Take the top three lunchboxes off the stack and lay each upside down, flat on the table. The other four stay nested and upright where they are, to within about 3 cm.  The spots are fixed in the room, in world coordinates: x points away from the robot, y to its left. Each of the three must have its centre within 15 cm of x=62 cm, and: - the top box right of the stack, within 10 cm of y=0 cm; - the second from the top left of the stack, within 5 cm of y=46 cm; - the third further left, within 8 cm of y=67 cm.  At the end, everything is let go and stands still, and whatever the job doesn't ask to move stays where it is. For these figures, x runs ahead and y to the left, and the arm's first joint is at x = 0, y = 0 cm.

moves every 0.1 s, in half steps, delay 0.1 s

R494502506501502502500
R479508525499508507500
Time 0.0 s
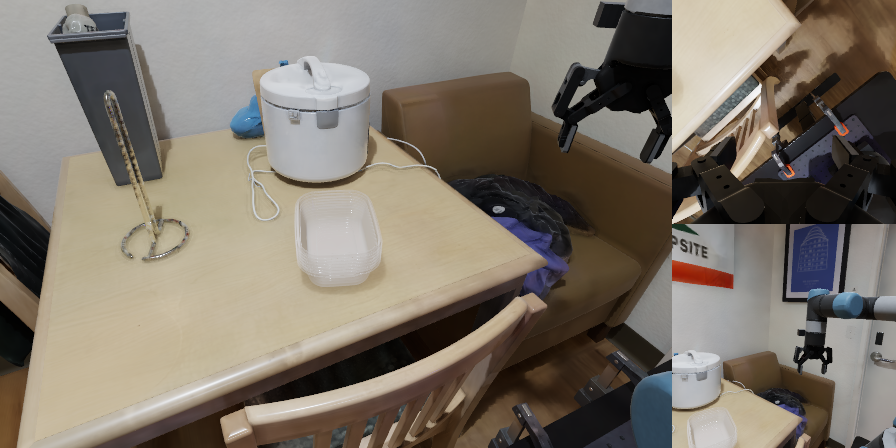C537 R584562365498600496596501472085

R457518550500518516500
R426530583499530528500
R395544613497542538500
R366556640494552548500
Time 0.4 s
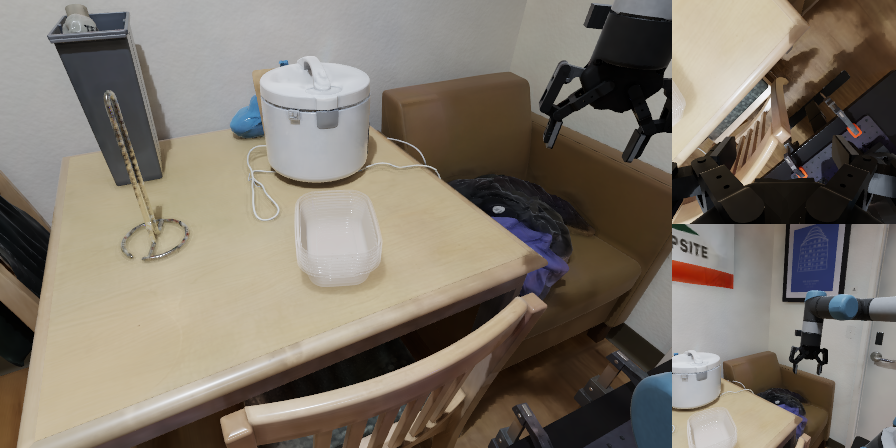C537 R579564370492600497594506465085

R341568660488560558500
R320578673481566567500
R356562634484552554500
R348568636477554558500
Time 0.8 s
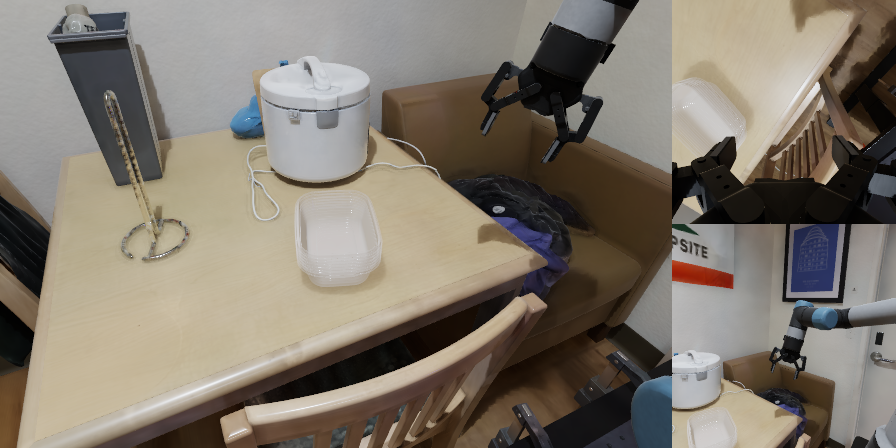C537 R562571389469595498579524444085

R342574632469556562500
R326584636459558567500
R317592634451560574500
R320596621444556573500
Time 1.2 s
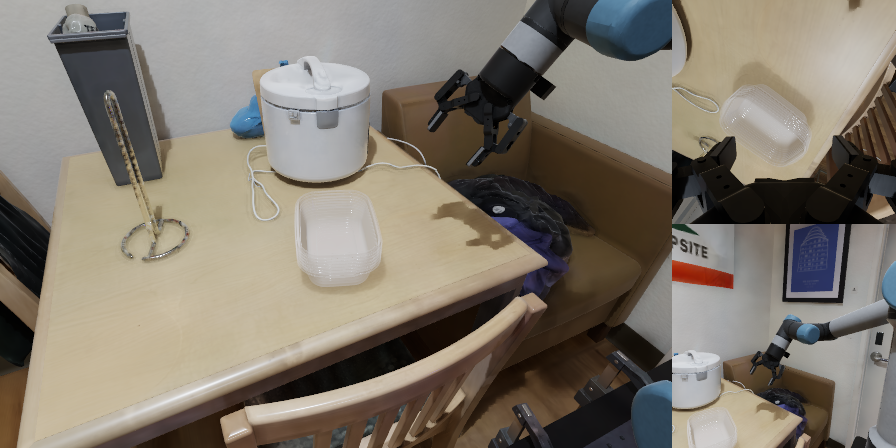C537 R543580405446584498556534424085

R333594603441550572500
R350590580438542567500
R373582559442534561500
R395572540447526553500
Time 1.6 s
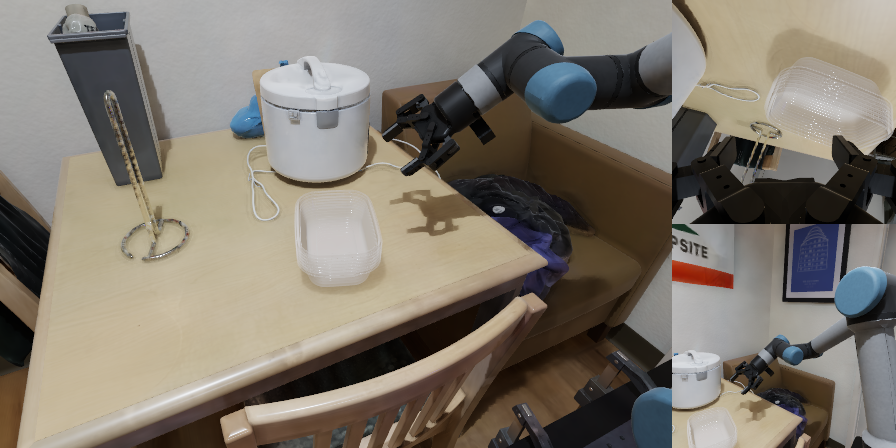C537 R522591419422563495528527408085

R418560525455518542500
R444544514465512532500
R464530505476506519500
R480518501486504512500
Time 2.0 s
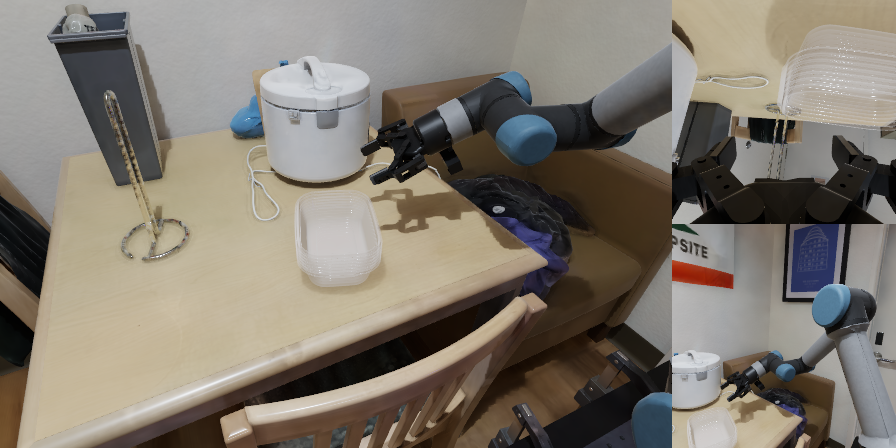C537 R512598423411546492515513402085

R488510499492502506500
R493506499
R496504497
R496504497
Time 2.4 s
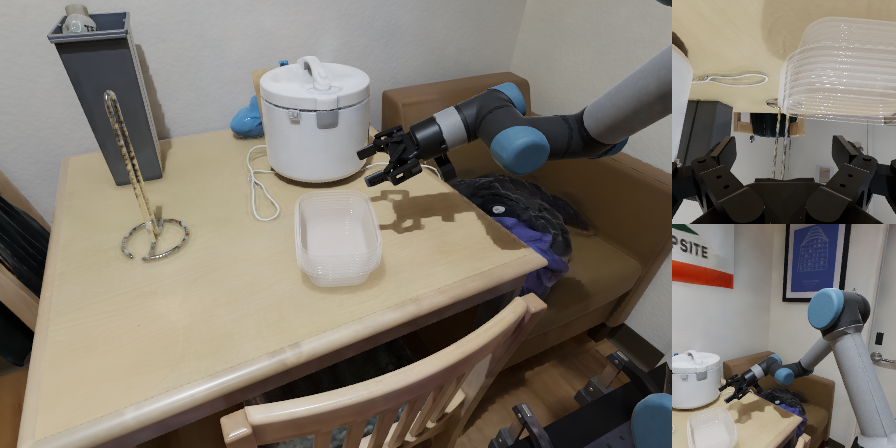C537 R510600424410542492513509401085

hold
hold
hold
hold
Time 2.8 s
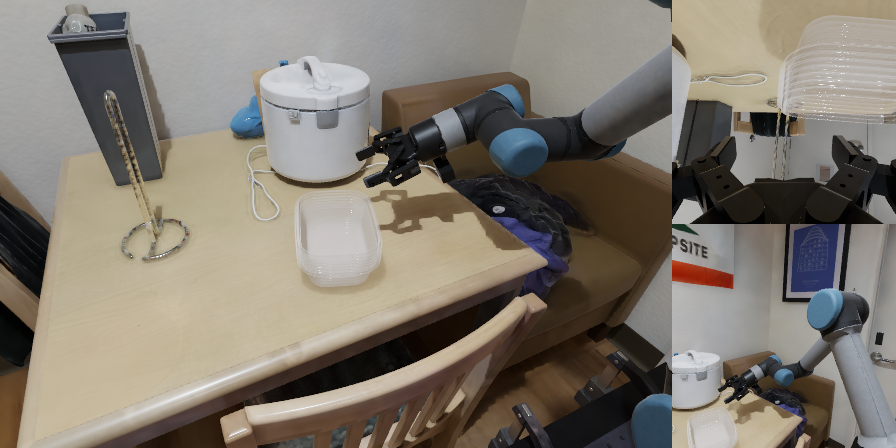C537 R509600423409542491513508401085

hold
R493508499502500499460
R484516500501500497460
R478522501499502498460
R470524500
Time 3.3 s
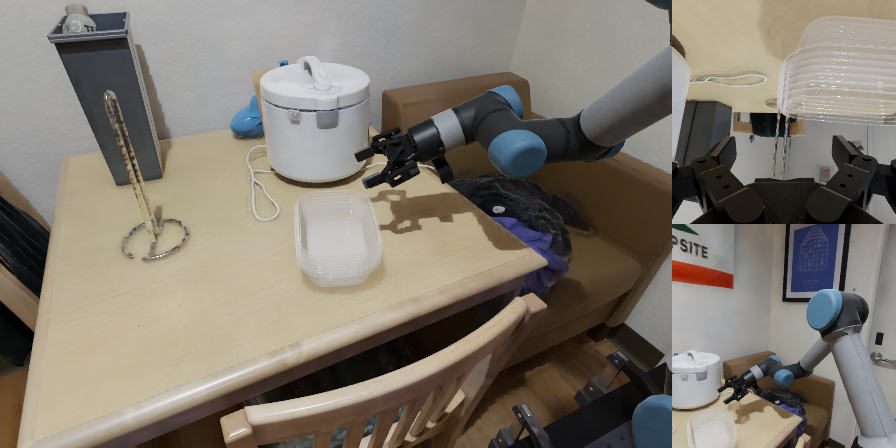C537 R509601423410542492513509401079

R466524500500502500460
R464524501500502500469
R463526499500502500482
R463528499500502500483
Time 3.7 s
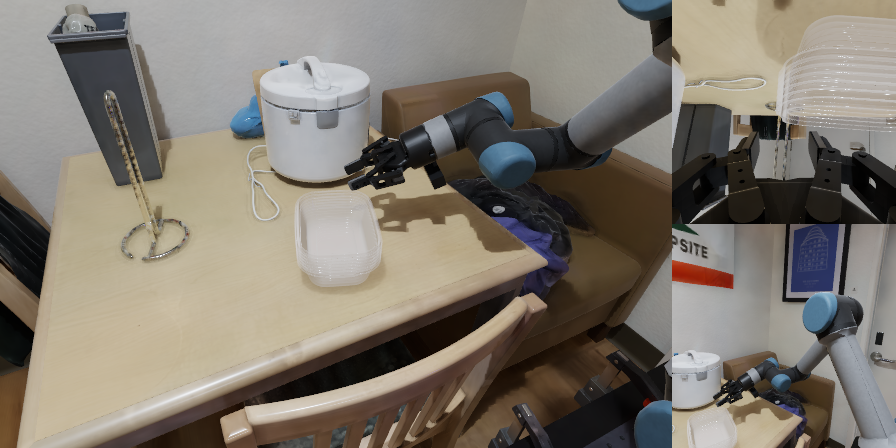C537 R505604423410542492513508401040

R466530500500502500493
R475528500
R485528501
R492522502
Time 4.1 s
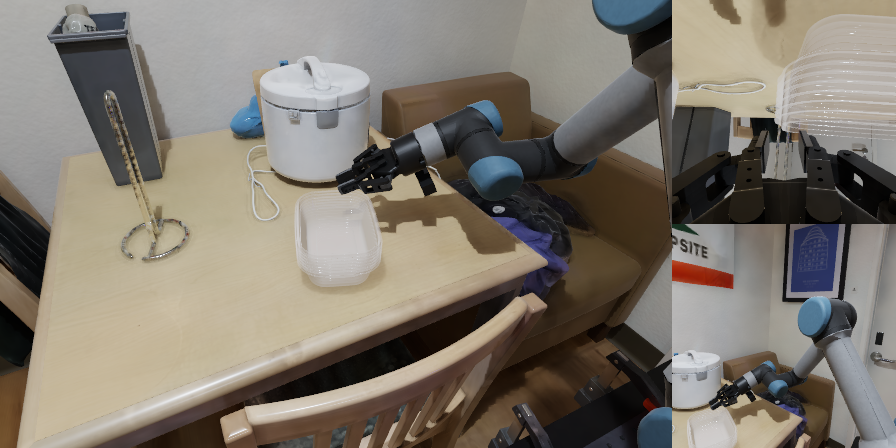C537 R501607423410542493512508401028

R496518502
R496512502502500499472
R497508499502500499472
R497502499502500499472
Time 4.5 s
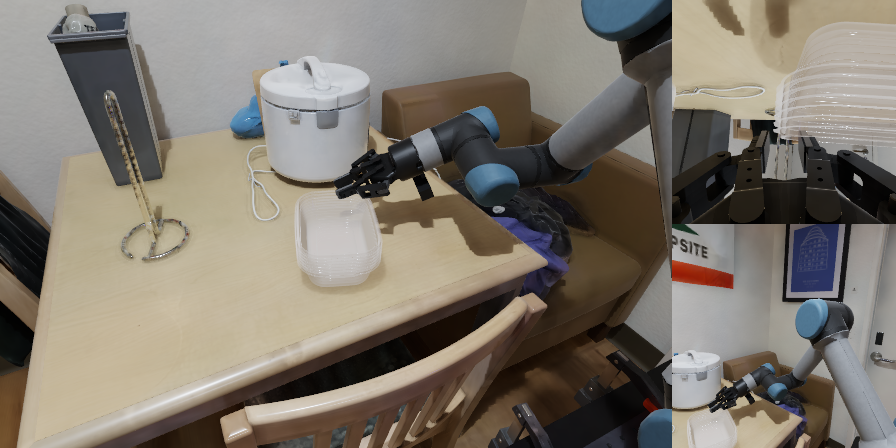C537 R500610422410542493512508401027

hold
R497486499500502500485
R500474500500502500490
R500464500500502500490
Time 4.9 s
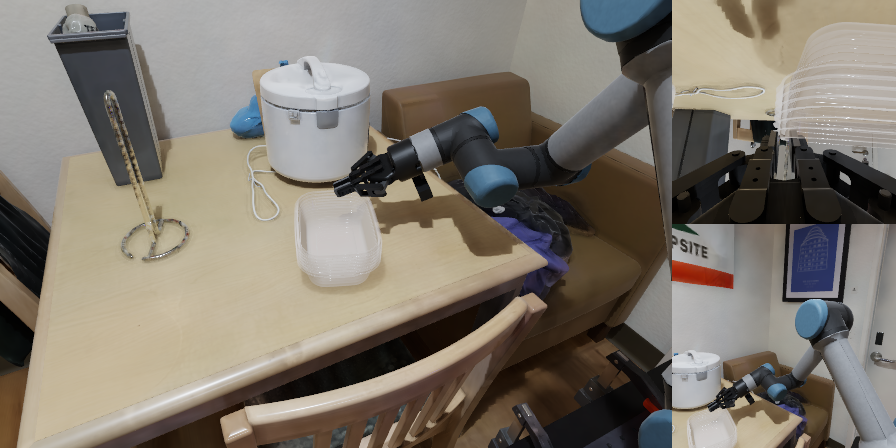C537 R500610422410542493512508401010

R500456500498500501490
R500450500496500500490
R501448502493500499490
R499446503493500499490
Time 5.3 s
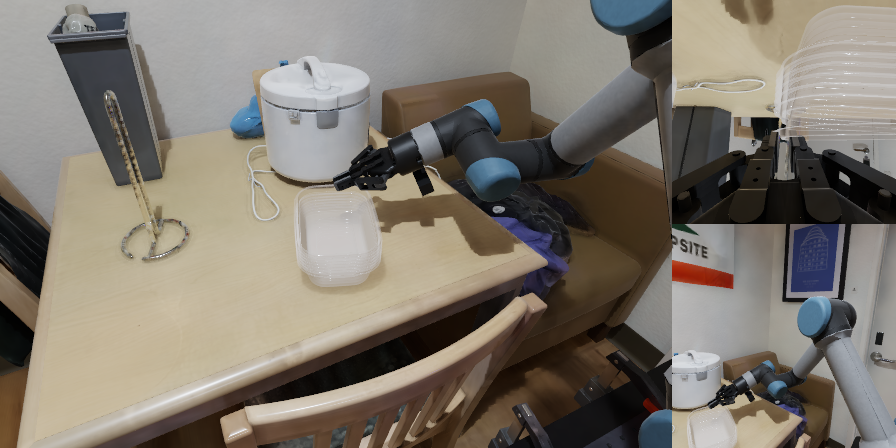C537 R500606422410542493511507401010

R500444504491500500490
R500442504491500500490
R500442504490500498490
R500442504490500498490
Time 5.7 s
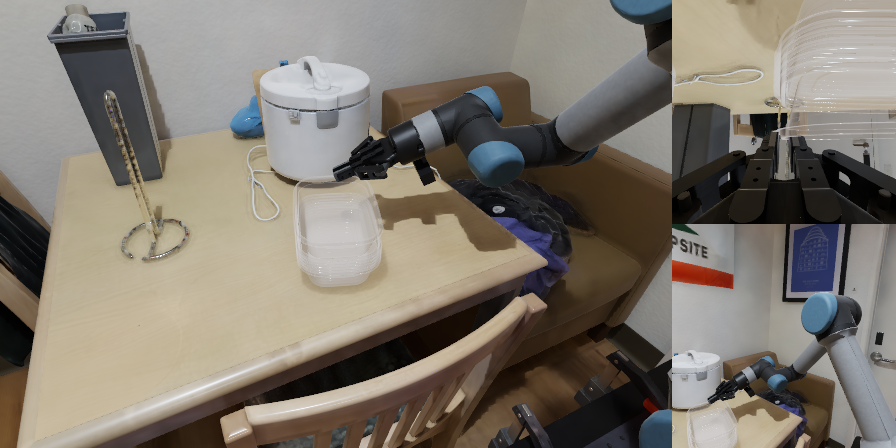C537 R500600422410542491511503401010

R500454504495500498490
R502466504
R502478504
R502484504
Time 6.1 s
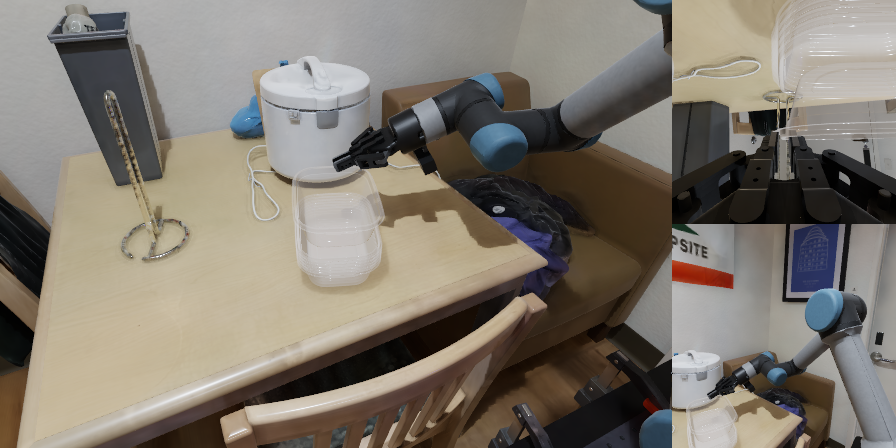C537 R500595422410542489511500401010

R502488504
R500490504
R500492504
R502494504
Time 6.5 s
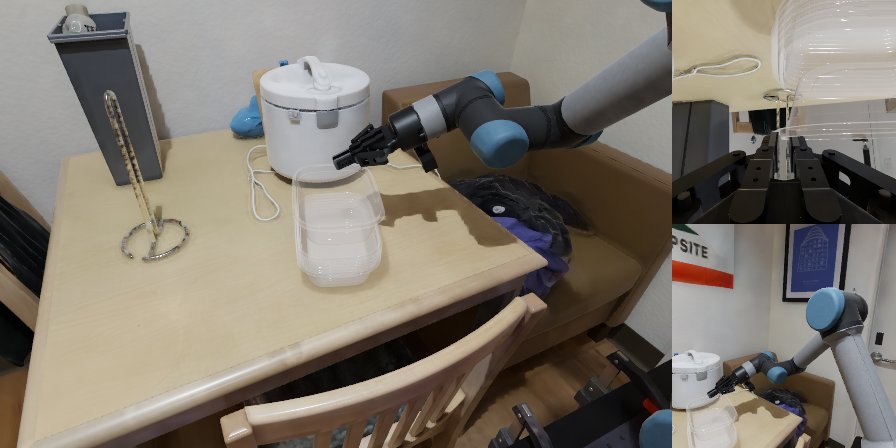C537 R500594422410543489512500401010

R501496502
hold
hold
hold
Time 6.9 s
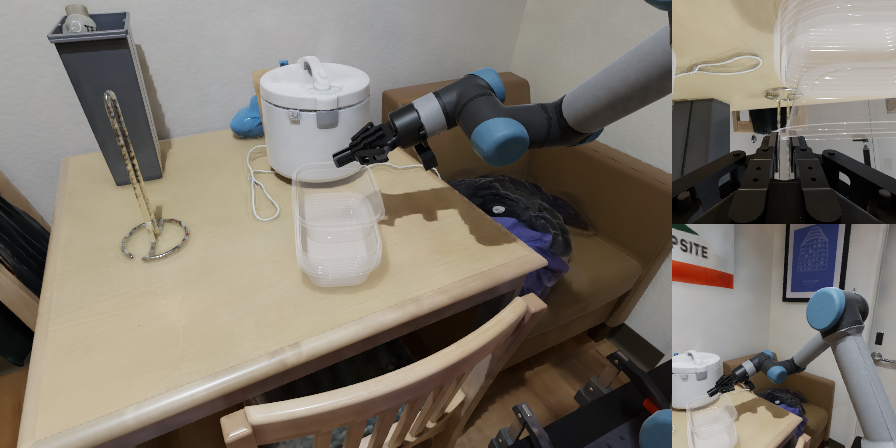C537 R500593423410543490511500401010

hold
R512502496488504499490
R522502490478506498490
R533500485469510496490
R539500479461512496490
R542500477457512496490
R541502476457514496490
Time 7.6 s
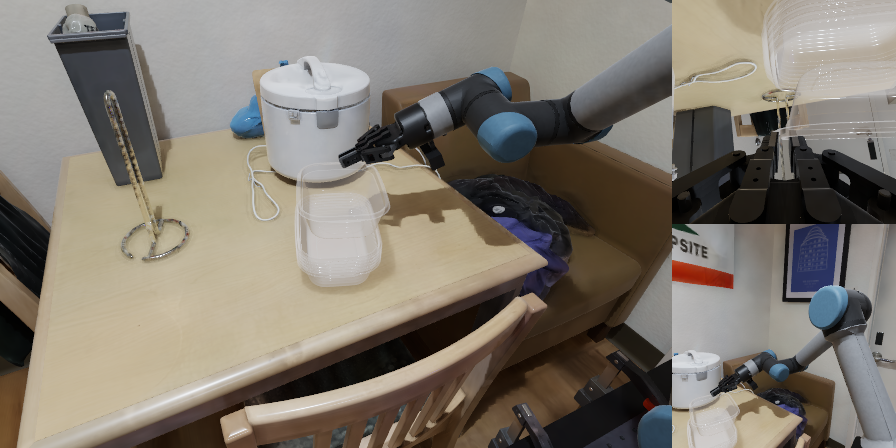C537 R503593422410543488508489401010

R543504475457514496490
R543504475457514496490
R543504475457514496490
R543506475454512495490
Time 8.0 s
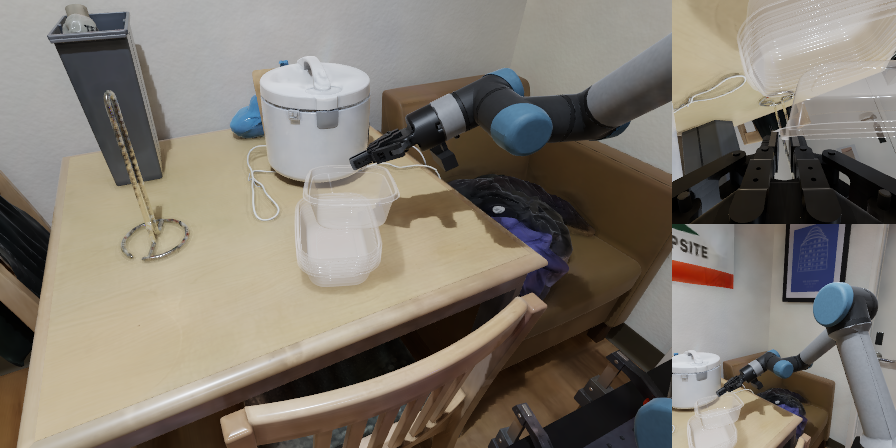C537 R508593419410542486503474403010

R543506475454512495490
R543506475454512495490
R543508475454514495490
R544508476455514497491
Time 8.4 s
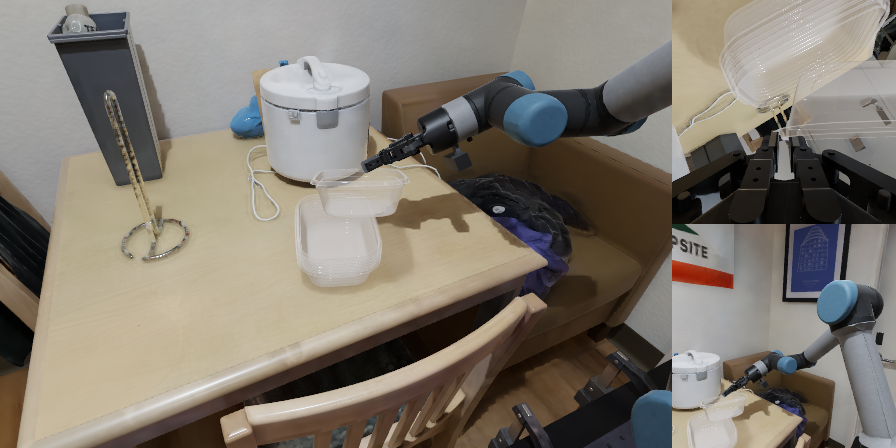C537 R514594417411541483496455411010

R544508476457514496491
R544510476457514496491
R543510475456514494491
R543510475456514494491
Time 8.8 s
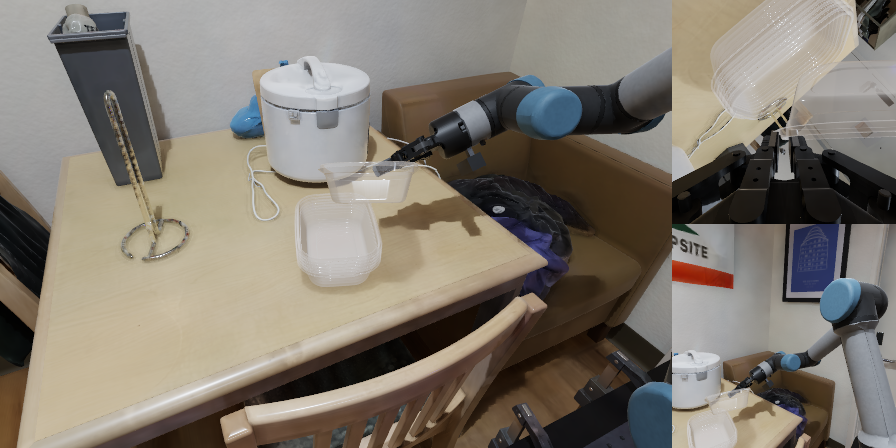C537 R519595414410540481490440421010

R543512475454514495491
R543512475454514495491
R543514475455514497491
R543514475455514497491
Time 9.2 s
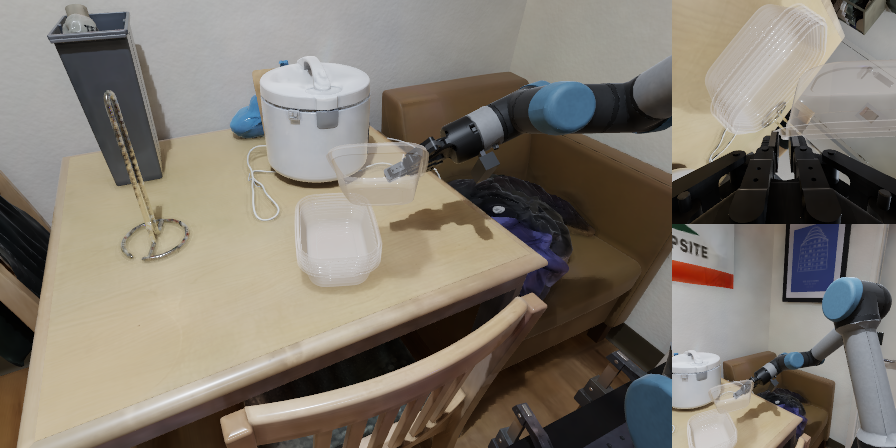C537 R524596412410538479484427434010

R543514475456512494491
R541514476456512494491
R542516477456512494491
R542516477456514494491
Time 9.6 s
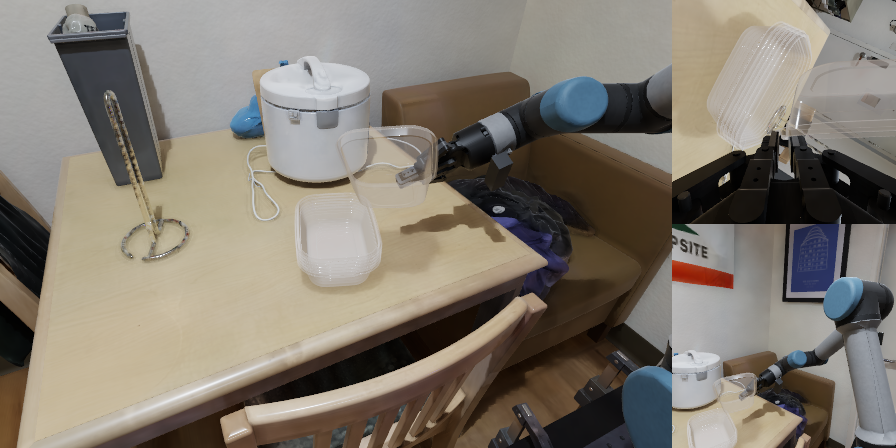C537 R529597409410536477480417449010

R541516476456514494491
R541516476454514495491
R541516476454514495491
R541518476455514497491
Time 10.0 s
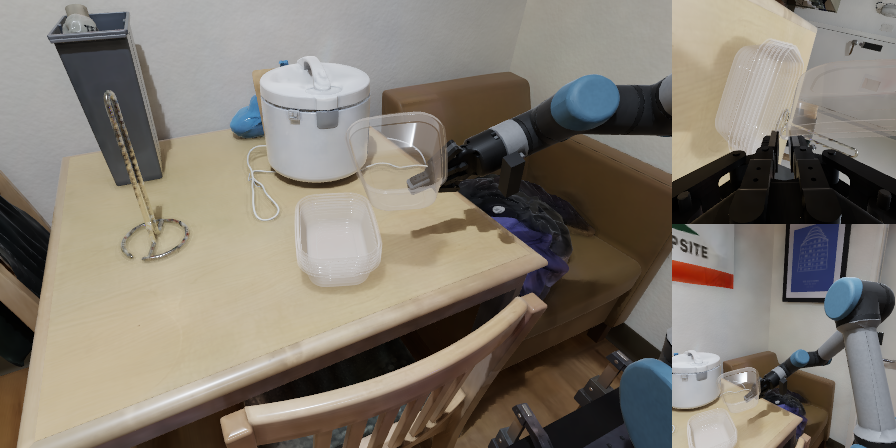C537 R534599407409534476475409466010

R541518476455514497491
R541520476455512497491
R541520476456512494491
R540522477450514495491
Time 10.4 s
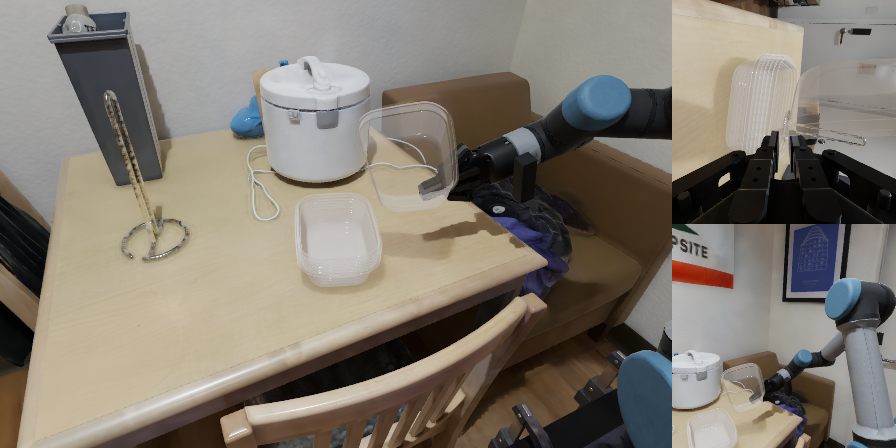C537 R540600404408531475472405484009

R540522477444516493491
R540524477440518494491
R540524477437520493491
R540524477434520492491
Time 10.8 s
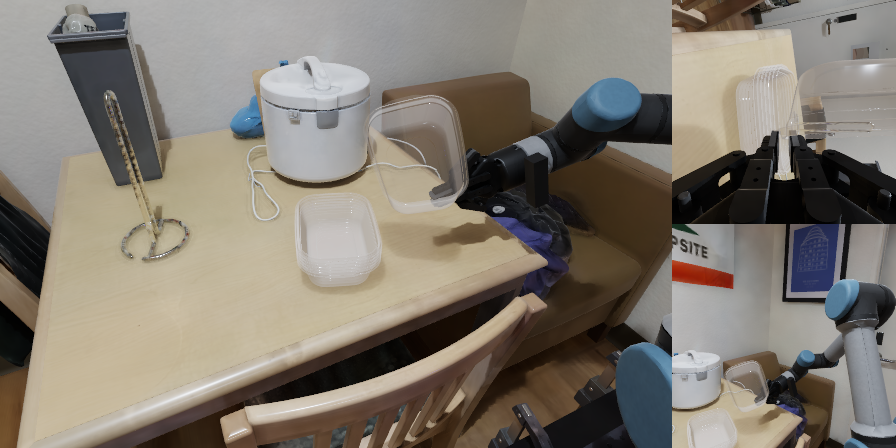C537 R545602402407528475469405506009

R540524477433520493491
R540526477433520493491
R538526478433520493491
R538528478433520493491
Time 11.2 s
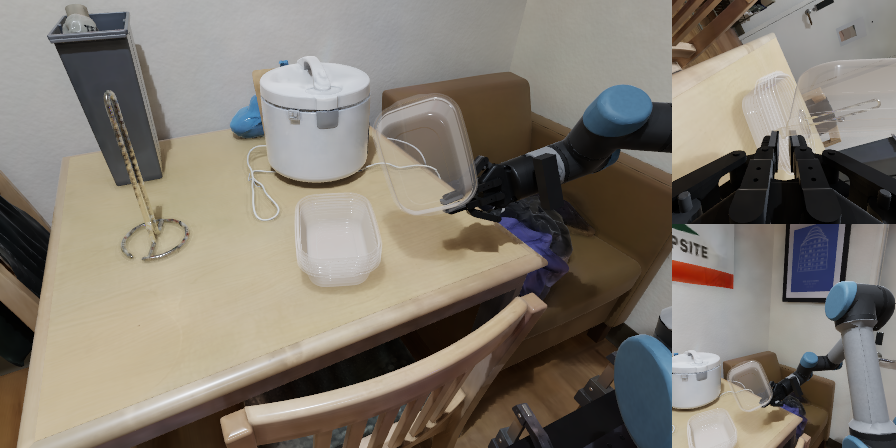C537 R549604400406525476468411534009

R538528478433520493491
R538528478433520493491
R536530478433520493491
R536530478433520493491
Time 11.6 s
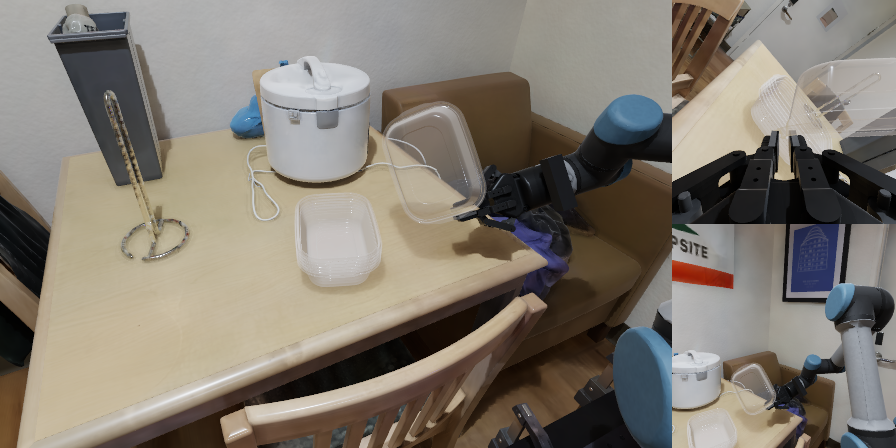C537 R554607398405522478469425559009

R536532478433520493491
R534532479433520493491
R534534479433520493491
R532534479433520493491
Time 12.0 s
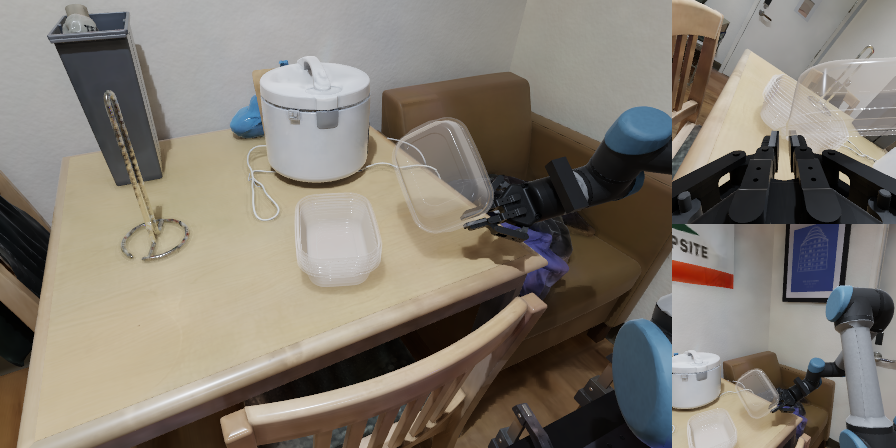C537 R559610396404519480473445579009

R530536480433520493491
R528538480433520493491
R527542483433520493491
R522544486433520493491
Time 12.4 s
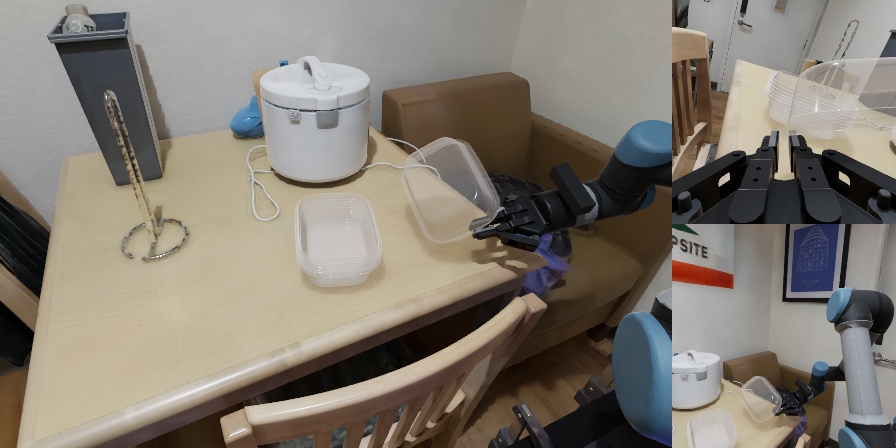C537 R563614394403517483479470593009

R518548488434520495491
R510544490450514495491
R505542493465510498491
R502534495479506500518
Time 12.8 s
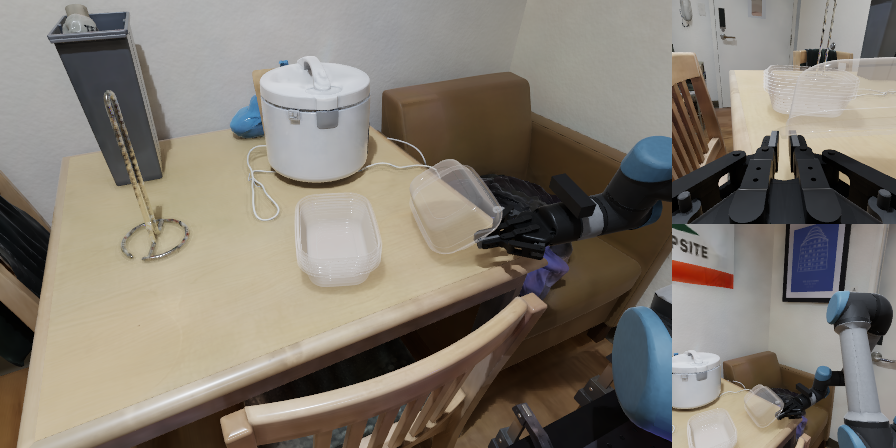C537 R565619393402516487486495599009

R500528496488504499518
R500522496495500498518
R503518496500500496518
R508524498502498483510
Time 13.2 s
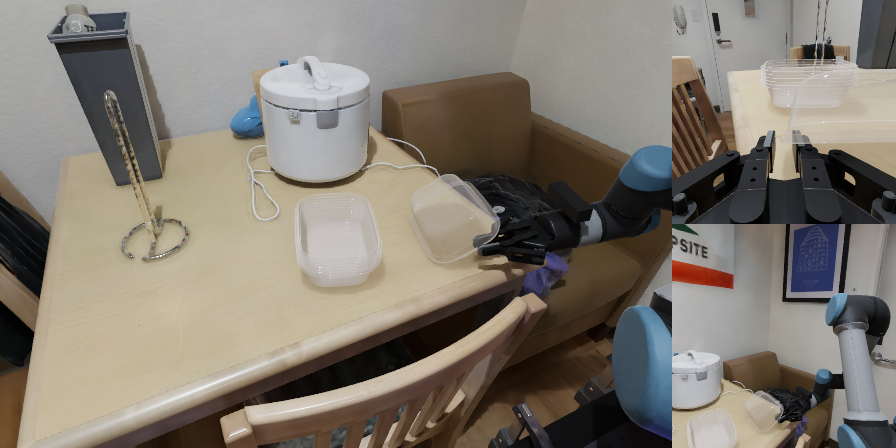C537 R566622393402516487487500599022

R514532497505498468500
R520538499505498459500
R525540500507500453500
R522536499506500456500
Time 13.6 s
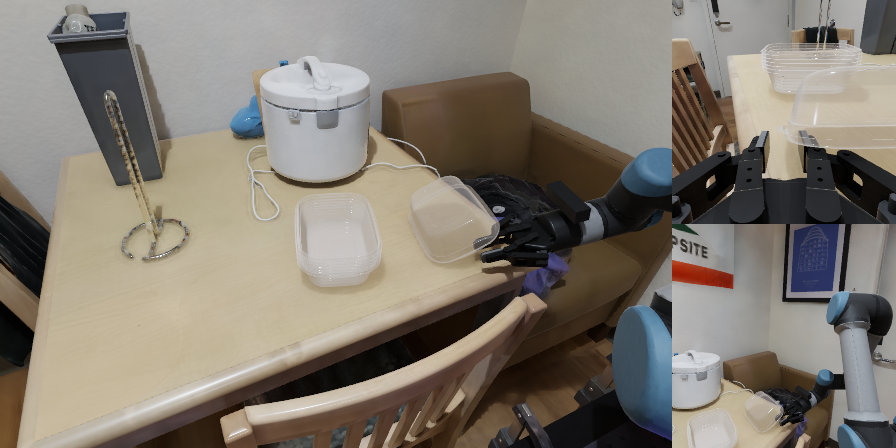C537 R567626393405527487486500599027

R528528501504500469500
R532518501503500480500
R539512502501500488500
R542508502
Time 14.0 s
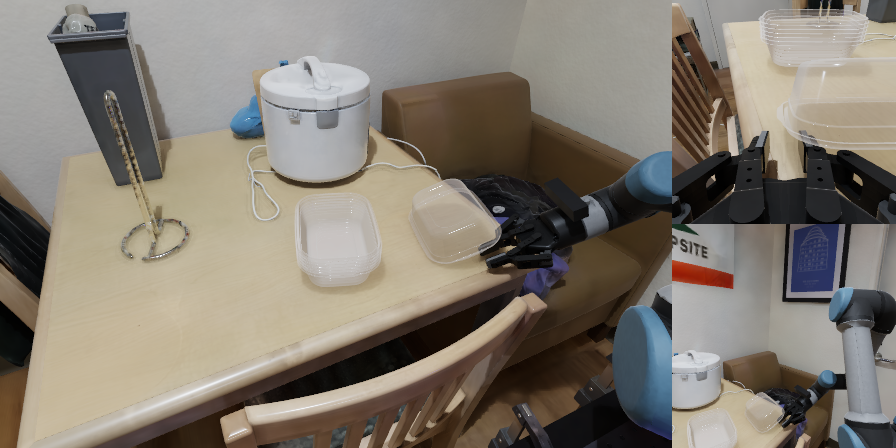C537 R571629393410541488486500599027

R545506503
R548504504
R548504504
R545504503
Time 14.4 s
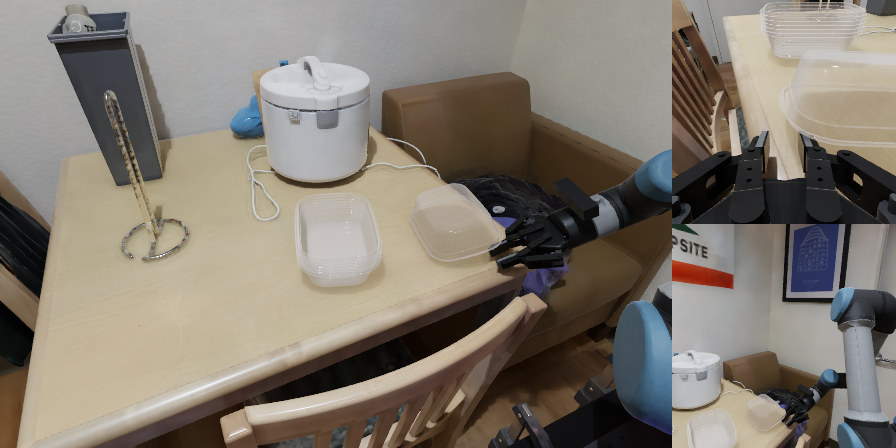C537 R576630394410543488487500599027

R545502503
R546500505
R546500505499500498500
R546498505
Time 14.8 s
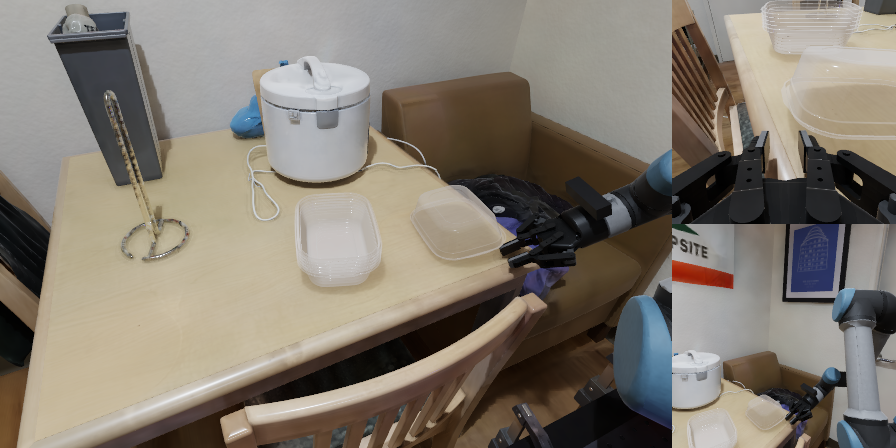C537 R582630395411543488487500599027

R548498504500500496500
R548498504
R546496505
R536486504501500493500
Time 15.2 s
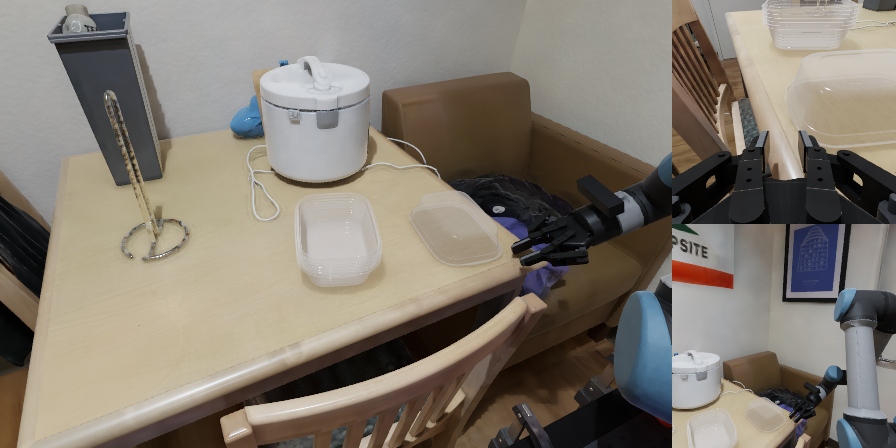C537 R588629395411544488487500599027

R527476504501500488500
R520466503501500486500
R513458502502500483500
R510456502502500483500
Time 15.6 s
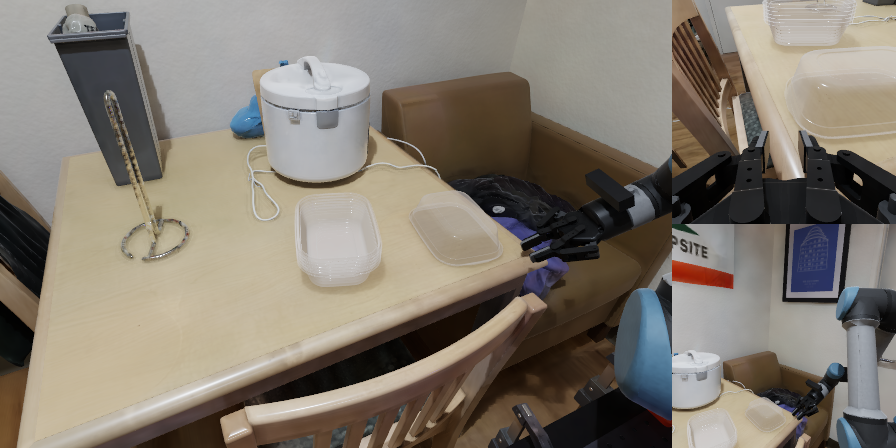C537 R592627396413548488487500599027

R509454500504500482500
R506454499502500483500
R505458497502500483500
R503470496501500488500
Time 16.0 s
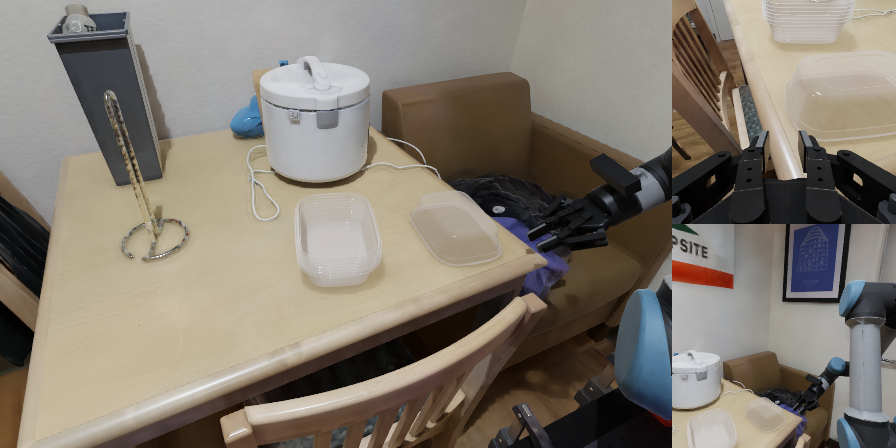C537 R593621396417554489487500599027

R500480496500500491500
R498490496
R496496497
R495500496
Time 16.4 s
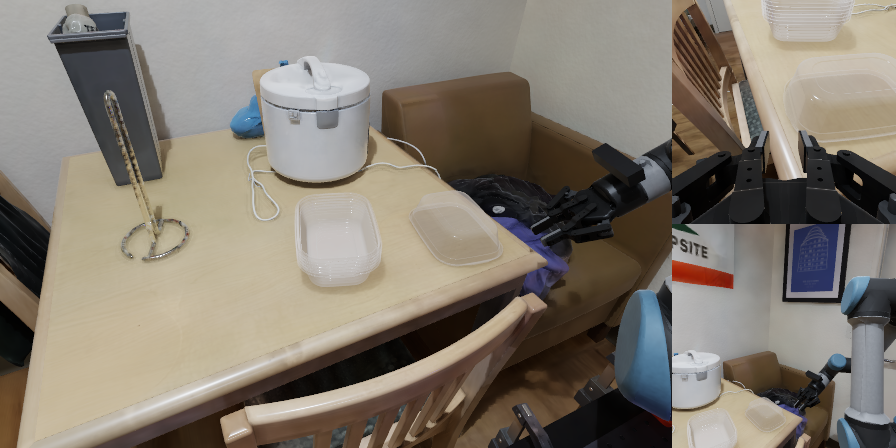C537 R594618396419558490487500599027

R495502496
R495502496
R496502497
hold
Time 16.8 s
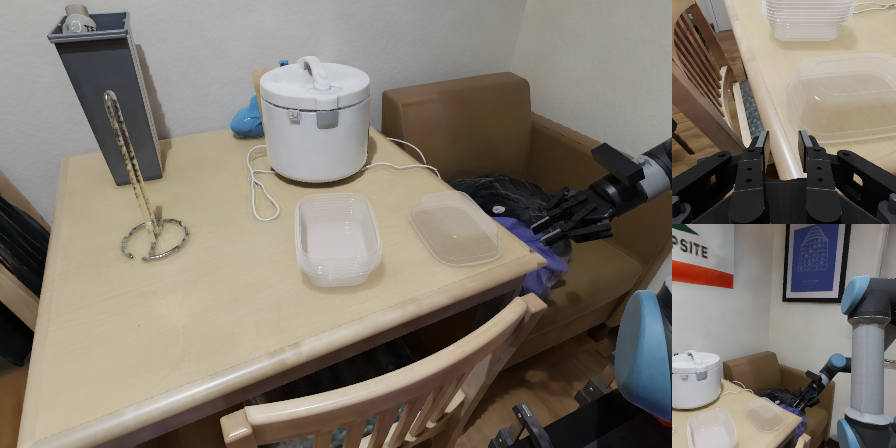C537 R594618396420558489487500599027

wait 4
R493498504
R469488514499502498500
R434474526500506496500
R395454538501508493500
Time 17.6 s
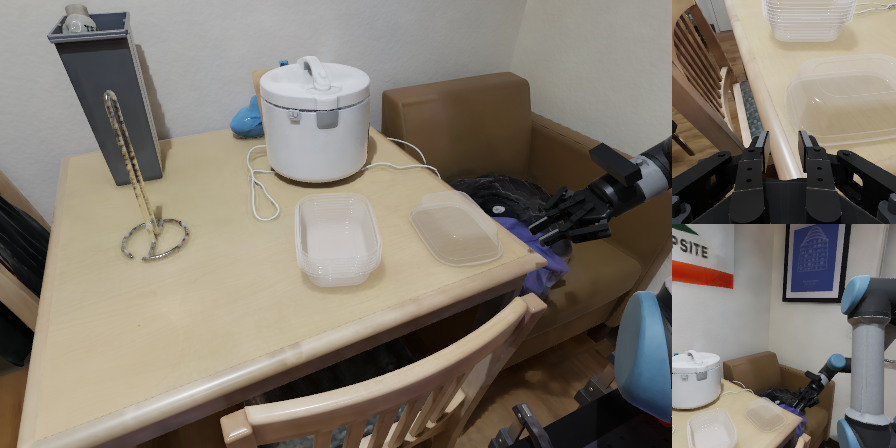C537 R592618396420558489487501599027

R357434542501510493500
R326416539500512496500
R306402527499512498500
R304396512499510503500
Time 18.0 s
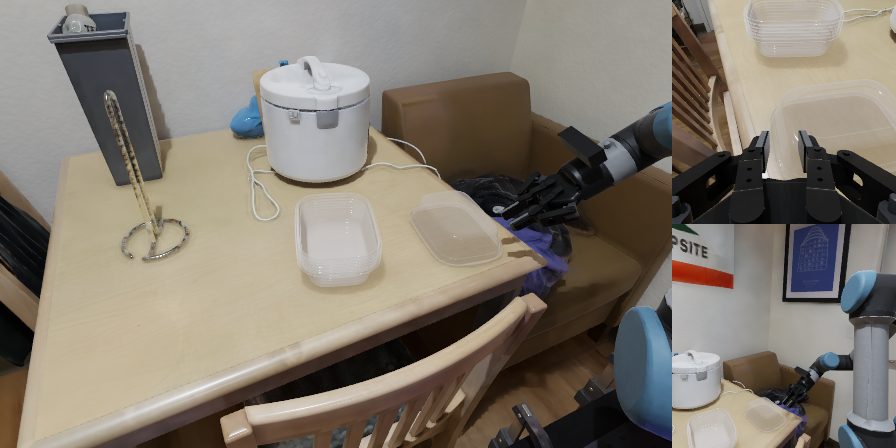C537 R577611401421561492491501600027

R322402498500508504500
R359420491501506506500
R404444490500504504500
R444466493
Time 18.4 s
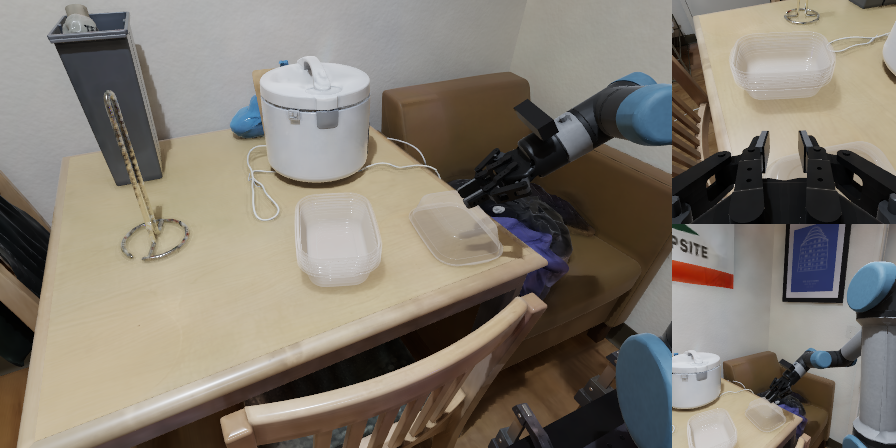C537 R556600402420560495495501600027

R470480495
R486490499
R493494499
R497496499
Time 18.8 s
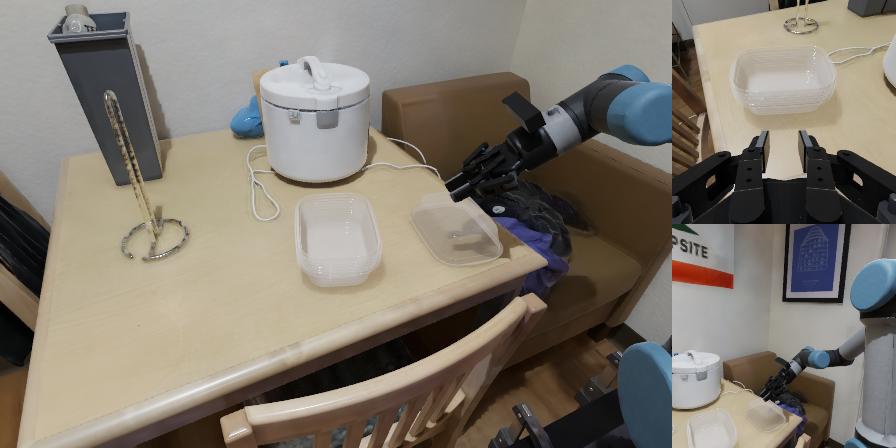C537 R551597401420559495495501600027

hold
hold
hold
R496502500
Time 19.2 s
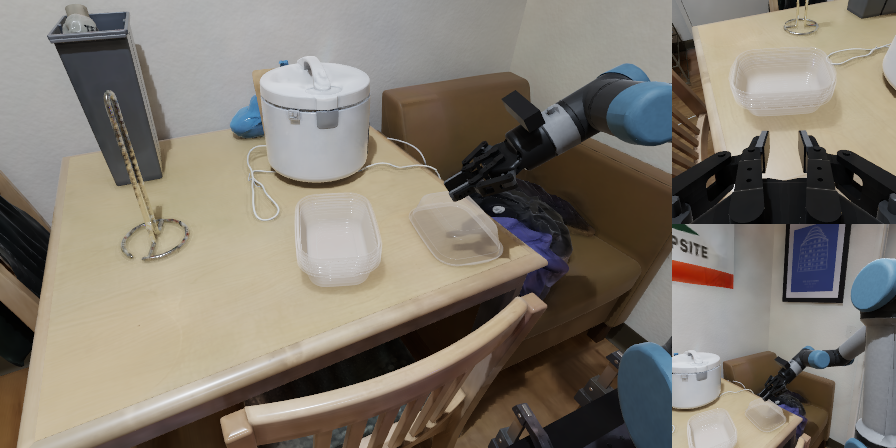C537 R550597401420559496496501600027

R477508499499500503500
R449514493
R417522485498500508500
R386526470497500511500
R362528454494500514500
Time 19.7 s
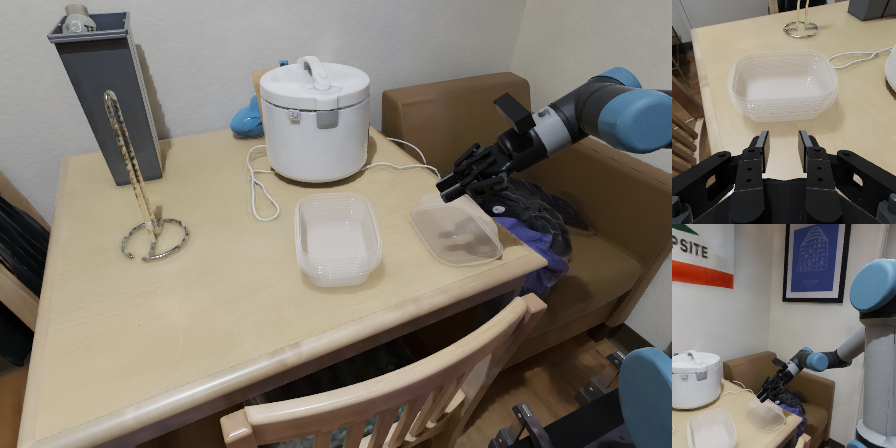C537 R545598401419558496496501600027

R344528434493498517500
R334524414490496519500
R336520397489492522500
R346516385488490520500
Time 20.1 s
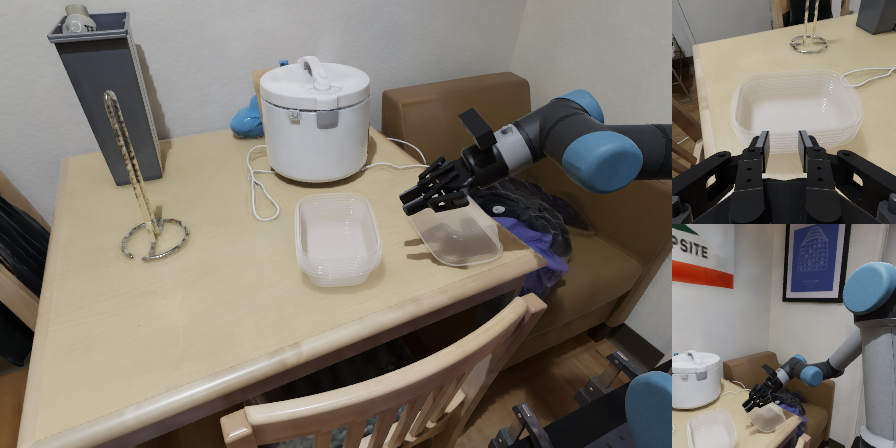C537 R527601394415552494495503600027

R365510384488490520500
R391508393489490517500
R420506414490492512500
R448504441493494508500
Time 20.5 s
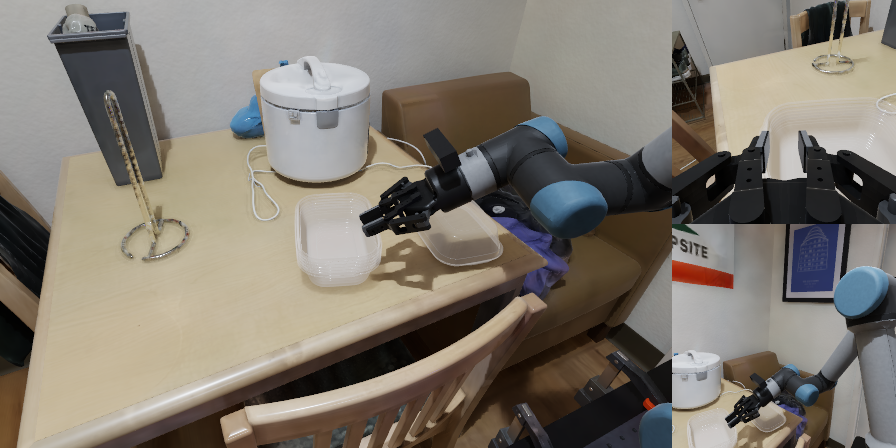C537 R510602381411545489491507599027

R470504466496496505500
R486504482
R494506492
R498506496
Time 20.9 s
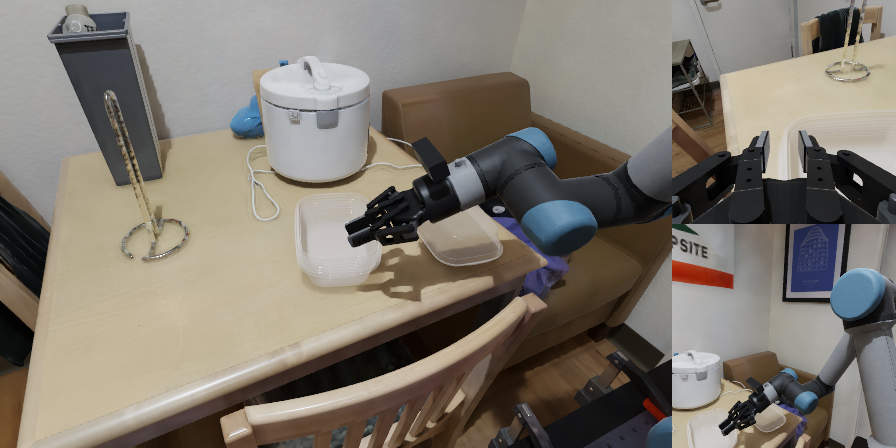C537 R505601375410542486488508599027

R499506498
R499504498
hold
hold
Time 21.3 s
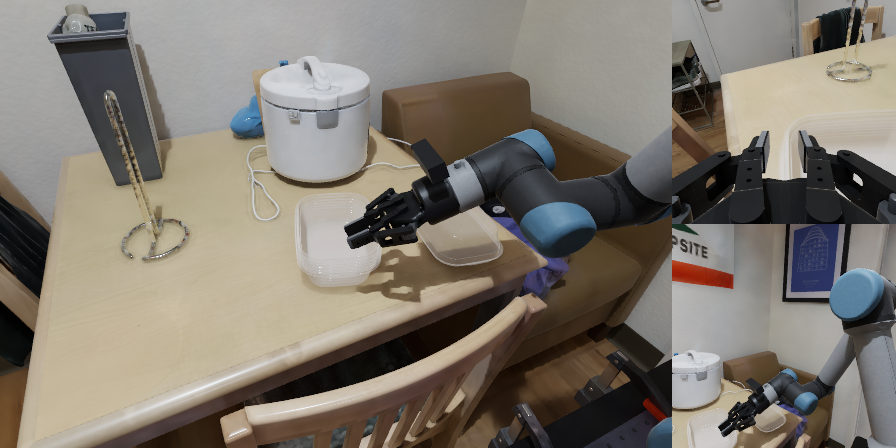C537 R505602375410542486488509599027

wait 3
R503510501
R502520499500502500500
R504528500
R504534500
R503538501
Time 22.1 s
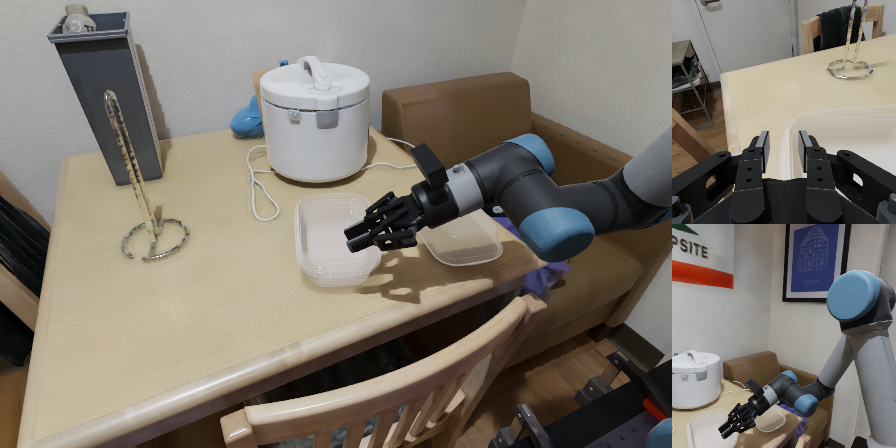C537 R505604375410542486488509599027

R501540502500504500500
R501538502
R501534502
R501526502
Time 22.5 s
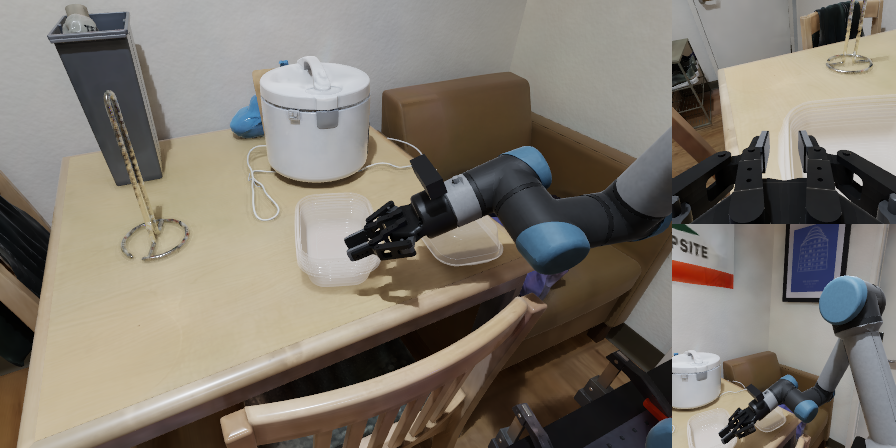C537 R505609375410542487489509599027

R501520502
R499514503500500500473
R498510505500500500473
R497504504500500500473
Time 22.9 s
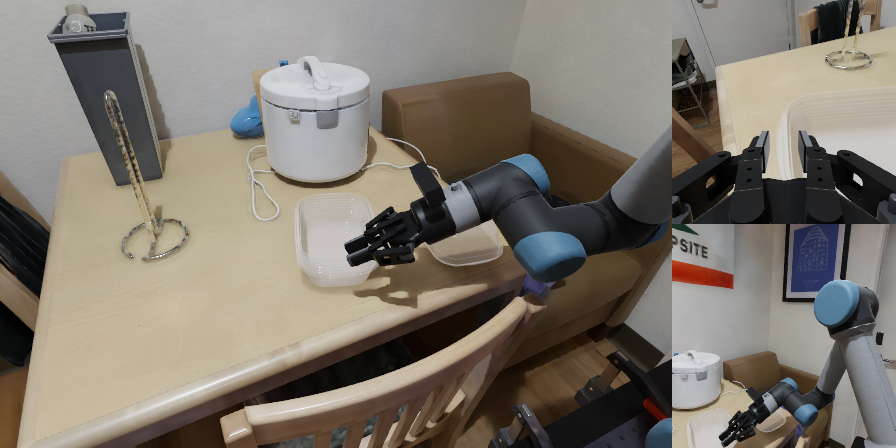C537 R505611375410542487490509599027

R498500505
R497486504502500499485
R497474504502500499489
R499464503502500499489
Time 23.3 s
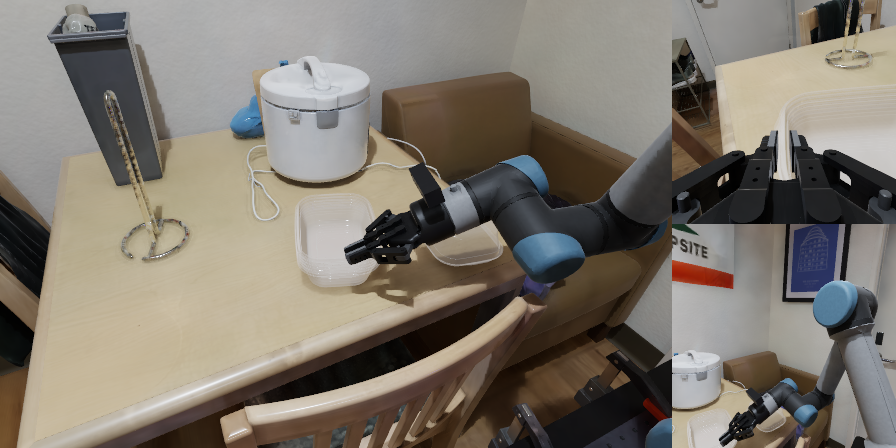C537 R505611375410542487490509599011

R499454503504500500489
R499450503506500499490
R499448503509500500490
R499446503510500502490
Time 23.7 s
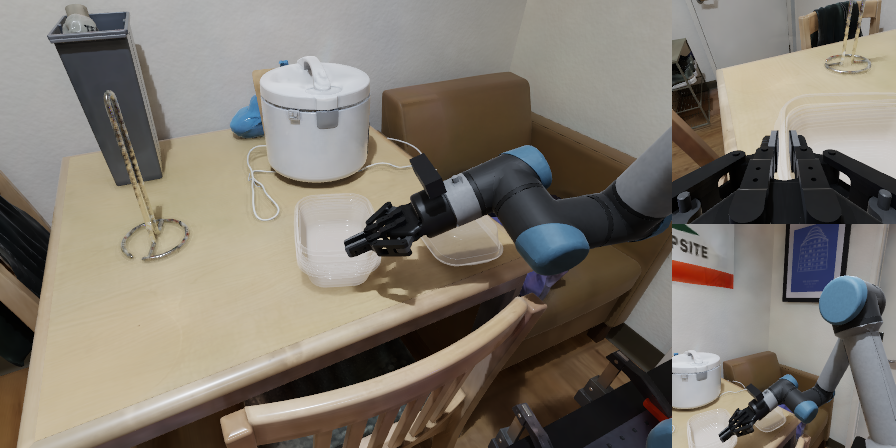C537 R505607375410542488490508599010

R501446502510500502490
R501446502512500501490
R500446500512500501490
R500448500512500501490
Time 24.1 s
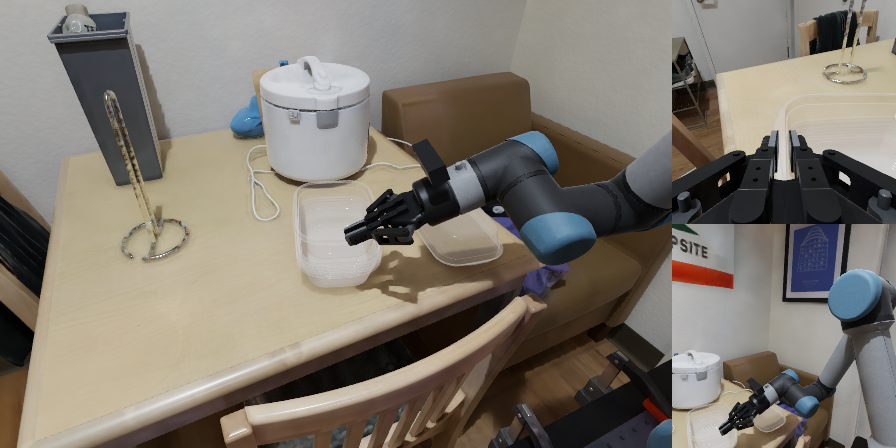C537 R505601375410542489490504599010

R500462500509500500490
R500474500
R500484500
R500490500
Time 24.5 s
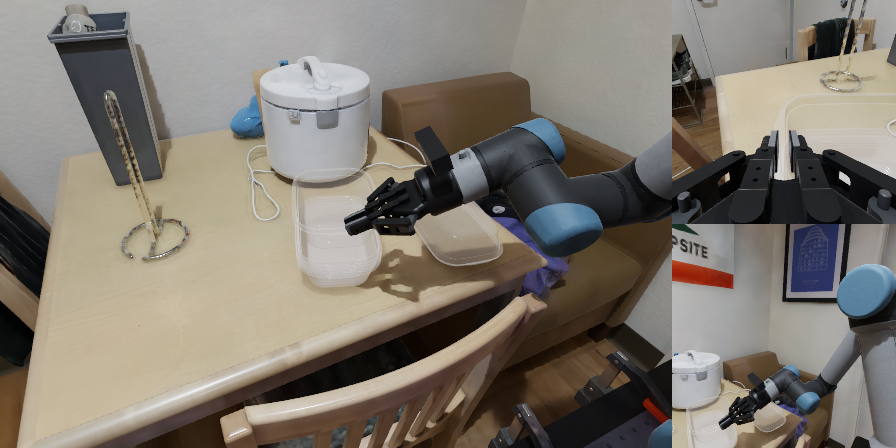C537 R505596375410542491490501599010

R500494500
R500496500
hold
hold
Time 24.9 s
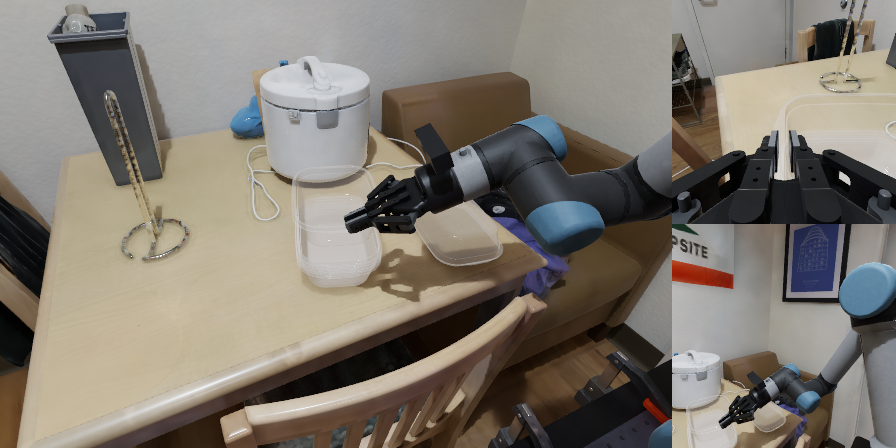C537 R505595375410543491490500600010

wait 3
R491496496503498496490
R481492494508498489490
R470488491509496484490
R465484489514496479490
R462482488514496479490
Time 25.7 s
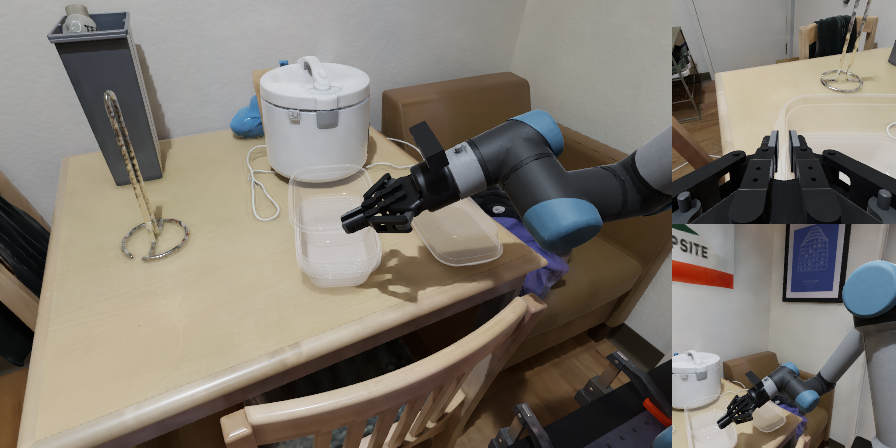C537 R503595374412546491489498599010

R459482488517496477490
R458484486518494474490
R457486487520494474490
R457488487519494472490
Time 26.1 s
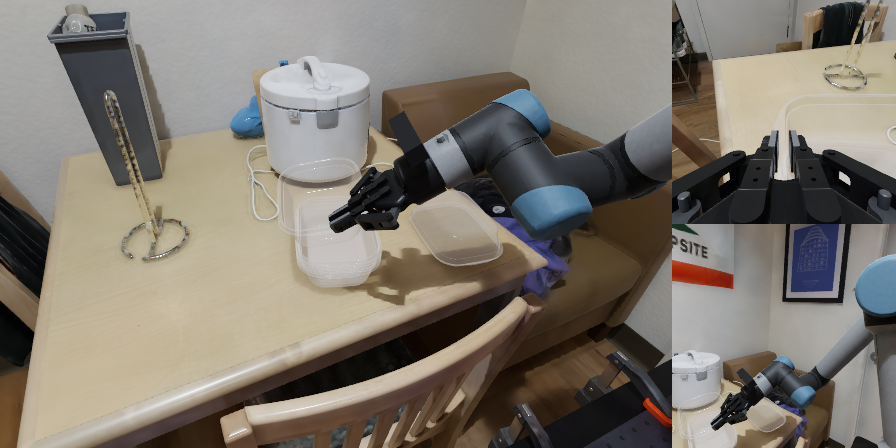C537 R498593372417555493487493599010

R457492487520494469490
R456494485522494468490
R458496484522492465490
R458498484526492464490
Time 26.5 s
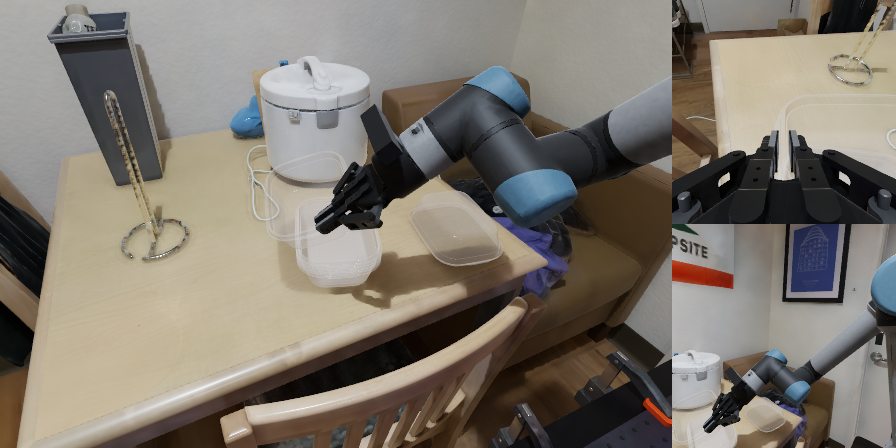C537 R493593370425566495483487598010

R458500484525492462490
R458500484526492464490
R458502484525492462490
R458504484528492463490
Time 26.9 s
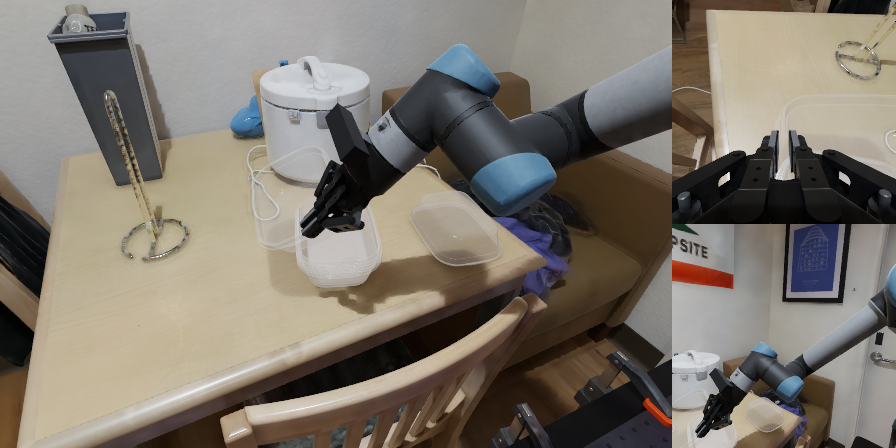C537 R488593368436577500477481595010

R458506486525492462490
R458510486529492457490
R458514486531490452490
R459516488533490448490
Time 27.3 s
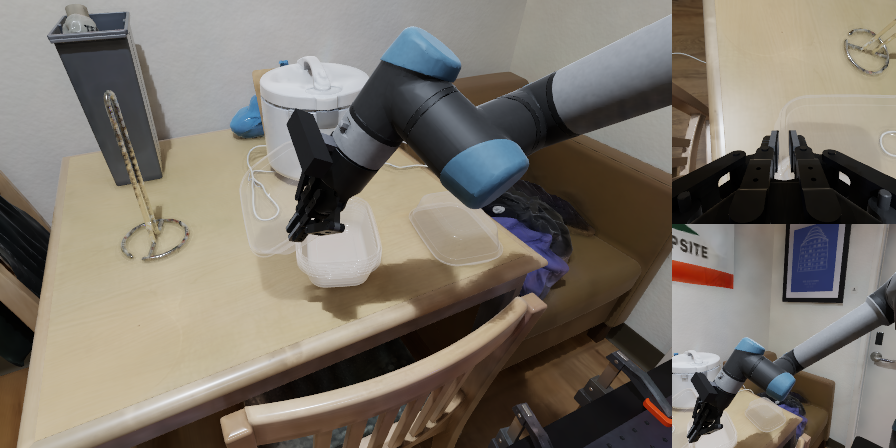C537 R483594366450586507470474592010

R461518487536488444490
R462520488538488444490
R462522488538488444490
R462524488538488444490
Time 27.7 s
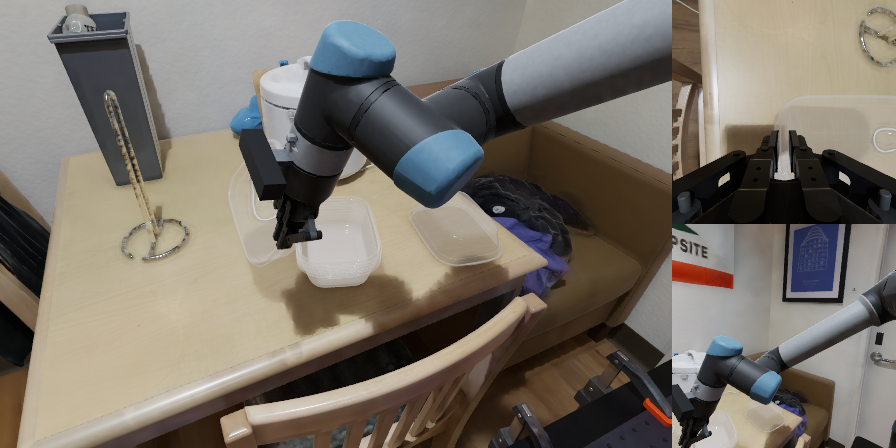C537 R479596364469593519460469586010

R463526490537488442490
R466528491537488442490
R467530493539486441490
R469532494539486441490
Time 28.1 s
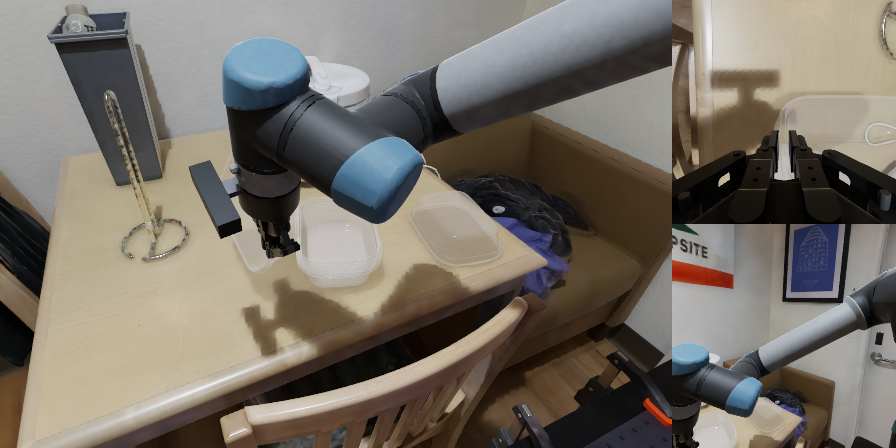C537 R475599363491594532448468579010

R470534495539486441490
R471536497537488442490
R474538498537488442490
R478540501537488442490
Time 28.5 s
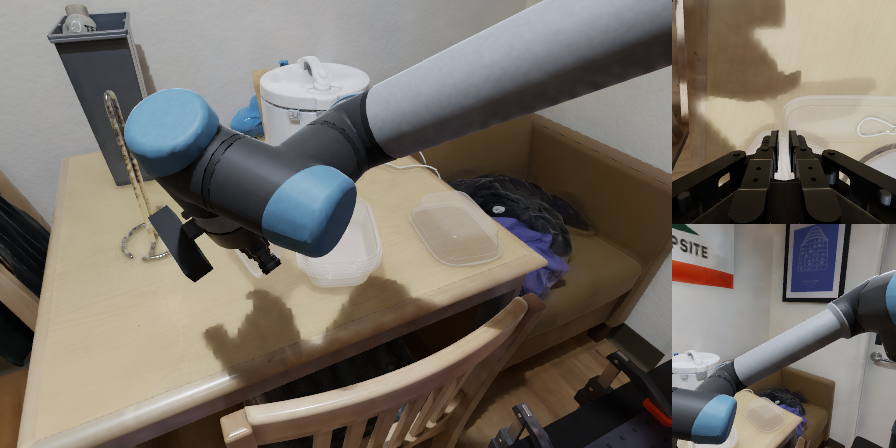C537 R472603362511587547436470571010

R479542502537488442490
R482544505538488444490
R486544508538488444490
R490544510540486443490
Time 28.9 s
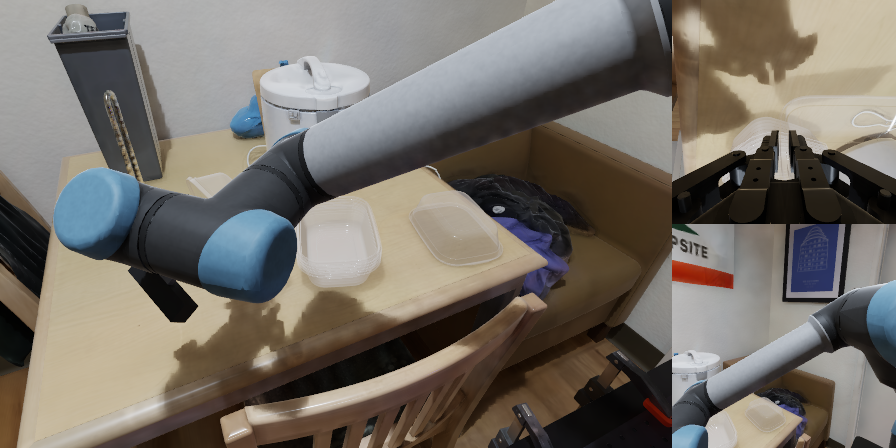C537 R469607363529574561426476563010

R492544511539486441490
R496544514539486441491
R499544514537488442491
R500544516537488442491
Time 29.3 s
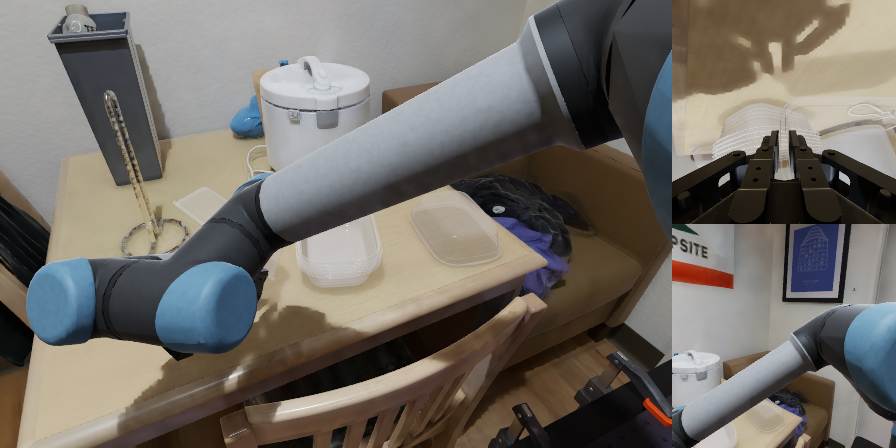C537 R469612364541555573419486556010

R502544517537488442491
R502542517528490455491
R504540516520492469491
R503534514511494483518
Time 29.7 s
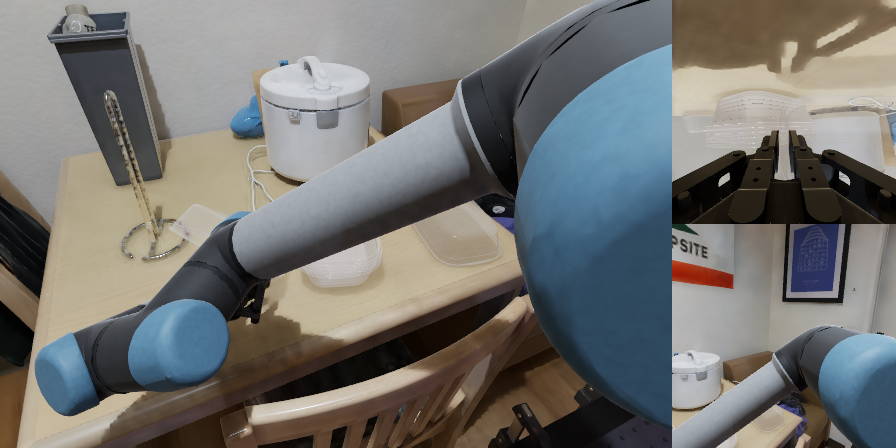C537 R469617366548533581414497551010

R504528512505498493518
R501522506501498497518
R500520500497500499518
R497526495490500503511
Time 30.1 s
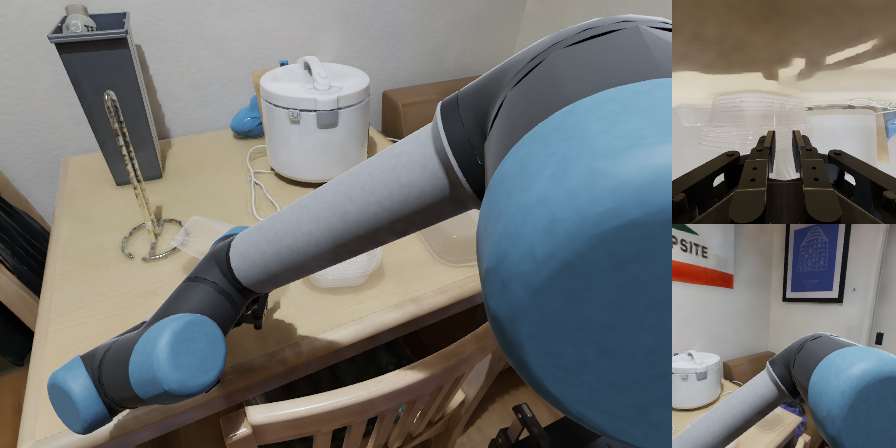C537 R470620367547528583413499550022

R494536489483500507500
R492542484479500511500
R490546481477500512500
R488546477475500513500
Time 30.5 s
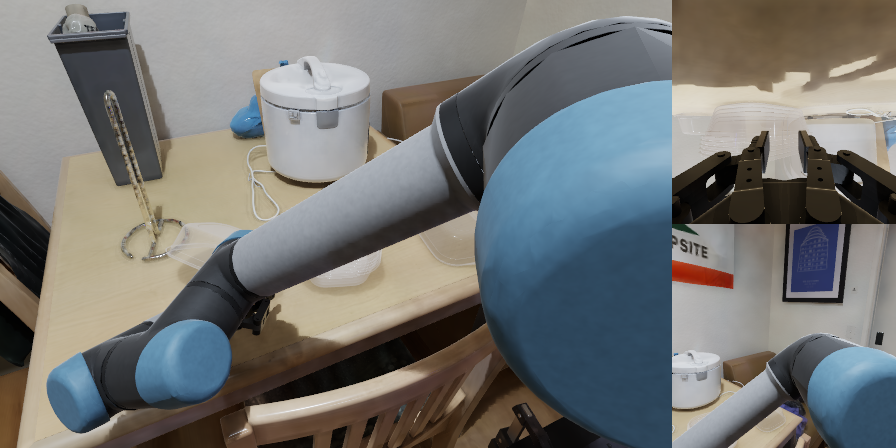C537 R469623366547534582413500550027

R487544475477500512500
R488538477479500511500
R485528472484500508500
R483520468489500506500
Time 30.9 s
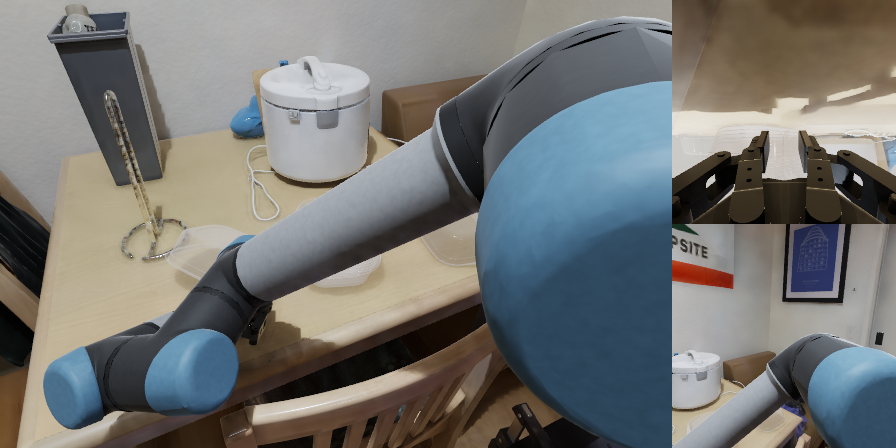C537 R467628363545544578413500550027

R480512463495500503500
R478508459
R476508459
R475508457
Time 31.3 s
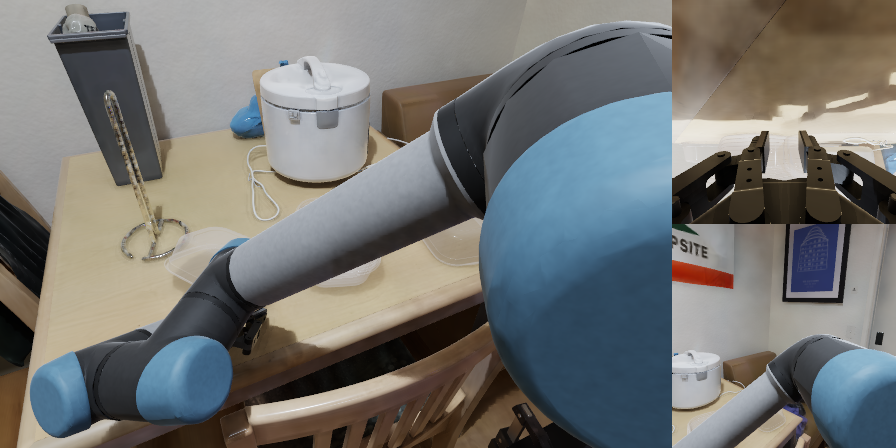C537 R465629359544547577413500550027

R475508457
R477508460
R477506460
R477504458498500501500
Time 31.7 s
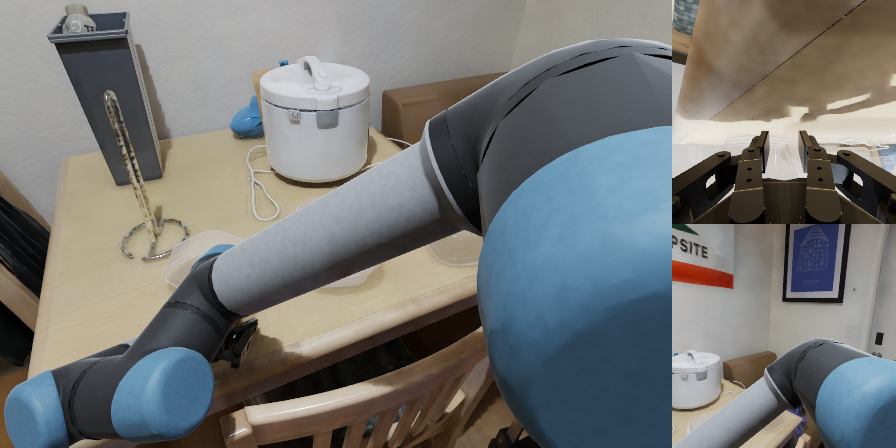C537 R462630354544547577413500550027

R477502458496500502500
R476502456
R475502457495500503500
R475502457
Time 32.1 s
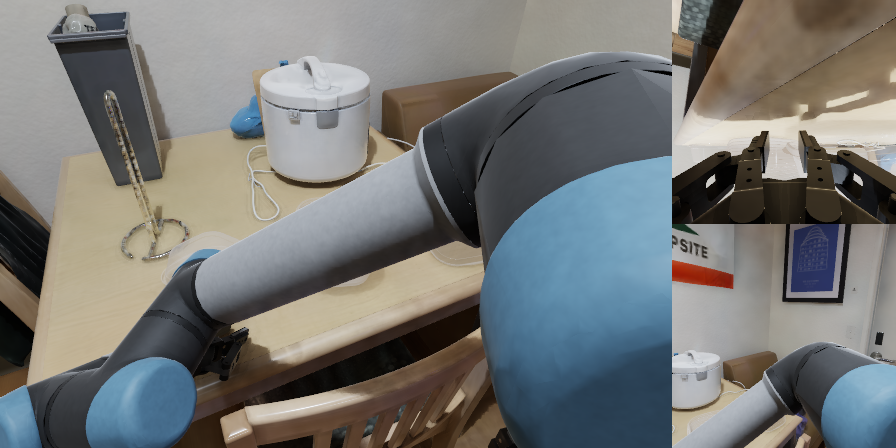C537 R459629349543548576413500550027

R477502460494500501500
R480492467486500508500
R485482472477500512500
R489474479468500517500
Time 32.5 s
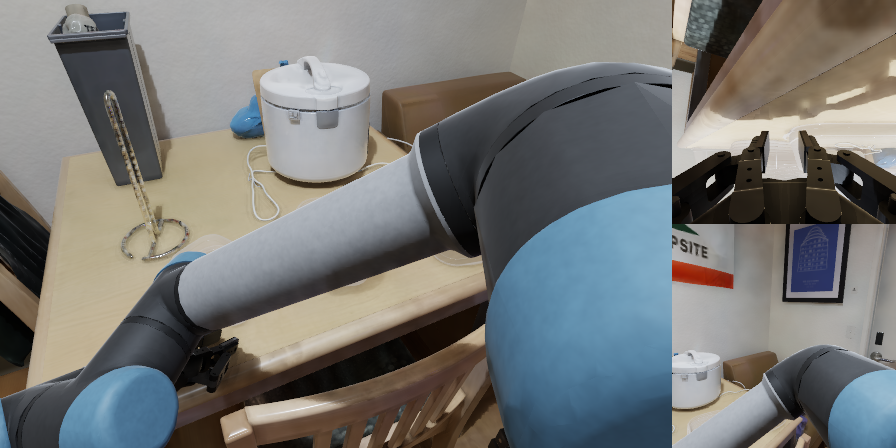C537 R457629344543551575413500550027

R489464483463500520500
R492460489459500522500
R494458492460500523500
R494456494455500526500
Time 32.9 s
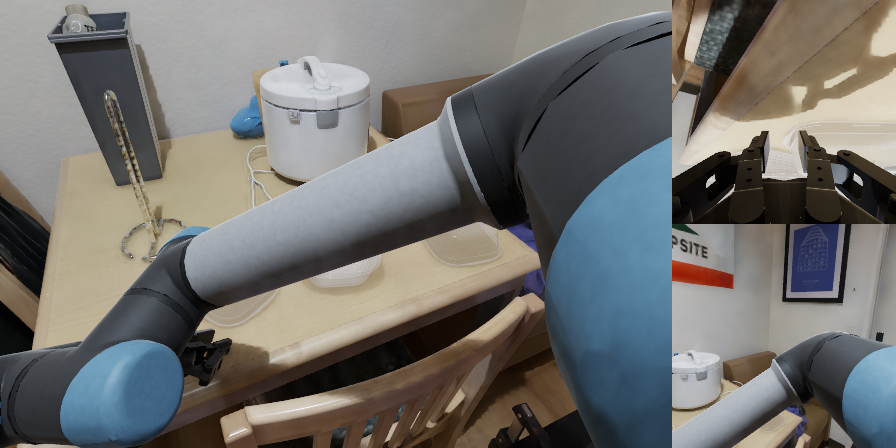C537 R455625342538564567413500550027

R495456496450500529500
R496454497444500532500
R496454497441500534500
R496452497439500535500
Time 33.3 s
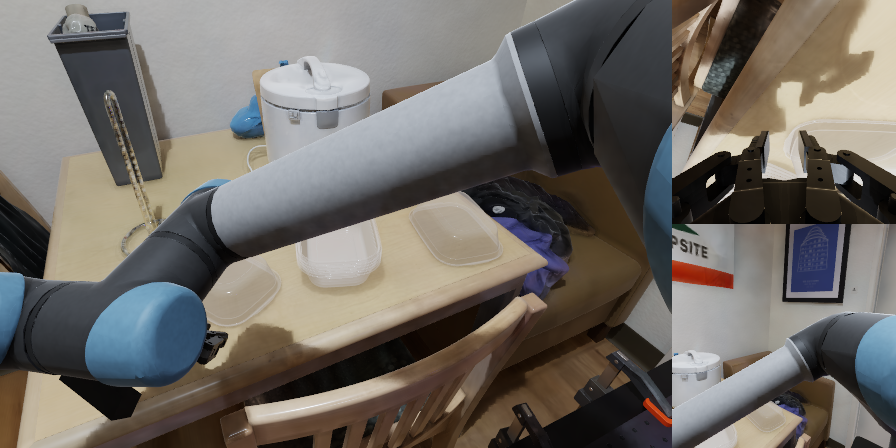C537 R455620341530580552413500550027

R496452497440500537500
R497462499453500527500
R499474498469500519500
R500484500483500511500
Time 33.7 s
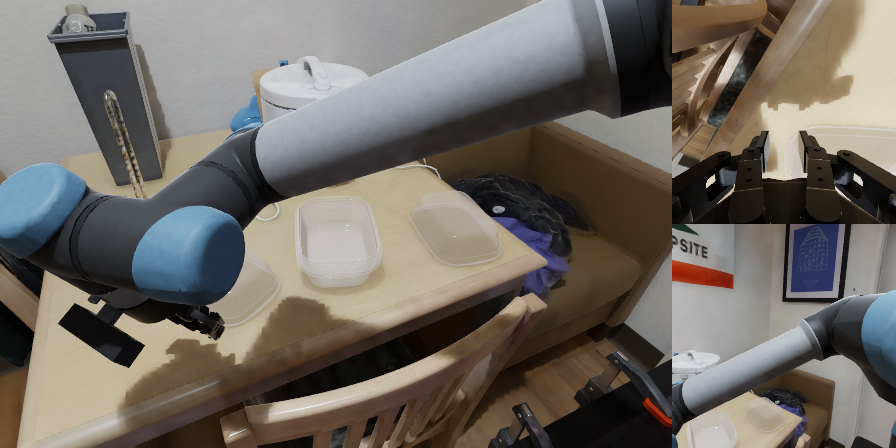C537 R454615340519593531413501550027

R501492502492500506500
R501496502
hold
hold
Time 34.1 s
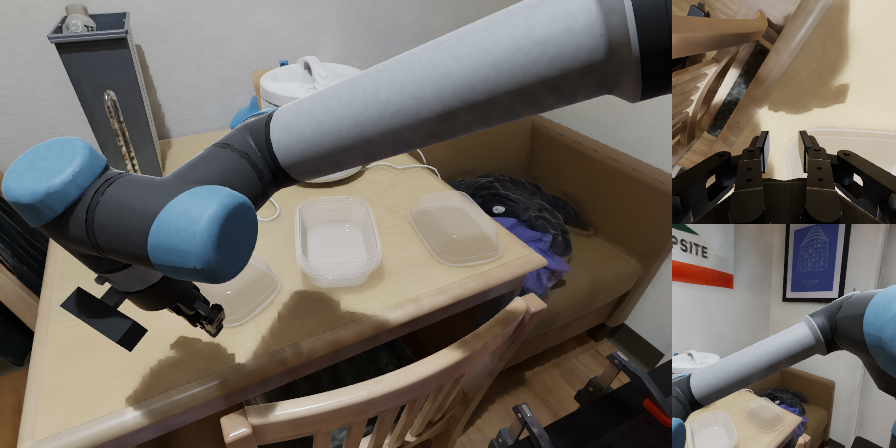C537 R454614340515595527413500550027

hold
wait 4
R503502505498502501500
R513506516491508505500
R529510532482518512500
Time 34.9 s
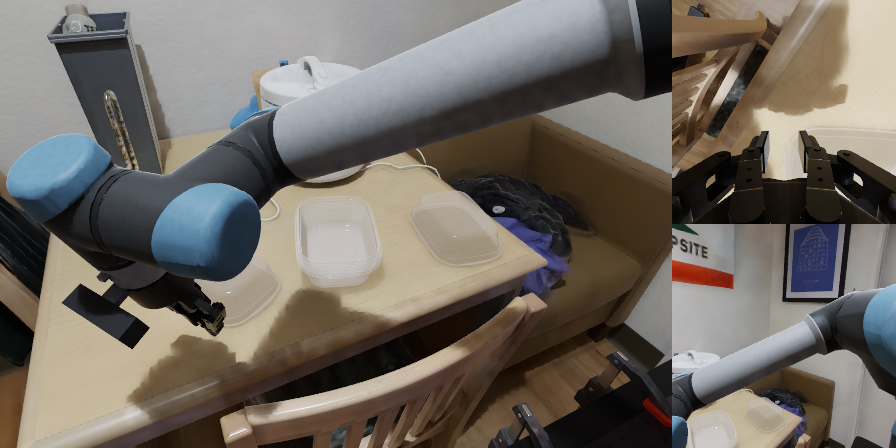C537 R455613341515595526413500550027

R546514548470530520500
R562514565460542531500
R575510576451550540500
R583502583445558550500
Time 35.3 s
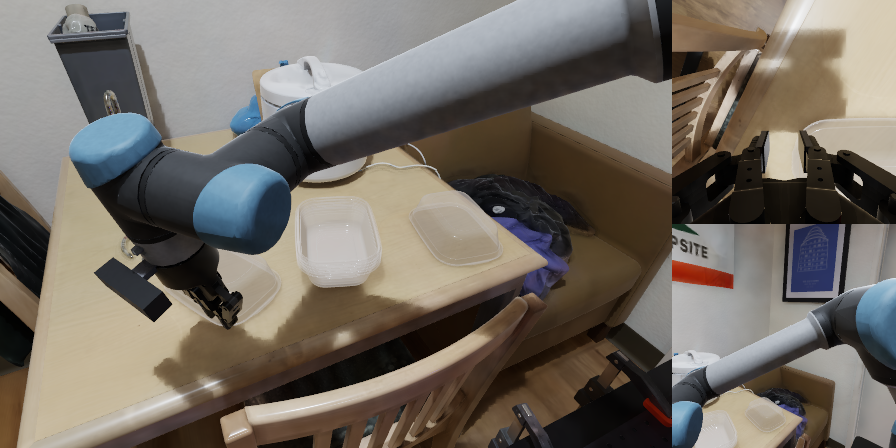C537 R459615346510599514419500559027

R589488586443562558500
R591474585443564562500
R590460583445562566500
R587448578449560566500
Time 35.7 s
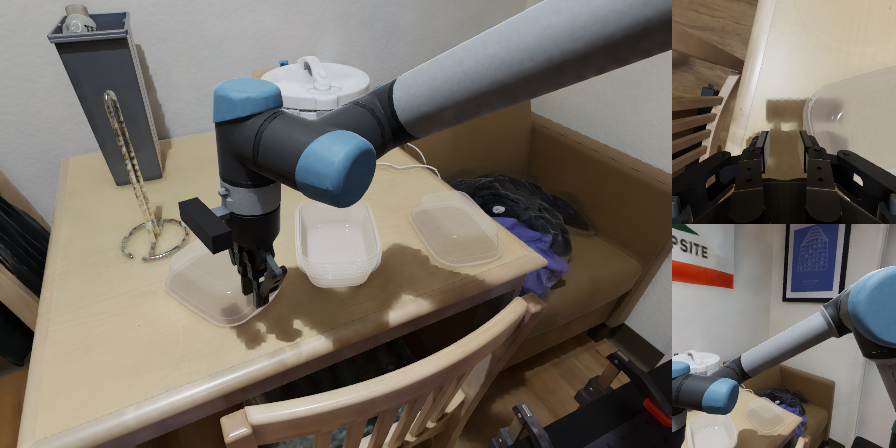C537 R470615356488599491437500578027

R582440569455554565500
R575436560461546559500
R562440548470538550500
R546452535479528536500
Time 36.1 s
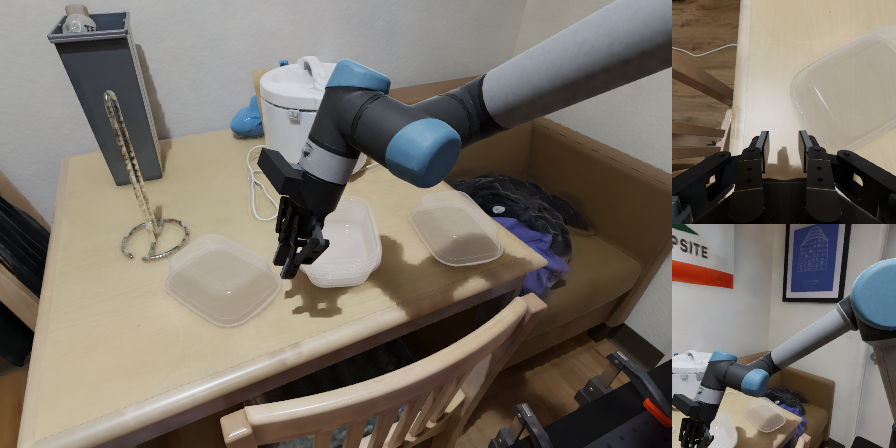C537 R480608365459589478456502590027

R530468522485518524500
R517482511491510514500
R510490506497506506500
R504496503
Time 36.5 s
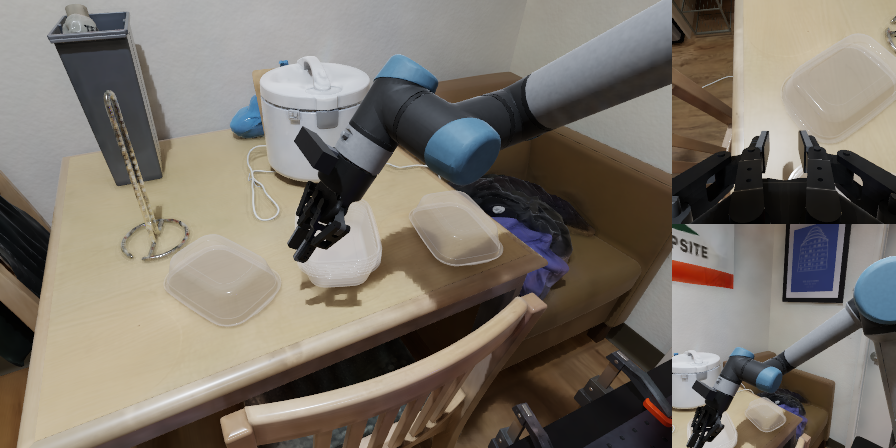C537 R484604368447581476464504593027

hold
hold
hold
R504502503498502505500
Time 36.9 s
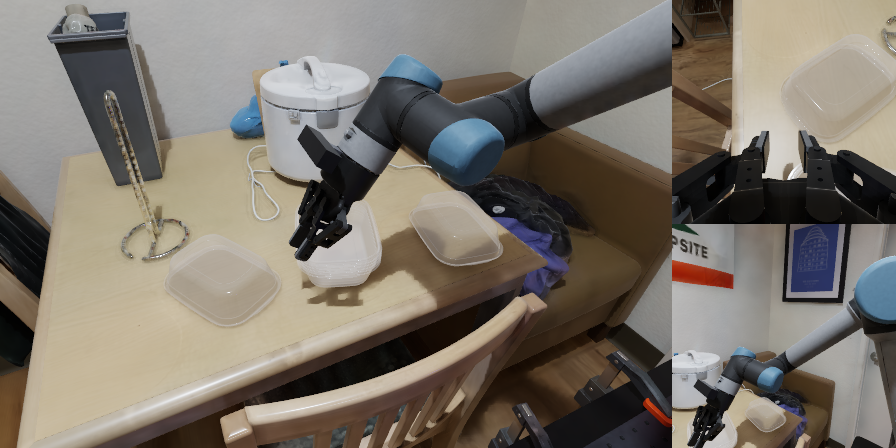C537 R485603369446581477465504594027

R516512512494508514500
R536520524487518527500
R556526533481528542500
R579524537477534555500
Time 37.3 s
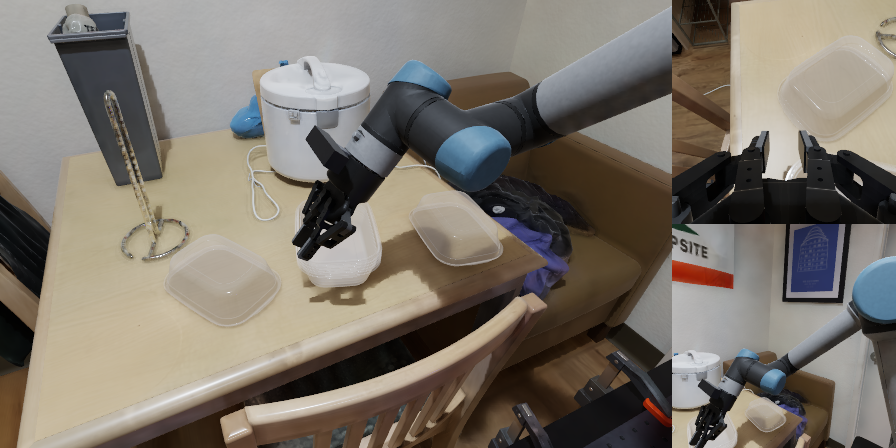C537 R486604370441577477468504595027

R595514533475538563500
R602500525479538566500
R598488513483534561500
R580484505487526548500
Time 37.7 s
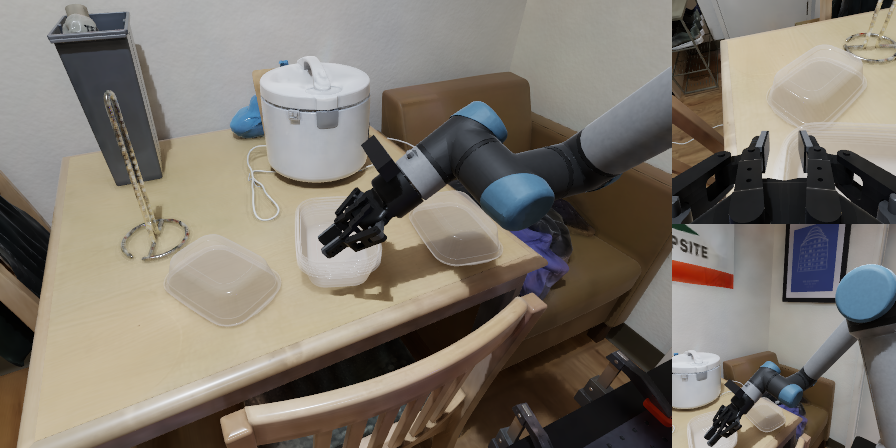C537 R497606374421558481482507598027

R555486500492518532500
R533492498494510519500
R518498500497506511500
R507502501
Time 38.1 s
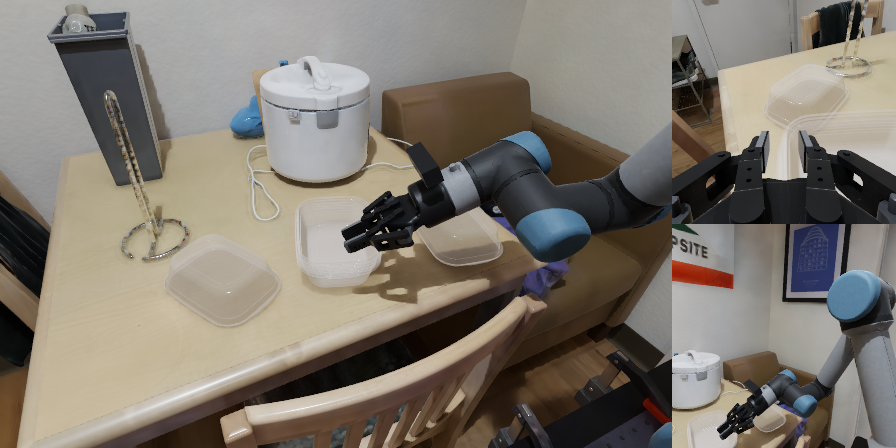C537 R504604375411543487489508599027

R503504501
hold
hold
hold
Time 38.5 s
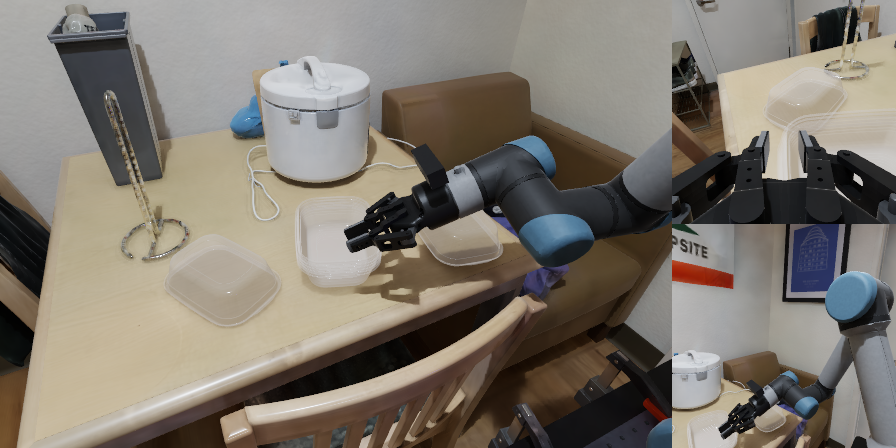C537 R505604375410542488490509599027

hold
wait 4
R501508497
R503518496
R503526496
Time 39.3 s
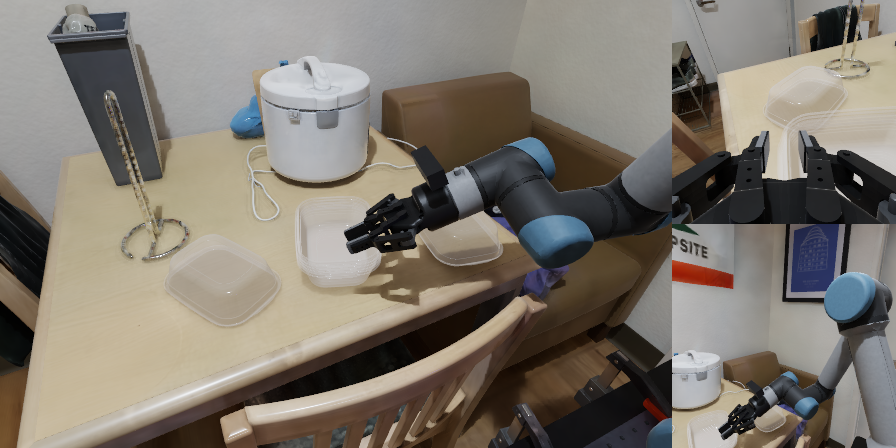C537 R505604375410542487490509599027

R503534496
R503538496
R501540497
R502538499
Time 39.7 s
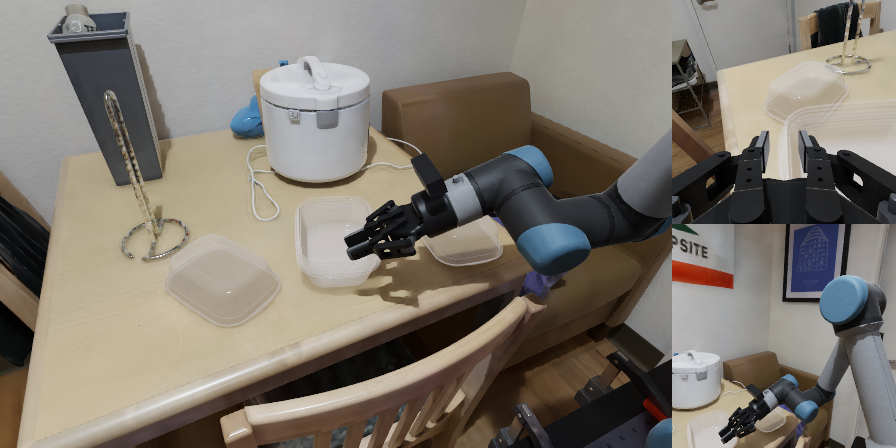C537 R505608374410542487490509599027

R502534499
R502528499
R502522499
R498514501500500500472
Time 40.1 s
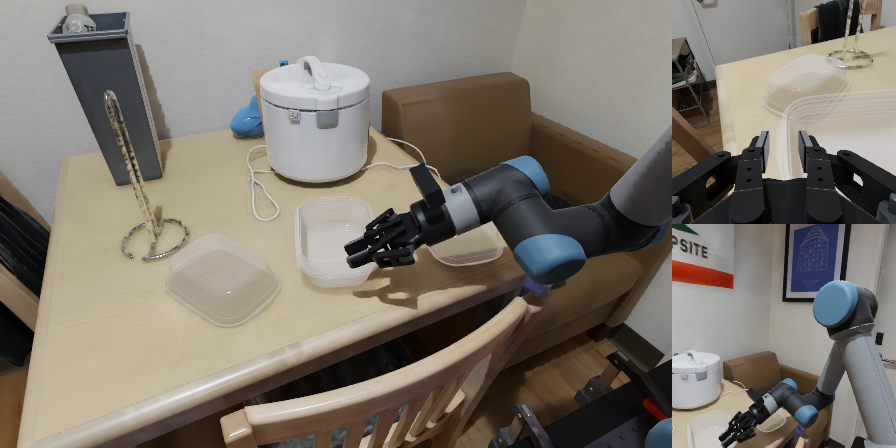C537 R505612374410542487490509599027

R497510504500500500472
R497504504500500500472
hold
R498486501500500500485
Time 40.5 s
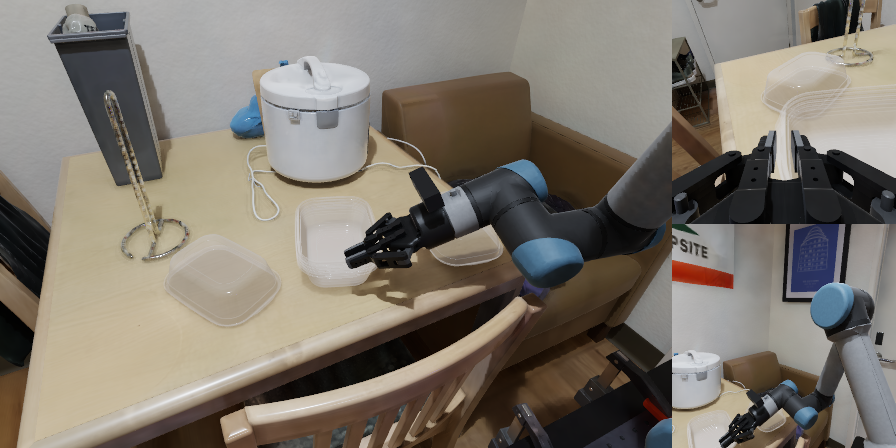C537 R505613374410542487490509599013

R498474501500500500489
R498464501500500500489
R498456501502500499489
R500452500504500500490
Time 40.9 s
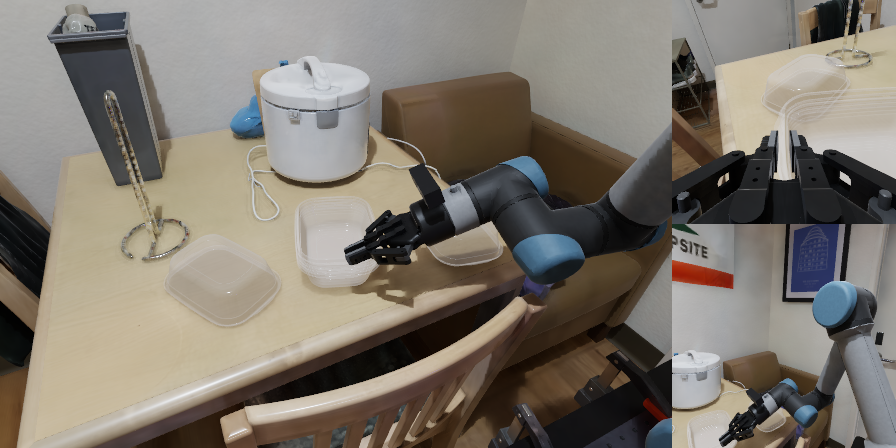C537 R505611375410542487490509599010

R499448498507500501490
R499448498509500500490
R499448498509500500490
R498448496509500500490
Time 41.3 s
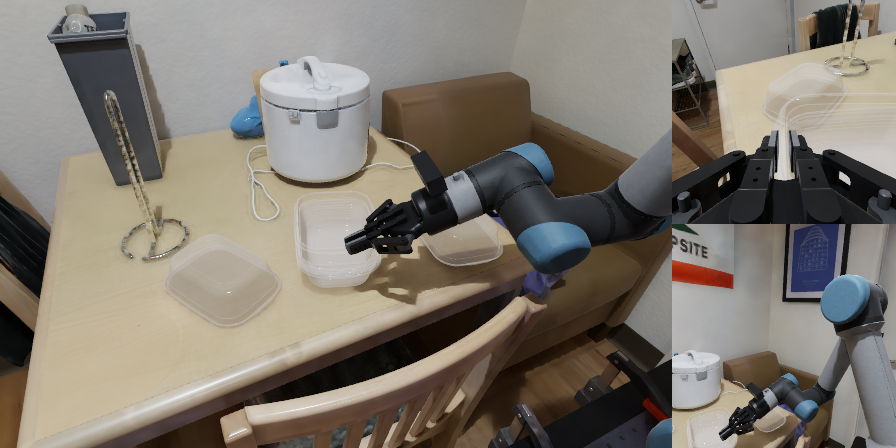C537 R505606375410542488490507599010

R500448496510500502490
R500448496510500502490
R500448496510500502490
R500462496507498501490
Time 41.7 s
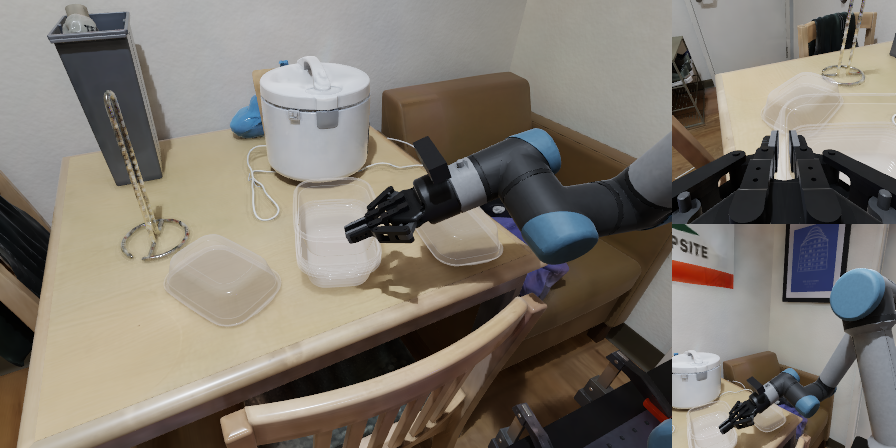C537 R505600375410542490490503599010

R500474496507498501490
R498484496
R498490496
R499494498
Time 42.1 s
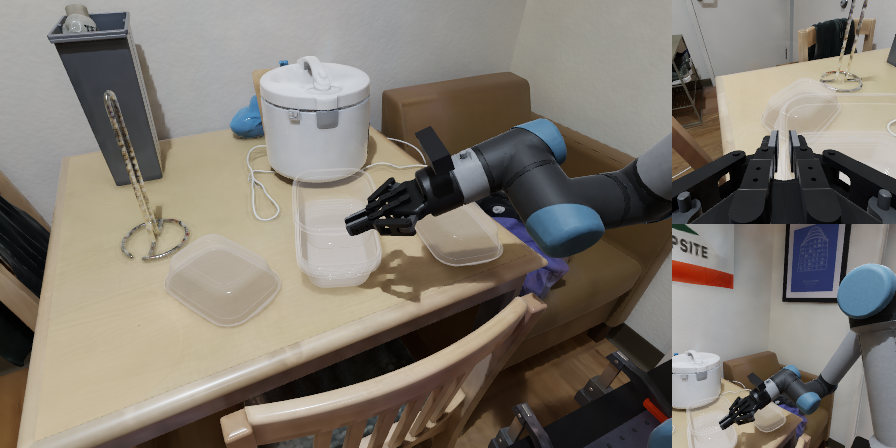C537 R505596374410542491490501599010

R499496498
R499496498
hold
hold
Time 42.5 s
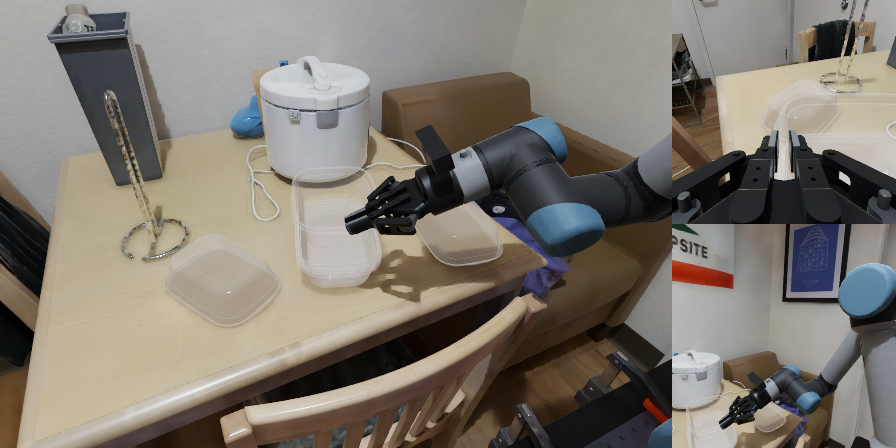C537 R505596374410542491490500599010

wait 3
R490502498498500496490
R460502494499496489490
R417500485502492478490
R362492471506486469490
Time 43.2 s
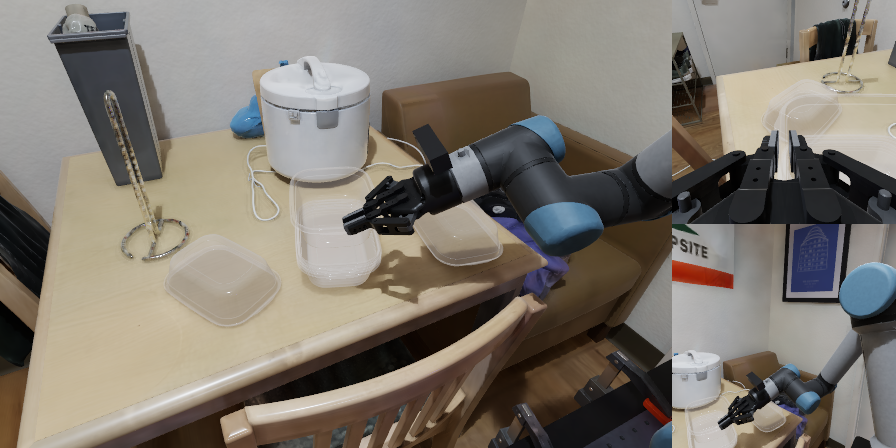C537 R503595374411544490489500599010

R308478451513484461490
R260458424519484458490
R301460434517488468490
R279438405521492471490
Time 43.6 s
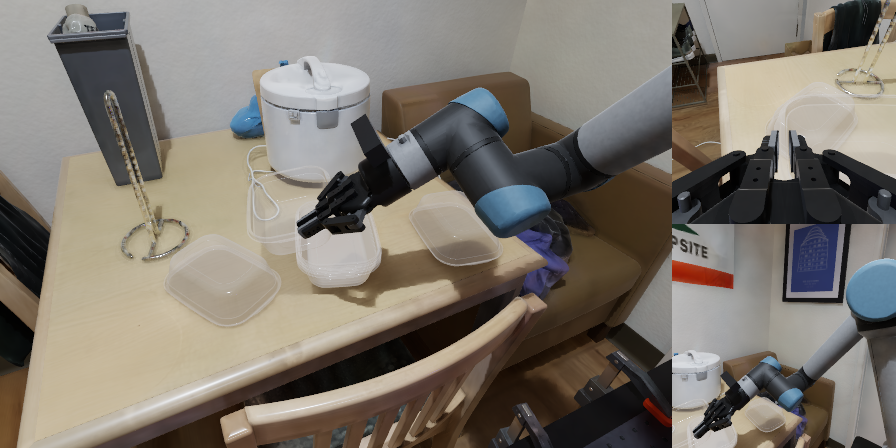C537 R487594370417555487483498599010

R268416375524496476490
R314428393518498483490
R306408366520500487490
R314398352520502494490
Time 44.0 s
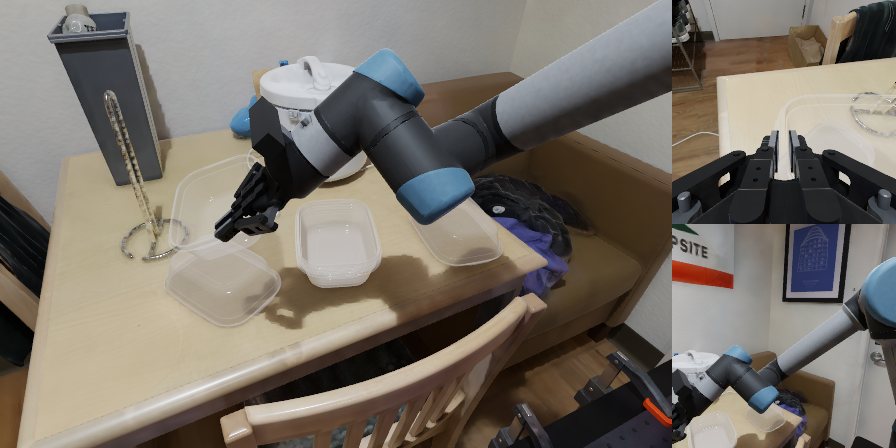C537 R458585356426566490479491597010

R358418379516502496490
R371418378513502500490
R404436401509502500490
R434456431507502501490
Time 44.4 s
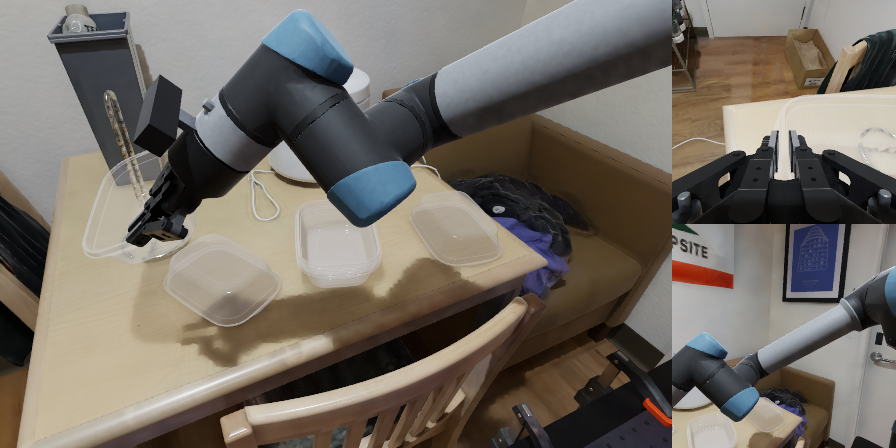C537 R439574341427568496479484597010

R459474456
R477488478
R488496490
R492500498
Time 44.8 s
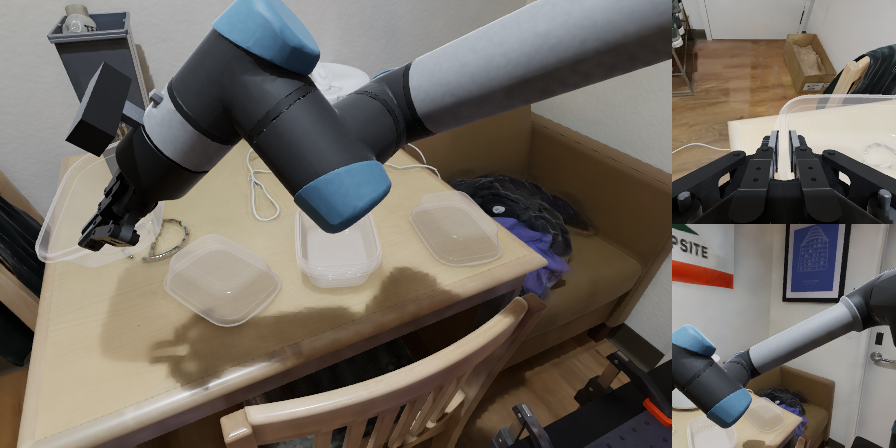C537 R433570334427568498480482596010

R496502500
hold
hold
hold
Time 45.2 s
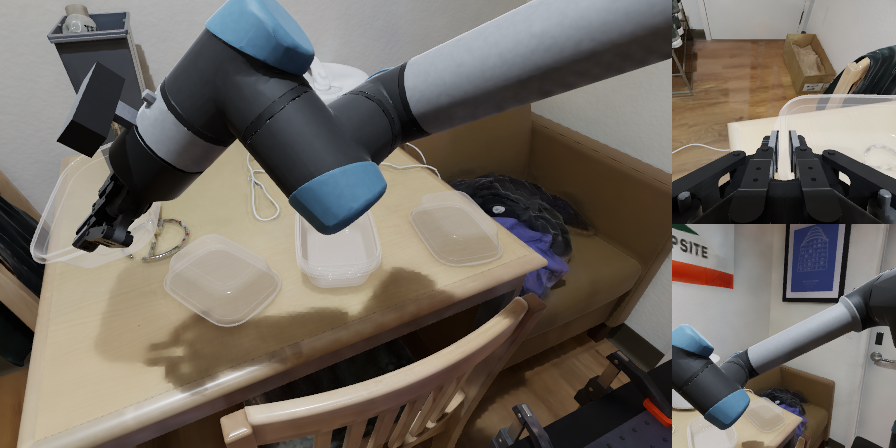C537 R432570334427568498480481596010

R503514501506498490490
R504526503513496482490
R504536503518494474490
R503542501522492470490
R503546501525492466490
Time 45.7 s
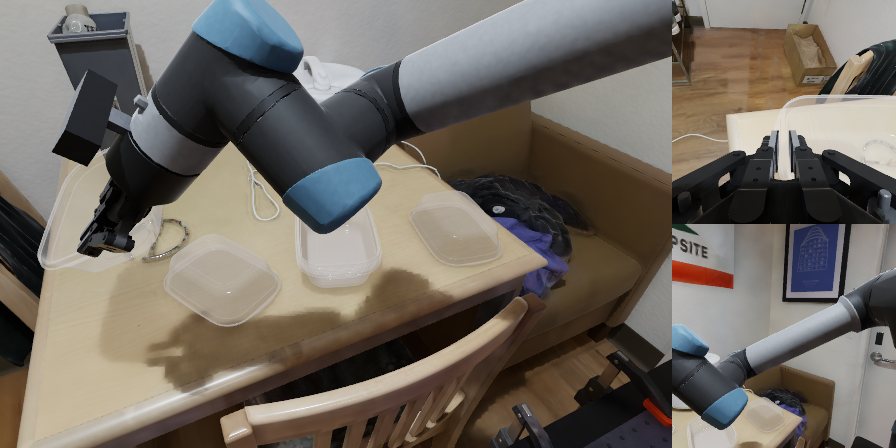C537 R432572334431573500478479595010

R503548501527492465491
R503548501527492465491
R504548500529490464491
R504548500529490464491
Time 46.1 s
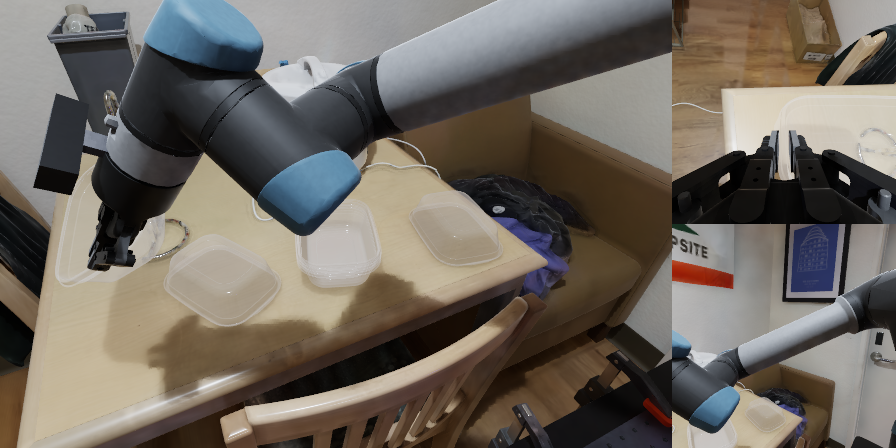C537 R433578334442581506472473592010

R504548500529490464491
R503550501528490463491
R503548501527492465491
R503548501530490459491
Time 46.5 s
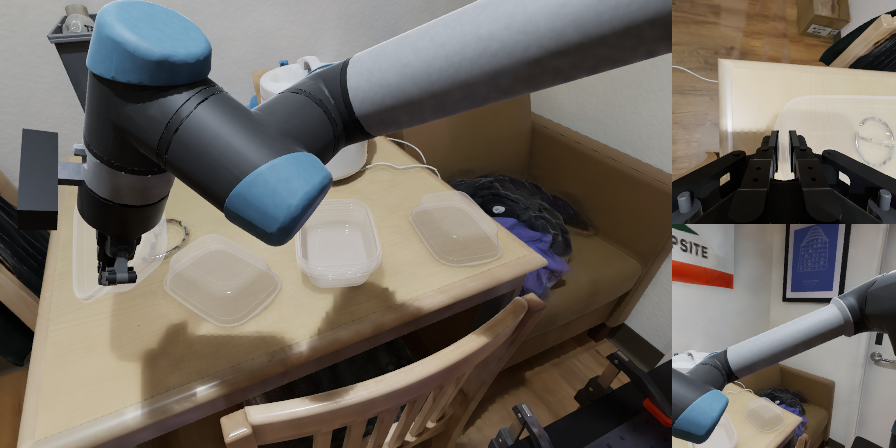C537 R433584334455588514463467587010

R504548503533490455491
R505548502537488451491
R505548502539486450491
R505546502540486447491
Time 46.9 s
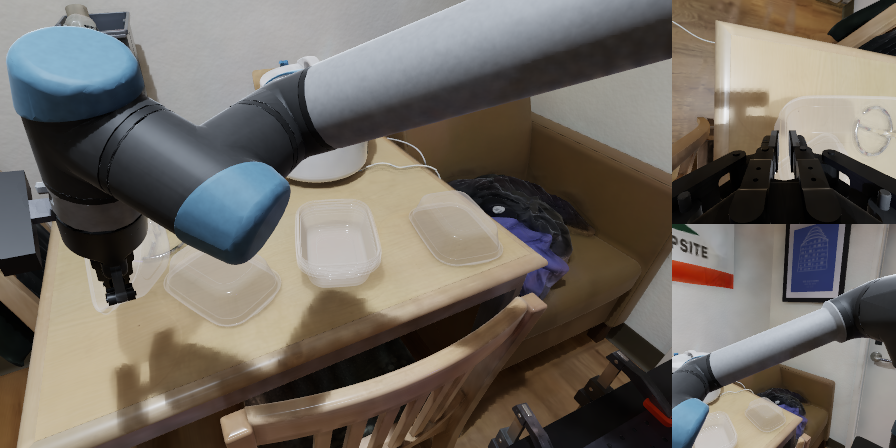C537 R433590335470592525454463581009

R505546502540486447491
R504546503541486446491
R504546503541486446491
R504544503541486446491
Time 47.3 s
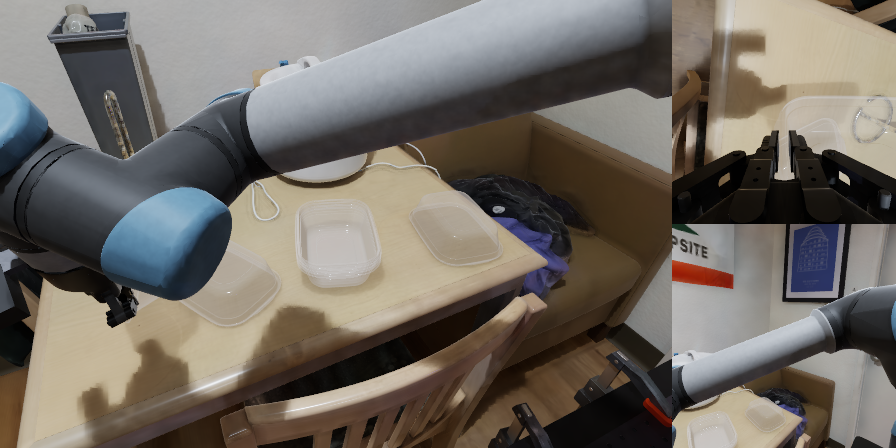C537 R434596335489591539441462572009

R504544503541486446491
R503544501541486446491
R503544501541486446491
R503544501541486446491
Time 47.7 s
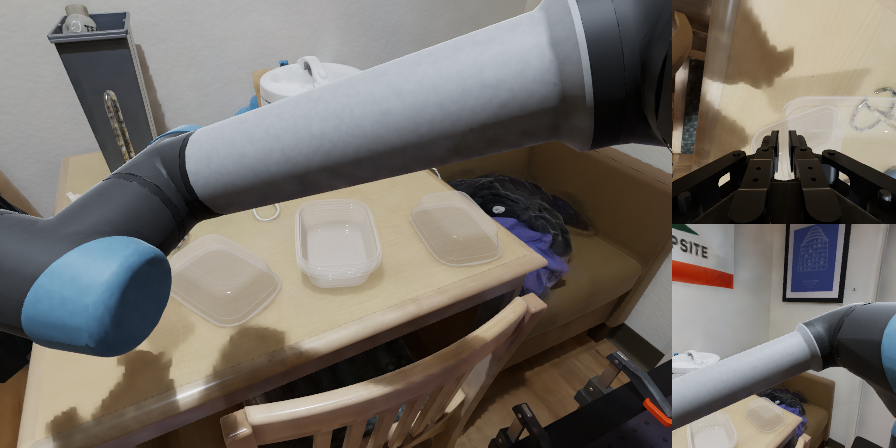C537 R434602336506584554429466562009

R503544501541486446491
R503544501541486446491
R501542502540486447491
R501542502540486447491
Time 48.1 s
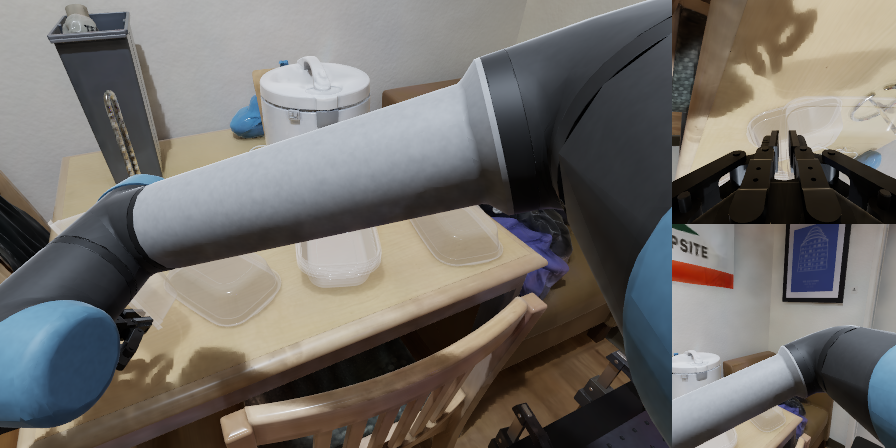C537 R435608336521570568419473552009

R501542502540486447491
R501542502541488446491
R500544500541486446491
R500544500541486446491
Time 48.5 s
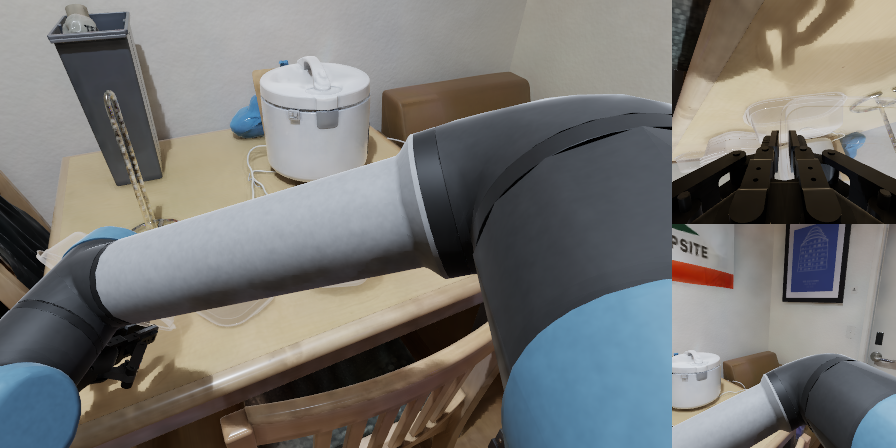C537 R435613336531552580412484544009

R498544501541486446491
R498540501531490461491
R497536499522492473491
R497528499512494484518
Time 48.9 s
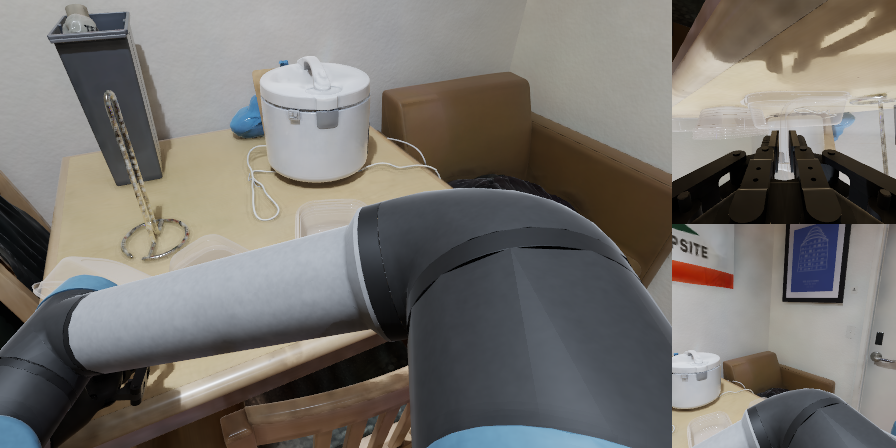C537 R435618336535531588408497538009

R499522498505496493518
R498518496501498497518
R497514495497498499518
R496522488488500504511
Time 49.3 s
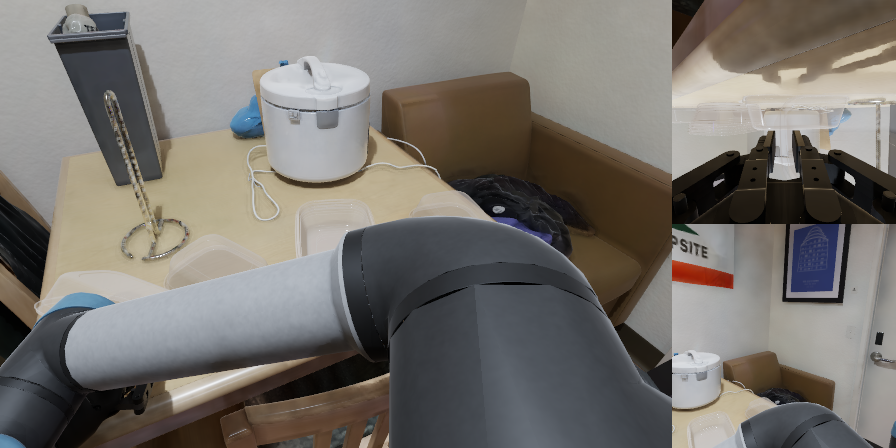C537 R435621336535526590407500536022

R495530482480500506500
R494534480475500509500
R492536477473500510500
R491534475472500511500
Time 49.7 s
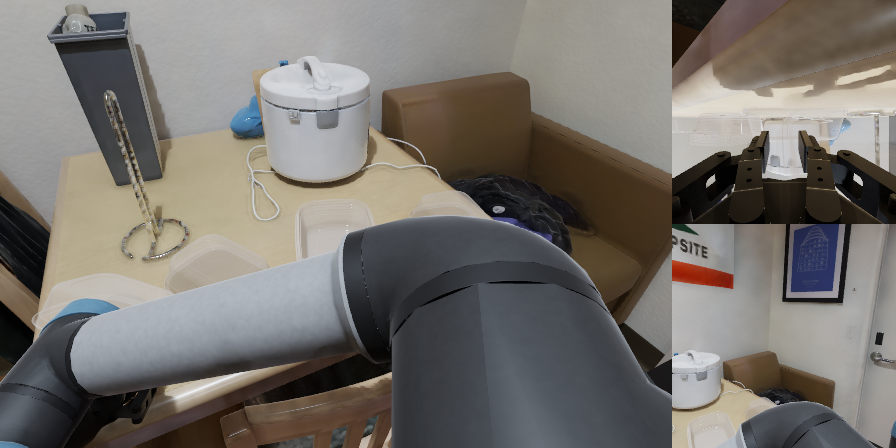C537 R434625335534532588407500536027

R490534473473500512500
R491528475476500510500
R490520469483500507500
R488510465489500506500
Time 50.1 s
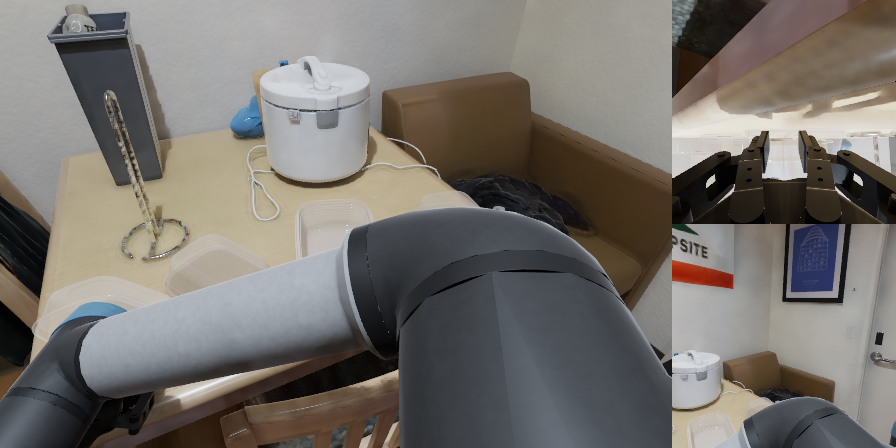C537 R433629332533543584407500536027

R486504460495500503500
R484500457
R483500455
R484502452
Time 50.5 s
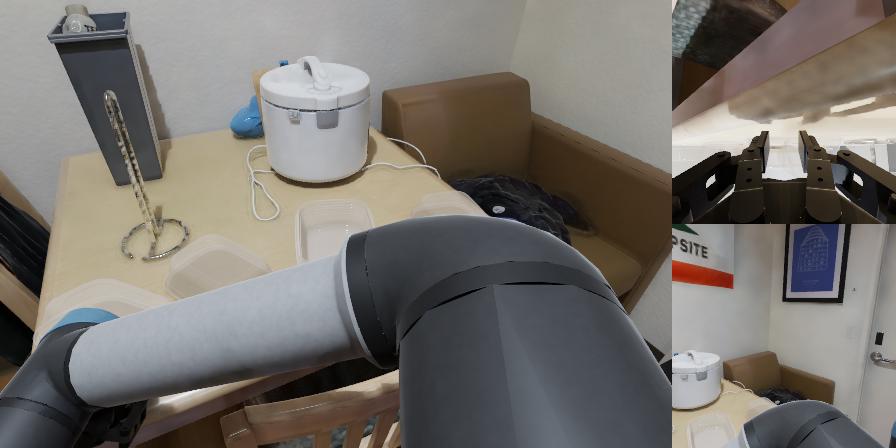C537 R432630328532546582407500536027

R484502452
R485502456
R485500456
R485500456496500502500
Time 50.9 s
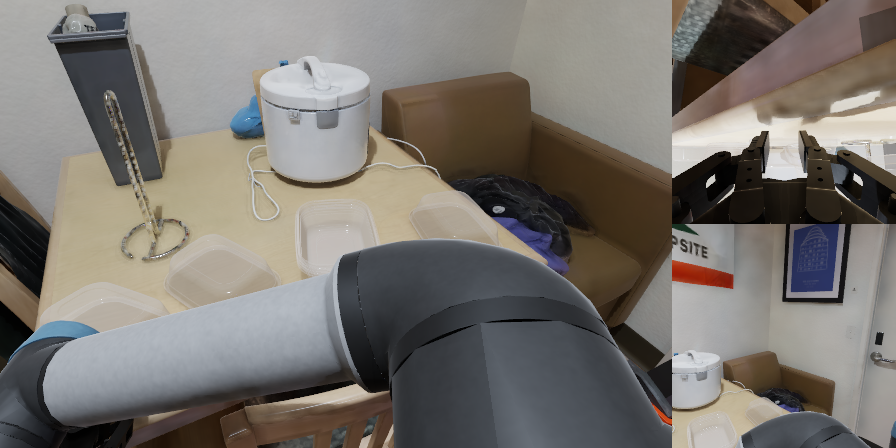C537 R430630322532547582407500536027

R484498454
R482498453
R482496453494500501500
R482496453
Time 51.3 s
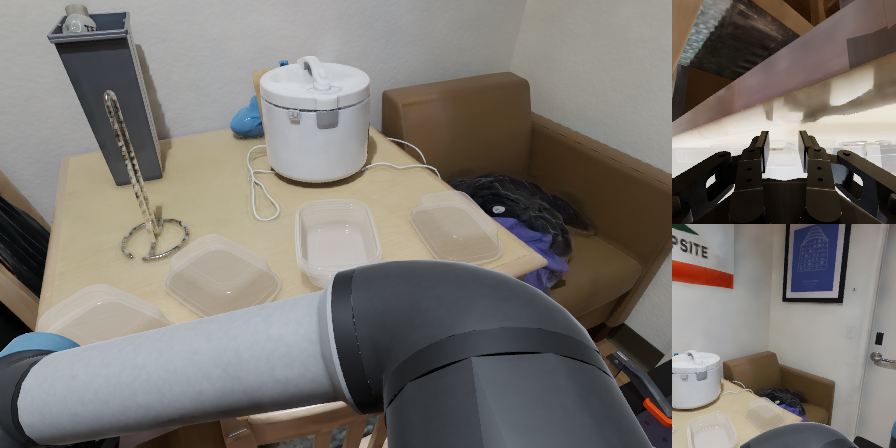C537 R428630317532548582407500536027

R485496456
R487486464496500502540
R491476471498500501540
R492466477498500501540
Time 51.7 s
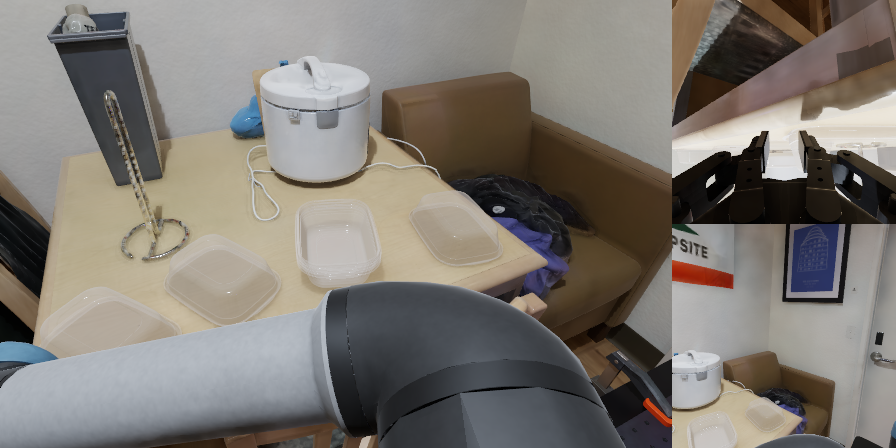C537 R426629312532549581407500536027

R494460480498500501540
R495456482498500501540
R496456484500500500531
R496450488500500500518
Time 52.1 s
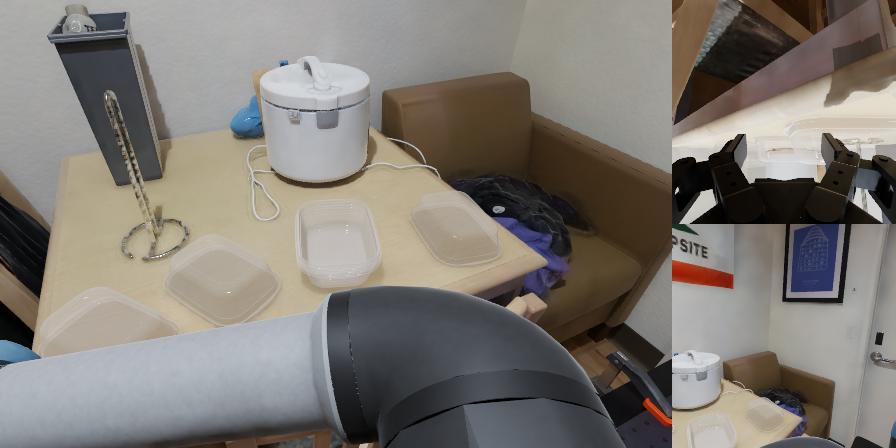C537 R425626309532550581407500536067

R497446490500500500517
R496444493498500501507
R497442495
R497440495
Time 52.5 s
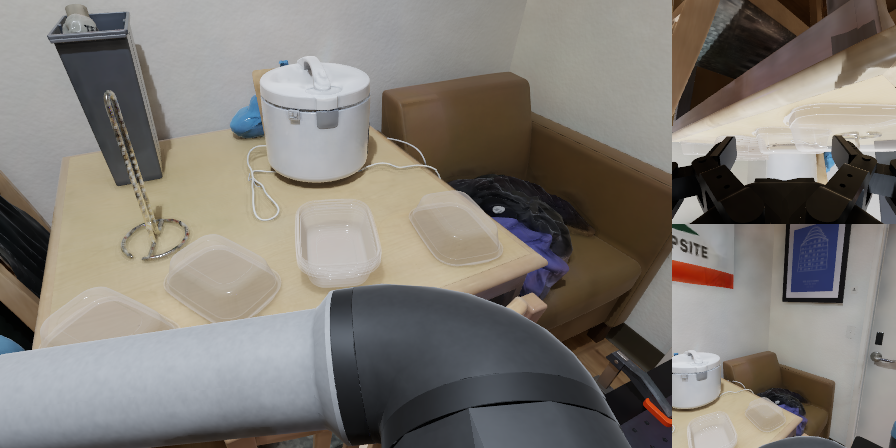C537 R424621308532549581407501536084

R498442496
R498452496
R498464496
R499474498
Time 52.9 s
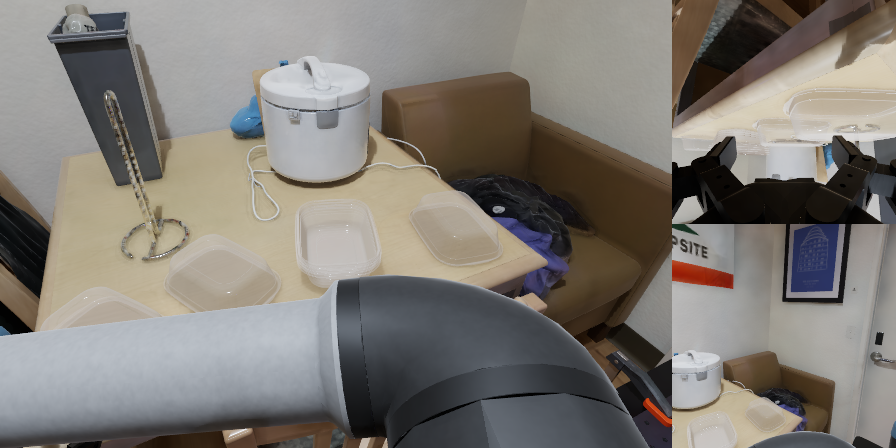C537 R424615308532550581407501536085

R499482498
R499486498
R499488498
R499488498
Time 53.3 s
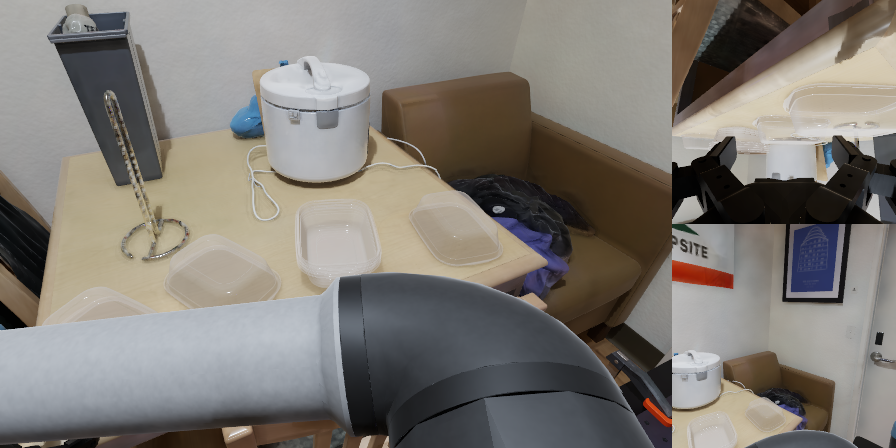C537 R424614308532550581407501536085

R499492498
R500494500
hold
hold
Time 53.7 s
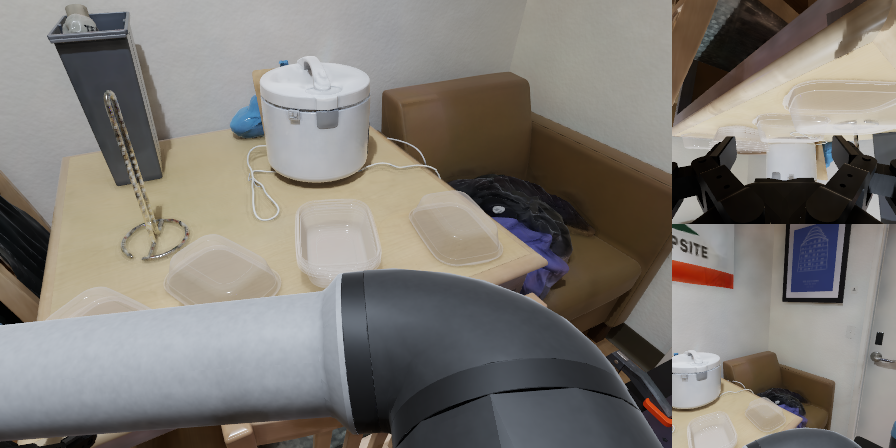C537 R424612308531550581407500536085

hold
R500504500
R500506500
R500506500
R500506500
R500506500
R500504500
R500504500
hold
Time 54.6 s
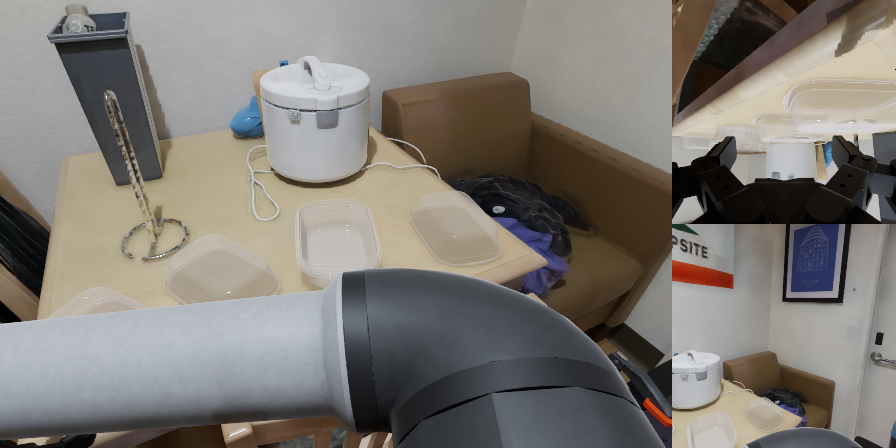C537 R424612308531550580407500536085

hold
hold
hold
hold
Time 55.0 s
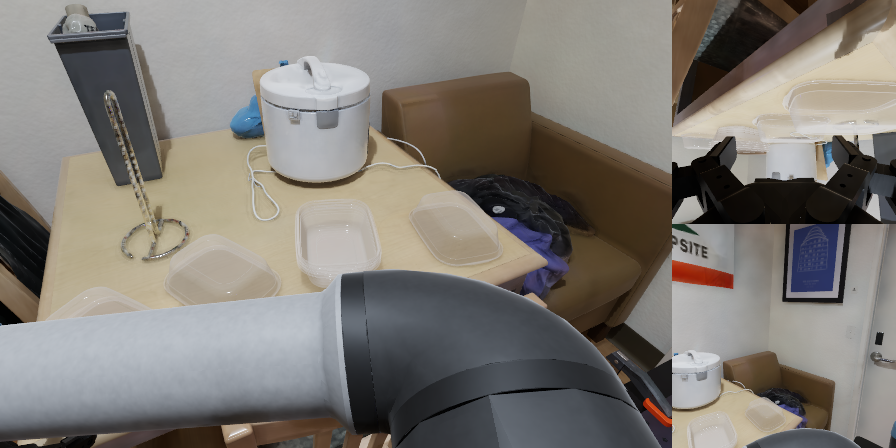C537 R424613308531550580407500536085

hold
hold
hold
hold
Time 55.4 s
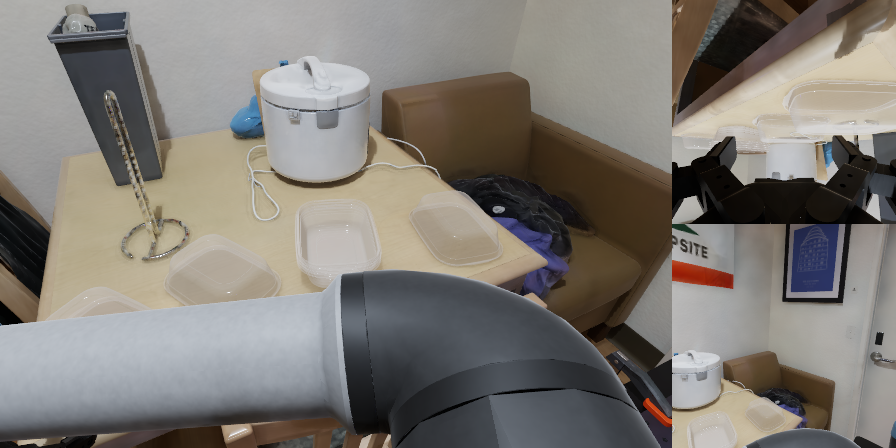C537 R424613308532550580407500536085

done
